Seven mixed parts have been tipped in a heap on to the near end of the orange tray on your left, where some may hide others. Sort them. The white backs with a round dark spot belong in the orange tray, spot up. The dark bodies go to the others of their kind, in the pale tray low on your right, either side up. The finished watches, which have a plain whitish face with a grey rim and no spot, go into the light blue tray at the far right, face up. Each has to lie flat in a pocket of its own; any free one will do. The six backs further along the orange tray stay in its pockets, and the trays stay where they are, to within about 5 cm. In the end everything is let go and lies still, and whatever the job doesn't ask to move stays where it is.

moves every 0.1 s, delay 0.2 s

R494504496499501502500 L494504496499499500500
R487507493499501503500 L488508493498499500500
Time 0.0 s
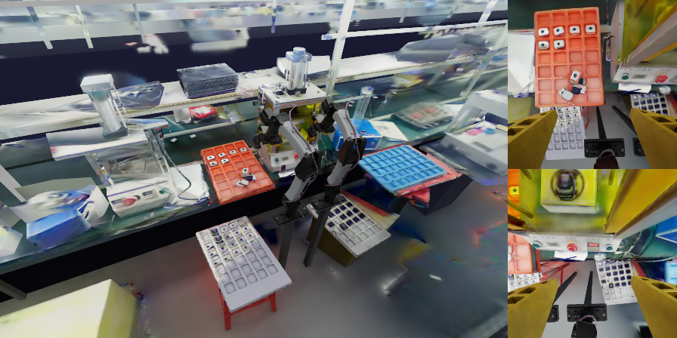C541 R598682534482590540593502537095 L519678502483587546593498538095

R478512488498503506500 L480515487496499500500
R471512485500504508500 L474519483495499500500
R468512483500506510495 L472522481494500500500
R467513484500507511495 L471523481495501499500
R466513485499508511492 L470524481495502498500
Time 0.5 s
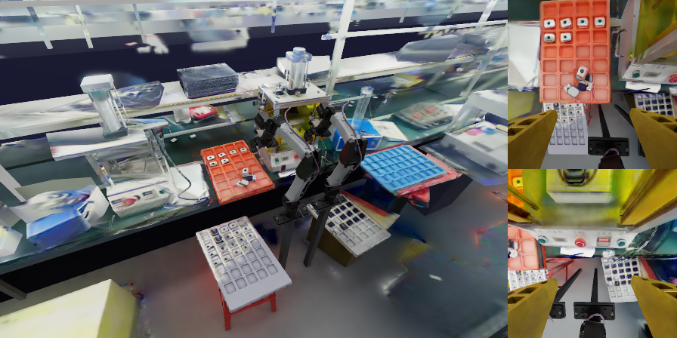C541 R589689528478591534592508538093 L510684496480590540590501543095

R466514486498509512492 L470524482496502498500
R465514487497510512492 L471523482496503498500
R465514487497510512492 L471523482497503498500
R464514486496510511492 L471523482498503497500
R464513486496510511492 L471524482499503496500
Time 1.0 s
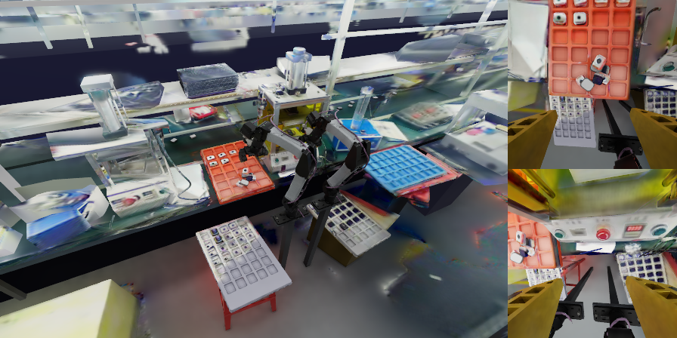C541 R576698519470591529593520532078 L497693487481593532588502547095

R464513486495510511492 L471524482499503496500
R464513486494510511493 L472524482500503496500
R464513486494510510500 L472523482500503495500
R463514486493510509500 L472524482501502495500
R462516486492509508500 L472523482502502495500
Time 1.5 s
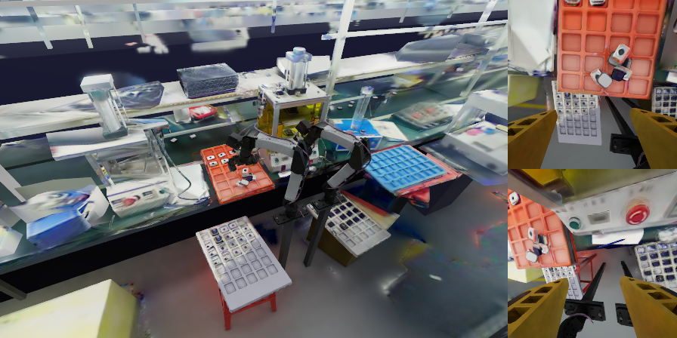C541 R562706511464591522592531523066 L483703478484595529587500549095

R461518486492510507500 L471520482503502496500
R461518485492510506500 L470518483504502497500
R461517485492509505500 L469516483504502497500
R460515488492510504500 L472515485504502498500
R458513489492510504500 L475514487504502498500
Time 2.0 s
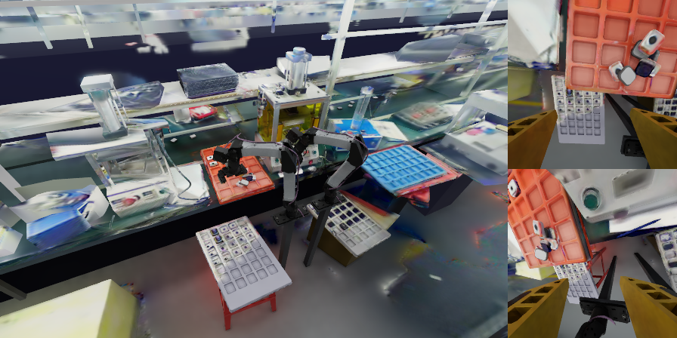C541 R548714502461591513592538513066 L471714469491596528586494551095

R455509491493510503500 L482510491504502499500
R451502493494510503500 L487506494504502499500
R448494497495510504500 L494501498503502499500
R448492499495510504500 L497498501503502499500
R451494499496510502500 L500498502503502499500
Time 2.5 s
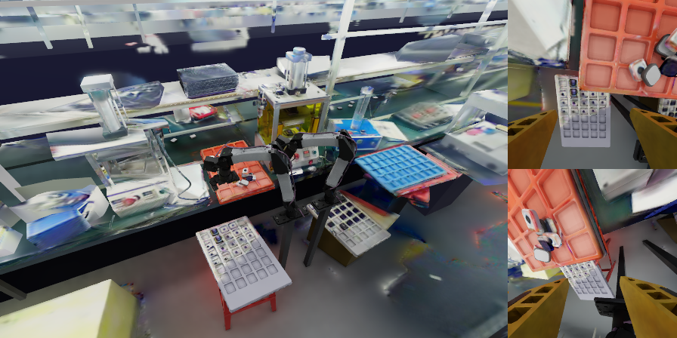C541 R532721496464593505593536501066 L463719464492595529586492551095

R452496497495509501500 L501498502503501499500
R454497495495508499500 L502499502503501498500
R456498495495508497500 L502499502503501498500
R458500494495508496500 L502499502503501498500
R461502493495508495500 L502500501
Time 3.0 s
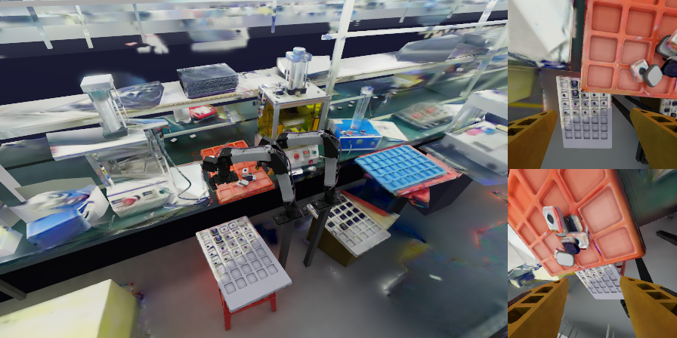C541 R512721495463593502593537491066 L462719464491595530586492550095

R476503494497507496500 L503500500
R482506495497506496500 L503500500
R485507496498506495500
R481507498498505496500
R485507497499504496500
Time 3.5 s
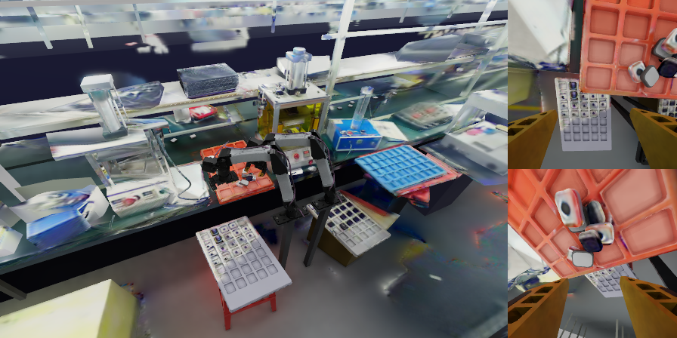C541 R499723493466594499593533483066 L462718465492594532586490549095

R491508497500503496500
R492507498500503497500
R492507499500503498500
R492507500500503498500
R493506500501502498500
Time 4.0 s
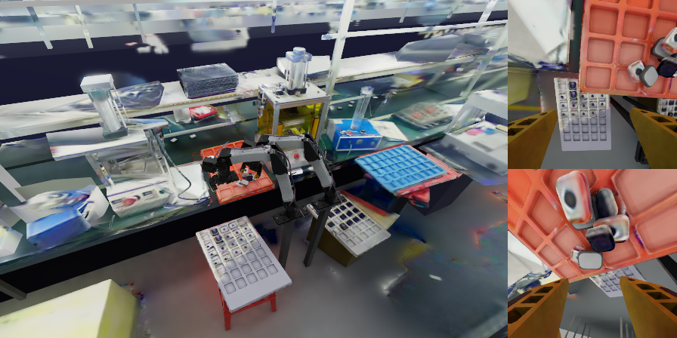C541 R494726492469595498593530479066 L463718465493594532586490549095

R493506500
R494507499
R495506500
R495504501
R496501502
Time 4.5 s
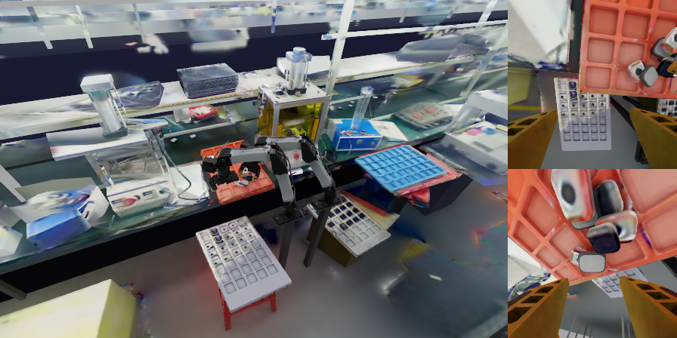C541 R492729491470595497593528478066 L463718465493594532586490549095

R496500502
R496499502
R497500501
hold
hold
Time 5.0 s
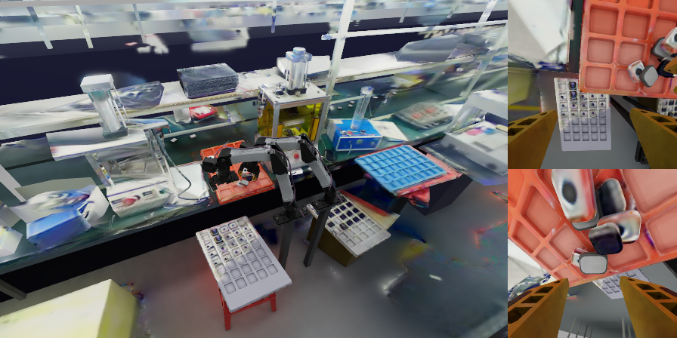C541 R491729491470595499593529478066 L463718465493594532586490549095

hold
hold
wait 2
R497509500498500499500
R495516499
R494521499497500498500
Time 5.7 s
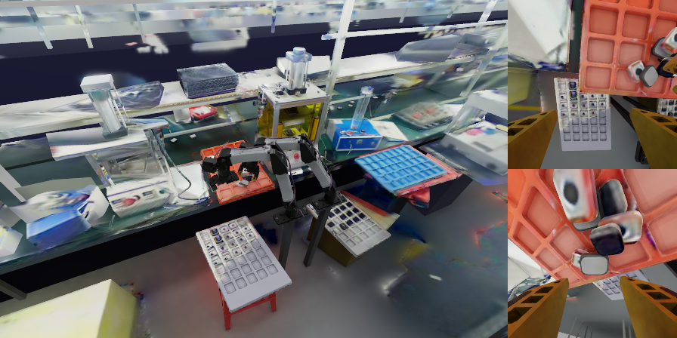C541 R491729492470595499593529478066 L463718465493594532586490549095

R494519498
R495511498
R494507498
R495505498
R495508498
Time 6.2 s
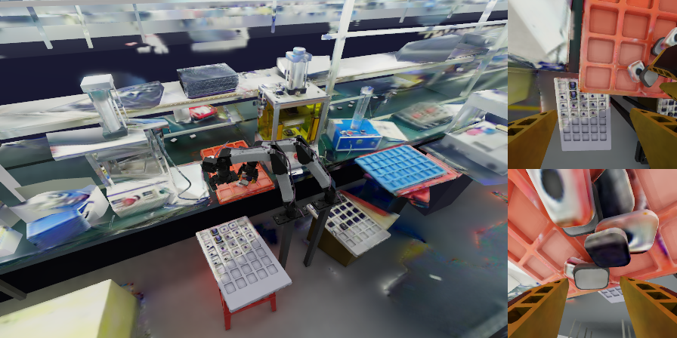C541 R490736492473596498594525477066 L463718465493594532586490549095

R497512497497500500500
R499512497497500499500
R499512496497499499500
R499510497
R499507497
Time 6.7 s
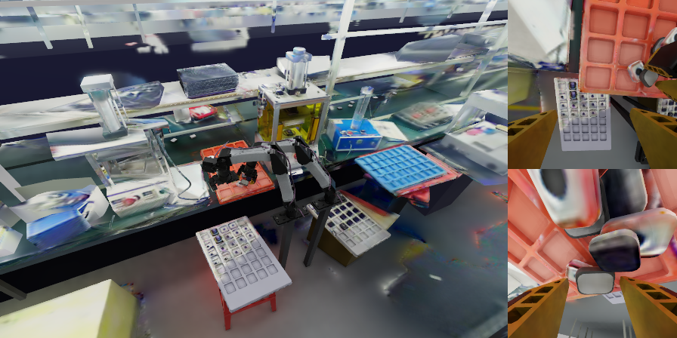C541 R489738492473596498594526477066 L463718465493594532586490549095

R499506497
R500505497498500500495
R501505497498500499495
R501505497498499499492
R501505497498499499492
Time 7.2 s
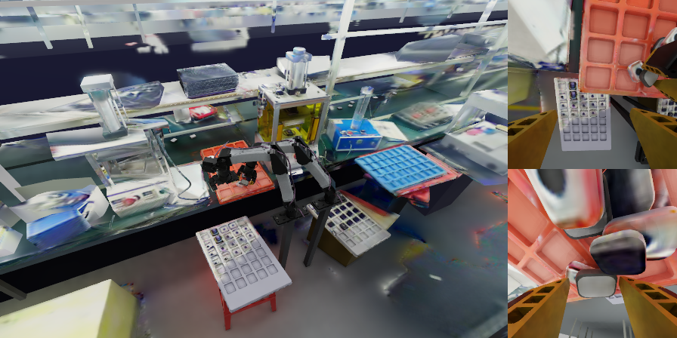C541 R488739492472596498594526477061 L463718465493594532586490549095

R501503497498499500492
R501501498498500500492
R501501498499500500492
R501501499499500500492
R501501500500500500495
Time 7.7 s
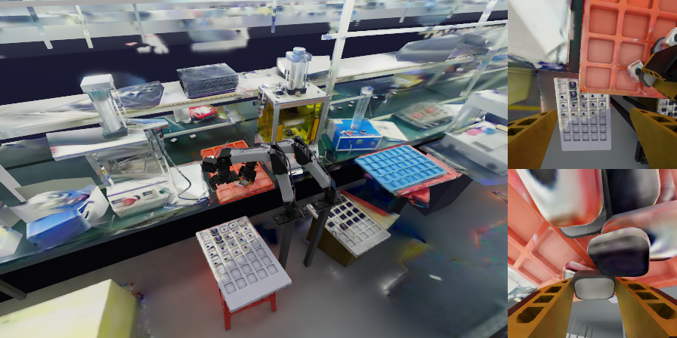C541 R488740491473596496594526477050 L463718465493594532586490549095

R501501500500500500495
R502501501500500499506
R502501500
R502501500
R502501500
R502501500
R501491500500500502500
R500481500501500504500
R500471500501500506500
R500462500502500507500
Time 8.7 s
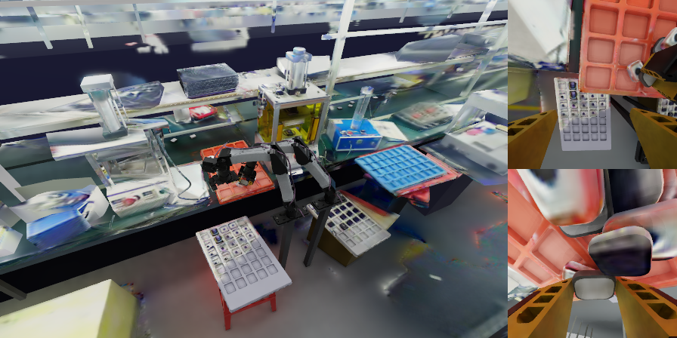C541 R488740491472596496594526477050 L463718465493595532586490549095

R500458501502501508500
R499458501502501509500
R501457502502501508500
R504457503502500506500
R517458505502499505500
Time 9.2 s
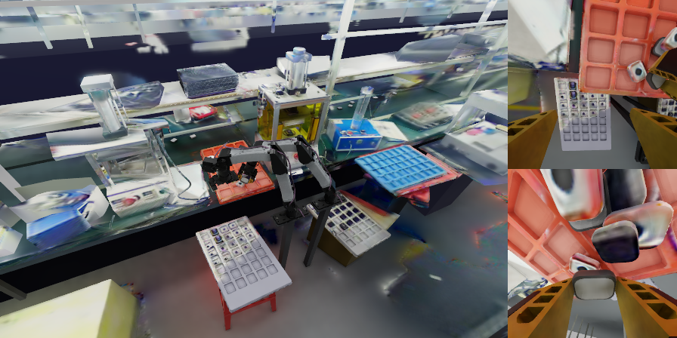C541 R488733491469595497593530477050 L463718465493595532586490549095

R527455507503498505500
R529457507503498506500
R533464510504497506500 L502501505499502500500
R536474511504496506500 L505501510498503500500
R539481511504496505500 L507502514497505500500
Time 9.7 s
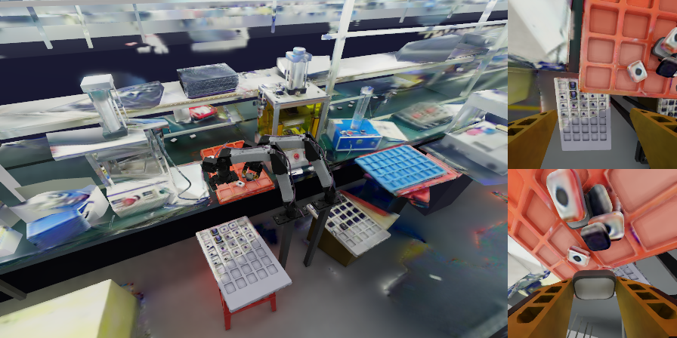C541 R498724491468595497593530478050 L463718464492595532586490550095

R536480512505495507500 L513503524496508500500
R533478512506495508500 L518505532494511500500
R532479512506494509500 L523506537493512500495
R533480512506494508500 L525505538493512501495
R534482513507495508500 L525503537493512502492
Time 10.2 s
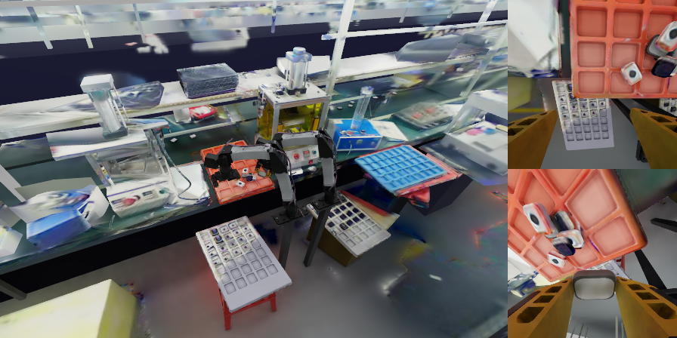C541 R518724494470595498594529481050 L467721474497596527592492539093

R534483512507495507500 L525500536493512504492
R534483512507494507500 L524499536493512504492
R534484512507494507500 L524500535493511505492
R535486513508494506500 L524501535493511505492
R537487513508494505500 L524502534493511505492
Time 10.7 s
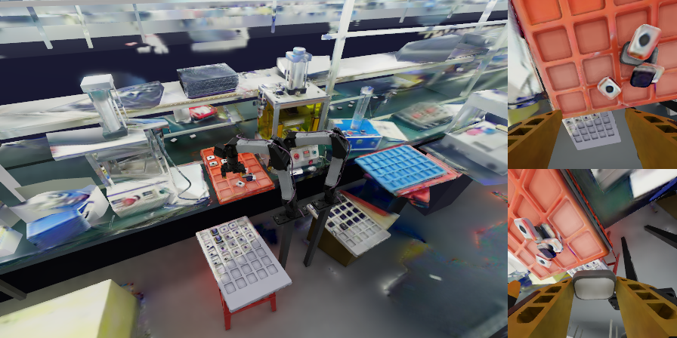C541 R535722497469595501594531486050 L476723490499598518598497520078

R522487510507494505500 L516501521495507504492
R524488510507494504500 L515503521495506504492
R528491510507494503500 L516504525495507504492
R537492513508495502500 L519507532494509504492
R540491514509495502500 L522511538494510504494
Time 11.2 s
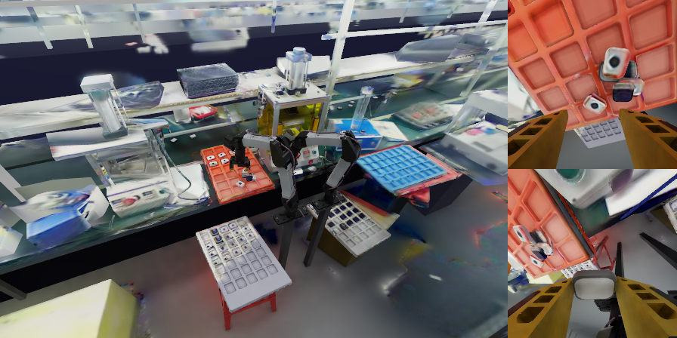C541 R548721501467594504594534491050 L483723501496599512600504506063

R540491513510494501500 L516512532496507503500
R541493512510493500500 L511511524497504503500
R541494512510493499500 L505507515498501503500
R541494512510492499500 L502504510
R541494512510492498500 L500502506
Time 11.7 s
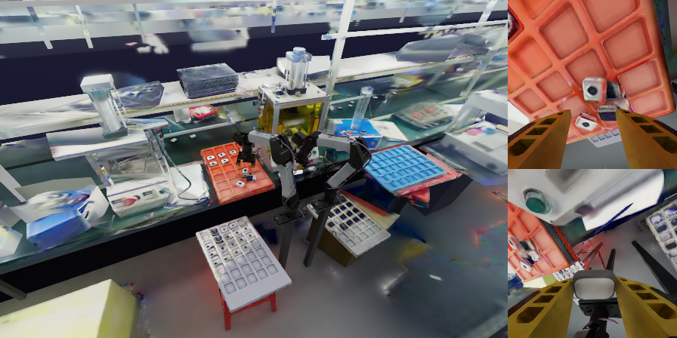C541 R566721506468594512594533494050 L491727513494600508600506493058

R541494511511492497500 L501502505
R541495511511491496500 L501501504
R541495510511491495500 L501502504
R541495511510491494500 L501502503
R540496511510490494500 L501502503
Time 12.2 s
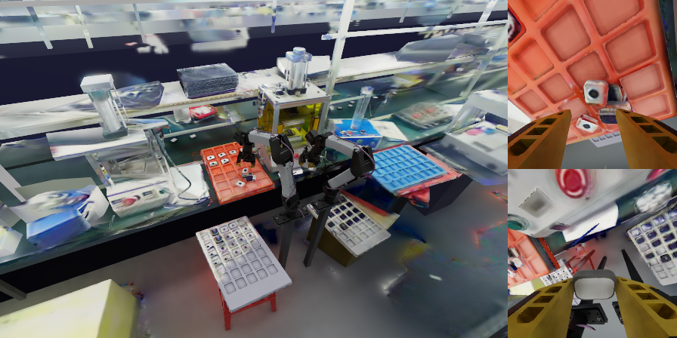C541 R586722512473594521596527499050 L491728514493599507600508494058

R540496511509490493500 L501501503
R540496511509490492500 L501501502
R539495511509490492500
R540495511509490492500
R540495512508490492500
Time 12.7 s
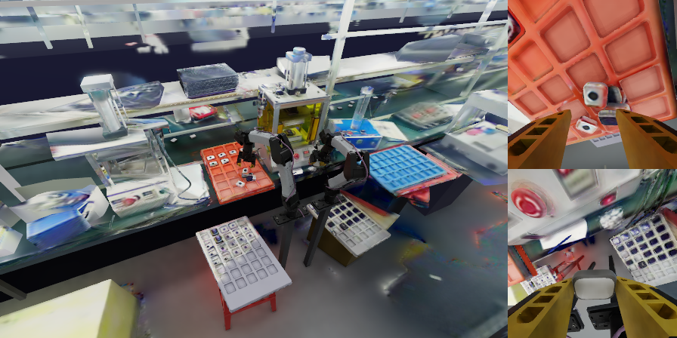C541 R602722516481595527598519502050 L491728515492599507600508494058

R540496513507489492500
R539496514506489492500
R540493516507489492500
R541491519508489492500
R543488521509490491500
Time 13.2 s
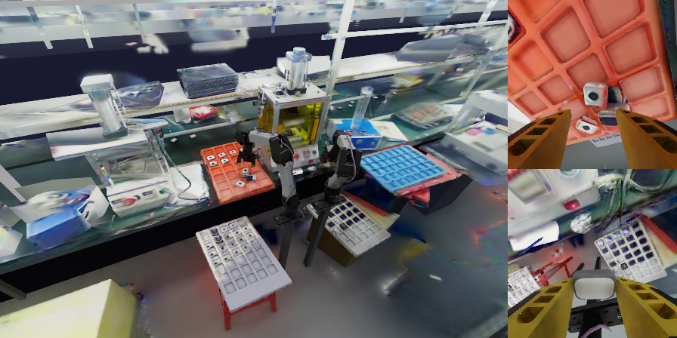C541 R620726517488596526599511506050 L491728515492599507600508494058

R544489521509490491500
R545490519509490492500
R546491518508490492500
R547491518508490492500
R547491518507490492500
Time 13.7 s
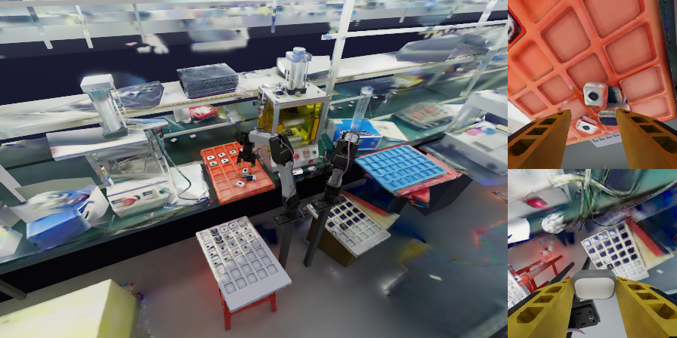C541 R637728519493596526599504510050 L491728515492599507600508494058

R548491518507491493500
R548492517507491493500
R548492516506492494500
R548492516506492494500
R548492516506492495500
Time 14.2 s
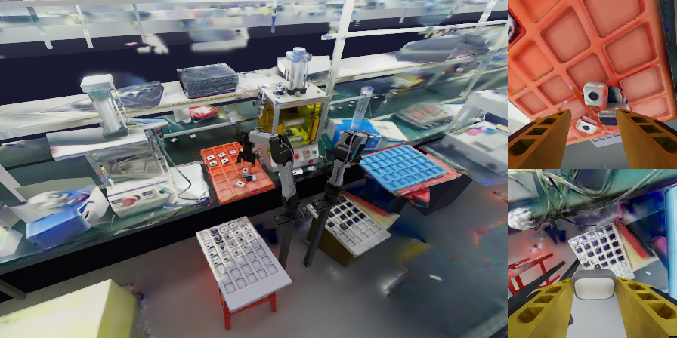C541 R655730522496597525599500516050 L491728515492599507600508494058

R548493515506492495500
R548493514505492496500
R547494513505492496500
R547494513504493496500
R546495511504493497500
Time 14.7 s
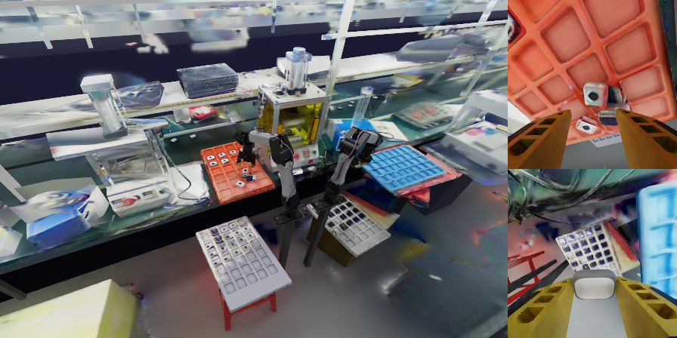C541 R673733524497597525598498521050 L491728515492599507600508494058

R545495511503493498500
R545495509503494499500
R543496508503494500500
R542497507503494501500
R538498506502494501500
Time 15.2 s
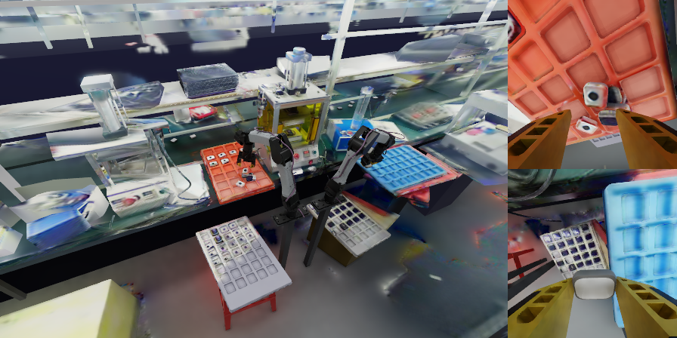C541 R693735527498597526597495526050 L491728515492599507600508494058

R526497504502495501500
R519499503502495502500
R515500503502496502500
R517501504503497502500
R515501502503497501500
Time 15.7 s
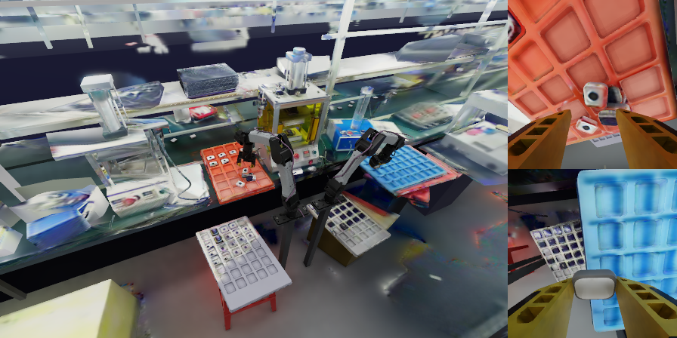C541 R705738529496597525595496530050 L491728515492599507600508494058

R511500502503498501500
R509498503503498501500
R509498504503498501500
R509498504503498500500
R508499502503498500500
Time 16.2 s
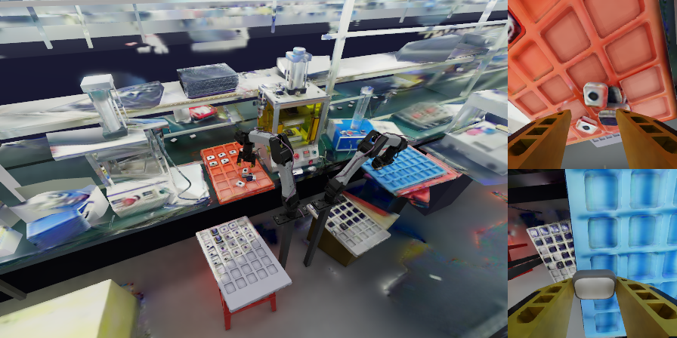C541 R709741529495597525595497531050 L491728515492599507600508494058

R507498502503499500500
R507498503503499500500
R507496503504499500500
R506494504504499500500
R505493504504499499500
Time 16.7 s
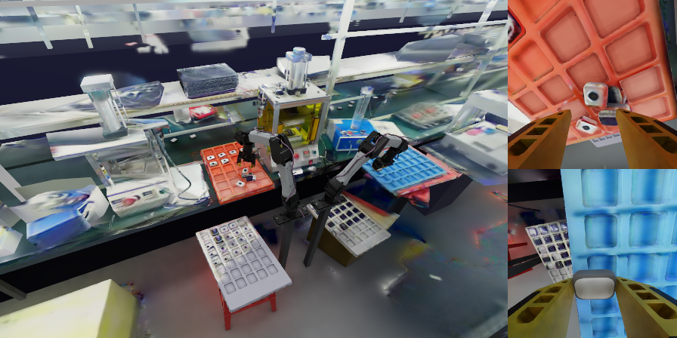C541 R710744528493597524595499532050 L491728515492599507600508494058

R505492504504499499500
R504493504503499499500
R504493504503500499500
R504493503503500499500
R503495502
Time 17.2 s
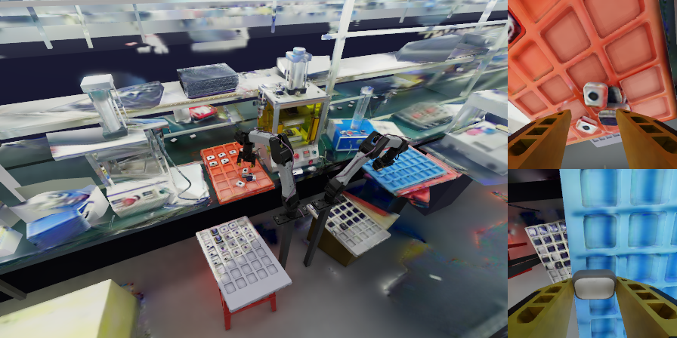C541 R711743529494597525595498533050 L491728515492599507600508494058

R501497500
hold
hold
hold
R500508501500500502500 L500509501498502498500
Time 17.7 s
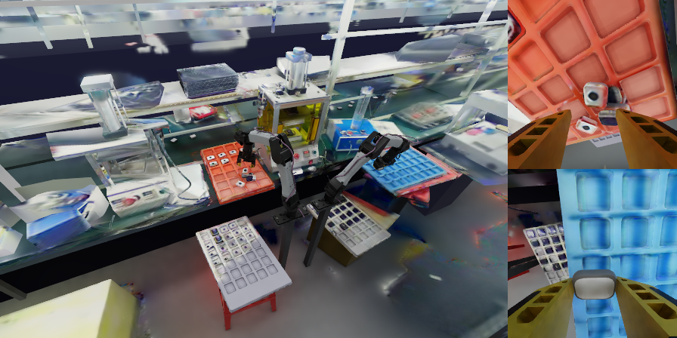C541 R712742529494596528595496532050 L491728515492599507600508494058

R500513503 L500517501497503497500
R501517503501499502500 L500522501496503496500
R502517503 L499522502496503496500
R502512503 L499514502498502498500
R501512502501500501500 L499510502498502498500
R500512501 L499508502
R499514500499500502500 L500509502499501498500
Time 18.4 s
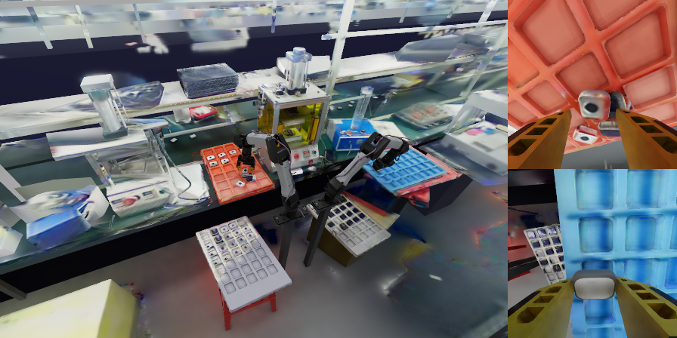C541 R712746530493596528594498533050 L491735515496600502600504492058

R499514499 L500510502
R500511499 L500507502499501498500
R500509500 L500507501
R500509500499499501500 L501508501499501498500
R500509499 L500505502
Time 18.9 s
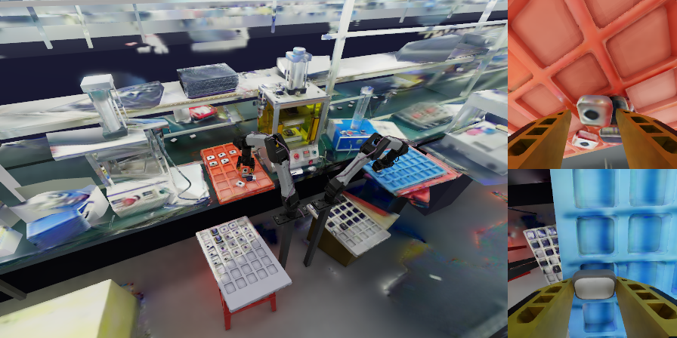C541 R712748531491596528594499533050 L491739515498600500600502491058

R500508499 L500504502
R500504500 L500503502500501499495
L500501502500501499495
L501501501500501499492
L501501501500500499492
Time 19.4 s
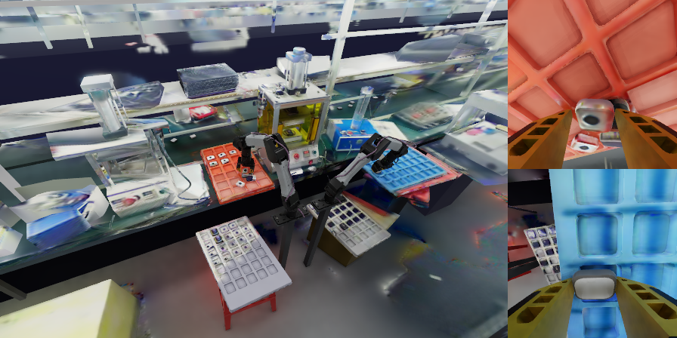C541 R712750530490596528594500534050 L491740515498600500600502491053

L501500501500500499492
L500500501500500499492
L500499501500500500492
L498499501500500500492
L498499501500500501495
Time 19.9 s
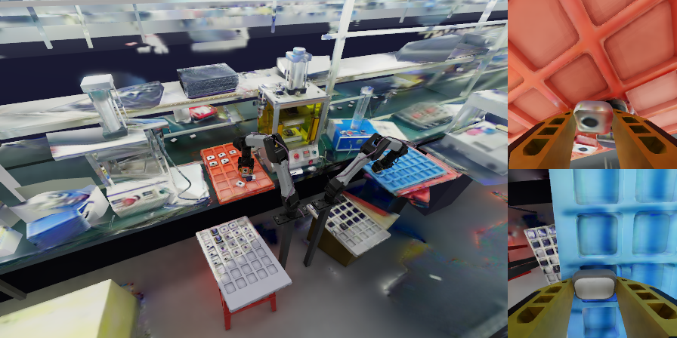C541 R712750530490596527594501534050 L491740515500600500600500491042

L498499501500500501495
L498499501500500501506
hold
L498499500
hold
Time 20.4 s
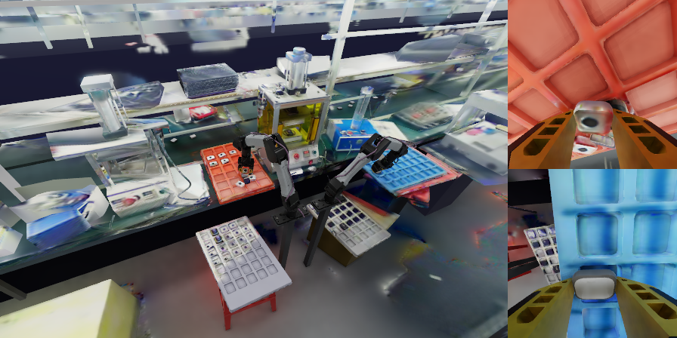C541 R712750530490596527594500534050 L491740515500600499600500491041

hold
R502501495497500499500 L498489501503500503500
R504501491494500497500 L497479502505500505500
R504501490494500497500 L498469502507500506500
R504500491494500497500 L498460501509500508500
R502499493496500498500 L499460501509500508500
R502499494496500498500 L500466500507500506500
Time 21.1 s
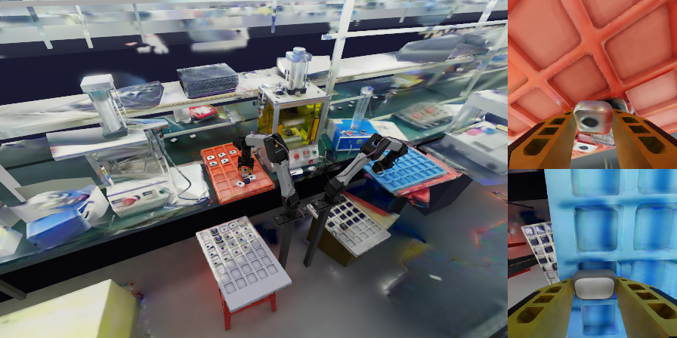C541 R713751529491597525594500534050 L491737516497600502600503491041

R501499494496500498514 L498478499504504504500
R501499494497500498509 L496486498502508504500
R500499494497500499500 L493490498500515504500
R497499494497500501500 L490492498499519505500
R497492495498501499500 L486495499499524506500
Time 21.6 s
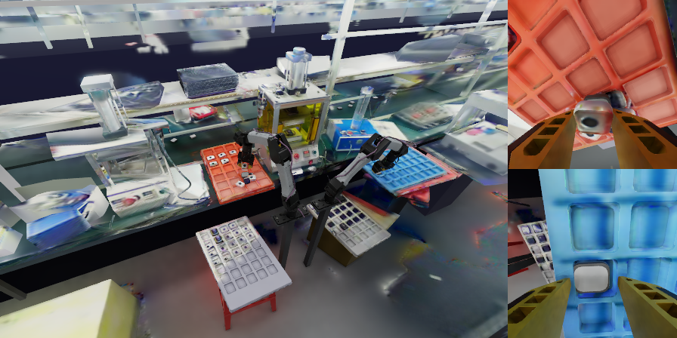C541 R714751529493597524594498534059 L490731516492599507598509484041

R498484496 L483499498498526506500
R498475496500501497500 L480503497497527506500
R498466498502502496500 L479506498496528506500
R500456502504501495500 L479507498495529506500
R500452503504501496500 L479506498495529506500
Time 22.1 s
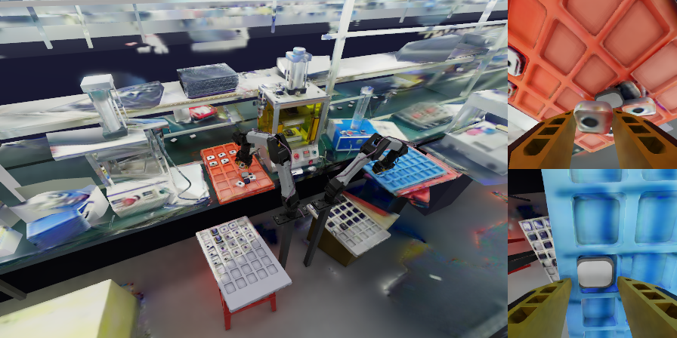C541 R713749527494598520594499534059 L485731516488599507588514455041

R500463504504501498500 L479506498495529507500
R500474504504501499500 L479505498495529507500
R498482503503501499500 L478507498495528506500
R499484504504501499500 L478507498495526505500
R500484505504501498500 L481506498496521504500
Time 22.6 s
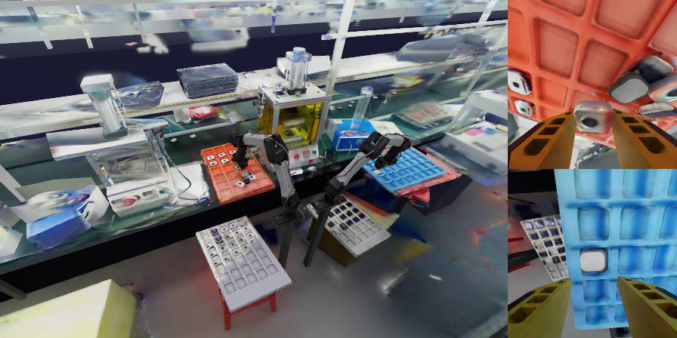C541 R713741526496598520594497534059 L478734516483598506565516426041

R501484506504501498500 L484505497497517503500
R501485506504501498500 L487504498497513503500
R501488505504501498500 L488504498498510502500
R500494504503501500500 L489504497498509502500
R499499503 L491503496498506501500
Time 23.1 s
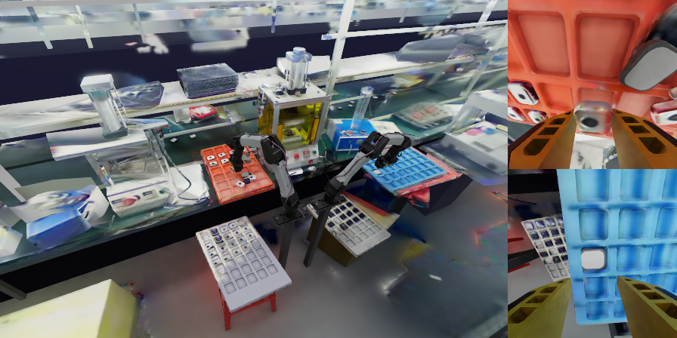C541 R714737527498598522594494533059 L472737517480598506546514412041

R500503502 L491503496499505501500
R500503501 L491503496499504501500
R500503501 L493503496499503500500
R500504500 L495502496
R500504500 L496501496
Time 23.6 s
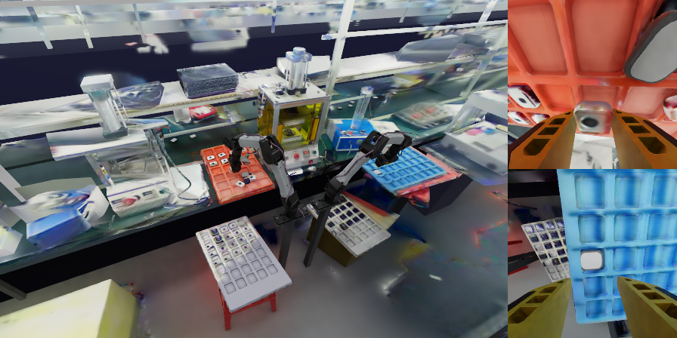C541 R714736528498597524594494533059 L469738517478597506540514409041

R500504499 L497500496
R500504500 L498501496
R499505499 L498501496
R499505500 L499501496
R499505499 L500501497
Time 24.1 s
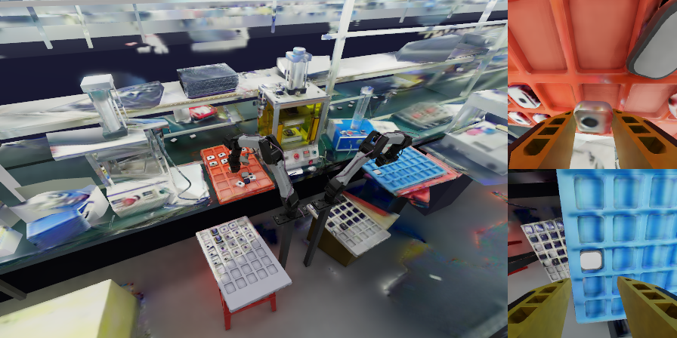C541 R714735528498597524594494532059 L468738516478597506539514409041

R500505500
R500505499 L502501500
R499504500 L502501500
L502501500
L502501500
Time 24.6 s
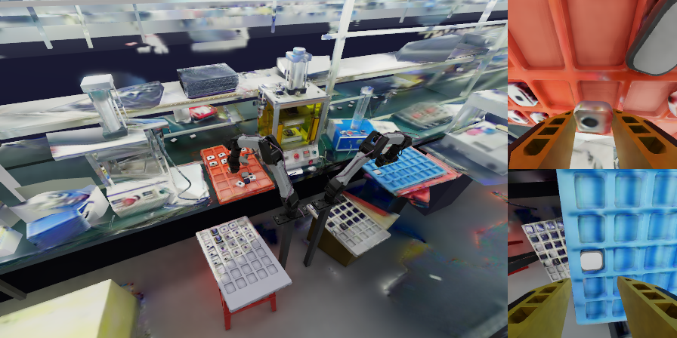C541 R714737528497597523594495533059 L468738516478597506539514409041

L502501500
L502501500
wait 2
R492498499500498499500 L501504498499499499500
R485497499500497498500 L501508496497499499500
R473492498500495496500 L500512496496499498500
R469479501502493492500 L500515497496499498500
R467472503503491489500 L500512497497499499500
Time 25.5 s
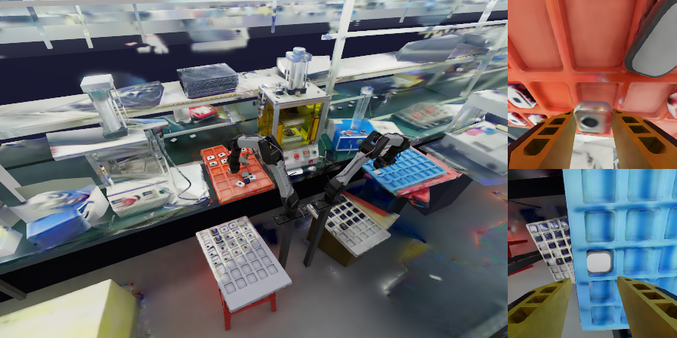C541 R708741526492598521594500533059 L468739516480598504539512409041

R467473502504490488500 L498506498
R467479500503490489500 L498501499499499501514
R466483499502490490500 L498500499499499501509
R466484499501490490500 L498500499
R465483499501490490500 L498499499
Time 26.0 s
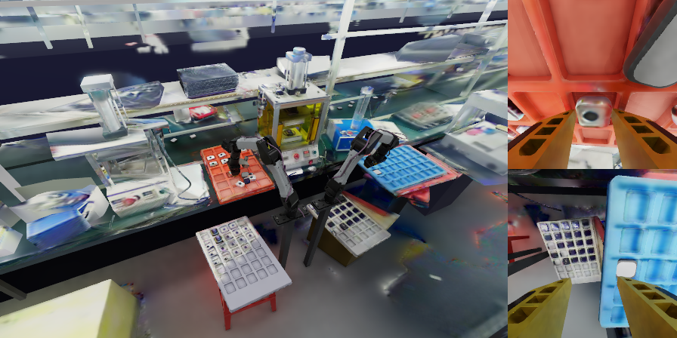C541 R689735525496597522590494544059 L469743515482598502540509409052

R464483499502491490500 L498491499500499503500
R464484498502491490500 L498483499502499504500
R464485498502491491500 L498474500503499505500
R464486498502491492500 L498465500505500507500
R464487497502492492500 L496461497506496506500
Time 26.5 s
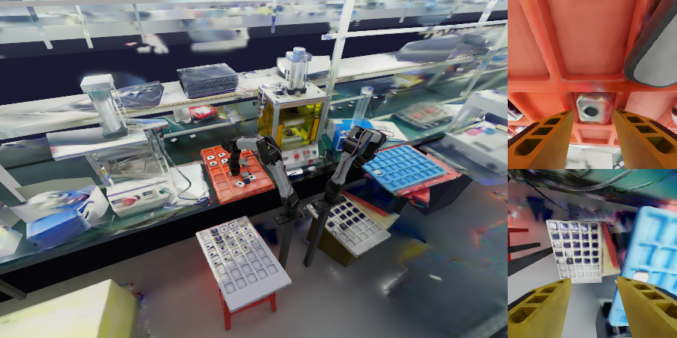C541 R673732524499597523583488554059 L469743515482598502540509409051

R463487497502492493500 L494460494507493504500
R463487496502493494500 L492465487507486500540
R463488496502494494500 L491469482509482497540
R461489495501494495500 L492472478510478494525
R459490494501494496500 L494474477512475493505
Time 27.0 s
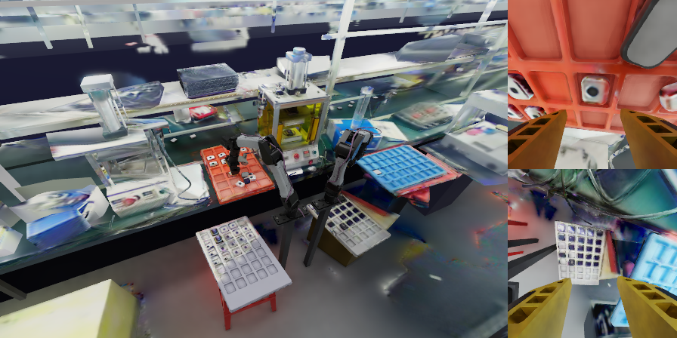C541 R656728524501597526575482564059 L466735512480598504548514413089

R459490493501494497500 L494474478513474493500
R459491492500495498500 L495474479513474493500
R459492491500495499500 L495473481513474493500
R459493491500495499500 L495472482513474494500
R459494489500495499500 L495473482513474494500
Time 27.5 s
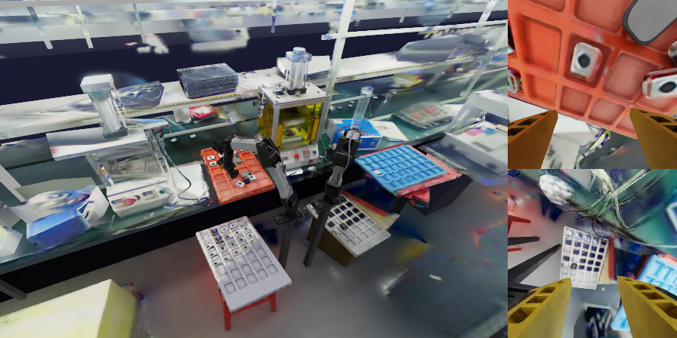C541 R638724523500596528565479573059 L461732501489599508574514434094

R459494489501496500500 L495474482513474493500
R461494487501496500500 L494472482513474493500
R461495486501497501500 L494472482513474493500
R462496486501496501500 L494475480513474492500
R462498485500497502500 L494478478513473491500
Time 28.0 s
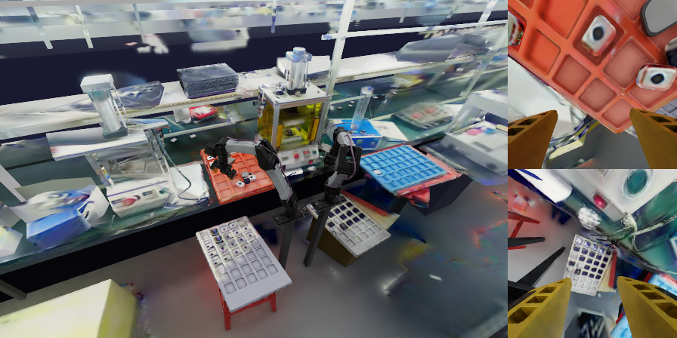C541 R619722520494596529556479580059 L457727492494598517592512463094

R463498485500497502500 L494480478512475492500
R463498486500497502500 L494482479511477492500
R463497487501497502500 L496486485510482493500
R463497488501497503500 L497488489508486495500
R464497488501498503500 L500493496506491496500
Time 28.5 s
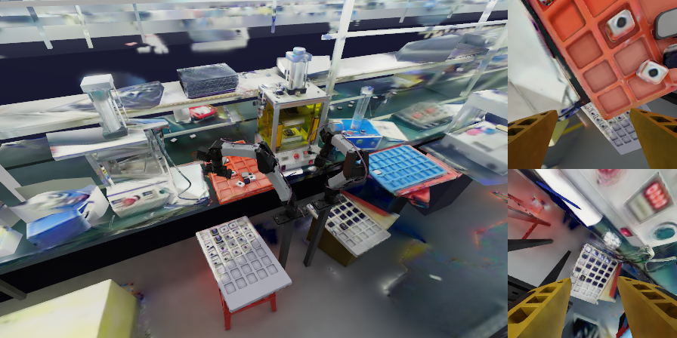C541 R600722515487596526545482587059 L452720481495596526600507494094

R464497489501498503500 L501496501505495497500
R463496491501498503500 L501497504504498498500
R461495493501498503500 L500497504503498499500
R459493497502498504500 L500497503503499499500
R457489500504498505500 L500496503503499500500
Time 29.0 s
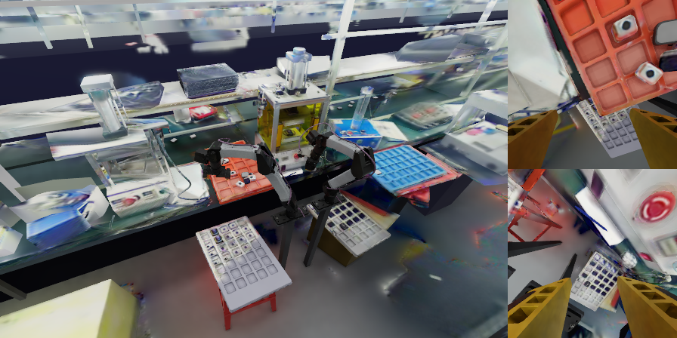C541 R584723507482596519535488593059 L452720479497596529600503501094

R455486501505498505500 L499497503
R453486501506497505500 L500498502
R453486501506497505500
R453487501506497506500
R453487501505497506500
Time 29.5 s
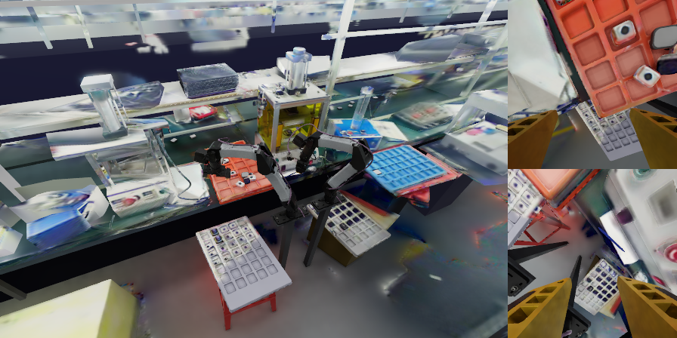C541 R567723502479597515525490596059 L452719480497595531600503502094

R452486500505496506500
R451486500506496505500
R450487499506495505500
R449487500506495505500
R449488501506495505500
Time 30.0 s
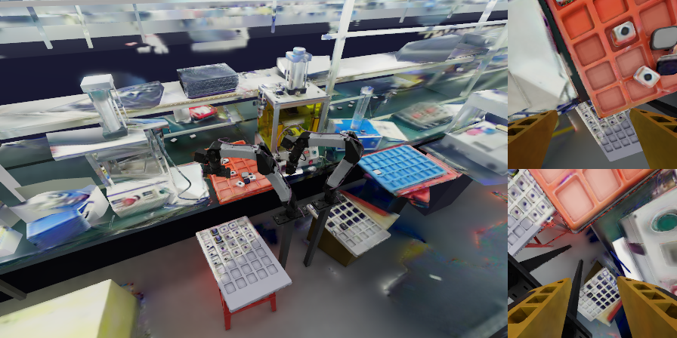C541 R550722498477597512515491598059 L452719481497595531600503502094

R448489503506495505500
R448489504507494505500
R448490505507494504500
R449490505507494504500
R449490505507494503500
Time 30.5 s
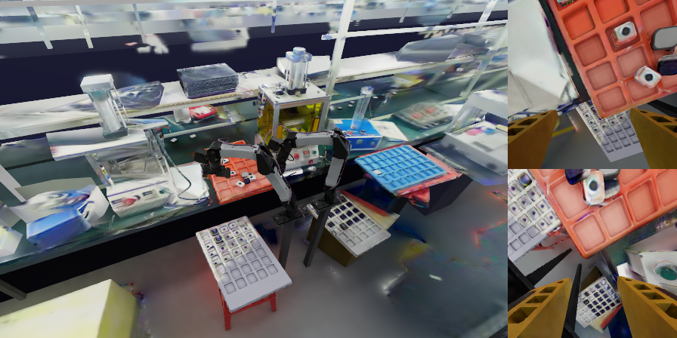C541 R532722496476596512506489599059 L452719481496595531600503502094

R451491505507493503500
R451492504507492502500
R455494503507492501500
R469494503506494500500
R475498504506495500500
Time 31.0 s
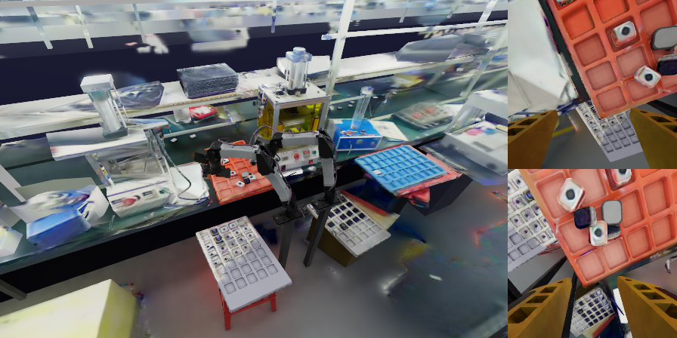C541 R512722496473595513498486599059 L452719481497595531600503502094

R478499504506495500500
R476500505506495500500
R480500504505495501500
R484500504505496501500
R486499504505497501500
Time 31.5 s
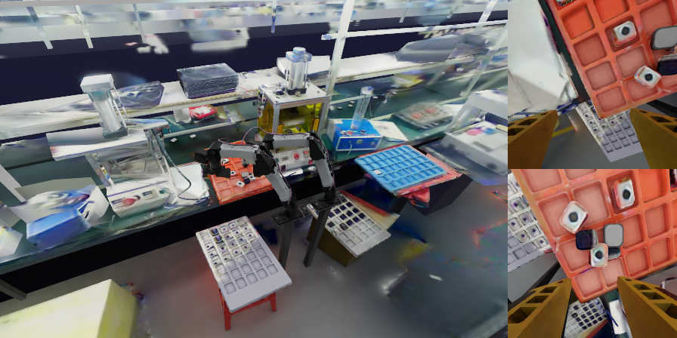C541 R504725496475596514492484598059 L452719481497595531600503502094

R485498504505497502500
R486498504505497502500
R487499504505497502500
R486498505505498502500
R486499505504498503500
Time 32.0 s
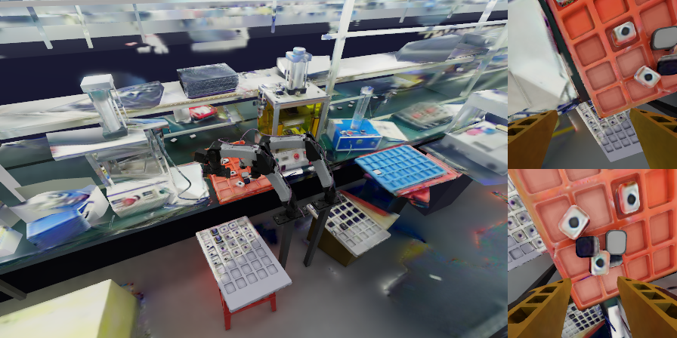C541 R501727496476596514490483598059 L452719481496595531600503502094

R488498505504498503500
R490496504504498503500
R490494504504498503500
R490494504504498503500
R490494504504499504500
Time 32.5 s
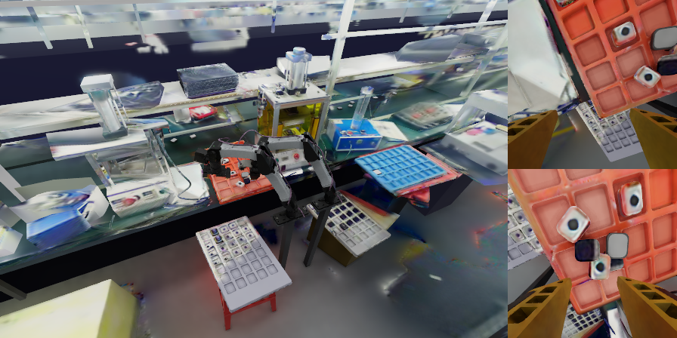C541 R500729497476596514489483598059 L452719481496595531600503502094

R491493504504499504500
R492494503504499503500
R494494503503499502500
R496496502
hold
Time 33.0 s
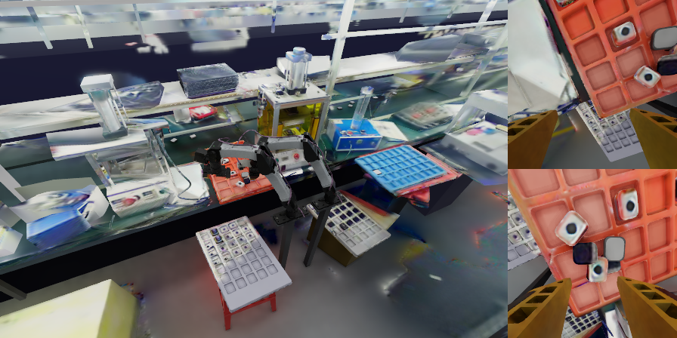C541 R498728497474595517488479597059 L452719481496595531600503502094

R501502500
R501503500
R501502500
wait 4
L499500497500495498500
L498500494500491497500
L497500489501484495500
L495500486501478494500
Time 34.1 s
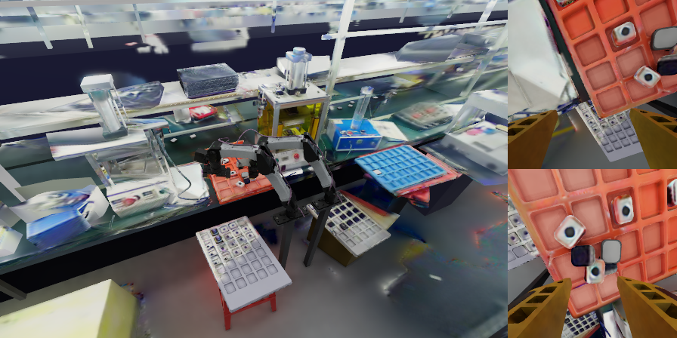C541 R497727498473595518488478597059 L452719480496595531600503504094

L494500482502474492500
L494500480502472492500
R496504494501499500500 L494500479502473493500
R492507489503499500500 L494500480502475493500
R487510485505498501500 L495500484501480495500
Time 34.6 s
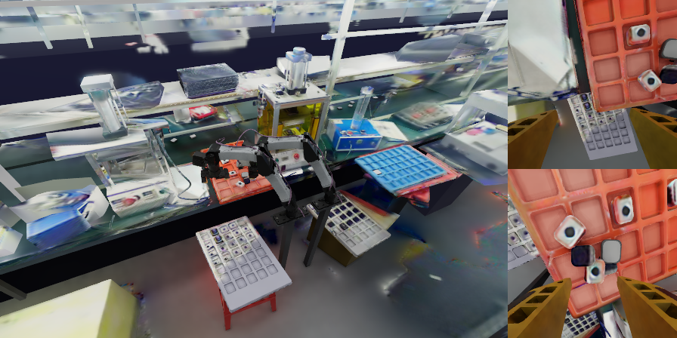C541 R497728497473595518488478597059 L449719472494595532594494535094

R485511483506498501500 L496500488501485496500
R488514492505501500500 L498500493501490497500
R492519502504503499500 L498500497500494498500
R495521508504504498500 L499500499500497499500
R495518509504504499500
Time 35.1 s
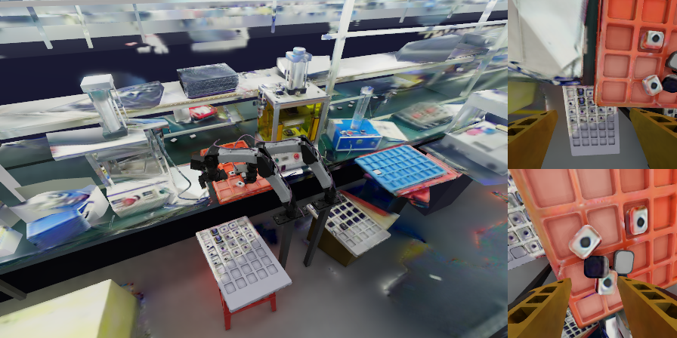C541 R493733491474594521482474595059 L448719468493595532588491547094

R496514508503504499500
R497511507503504500500
R497509506502503500500
R497507506502503500500
R498508505502503500500
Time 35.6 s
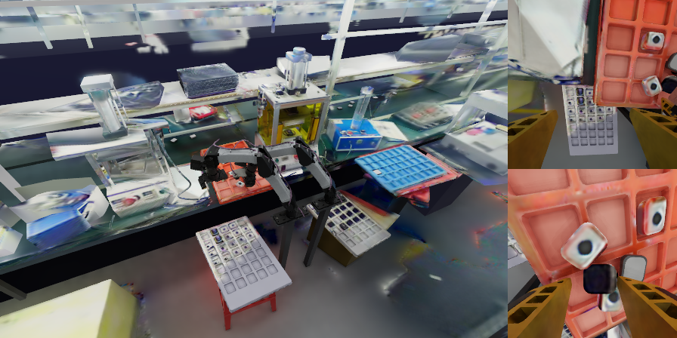C541 R492740493477594524483472594059 L448719468493595532587490549094

R498507505502503500500
R499507504501503499500
R500509504501503499500
R500507504
R500506504
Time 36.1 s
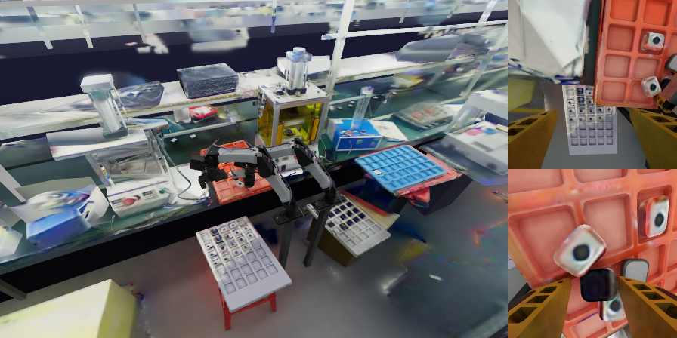C541 R491742494478594526484471594059 L448718468493595531587490549094

R500505504501503500495
R500505503501503500495
R500505504501502500492
R500505503501502499492
R501504503501502499492
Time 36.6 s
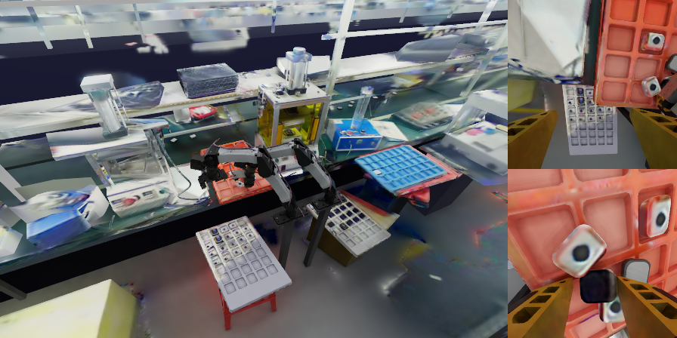C541 R491742494478594526484470594052 L448718468493595531587491549094

R501504502500502499492
R501503502500501499492
R501503502500501499495
R501503501500500499495
R501503501500500499506
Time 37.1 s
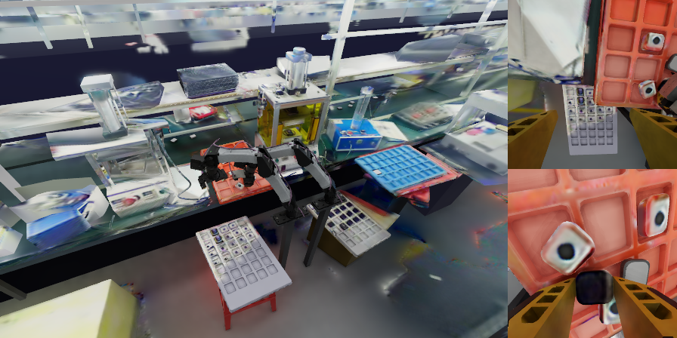C541 R491742494478594527486470594045 L448718468493595531587491549094

R501503501
R501503501
R501503501
R501503501
R501503501
R501503501
R501503501
R501503501
R501503501
R500492501501500502500
R499482501501500504500
R499473501501500506500
R500463501502499507500
R500460501502499508500
R501457501502498508500
R503449500501499508500
R506442500501500508500
R519439500499503509500
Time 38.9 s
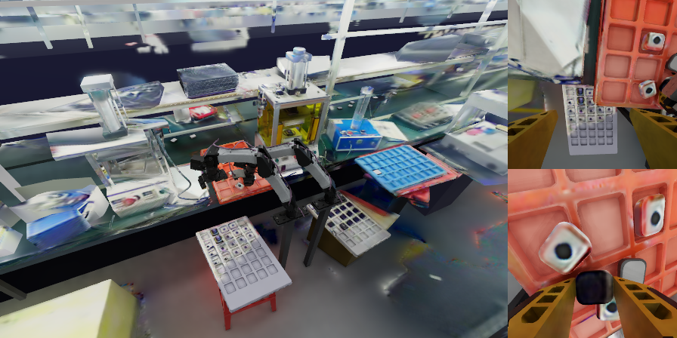C541 R492740495478593528487469594045 L448719468493595531587490549094

R529437501498506510500
R532441501498508510500
R537452500497510510500 L504501503
R540465498496511509500 L509501506500502500500
R545472498495511508500 L513502509500504500500
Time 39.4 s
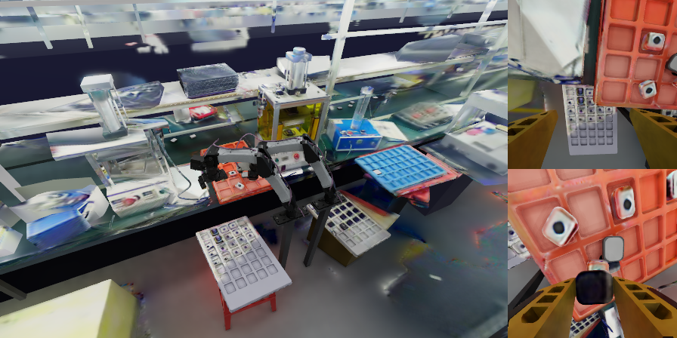C541 R500728497476593529495469595045 L448719468493595531587490549094

R541470499495512511500 L522502514499506502500
R538468499495512513500 L529497521499509504500
R538469499496512514500 L535493526500512506495
R539471498496512513500 L534491527500513508495
R538473498496512512500 L533495525500513508492
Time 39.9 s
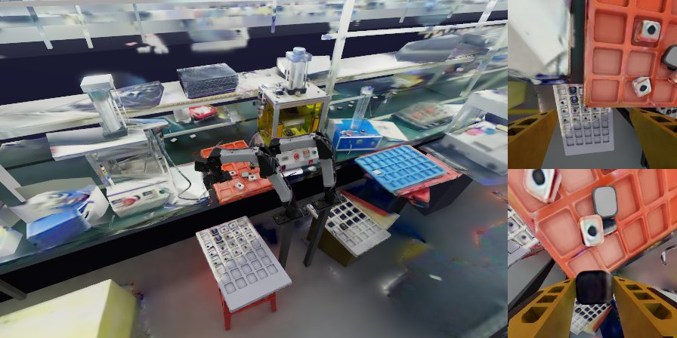C541 R520727498480594528511474596045 L457724473500595530589487543092

R538475499496513512500 L533498524500513507492
R540477499496513511500 L533499524500513507492
R541480499496513511500 L533499524500512507492
R542482501496512510500 L534499524501512507492
R543485502496512509500 L534500524501512506492
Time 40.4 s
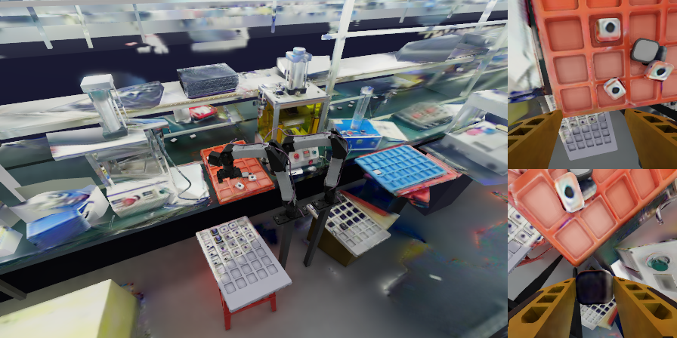C541 R537724500480594529530478593045 L473726483502596529595490528078

R543487502497512508500 L533501523501512506492
R543489502497512507500 L534502524501512505495
R543490502498511506500 L534503524501511505500
R543492503498511506500 L535504524501510504500
R544493503498511505500 L529504519502508504500
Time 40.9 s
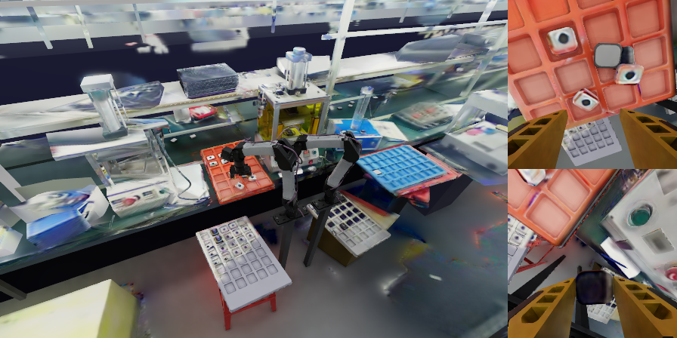C541 R554723504482594530548482586045 L488728493505596528599492511067

R544494502499511505500 L522503515502505503500
R543494502499511504500 L517503511502502503500
R543495502499510503500 L511500508502501503500
R543496503500510503500 L508498505502500502500
R543497502500509502500 L504496503502499503500
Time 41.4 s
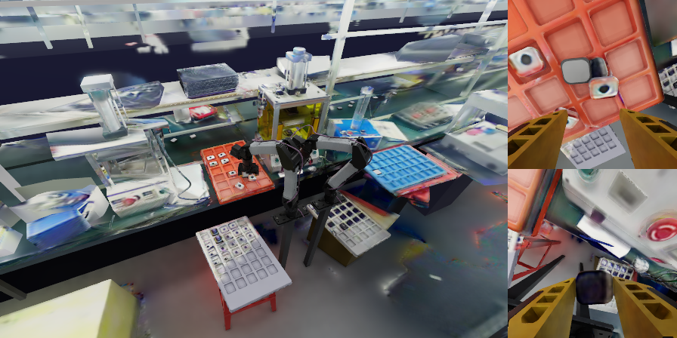C541 R572724509488594532565483574045 L498732499507596527600492501067

R543497501500508501500 L503496501502499502500
R542497501500508501500 L504496501
R541498501501507500500 L504496500
R540499501501507500500 L504496500
R539499502501506500500 L504496500
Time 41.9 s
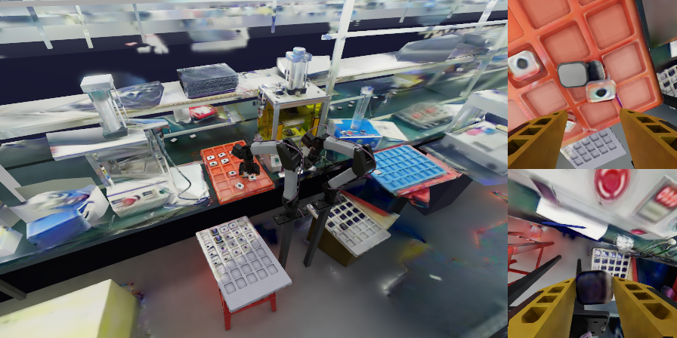C541 R592725514498595532579482558045 L498732500507596527600493501067

R538499503501506500500 L503496500
R537500502501506500500 L502498501
R536501502501506500500
R534502502501506500500
R533506502502506500500
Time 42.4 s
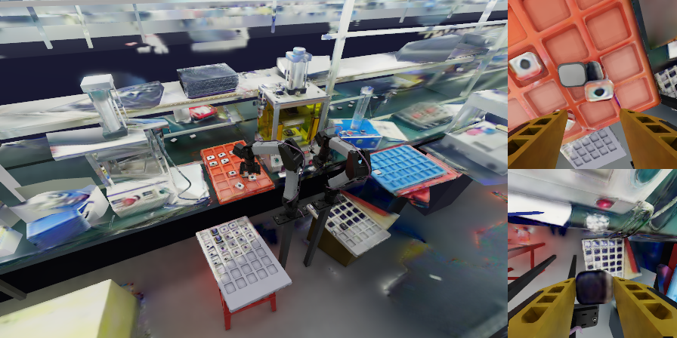C541 R611727516508596528589480542045 L499731500505596529600494501067

R532510501502505500500
R532512500503506500500
R531513500503506501500
R530514501504506501500
R530515502504506501500
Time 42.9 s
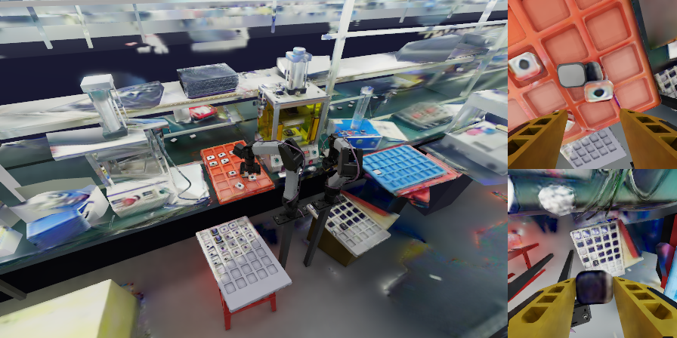C541 R628734515515597520595480526045 L499731500505596529600494501067

R530515502505506500500
R531515503505506500500
R532514504506506500500
R533514505506507500500
R533514505507507500500
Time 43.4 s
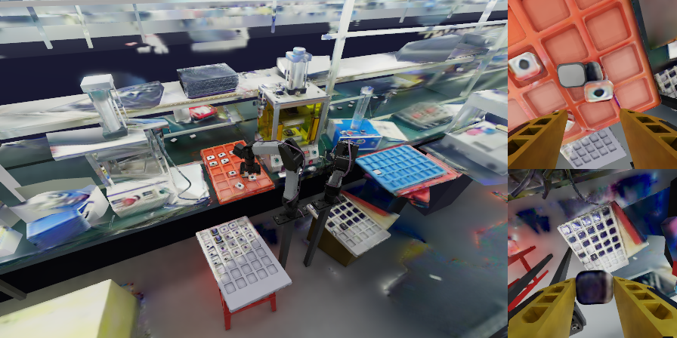C541 R643744512517598513598482509045 L499731500505596529600494501067

R532515504507507500500
R531516502507507500500
R528518499507507500500
R527520497507507499500
R524522495507508499500
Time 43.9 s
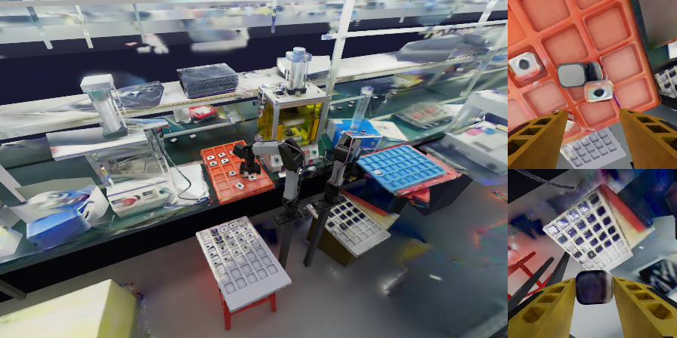C541 R657754508516598508598484491045 L499731500505596529600494501067

R523522494507508499500
R523522493507508499500
R524522493507508499500
R524523492507509498500
R523523492507509498500
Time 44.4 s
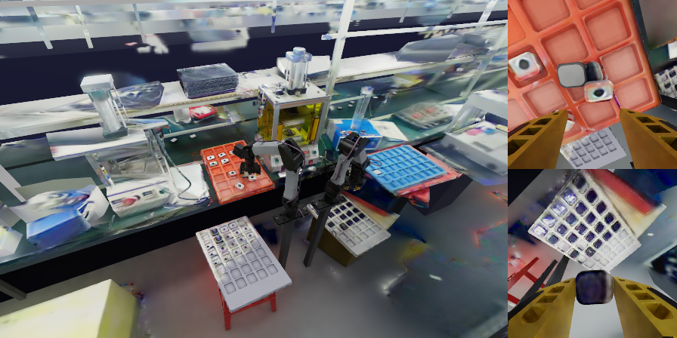C541 R665767500514599504596488474045 L499731500505596529600494501067

R520524491507509498500
R519525492507509498500
R513526491508509498500
R509527490508510498500
R504527490508510498500
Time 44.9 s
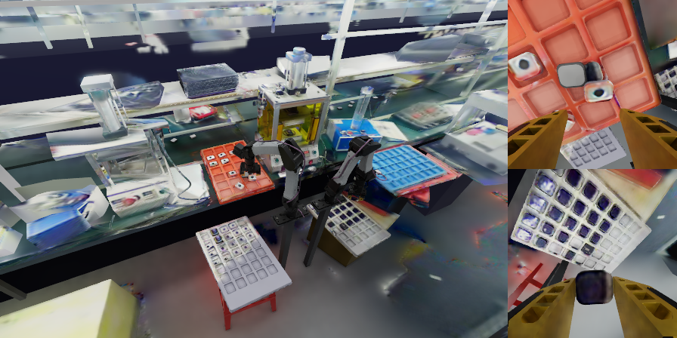C541 R671782491510599501590491457045 L499731500505596529600494501067

R502526491508511498500
R501526492508511497500
R501526491507512497500
R502526491507512497500
R503526490507512496500
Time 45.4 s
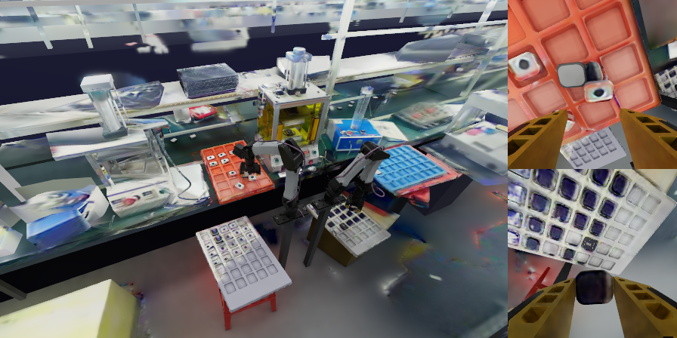C541 R666797481505600501582496442045 L499731500505596529600494501067

R504526490507512496500
R504527490507512496500
R505527490507512496500
R509527489507512495500
R510527489506512495500
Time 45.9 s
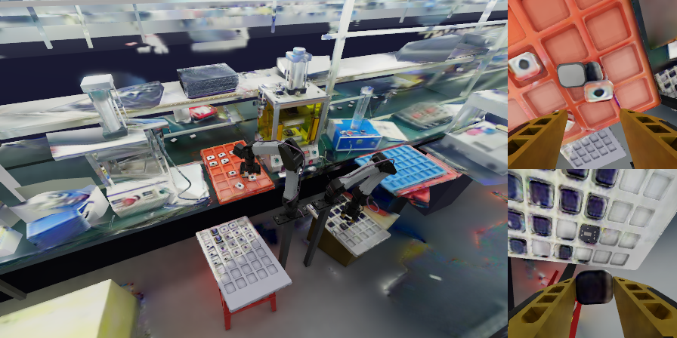C541 R660812473501600502569500428045 L499731500505596529600494501067

R509526489506511495500
R510516495505507496500
R509513497505505496500
R511511498505504496500
R509512498505504496500
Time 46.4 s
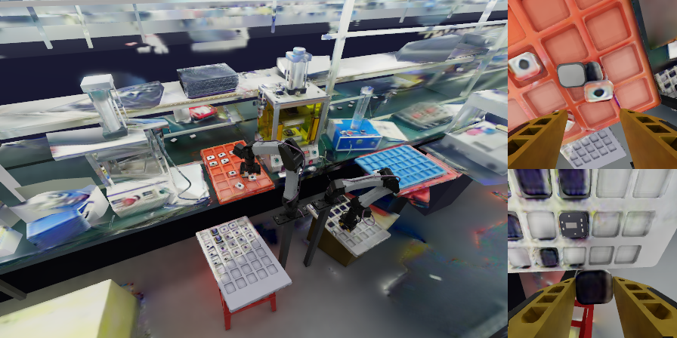C541 R659825466502600503556501417045 L499731500505596529600494501067

R507509498505503497500
R508506500505501497500
R510504502504500497500
R510503502504499497500
R508502503504499497500
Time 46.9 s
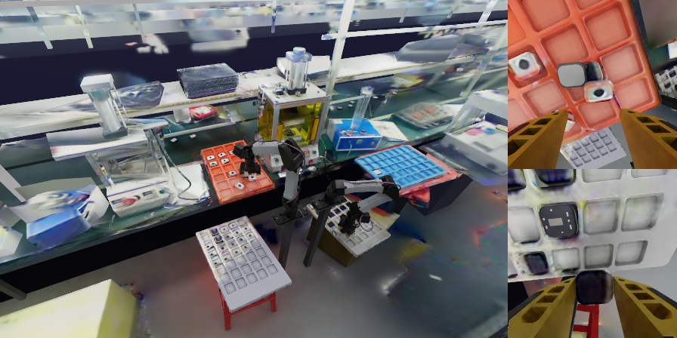C541 R658831463503600504550502413045 L499731500505596529600494501067

R507502502504499497500
R508499503504498497500
R510498503504498497500
R511498504504498497500
R511498504504498497500
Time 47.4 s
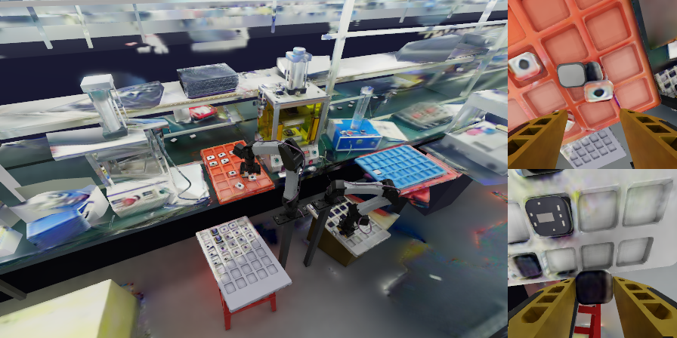C541 R657834462502600504548502412045 L499731500505596529600494501067

R509496505504497497500
R509495505504497497500
R510494506504497497500
R509494506504497498500
R509494506504498498500
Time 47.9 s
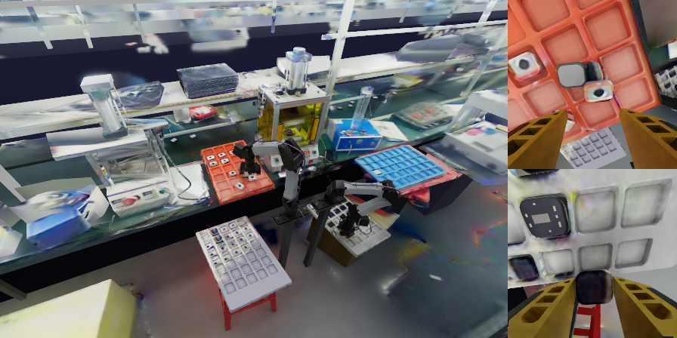C541 R657835462503600504548502412045 L499731500505596529600494501067

R508494505503498498500
R509494503502498498500
R508495502
R505496501
hold
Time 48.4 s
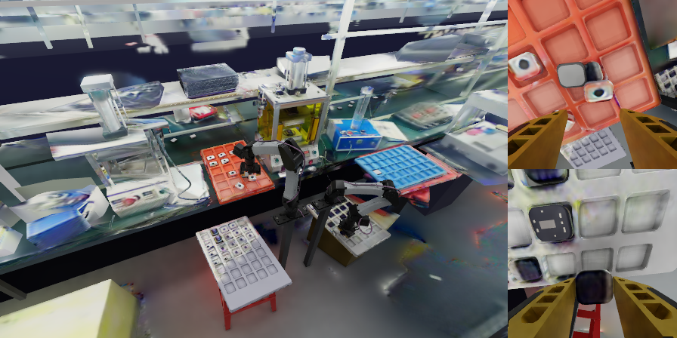C541 R660834463506600507550503413045 L499731500505596529600494501067

R497500500
R496500500
R498500500
hold
hold
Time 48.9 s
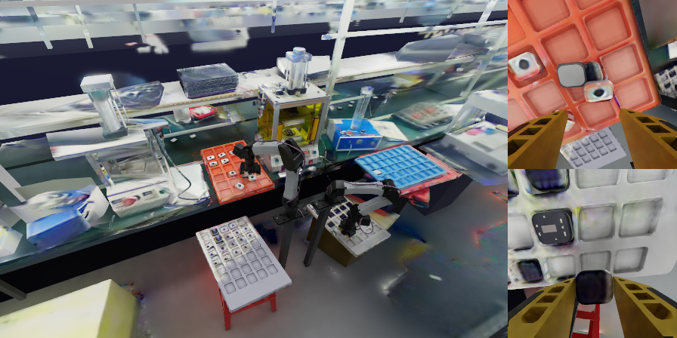C541 R660833463505600508550504413045 L499731500505596529600494501067

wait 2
R502511499500500503500 L502501502501497503500
R504523499501500506500 L504502504502494505500
R504526499500500502500 L505501505502492507500
R493525501500500500500 L501497507503490510500
R482516503500501500500 L497496508504489511500
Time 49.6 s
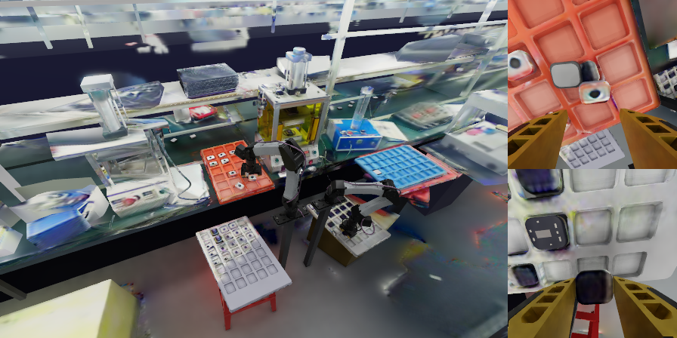C541 R665838462506600507550503413045 L502733500504596529600495503067

R488512502 L496498508504488511500
R498507500 L493506508502490507500
R501505500 L491511508501493504500
R499505500 L489514508500495501500
R497505500 L490515506498497500500
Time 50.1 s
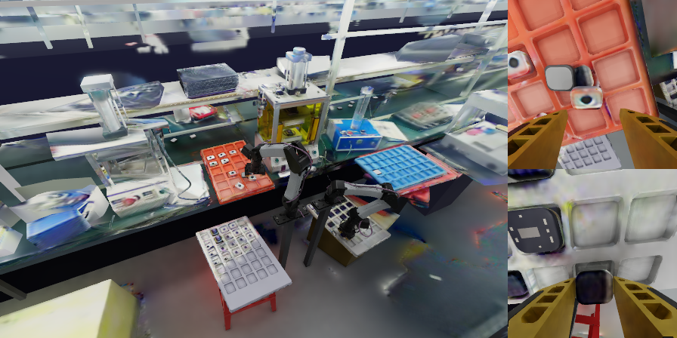C541 R661841463506600508550504413045 L504734502495595532599502511067

R496505500 L493515505498498499500
R497504500 L494512504
R499503500 L494510505499499500500
L495511505
L495509504
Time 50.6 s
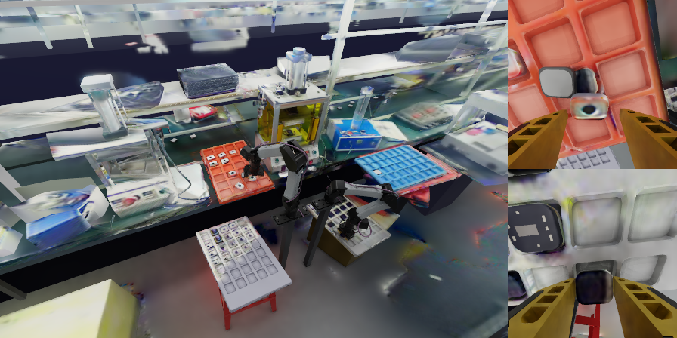C541 R660842463505600508550504413045 L503739504497595530599500512067

L496507504500499500500
L496507504
L497507503500499499500
L497507503
L498505502500499499495
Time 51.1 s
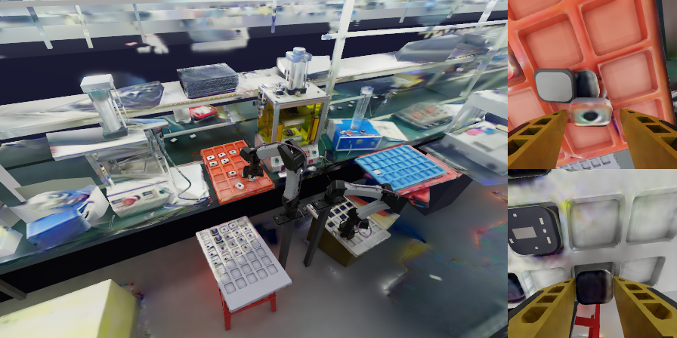C541 R661842463506600507549503413045 L502742504498596529599499512067

L497503502500499500495
L497502502500499500492
L497502502500499500492
L497501502500499500492
L497500502500499501492
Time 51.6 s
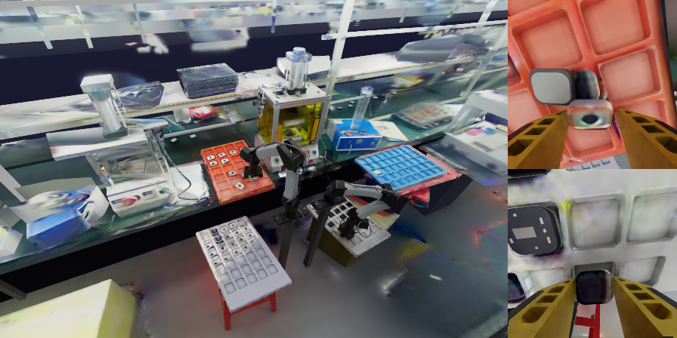C541 R661842463506600507549503413045 L502743504499596529599498512056

L498499502501499501492
L498498502501500501492
L498498501500500501495
L499499501500500501495
L499499501500500501506
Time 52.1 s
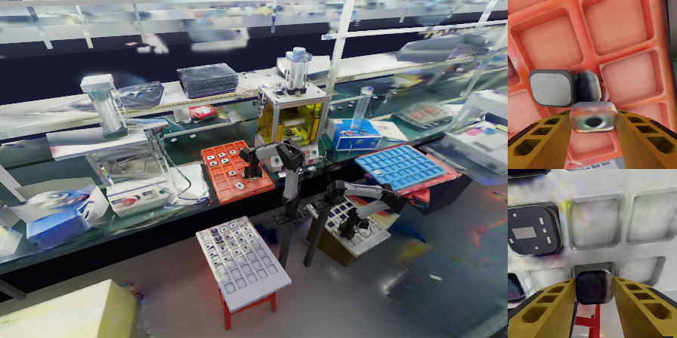C541 R661842463506600507549503413045 L502743505498596529599498513051

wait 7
R504500502502500497500 L497488502503500503500
R508500504503500495500 L496478503506500506500
R509500505504500495500 L497468503508500508500
R510499505504500495500 L498462501509499508500
R508499504503500496500 L500468499507498506500
R506499503502500497500 L502478497504498503500
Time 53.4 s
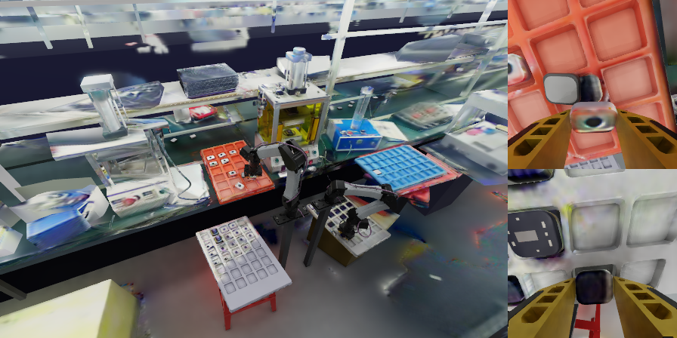C541 R662842464509599510550504413045 L501735506491593536599505513051

R504499502502500498514 L496487494500497500500
R503500502501500498509 L489491492497496499500
R503499503 L477494490494494498500
R500499505 L469501486491492496500
R499491504503499505500 L464508480489490493500
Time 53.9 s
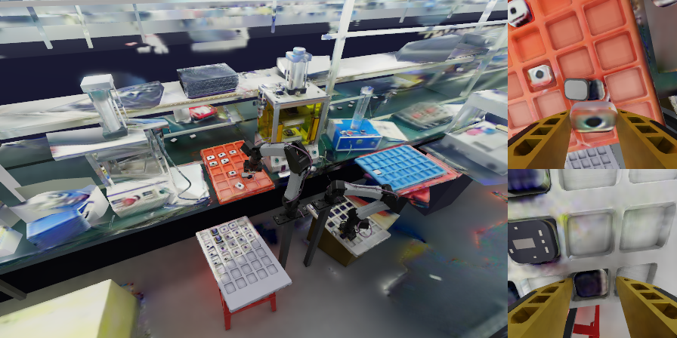C541 R663842463511599509549502413054 L498729507487592538599507515051

R499484504504499510500 L464510477488490492500
R500475504503499504500 L464509476488491492500
R502469501500500496500 L464509477487492492500
R500466500499500495500 L465510476487492491500
R503465498498500495500 L466511475487492490500
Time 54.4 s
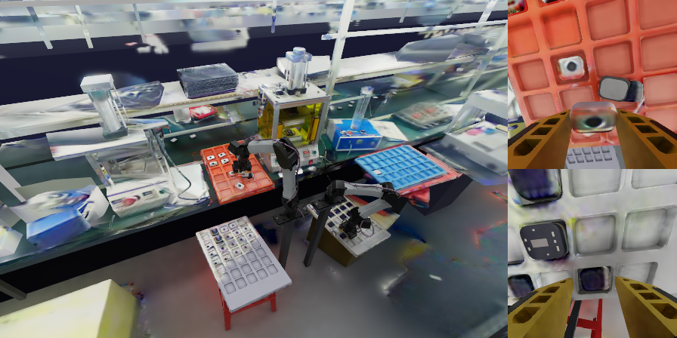C541 R663837464508599512549507413054 L480731503488596525596504529051

R514475496498500494500 L470512474488493489500
R520484495498500493500 L475512475489494490500
R515493496498500495500 L484511477490496490500
R510495497498500497500 L490511479491497491500
R509495496498500498500 L493510480492498491500
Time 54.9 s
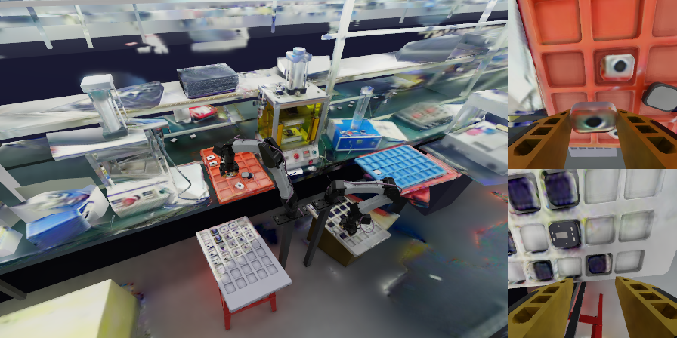C541 R661829465509599513549507413054 L463734499492599514592502539051

R509495496498500497500 L494510481493498492500
R508496497 L496510482494499493500
R505497497 L498509483495499493500
R502498498 L500509485496500494500
R501499498 L499509486496500494500
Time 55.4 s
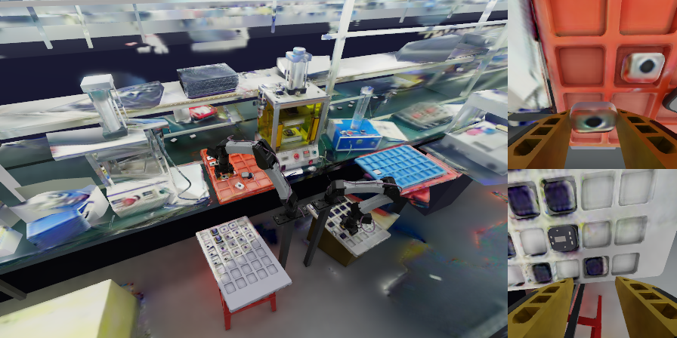C541 R663828465511599512549505413054 L458736497496599509591500542051

L499509486496500494500
L498509486496500495500
L500508486497500495500
L503507487497500495500
L504505488497500495500
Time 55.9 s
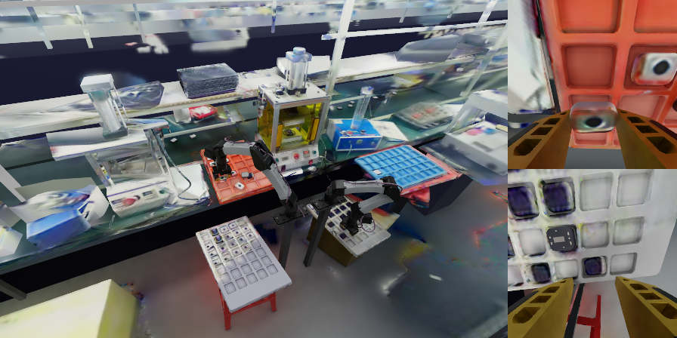C541 R663828464512599511549504413054 L455738496497600508590500543051

L505505489497501495500
L505505489497501495500
L505506489497501495500
L504505490498500496500
L503503493
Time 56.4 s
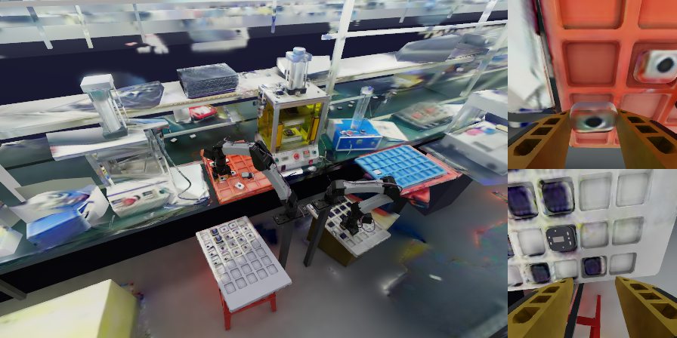C541 R663828464512599511549504413054 L455738494498600506590499543051

L502501497
L502500500
hold
hold
R505489507500496500500 L500503498498500500500
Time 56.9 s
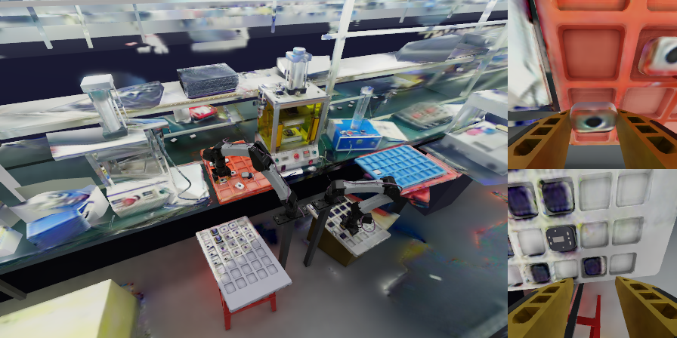C541 R663828464512599511549504413054 L456739493501600505590497543051

R510478513500492499500 L500507496497500499500
R514469519500489498500 L500510496497500499500
R514466521499488498500 L500513498497500498500
R509467522499488500500 L500513499498500497500
R501479514499493502500 L500510499
R498479513500493502506 L500506500
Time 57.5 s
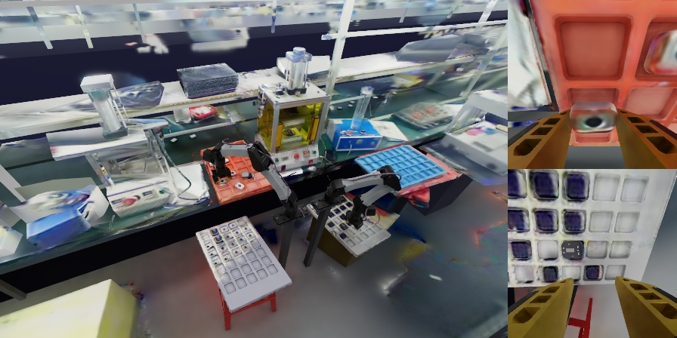C541 R671816471516598512562499422054 L456742492502600502590497543051

R496477515499492503506
R498469519499489502500 L498500501
R503474517499491500500
R500475516499491501500 L498500501500500501514
R493474516499490502500 L498500501500500501509
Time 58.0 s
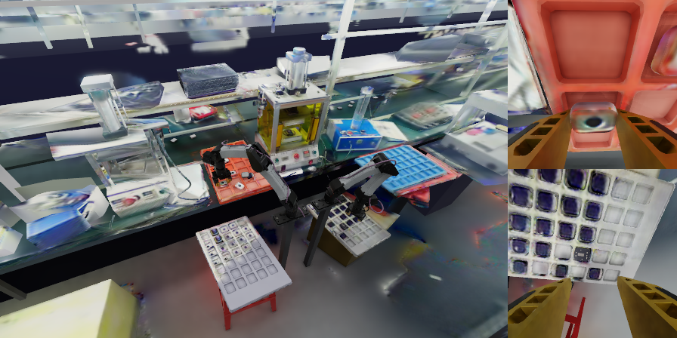C541 R674804479518597514572497431059 L456744491504600501590496543051

R493468518499488502500
R496474515499490501500
R493474514499490501500
R486474514498489502500
R485468518498487502500 L499499501
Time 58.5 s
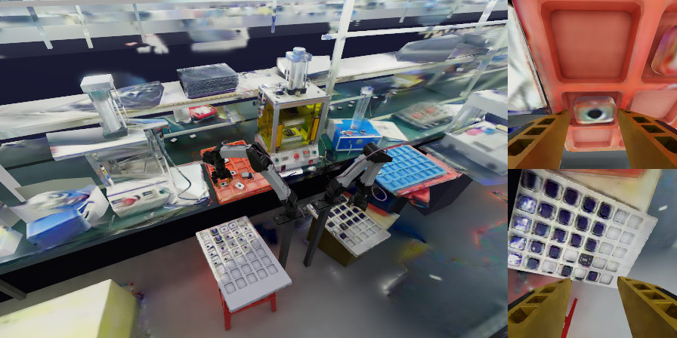C541 R674792486519597517580495440059 L456744491504600501590496543061

R489473514498489501500
R486474512498489502500 L499495501
R480475512497489502500 L499490500501500502500
R477470515498487502500 L500486500
R481476512498489502500 L502488499501500502500
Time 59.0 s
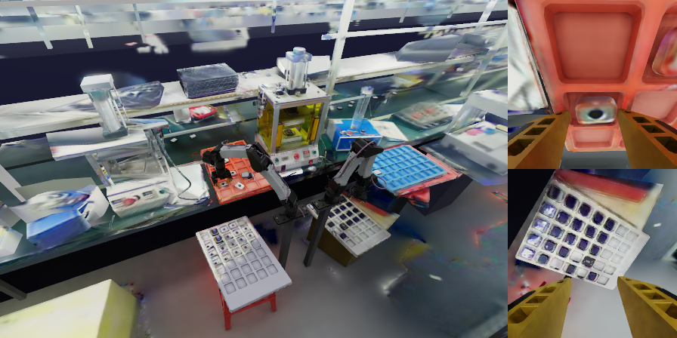C541 R671779494520596520588492453059 L455743492503600502590497543061

R480477511498490502500 L502482500502500503500
R476477512497489503500 L502476500502500504500
R475471516498487502500 L502471500503500505500
R481477511498490502500 L502470499503500505500
R481477510498491502500 L503468498503501505500
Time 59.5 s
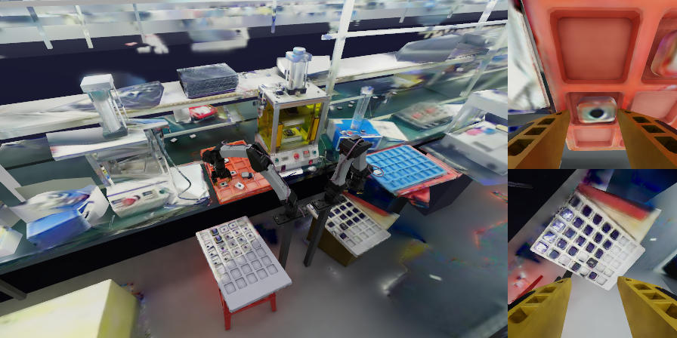C541 R664767502519595524595489469059 L455742492502600502590498543061

R480474513498490501500 L504468497503502503500
R478467518500488500500 L504467496503502502500
R484471515500491500500 L504470496503502502500
R481473511500492501500 L506469492505504502534
R476474510499491502500 L509468489506506501534
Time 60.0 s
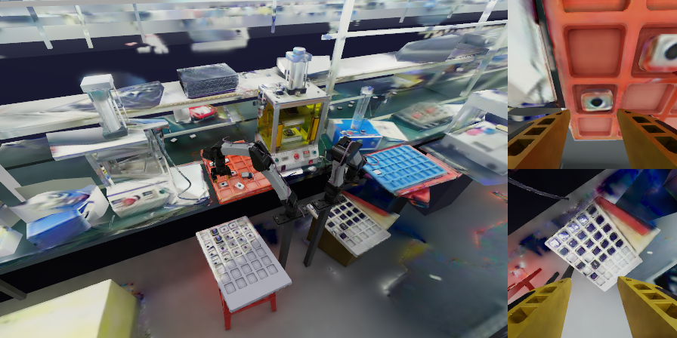C541 R655756508516595527598488486059 L455736491499600504591500541061

R472470513500489501500 L510466487508508501518
R479473511500492500500 L511471490507508500500
R477474508500492501500 L514475489508510500500
R474475506500492501500 L518479487509513500500
R469471508500490501500 L520480484511514501500
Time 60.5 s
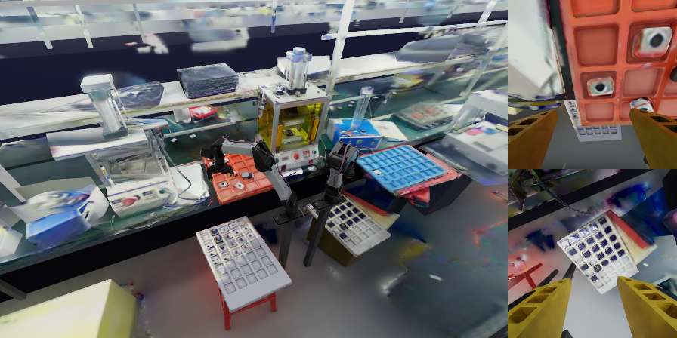C541 R645747512512595530599488501059 L455728487497600509594499535094

R476474507501492501500 L514479487510512502500
R475475506500493502500 L511479489511513505500
R472475505500492502500 L512481490511514506500
R466471507501490502500 L516483487512515505500
R475475506501493501500 L512482490510512505500
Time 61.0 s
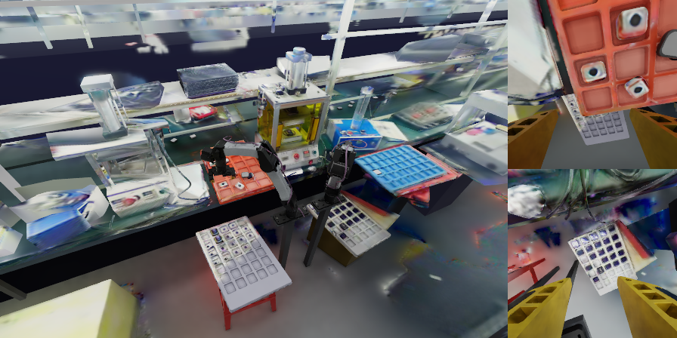C541 R632739515505594533598489517059 L460725480500599517598497521094

R476476504501494502500 L511482491510511507500
R473477502500493502500 L513483491510512507500
R466475502501490503500 L514485492509510506500
R462474502502489503500 L510484494508508506500
R462478498501490504500 L507487500507506504500
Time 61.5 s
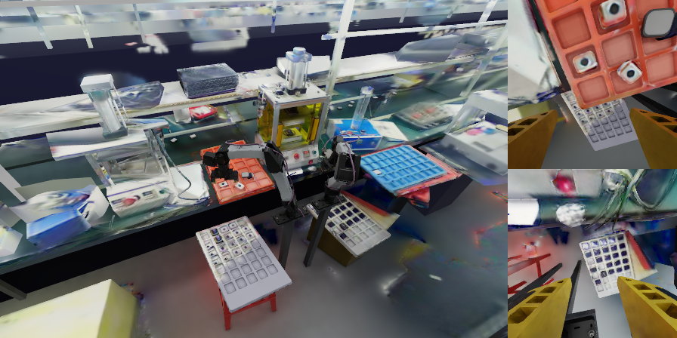C541 R617731516496594534593491535059 L464721473497597525600501509094

R461481496500490504500 L506490504506504503500
R461484494500491504500 L506492504505502502500
R460486493500491505500 L506492503504501501500
R460487493501492505500 L506492503504501501500
R460487494501492505500 L506491503504501501500
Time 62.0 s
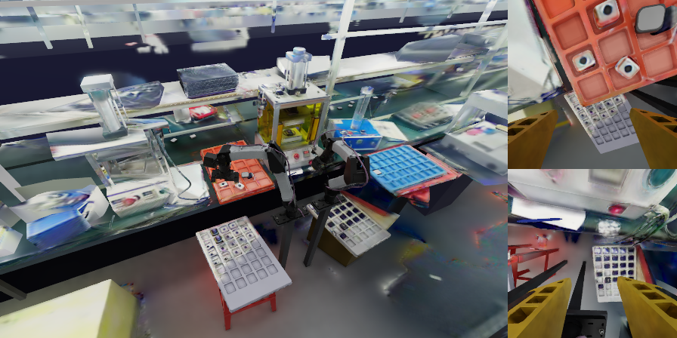C541 R601727513486594532585495553059 L464721473496596527600502505094

R459486495501492505500 L505492502503501501500
R459485497500492505500 L504494501
R458486498500492505500 L503498501
R457486498500492505500 L502501500
R455486498501491505500 L501502499
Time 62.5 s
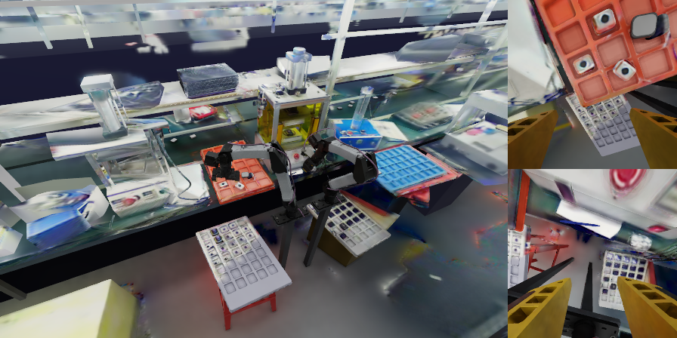C541 R583725507476594524572501569059 L465718473495595531600504504094

R453485500502491505500
R452485501502491505500
R451484501503491505500
R450484500503491505500
R450485500503491505500
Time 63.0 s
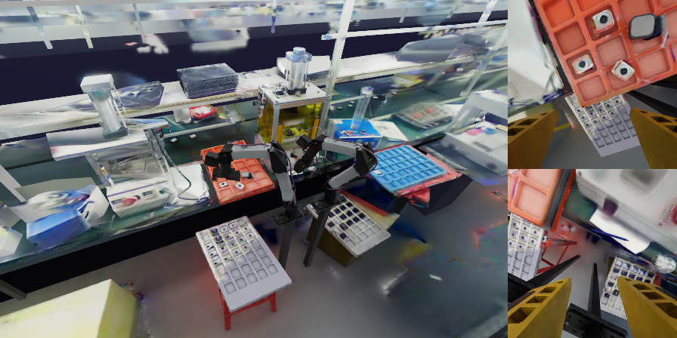C541 R566723502470594516559504581059 L465718473495595531600503504094

R450486500503491505500
R449486500503490504500
R448487501504490504500
R446487502505489504500
R446490506505489504500
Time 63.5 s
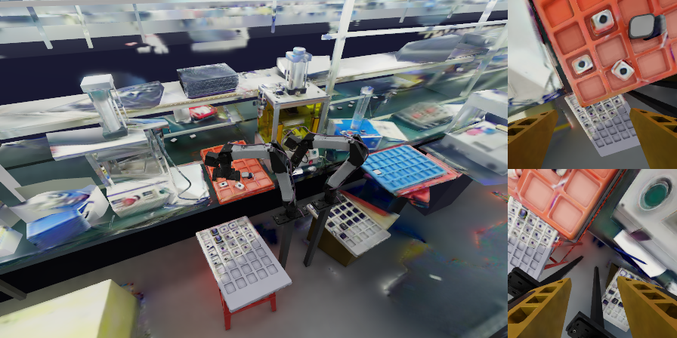C541 R549721498467594511544505590059 L466718473496595531600503504094

R446492509506489503500
R446495513507488503500
R446496514507487503500
R447497516508486503500
R447497516508486503500
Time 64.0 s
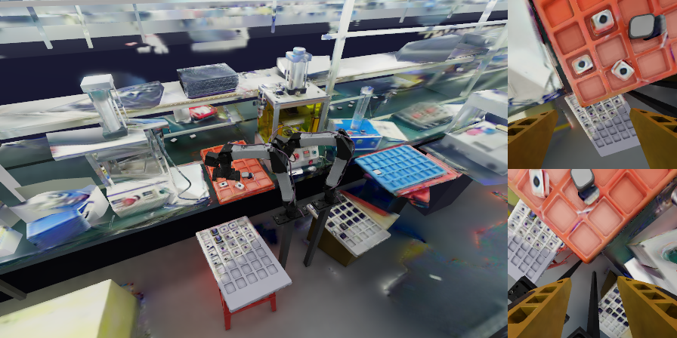C541 R532722499466594509532502595059 L466718473496595531600503504094

R448498516508486502500
R448499515508486502500
R448501515508486501500
R449502515507486501500
R453505514507486500500
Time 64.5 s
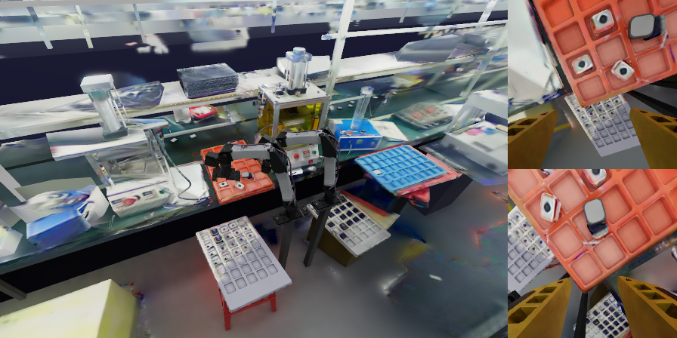C541 R514723503464593510516496599059 L466718473496595531600503504094

R460508512506487499500
R469509509505489499500
R475510507504491499500
R480509506504493499500
R482509506504494499500
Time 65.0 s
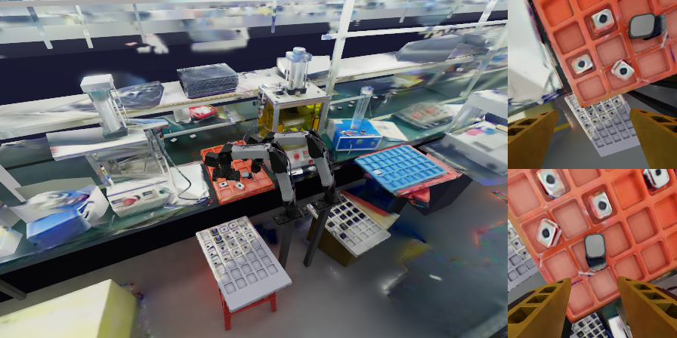C541 R500726507463592510502490600059 L465719473496595531600503504094

R483508506503495499500
R486507506503496500500
R487507505502497500500
R488507505502497500500
R487508505502497500500
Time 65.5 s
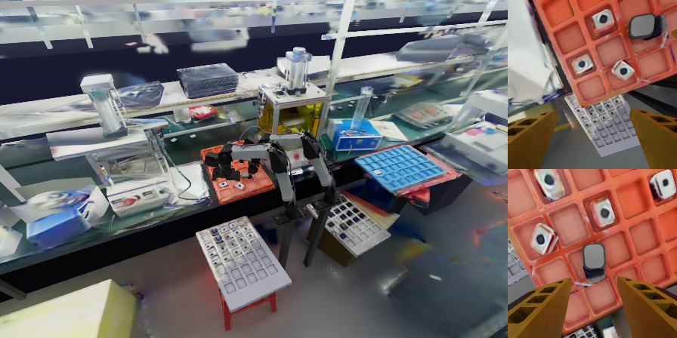C541 R496729508463593510497488599059 L465718473496595531600503504094

R487509505502497500500
R489507504
R490504504
R491502504
R491501505
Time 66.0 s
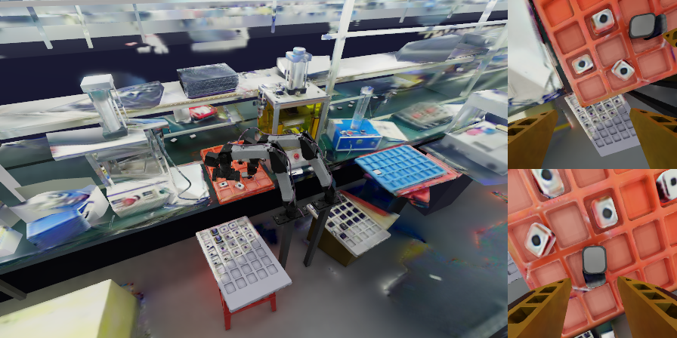C541 R495731508464593509495488599059 L465718473496595531600503504094

R491501505
R491501504
R493502504
R495502503
R497500502
R498499501
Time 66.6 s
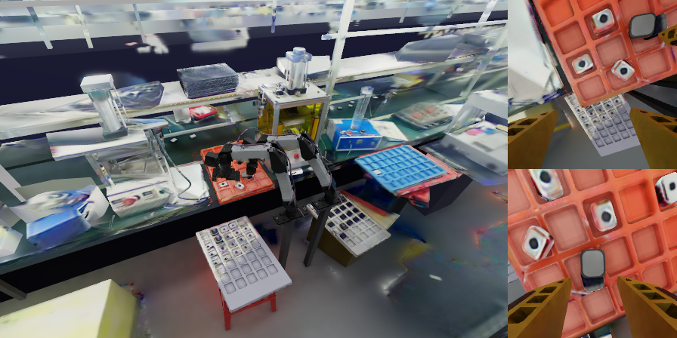C541 R493732509464593510494487599059 L465718473496595531600503504094

R499499501
hold
hold
hold
R497508500
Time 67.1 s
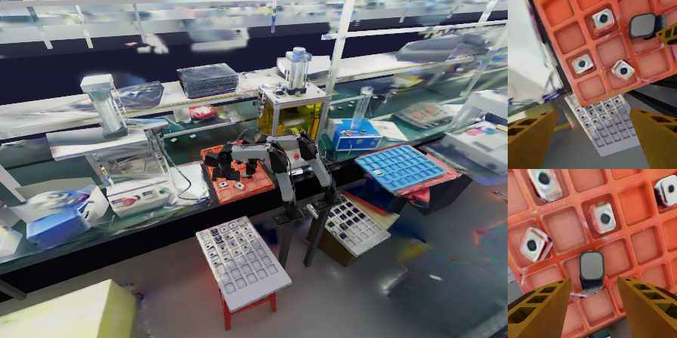C541 R492732509463592510494486599059 L465718473496595531600503504094

R495516500498501499500
R494521500
R495522500497501498500
R497513499
R497508499
R496506499
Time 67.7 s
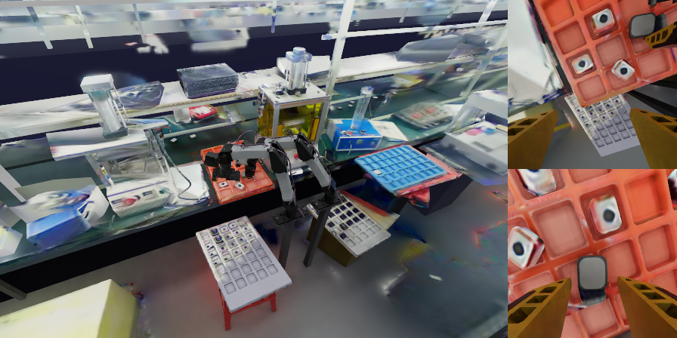C541 R491739510465593510494487599059 L465718473496595531600503504094

R496509499
R497512498
R499511498
R500511498498500499500
R501511497497500498500
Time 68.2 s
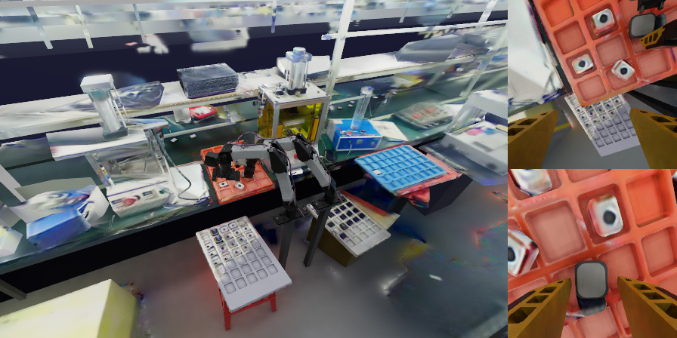C541 R489740510464593510494487599059 L465718473496595531600503504094

R501511497497500498500
R501509497497500498500
R501504497498500499495
R501501497498500500495
R501501497498501500492
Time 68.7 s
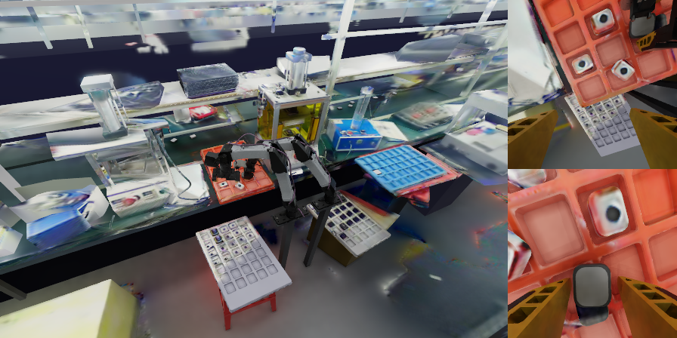C541 R489743510465593510494487599058 L465718473496595531600503504094

R501501497498501500492
R501501497498500500492
R501501498498500500492
R502501498499501499492
R502501499499501499492
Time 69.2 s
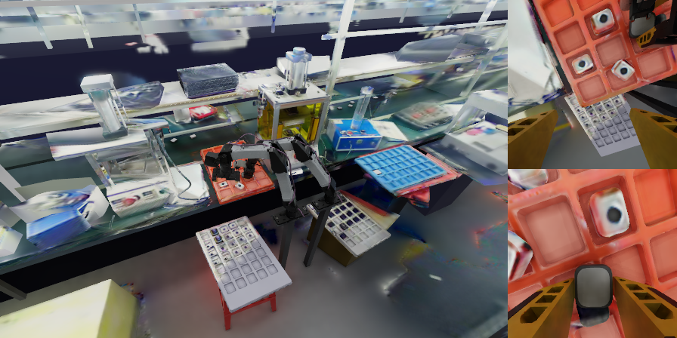C541 R489743510465593509493488599044 L465718473496595531600503504094

R502501499499501499495
R502501499499500499495
R502501499500500499506
R502501499
R502501500
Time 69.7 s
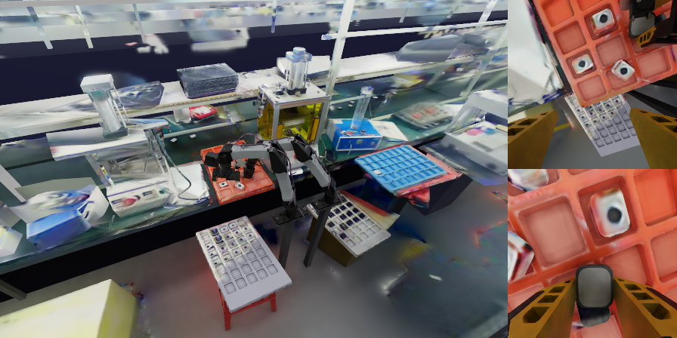C541 R489743510465593508494489599044 L465718473496595531600503504094

R502501500
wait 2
R501491500501500502500
R500480500501500504500
R500471500502500505500
R500461500502500507500
R499458501503500508500
R498459501503500509500
R501461500502501507500
R505462499501503506500
R514463496499506505500 L503502503500495499495
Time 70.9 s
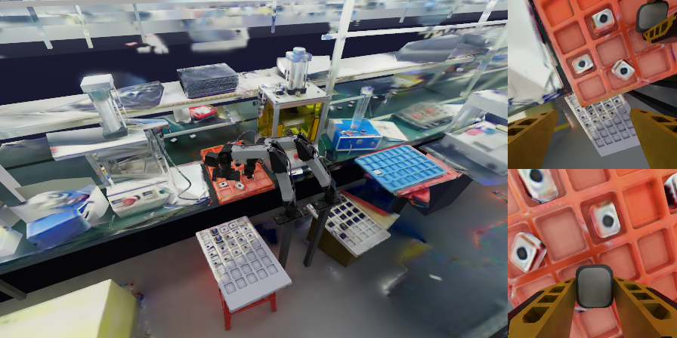C541 R490735509462592509495488599044 L465718473496595531600503504094

R521461494498509506500 L505504505500490499495
R531465491497512506500 L510508507501483498492
R537471490496514506500 L514510509501478497492
R539478491495515506500 L516506512502474498492
R536480492496516508500 L514502514502471500492
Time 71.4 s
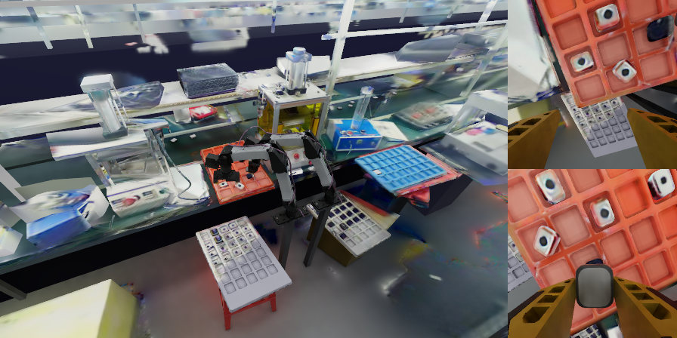C541 R500727505463592509505492600044 L468723473497596529599498516083

R533481492496517509500 L513503514503469501492
R532481493496517510500 L512504513503468500492
R532480494496518510500 L511505513504468500492
R533481495496518509500 L511506512505467500492
R534483495496518509500 L513507513506467501492
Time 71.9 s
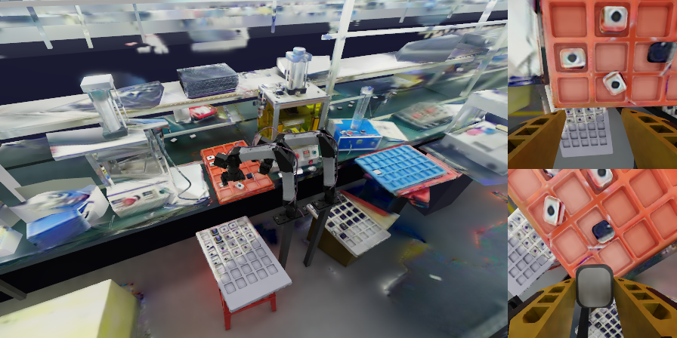C541 R518725499464593509523500597044 L474727478492596528588494547069

R534485496496518508500 L514507515507467501492
R536487496496518508500 L511505516507471501494
R537488498496519507500 L508504515506475502500
R540489498496519506500 L506503513506479502500
R541491502497519505500 L504501510505484502500
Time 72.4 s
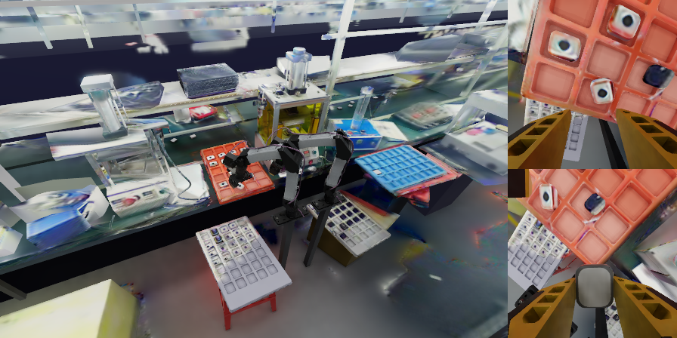C541 R535721494461591511545508589044 L481733483486595529566487574057

R543494506497519504500 L502498507504489503500
R543496509498519503500 L500496505503492504500
R543498511499518503500 L501496504502495504500
R543499512500517502500 L501495503501497503500
R544500514501517501500 L501495502501498503500
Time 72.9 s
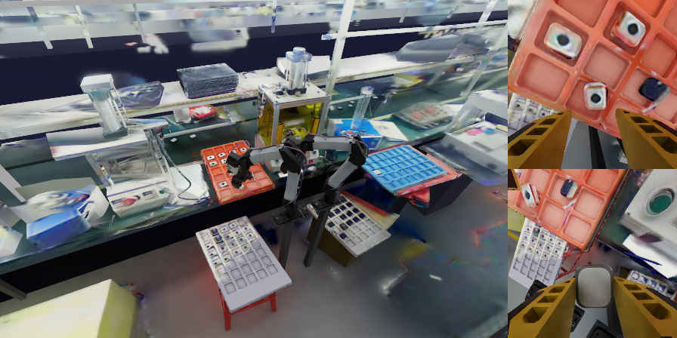C541 R551719496461591516562513577044 L482734485483594530558485580057

R543500515501517501500 L501495502501498503500
R543501514502517500500 L501495502501498503500
R544501514502517499500 L501496501501499503500
R545501513502517499500 L501498500
R546502514503517498500
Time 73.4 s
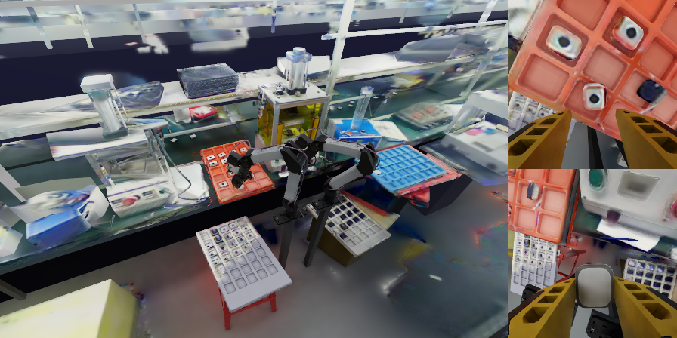C541 R568719501465591524578514561044 L482733486481593530556486581057

R545503513503516497500
R545503512503514496500
R545503512504514495500
R545503512504514494500
R544503512504513493500
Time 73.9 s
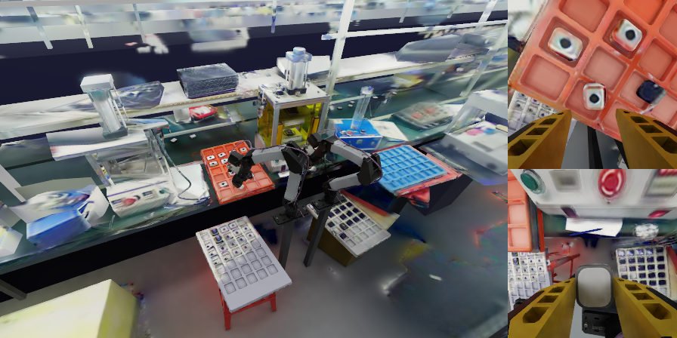C541 R587720507475591533592512537044 L482733486479593530556486582057

R545503512503513493500
R546503512503513492500
R546502512502513492500
R544502512502512492500
R545502513501512492500
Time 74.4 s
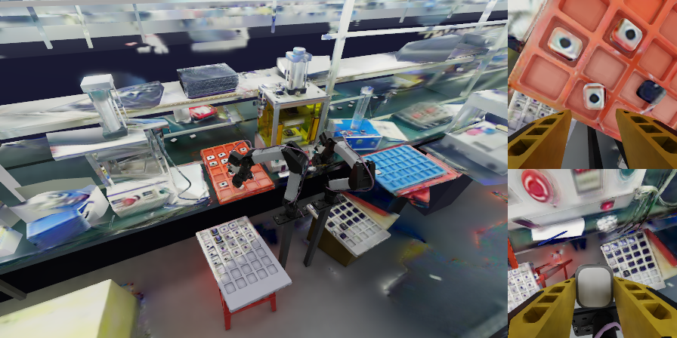C541 R605721511490592537599506513044 L482733486480593530556486582057

R545501514501512492500
R546500515501512493500
R547497516503512493500
R548495517504512493500
R549493517505512493500
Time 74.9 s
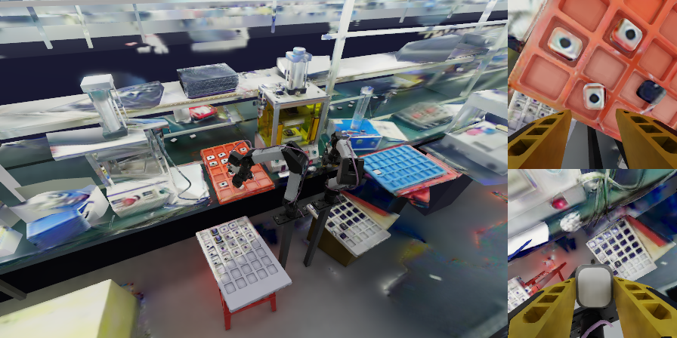C541 R622725513503595530599501490044 L482733486480593530556486582057

R550494516505512493500
R551495513504512493500
R551496511504512493500
R552496510503513493500
R553496510503513493500
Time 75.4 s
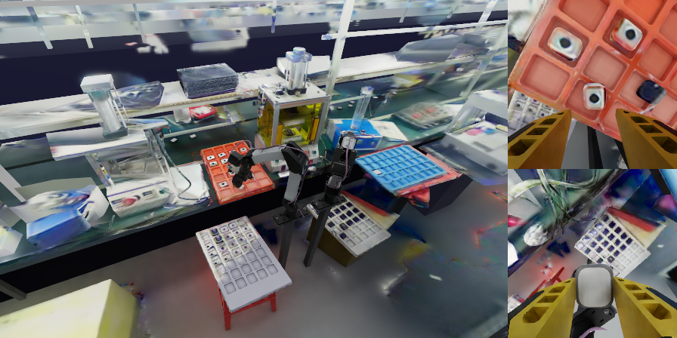C541 R640727515510596526595498469044 L482733486480593530556486582057

R554496509503513494500
R555496508503514494500
R555497508503514495500
R554497507502514495500
R554497507502514496500
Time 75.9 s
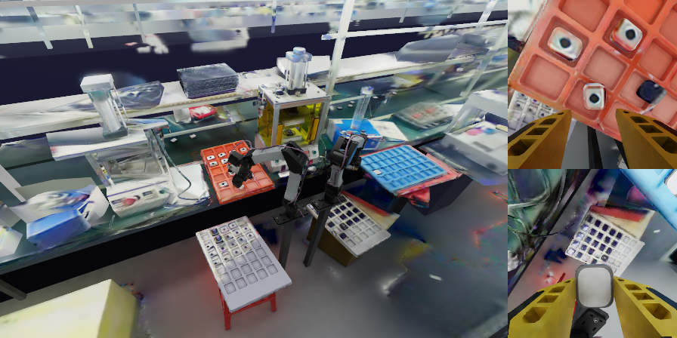C541 R658730515514597520586498449044 L482733486480593530556486582057

R554497506502514496500
R555498504502515496500
R554499503502516497500
R554499502502517497500
R554499502502517497500
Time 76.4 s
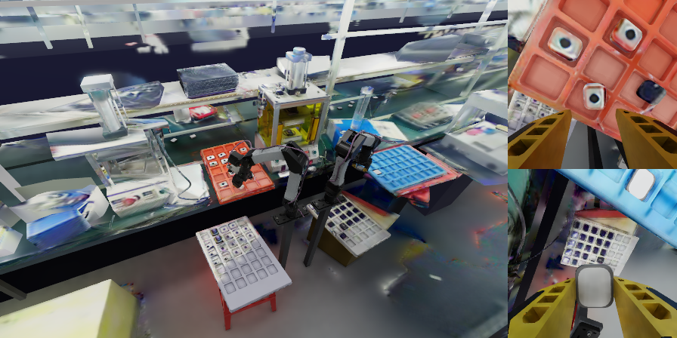C541 R676733516515598515575499434044 L482733486480593530556486582057

R553500502501517498500
R553500501501517498500
R552501499501517499500
R549502497500517500500
R547504496500517501500
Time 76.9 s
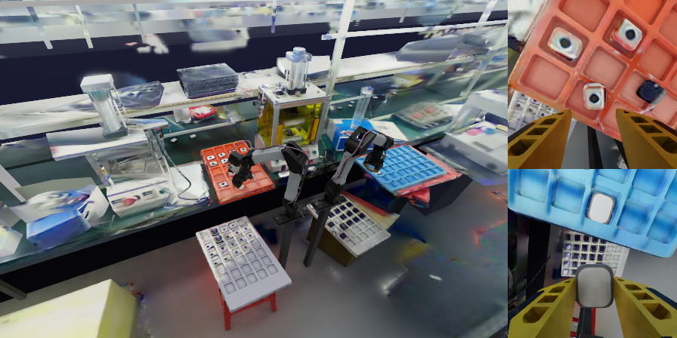C541 R695735517516598513560501420044 L482733486480593530556486582057

R542505496499516501500
R531504495499513501500
R525506494499511500500
R521506494499509500500
R521506494499508500500
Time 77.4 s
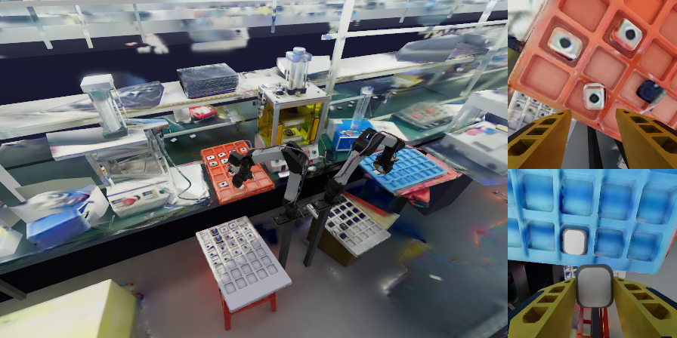C541 R710739517515598510545502410044 L482733486480593530556486582057

R520506495499507499500
R515503495499505498500
R512502495499504498500
R512502496499504498500
R514504496499504498500
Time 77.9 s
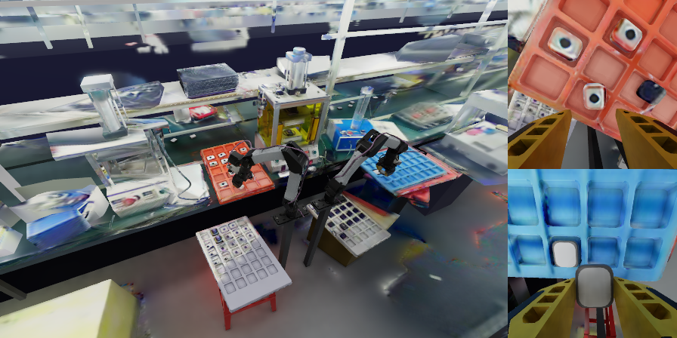C541 R714742517513599509539503408044 L482733486480593530556486582057

R514505495499504498500
R514505495499504498500
R513502495500503497500
R513499496500502496500
R511498496500502496500
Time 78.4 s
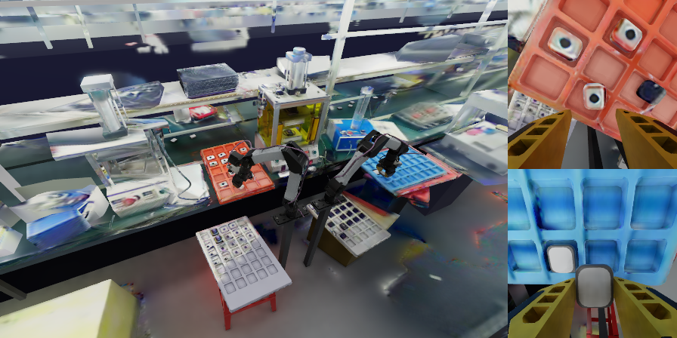C541 R715745516512599508536503407044 L482733486480593530556486582057

R511498497500502496500
R511498497500502496500
R510498497500501496500
R509498497500501497500
R507498498
R504499500
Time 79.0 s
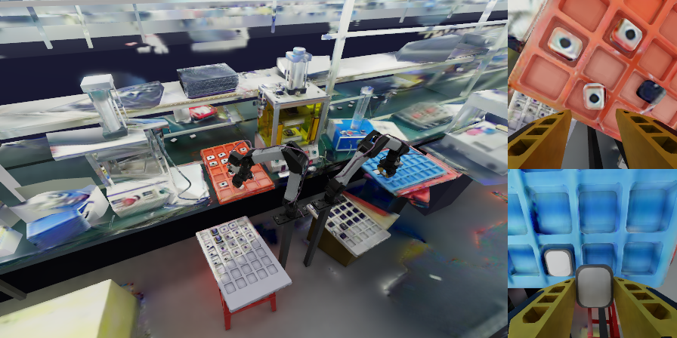C541 R717745516514599508534503406044 L482733486480593530556486582057

R502499501
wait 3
R500507500 L499508503500501498500
R502514500499500501500 L499515505500501496500
R501518500499500502500 L498521507501502494500
R500518499499500503500 L497525508501502494500
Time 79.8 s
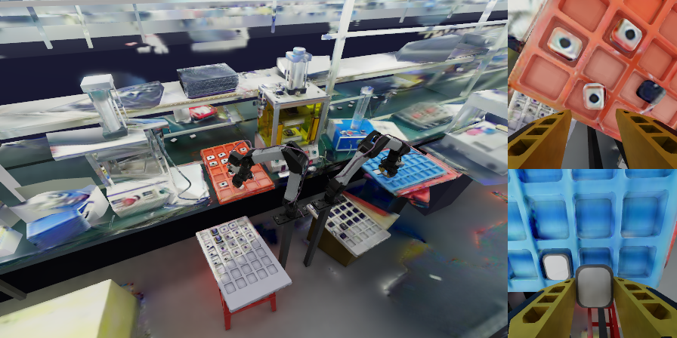C541 R719745516516598508534502406044 L483733486480593530556485581057

R499512499 L496522507501502495500
R500506500 L496517506501502497500
R500503500 L496515505501502498500
R499503499 L496515505500502498500
R498504499 L496516504500502498500
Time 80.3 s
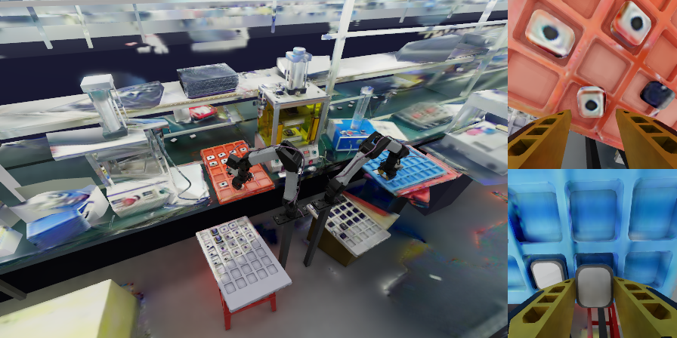C541 R719750516514599507534502406044 L483740488486594531556481580057

R497504499 L497514503
R497504498 L497513503500502498500
R496504498 L497513503
R496504498 L497512502
R496504498 L497510502
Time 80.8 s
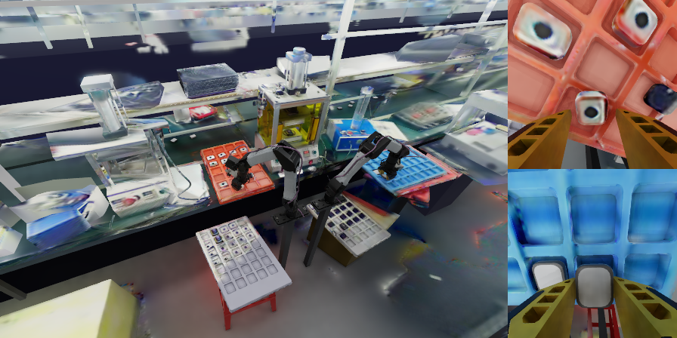C541 R720750516514599507534502406044 L482742489488594532557480580057

R496504498 L498508501500501499495
R497503498 L498507501500501499495
R498502499 L499508501499501499492
L499508501499501499492
L499506500499501499492
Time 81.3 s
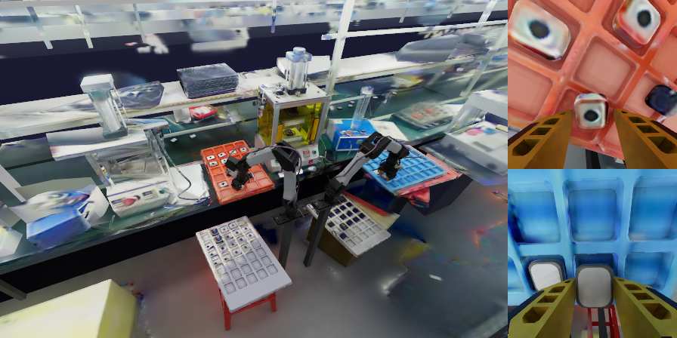C541 R719751515514599507534502406044 L482743489489594532557480580050

L499503500500501499492
L499501500500501500492
L499500500500500500492
L499500501500500500495
R505499502501500498500 L497489501502500503495
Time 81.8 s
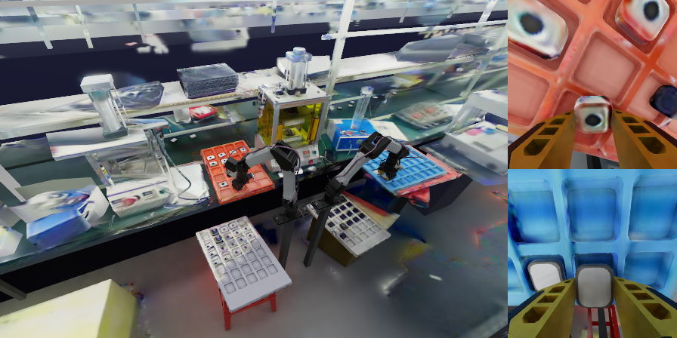C541 R719751515513599507534502406044 L482745489490594531558480579041

R510497504502500495500 L495478502504500507506
R512497505502500494500 L495469502505499509500
R512497505502500495500 L496460502506499511500
R508497503501500496500 L498463501505498509500
R507497503501500497500 L501472500504497506500
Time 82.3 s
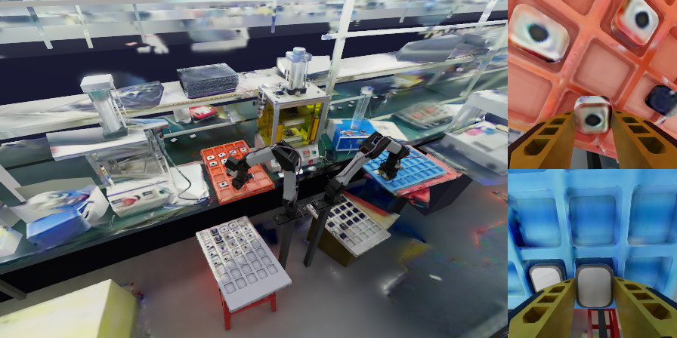C541 R721751516516598508534502406044 L481740489485593534559481578041

R507498503501500497514 L501482500502494500500
R507498503501500497509 L500486501501491497500
R507497503501500497500 L498487503501485494500
R508497499500501497500 L496489505500480492500
R506490499501501496500 L496495505498476489500
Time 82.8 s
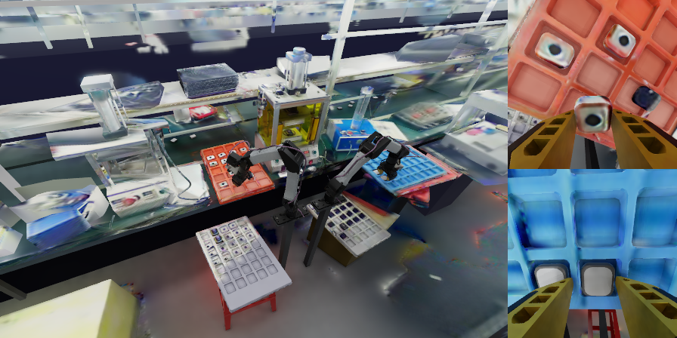C541 R721751517516598509534503406053 L481734490482592536555479581041

R506482500501501495500 L497500504497473487500
R506473500502501493500 L497502503496471486500
R506464500503501492500 L497502502495469487500
R506454500503501492500 L497501501494468488500
R504449501503500494500 L498501501494469489500
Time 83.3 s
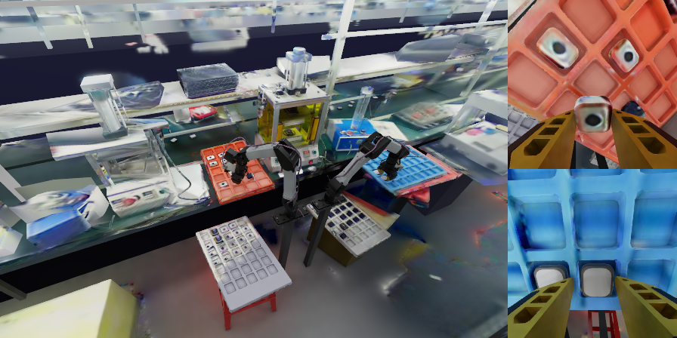C541 R721750517518598509534503406053 L479735494487595530528475592041

R501456502502500496500 L499499498495476492500
R499466502502500497500 L498499498494475492500
R495475500 L497500499493473492500
R495479500 L495502503492471492500
R496479501 L496504504492472492500
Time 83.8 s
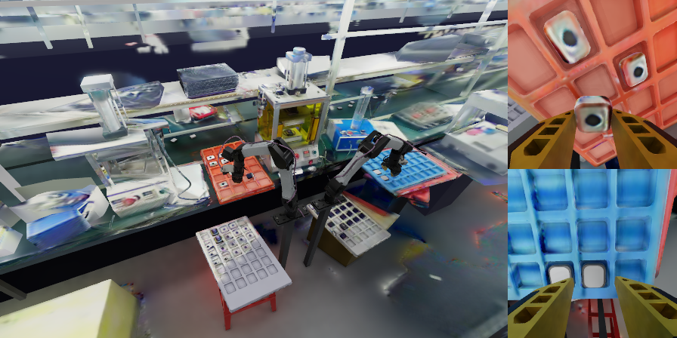C541 R724742517522597510533502406053 L477736496491597523498477597041

R497479501 L498502500492476494500
R498480502 L499501498493480495500
R499486502 L499500497493483497500
R500494502 L498501499493484497500
R499500502 L499501499494486498500
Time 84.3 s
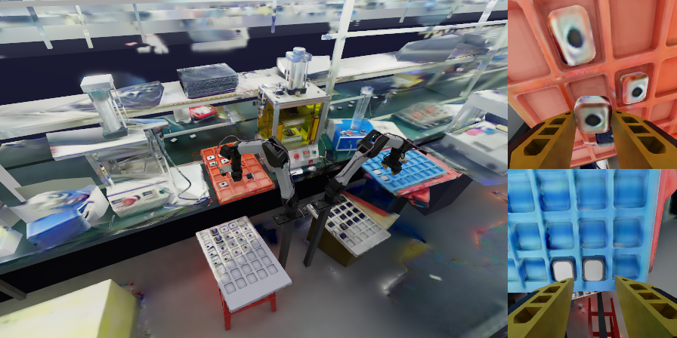C541 R723737516524597511533503406053 L475738500494598516473483595041

R499502502 L499501498494487498500
R500502502 L499501497494488498500
R500502502 L499499496494491499500
R500502501 L500499495495493499500
L502497493495495500500
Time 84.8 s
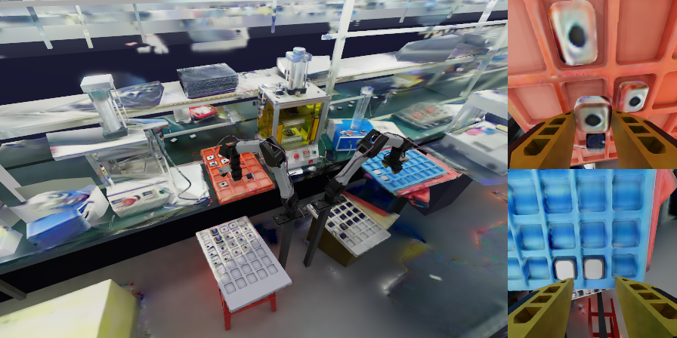C541 R723736516524597511533503406053 L474740502495599513462486592041

L501497494496496500500
L501497494496497500500
L501497494496497500500
L500497495496498500500
L500498496497498500500
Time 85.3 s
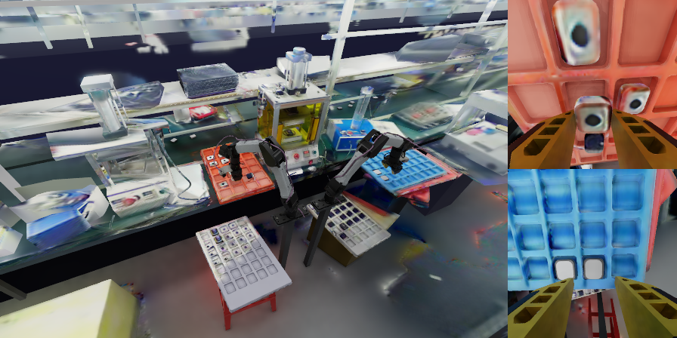C541 R723736516524597511533503406053 L474740501495599511460488591041

L500499498
L501501498
hold
hold
hold
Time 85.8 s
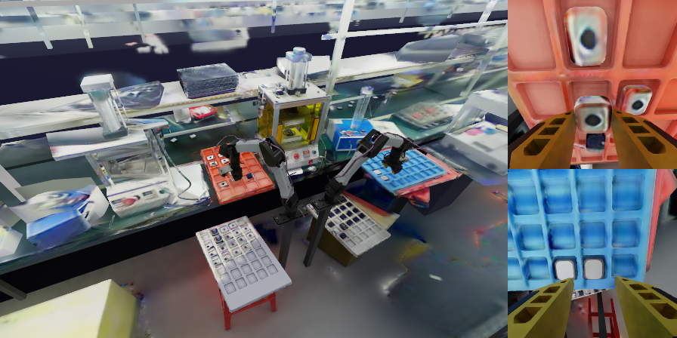C541 R723736516524597511533503406053 L474739500495600508458491590041

R492500500499497500500 L501505499499501499500
R484499501499494499500 L502509497497501498500
R471496500498489499500 L502513497496501497500
R463489502498484497500 L502515497496501497500
R460484504498481494500 L501511499498501497500
R459484504499480494500 L500506499
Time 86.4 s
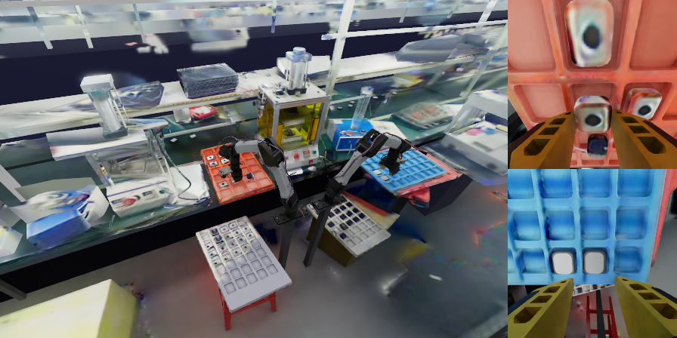C541 R715738515521597510539501408053 L475743499498600505458495591041

R459487503498480494500 L500501500500500500514
R460490502498480495500 L499499500500500500509
R459491501498479495500
R458491501498479495500 L500500500
R457492501498479495500 L500492500501500502500
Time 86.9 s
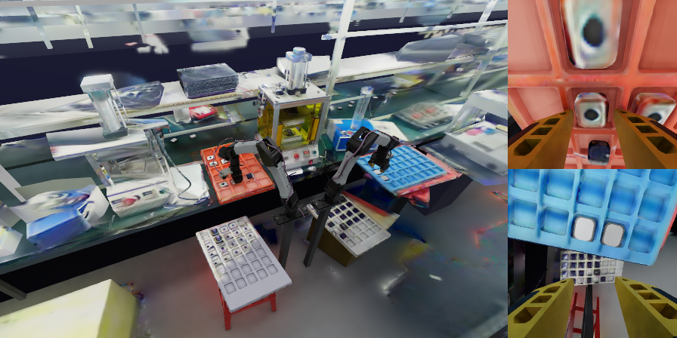C541 R698733516524596514560497420053 L475744499499600504458496591050

R457492502498479495500 L500484500503500503500
R457493501498480496500 L500475500504500505500
R457494500498480496500 L499466500505501507500
R456495499498480497500 L498463497506504506500
R455496498498480498500 L497465493506507504500
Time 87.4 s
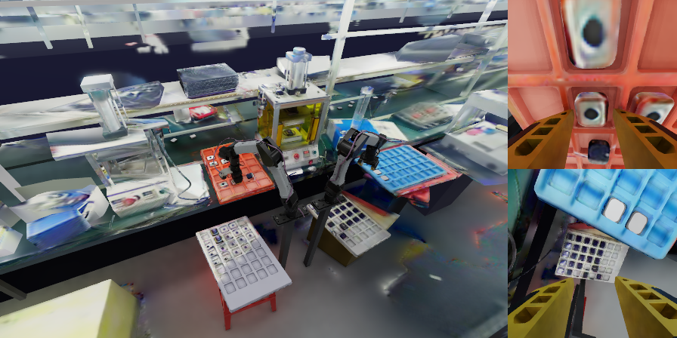C541 R680729517525595520577493437053 L475742499498600505458495591050

R454496498497480498500 L495469487506514502540
R452497497497480499500 L494471481507519501540
R451498496497480500500 L492471476509524502525
R451499494496481500500 L492470475511528503505
R450499493496481501500 L493470477512530505500
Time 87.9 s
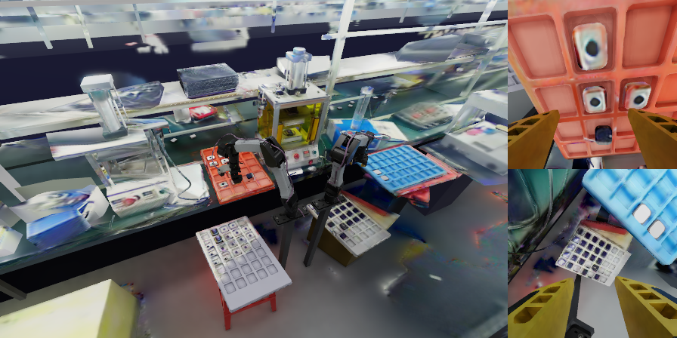C541 R662726519524593527590489458053 L473734494497599510470490595091

R450500493496480501500 L493471478512532506500
R451501492496481501500 L493471478513533508500
R451501491496481501500 L493471478513533509500
R452501490496481502500 L492470477512531511500
R453501489497482502500 L492469478512530512500
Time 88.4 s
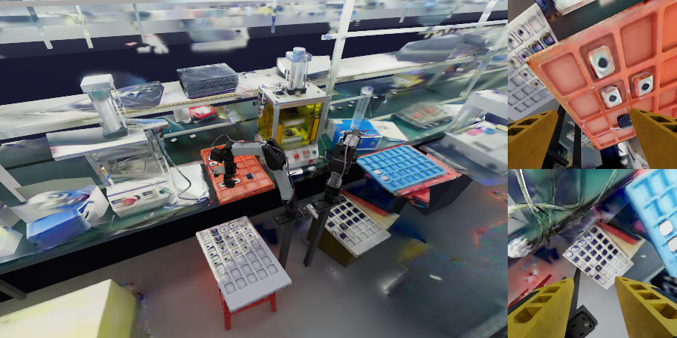C541 R641722520517593534598487487053 L468728482500598522505478597093

R454502487496483503500 L493470482511526512500
R453503486496483503500 L494471484509522512500
R454504484496483503500 L497476492508516510500
R455505482496484503500 L499480499506511508500
R457505480495484504500 L500483503506507506500
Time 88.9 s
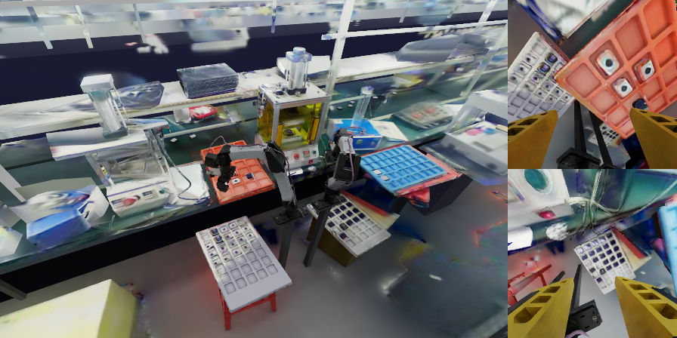C541 R624720519507592538599488512053 L465723474498596529527473592093

R458505479495485504500 L499484504505505506500
R459506479495485504500 L499484504505503506500
R458506479495485504500 L499484503505503506500
R459505480494485503500 L498485503504502505500
R460505481494485503500 L498491501503501503500
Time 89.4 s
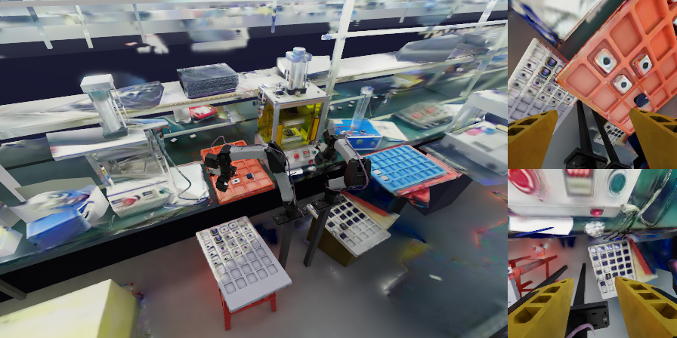C541 R605720513492592537592492538053 L466721474497595531533471590093

R461503482494486502500 L498497501
R461501484495486502500
R460499486496486502500
R459496488497486502500
R458494490498485502500
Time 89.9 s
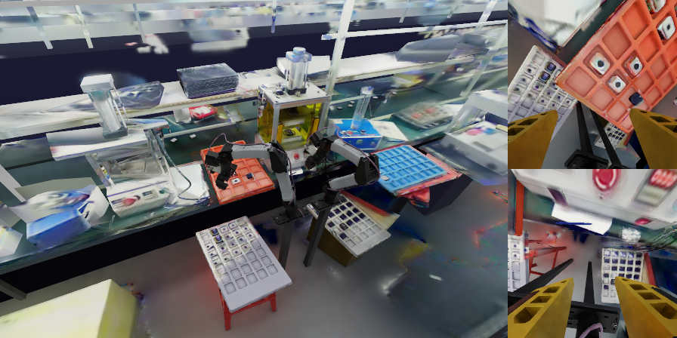C541 R587721506481594528579498561053 L466718475495594534535470589093

R456493491499485503500
R455493492500485502500
R454494492500485502500
R454494492500485502500
R455493492501485502500
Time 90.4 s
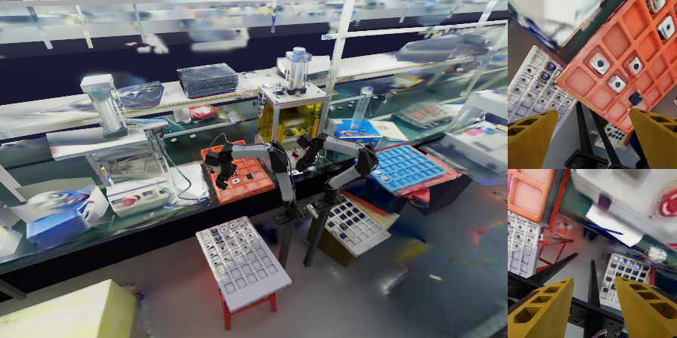C541 R570721500476595519562500579053 L466718475495594534535470589093

R455493491501484501500
R454493490501484501500
R454495492502483500500
R454496493502482499500
R453498497503481499500
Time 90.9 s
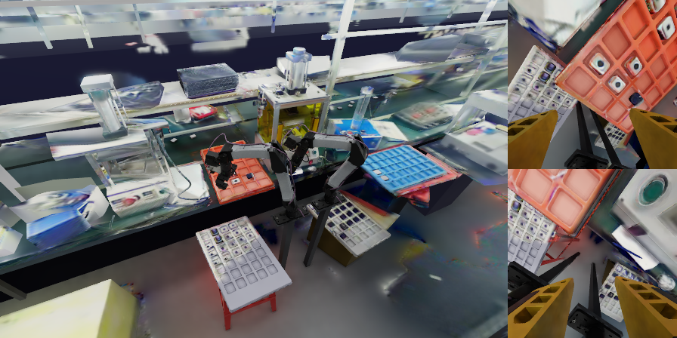C541 R553720496473595513544500590053 L466718475495594534535470589093

R453499501504480499500
R455501506504480498500
R455502510505479498500
R456503513505479497500
R457504513505478497500
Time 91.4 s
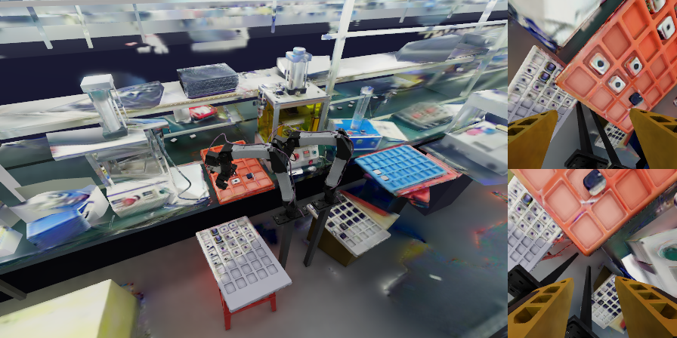C541 R535720497474596510523496597053 L466718475495594534535470589093

R458505512505478497500
R460506511505478496500
R461507511504478495500
R462508511504478494500
R467512509503479493500
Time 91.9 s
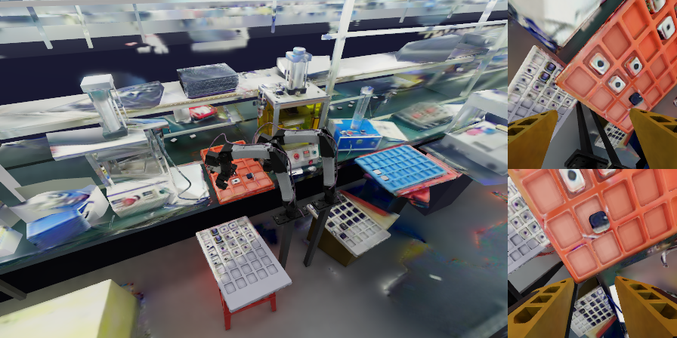C541 R516722504473596510499489599053 L466718475495594534535470589093

R474515506503481493500
R482516503502484493500
R492512500501488494500
R494512499500490495500
R494512499500491495500
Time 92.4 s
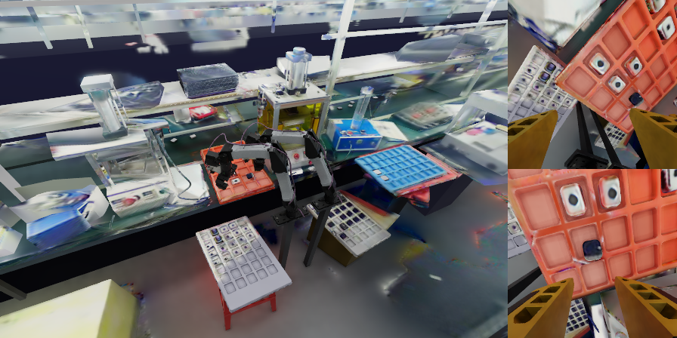C541 R504725509474596509480485597053 L466718475495594534535470589093

R492514500500492495500
R493515499500493495500
R496514498499494495500
R497513498499494496500
R497513498500495496500
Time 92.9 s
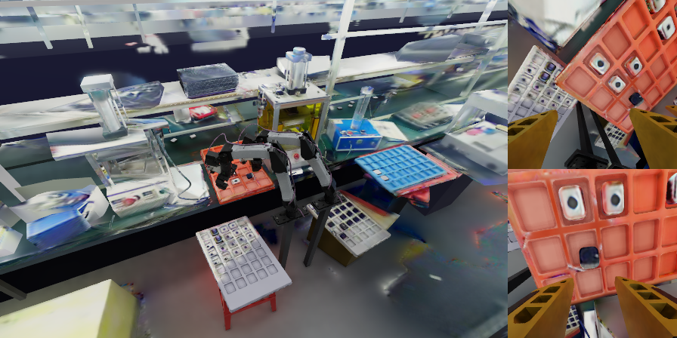C541 R500728510475596509473485595053 L466718475495594534535470589093

R498514498499495496500
R498512498499496497500
R499510497499496497500
R499508497499497498500
R499507497499497498500
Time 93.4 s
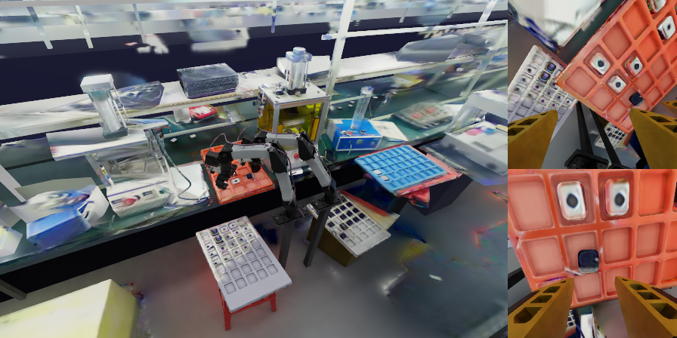C541 R500730510476597508470485594053 L466718475495594534535470589093

R499507497499498498500
R499507497499498498500
R500506497
R500504497
R501501498
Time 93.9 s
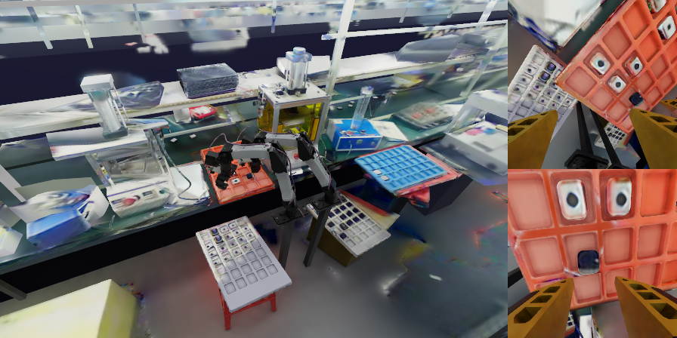C541 R499732510477597508469485594053 L466718475495594534535470589093

R501500498
hold
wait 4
R501508500500500498505
R502516501499501496505
R503523501499501494500
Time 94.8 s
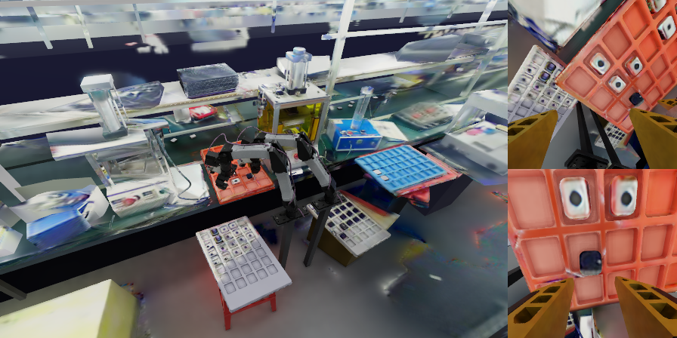C541 R499732510478597507468486594054 L466718475495594534535470589093

R503525501499502494500
R503520502499502495500
R501514502500501497500
R500511502
R500510503
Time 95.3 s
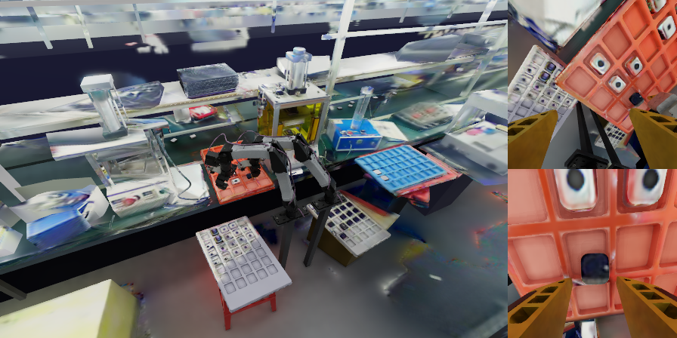C541 R500740509484599504467490594057 L466718475495594534535470589093

R499511503500501499500
R499509503
R499511502
R499510503
R498507503
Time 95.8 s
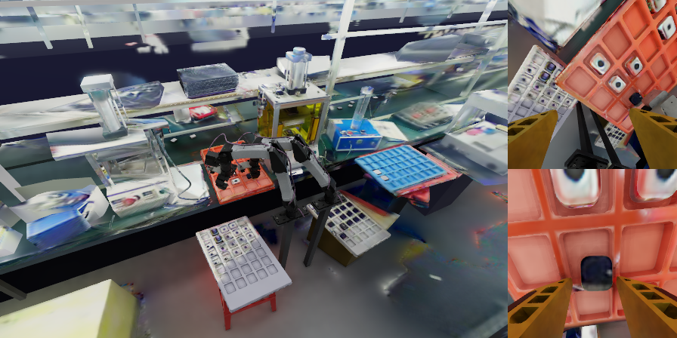C541 R500743509486599504467492594057 L466718475495594534535470589093

R499507502
R500507502500501499495
R501506502500501499495
R501506502500501499492
R501504502500501499492
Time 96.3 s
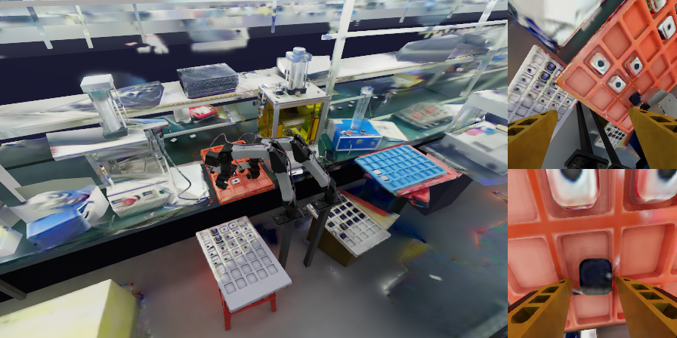C541 R500744509485599504467491594053 L466718475495594534535470589093

R501504502500501499492
R502504501500501499492
R502504501500501499492
R502504500500501499492
R502504500500501499492
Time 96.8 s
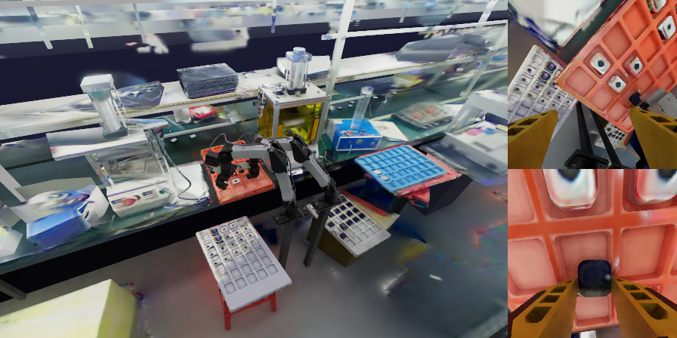C541 R499744510485599505467491594040 L466718475495594534535470589093

R502504500500501499495
R502504500500501499495
R502504500500500499506
R502504500
R502504500
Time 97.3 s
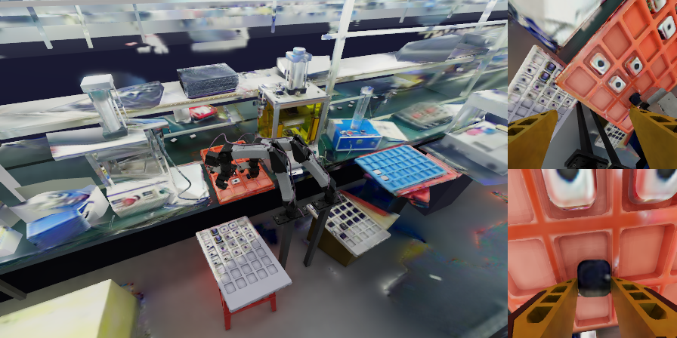C541 R499744510485599505468491594040 L466718475495594534535470589093

R502504500
R501493500501500501500
R499483500501500503500
R500474500502500505500
R500464501503500506500
R501461500503500507500
R501458500503500507500
R503451500503501508500
R505445499503502508500
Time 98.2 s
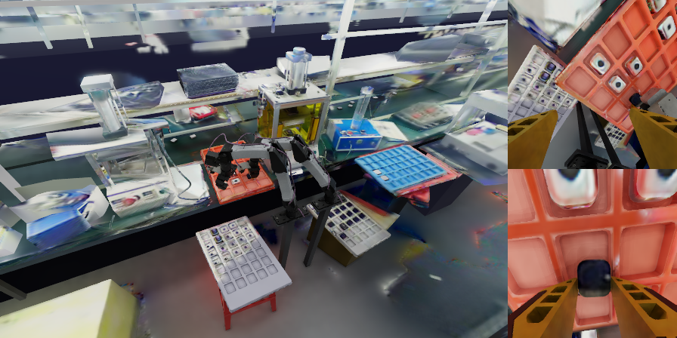C541 R500743509485599505468491594040 L466718475495594534535470589093

R517444494501506507500
R528445490500510507500
R531450489500510506500
R532456488500512507500
R532462487500513508500
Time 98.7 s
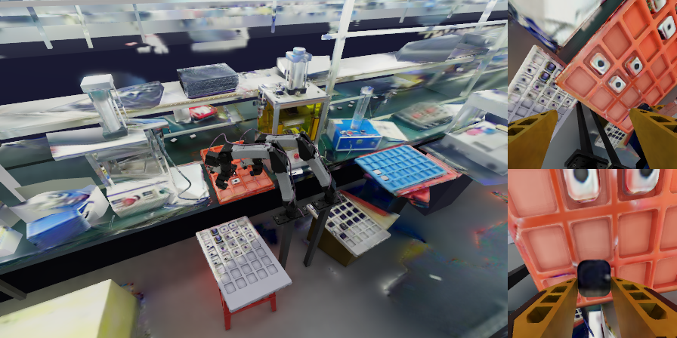C541 R508733506484599505475491596040 L466718475495594534535470589093

R536467486499514508500
R534466487499514510500
R531465488500515511500
R530466488500515511500
R531469489499515511500
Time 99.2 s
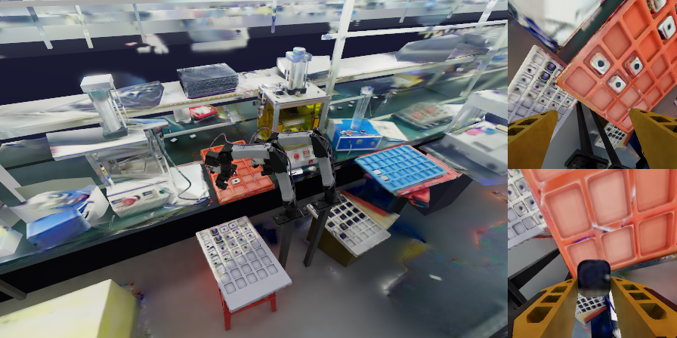C541 R525728500486599504491494599040 L466718475495594534535470589093

R533471489499515510500
R534473490499515509500
R535475495499516509500
R538478500499517508500
R539481503499517507500
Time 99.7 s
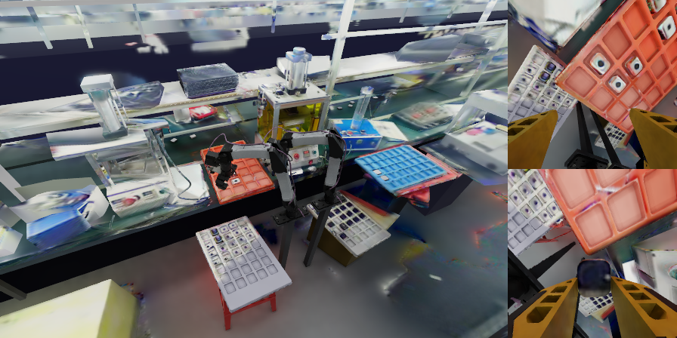C541 R540724494483598505509496600040 L466718475495594534535470589093

R540484506500516507500
R540486507500515506500
R540488509501514506500
R540489510501513505500
R541490510502513505500
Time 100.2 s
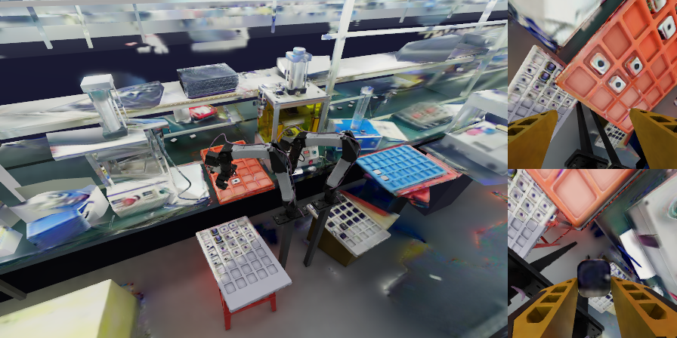C541 R557724497483598507531498595040 L466718475495594534535470589093

R541490510502512505500
R541491509503512504500
R540491509503511503500
R540492509504510503500
R541493509504510502500
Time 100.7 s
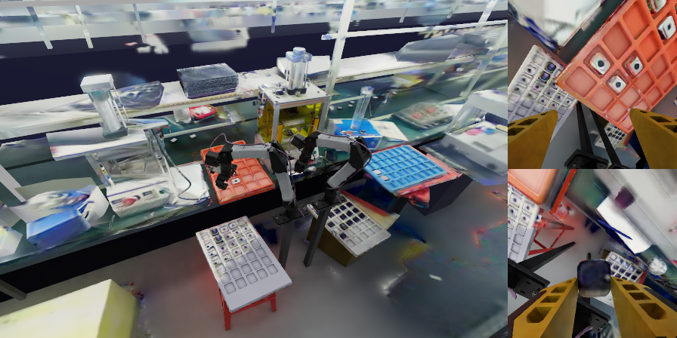C541 R575725502485598511552499586040 L466718475495594534535470589093

R542493509504509502500
R541493509504509501500
R540494509505508500500
R540495508505508500500
R540495508505507500500
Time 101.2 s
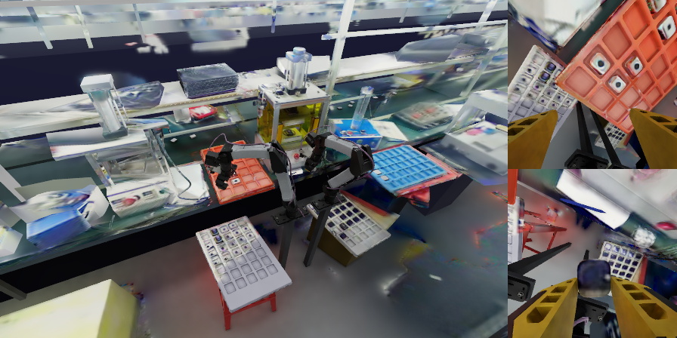C541 R593726507489598514569497572040 L466718475495594534535470589093

R540495509505507499500
R539495509505507499500
R538496509505507499500
R538500509505507499500
R538504509505507498500
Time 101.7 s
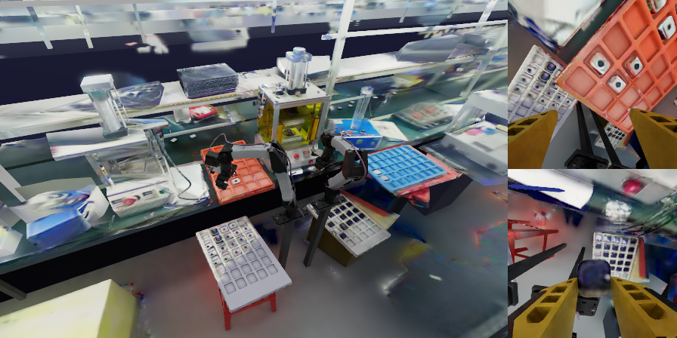C541 R611728510495599516582495557040 L466718475495594534535470589093

R537505510505506498500
R536508510506506498500
R536510510506507498500
R536513509507508498500
R537513510507508498500
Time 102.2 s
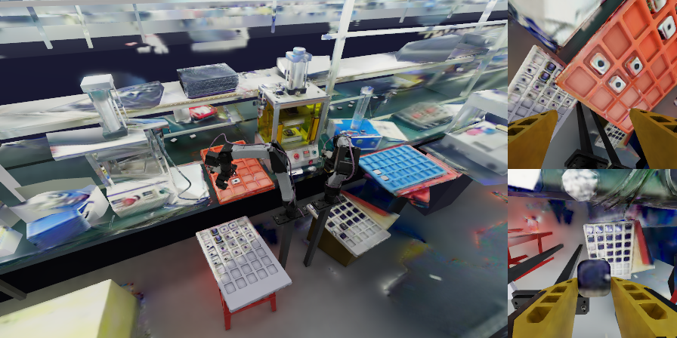C541 R627735510499599513591496541040 L466718475495594534535470589093

R539512510507508497500
R540512511507508497500
R540512511507509497500
R541513511507509497500
R541513510507509497500
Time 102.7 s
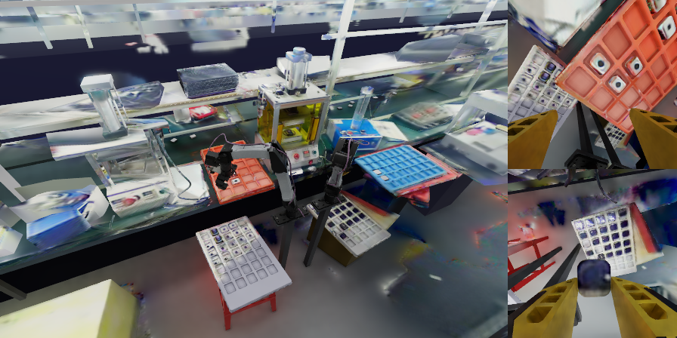C541 R641744509500599511597497524040 L466718475495594534535470589093

R541514508507509497500
R539516505506510497500
R537518502506510497500
R534520497506510497500
R532520494506510496500
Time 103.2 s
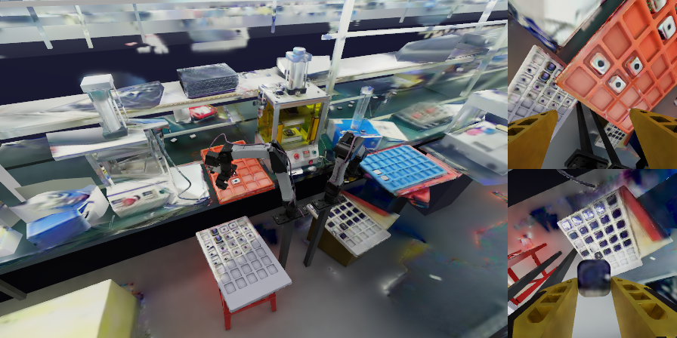C541 R655755507500600510600499505040 L466718475495594534535470589093

R532521492505511496500
R532521492505511496500
R533522491505511496500
R533522490505511496500
R531523489505511496500
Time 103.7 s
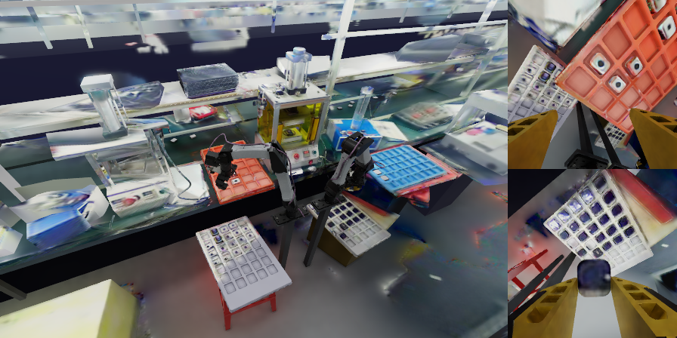C541 R663769500499600508599502486040 L466718475495594534535470589093

R530524488505511496500
R526524486505511496500
R523524485505511496500
R518524483504512496500
R515525482504512496500
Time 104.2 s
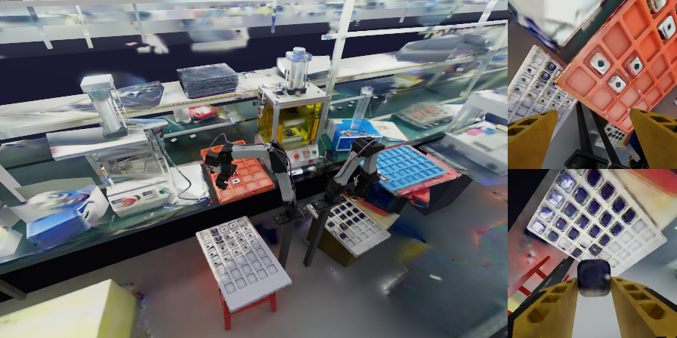C541 R669784490498600509594505466040 L466718475495594534535470589093

R513525481504512496500
R513526480504513496500
R514526480504513495500
R514526479503513495500
R514526478503513495500
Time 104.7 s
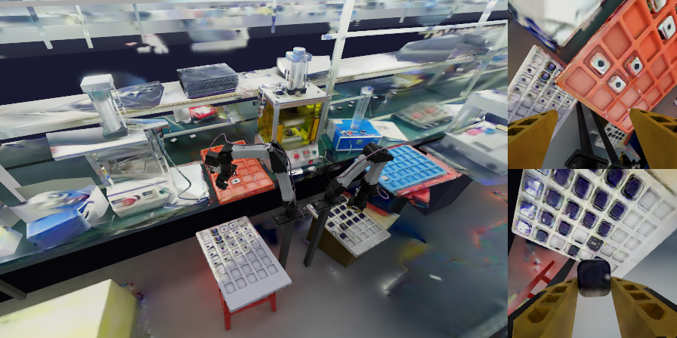C541 R667796480496600509587508451040 L466718475495594534535470589093

R515526478503513495500
R516527477503513495500
R519528476503512495500
R520528475503512495500
R519528474502512495500
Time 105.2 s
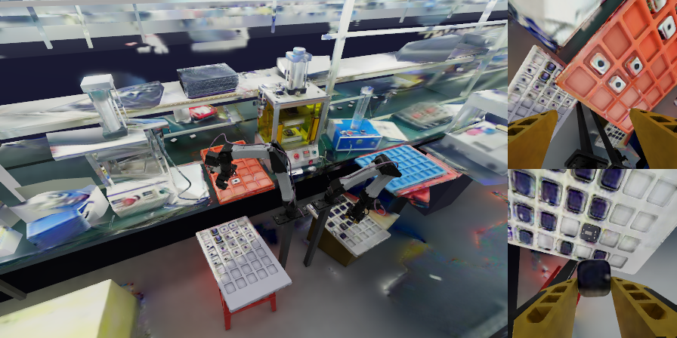C541 R664810469494599510574511434040 L466718475495594534535470589093

R516528474502511495500
R514528474502511496500
R513528474502510496500
R514525477502508496500
R514519482502505496500
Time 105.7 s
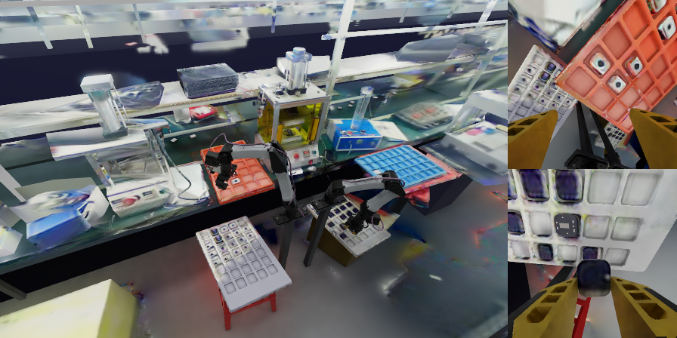C541 R664824459496599512559513420040 L466718475495594534535470589093

R513515485502503496500
R512512488502502497500
R510510489502502497500
R510508491502501497500
R511505493502500497500
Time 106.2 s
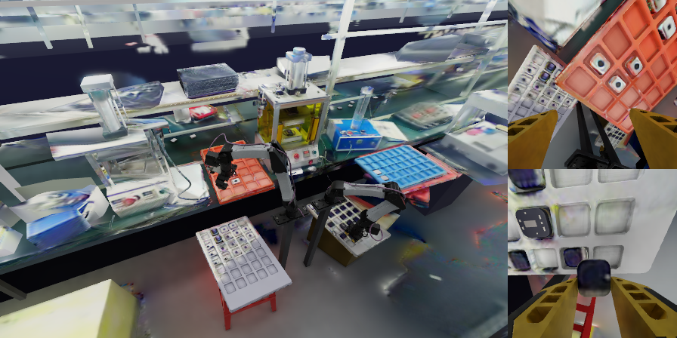C541 R665832453498599513552513415040 L466718475495594534535470589093

R511505493501500497500
R511505493501500497500
R511505493501500497500
R511505493501500497500
R512502494501499497500
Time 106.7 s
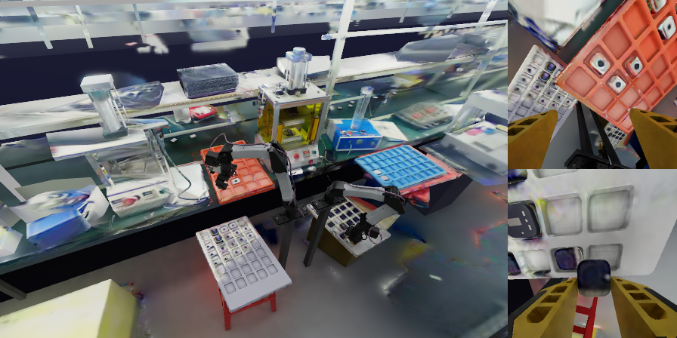C541 R664836451498599514549513414040 L466718475495594534535470589093

R512500495501499497500
R511498496501498497500
R511498496501498497500
R510498496501498497500
R511497496501499497500
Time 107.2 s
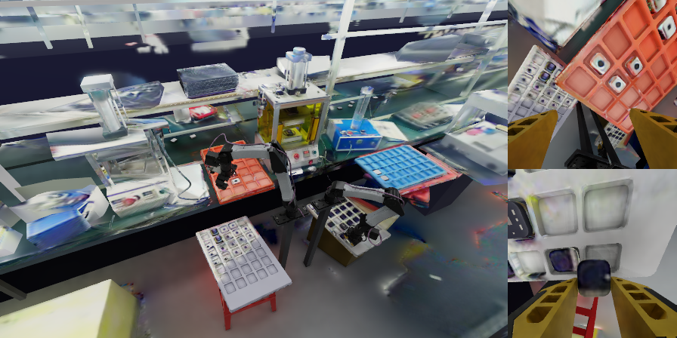C541 R664837450498599514549513414040 L466718475495594534535470589093

R509497497
R507497499
R505497499
R504497499
R504497498
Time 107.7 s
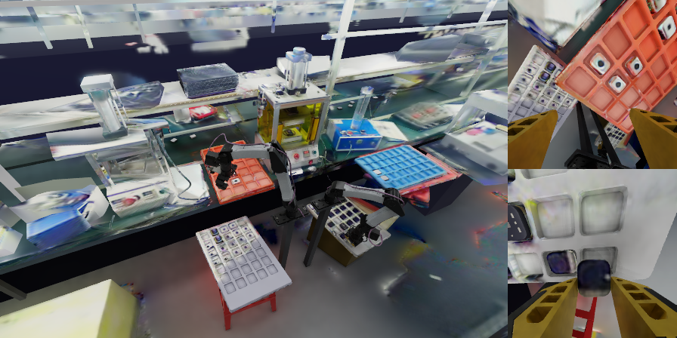C541 R666837450500599515550513414040 L466718475495594534535470589093

R504497498
R505498498
R504498498
R503499499
hold
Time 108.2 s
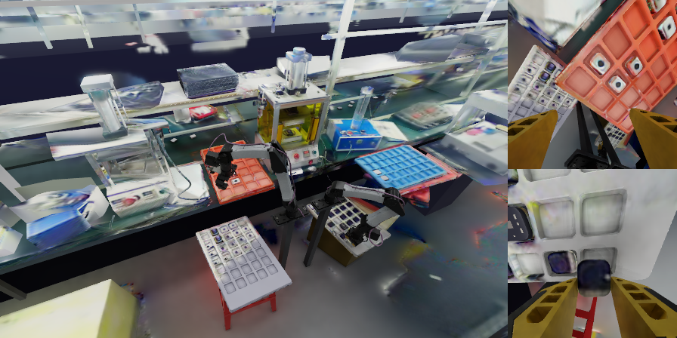C541 R666836450500599515550513414040 L466718475495594534535470589093

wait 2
R501505499499500498500
R501508498498500497500
R501511498497501495500
R498514499497501495500
R495516501497501496500
R492517502498501497500
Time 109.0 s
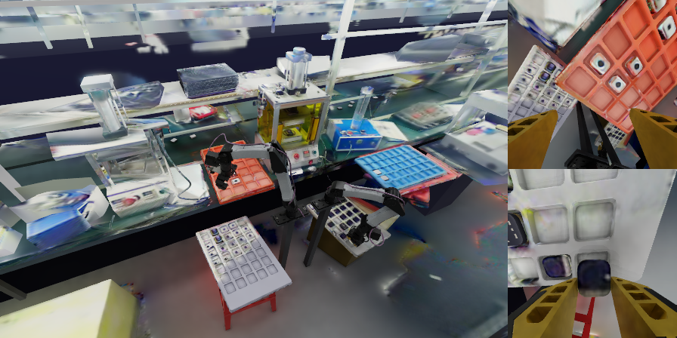C541 R669837448505599512551508414040 L466718475495594534535470589093

R493514502498501498500
R494512501
R494510501498501498500
R493509501
R492508502
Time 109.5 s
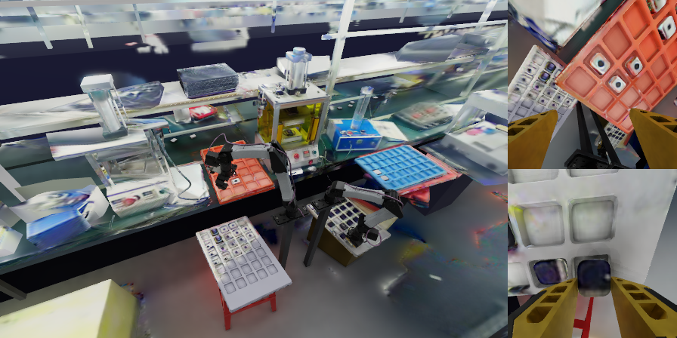C541 R669840448509599511551505414040 L466718475495594534535470589093

R490507503
R488507504
R488507504
R488506504
R492503502
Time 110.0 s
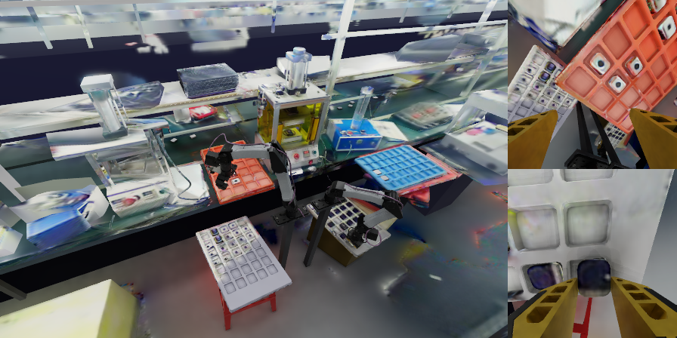C541 R669841449510599510551504414040 L466718475495594534535470589093

R497501500
hold
hold
hold
hold
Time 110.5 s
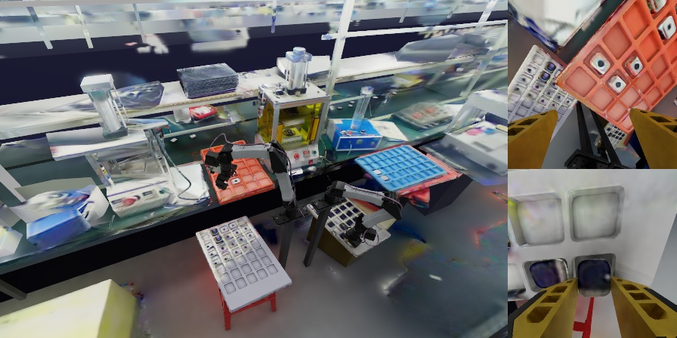C541 R667842449509599510550504414040 L466718475495594534535470589093

hold
R501501502501500499500
R502502505502500497500
R502502505503500497500
R503502505503500497500
R503500505503500497500
R504500504503500498500
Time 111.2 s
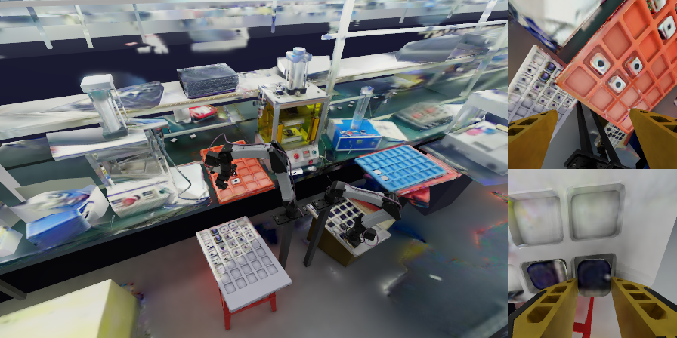C541 R667843449510599510550504413040 L466718475495594534535470589093

R503500504503500498514
R502500504503500499509
R502499503
R500499503
R499492502503499504500
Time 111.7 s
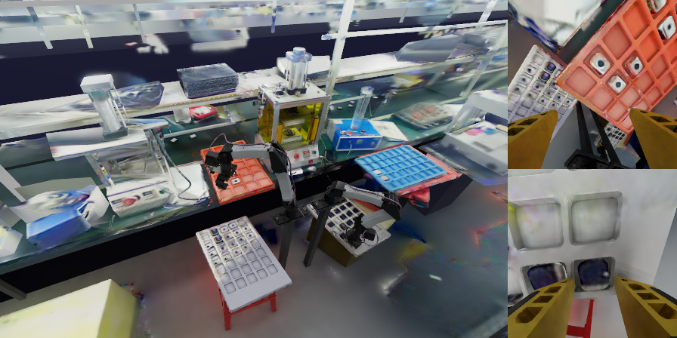C541 R668843450513599511550503413049 L466718475495594534535470589093

R499484501503498507500
R501475499504498510500
R506467496504498510500
R506454496503498507540
R501445499502498505540
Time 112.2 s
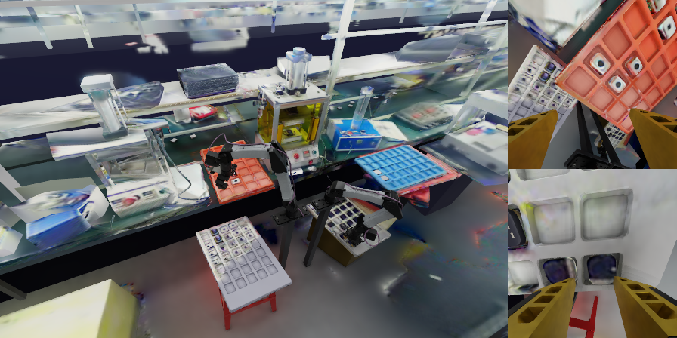C541 R668838451505599516549512414049 L466718475495594534535470589093

R496452501501498504527
R497464501501498503507
R499482500
R499490499
R500493499
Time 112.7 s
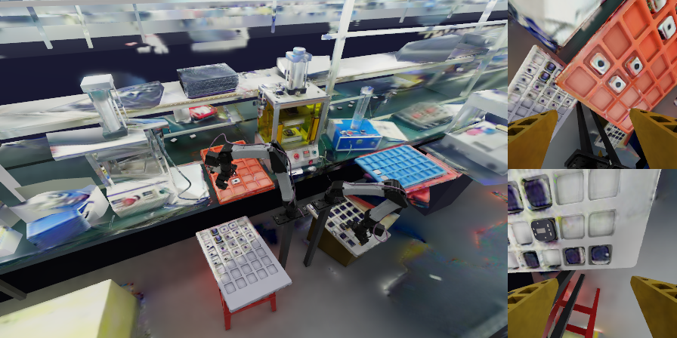C541 R668823451501598518549516414094 L466718475495594534535470589093

R502493498
R504493497
R505493497499498499500
R505494497
R504497497
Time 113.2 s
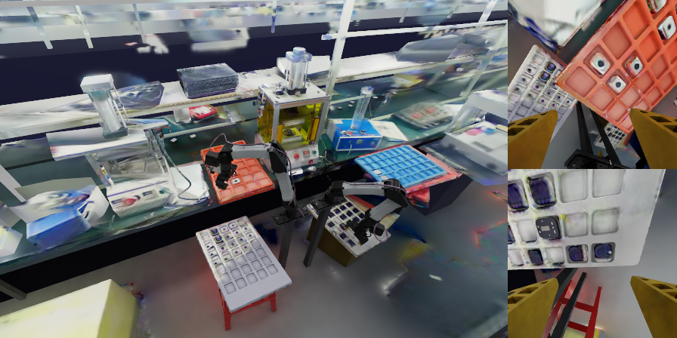C541 R667822451499598519549517415094 L466718475495594534535470589093

R501499499
hold
hold
hold
hold
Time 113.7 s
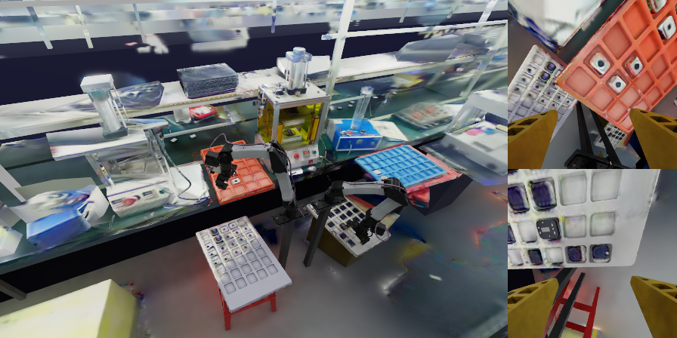C541 R668821451500598519550516415094 L466718475495594534535470589093

hold
hold
hold
hold
hold
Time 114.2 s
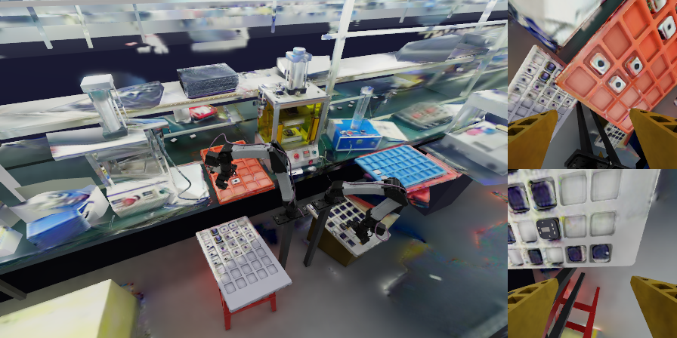C541 R668821451500598519550516415094 L466718475495594534535470589093

hold
hold
hold
hold
hold
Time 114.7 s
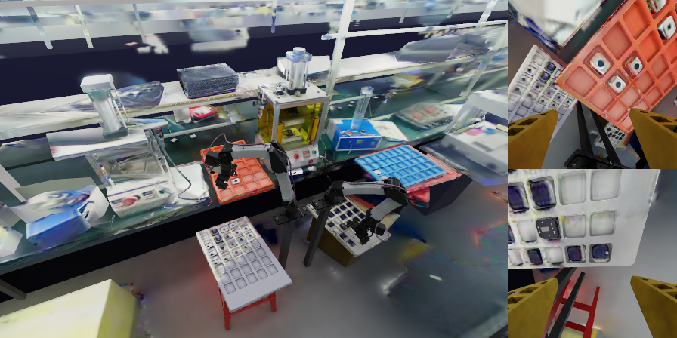C541 R668821450500598518550516415094 L466718475495594534535470589093

done
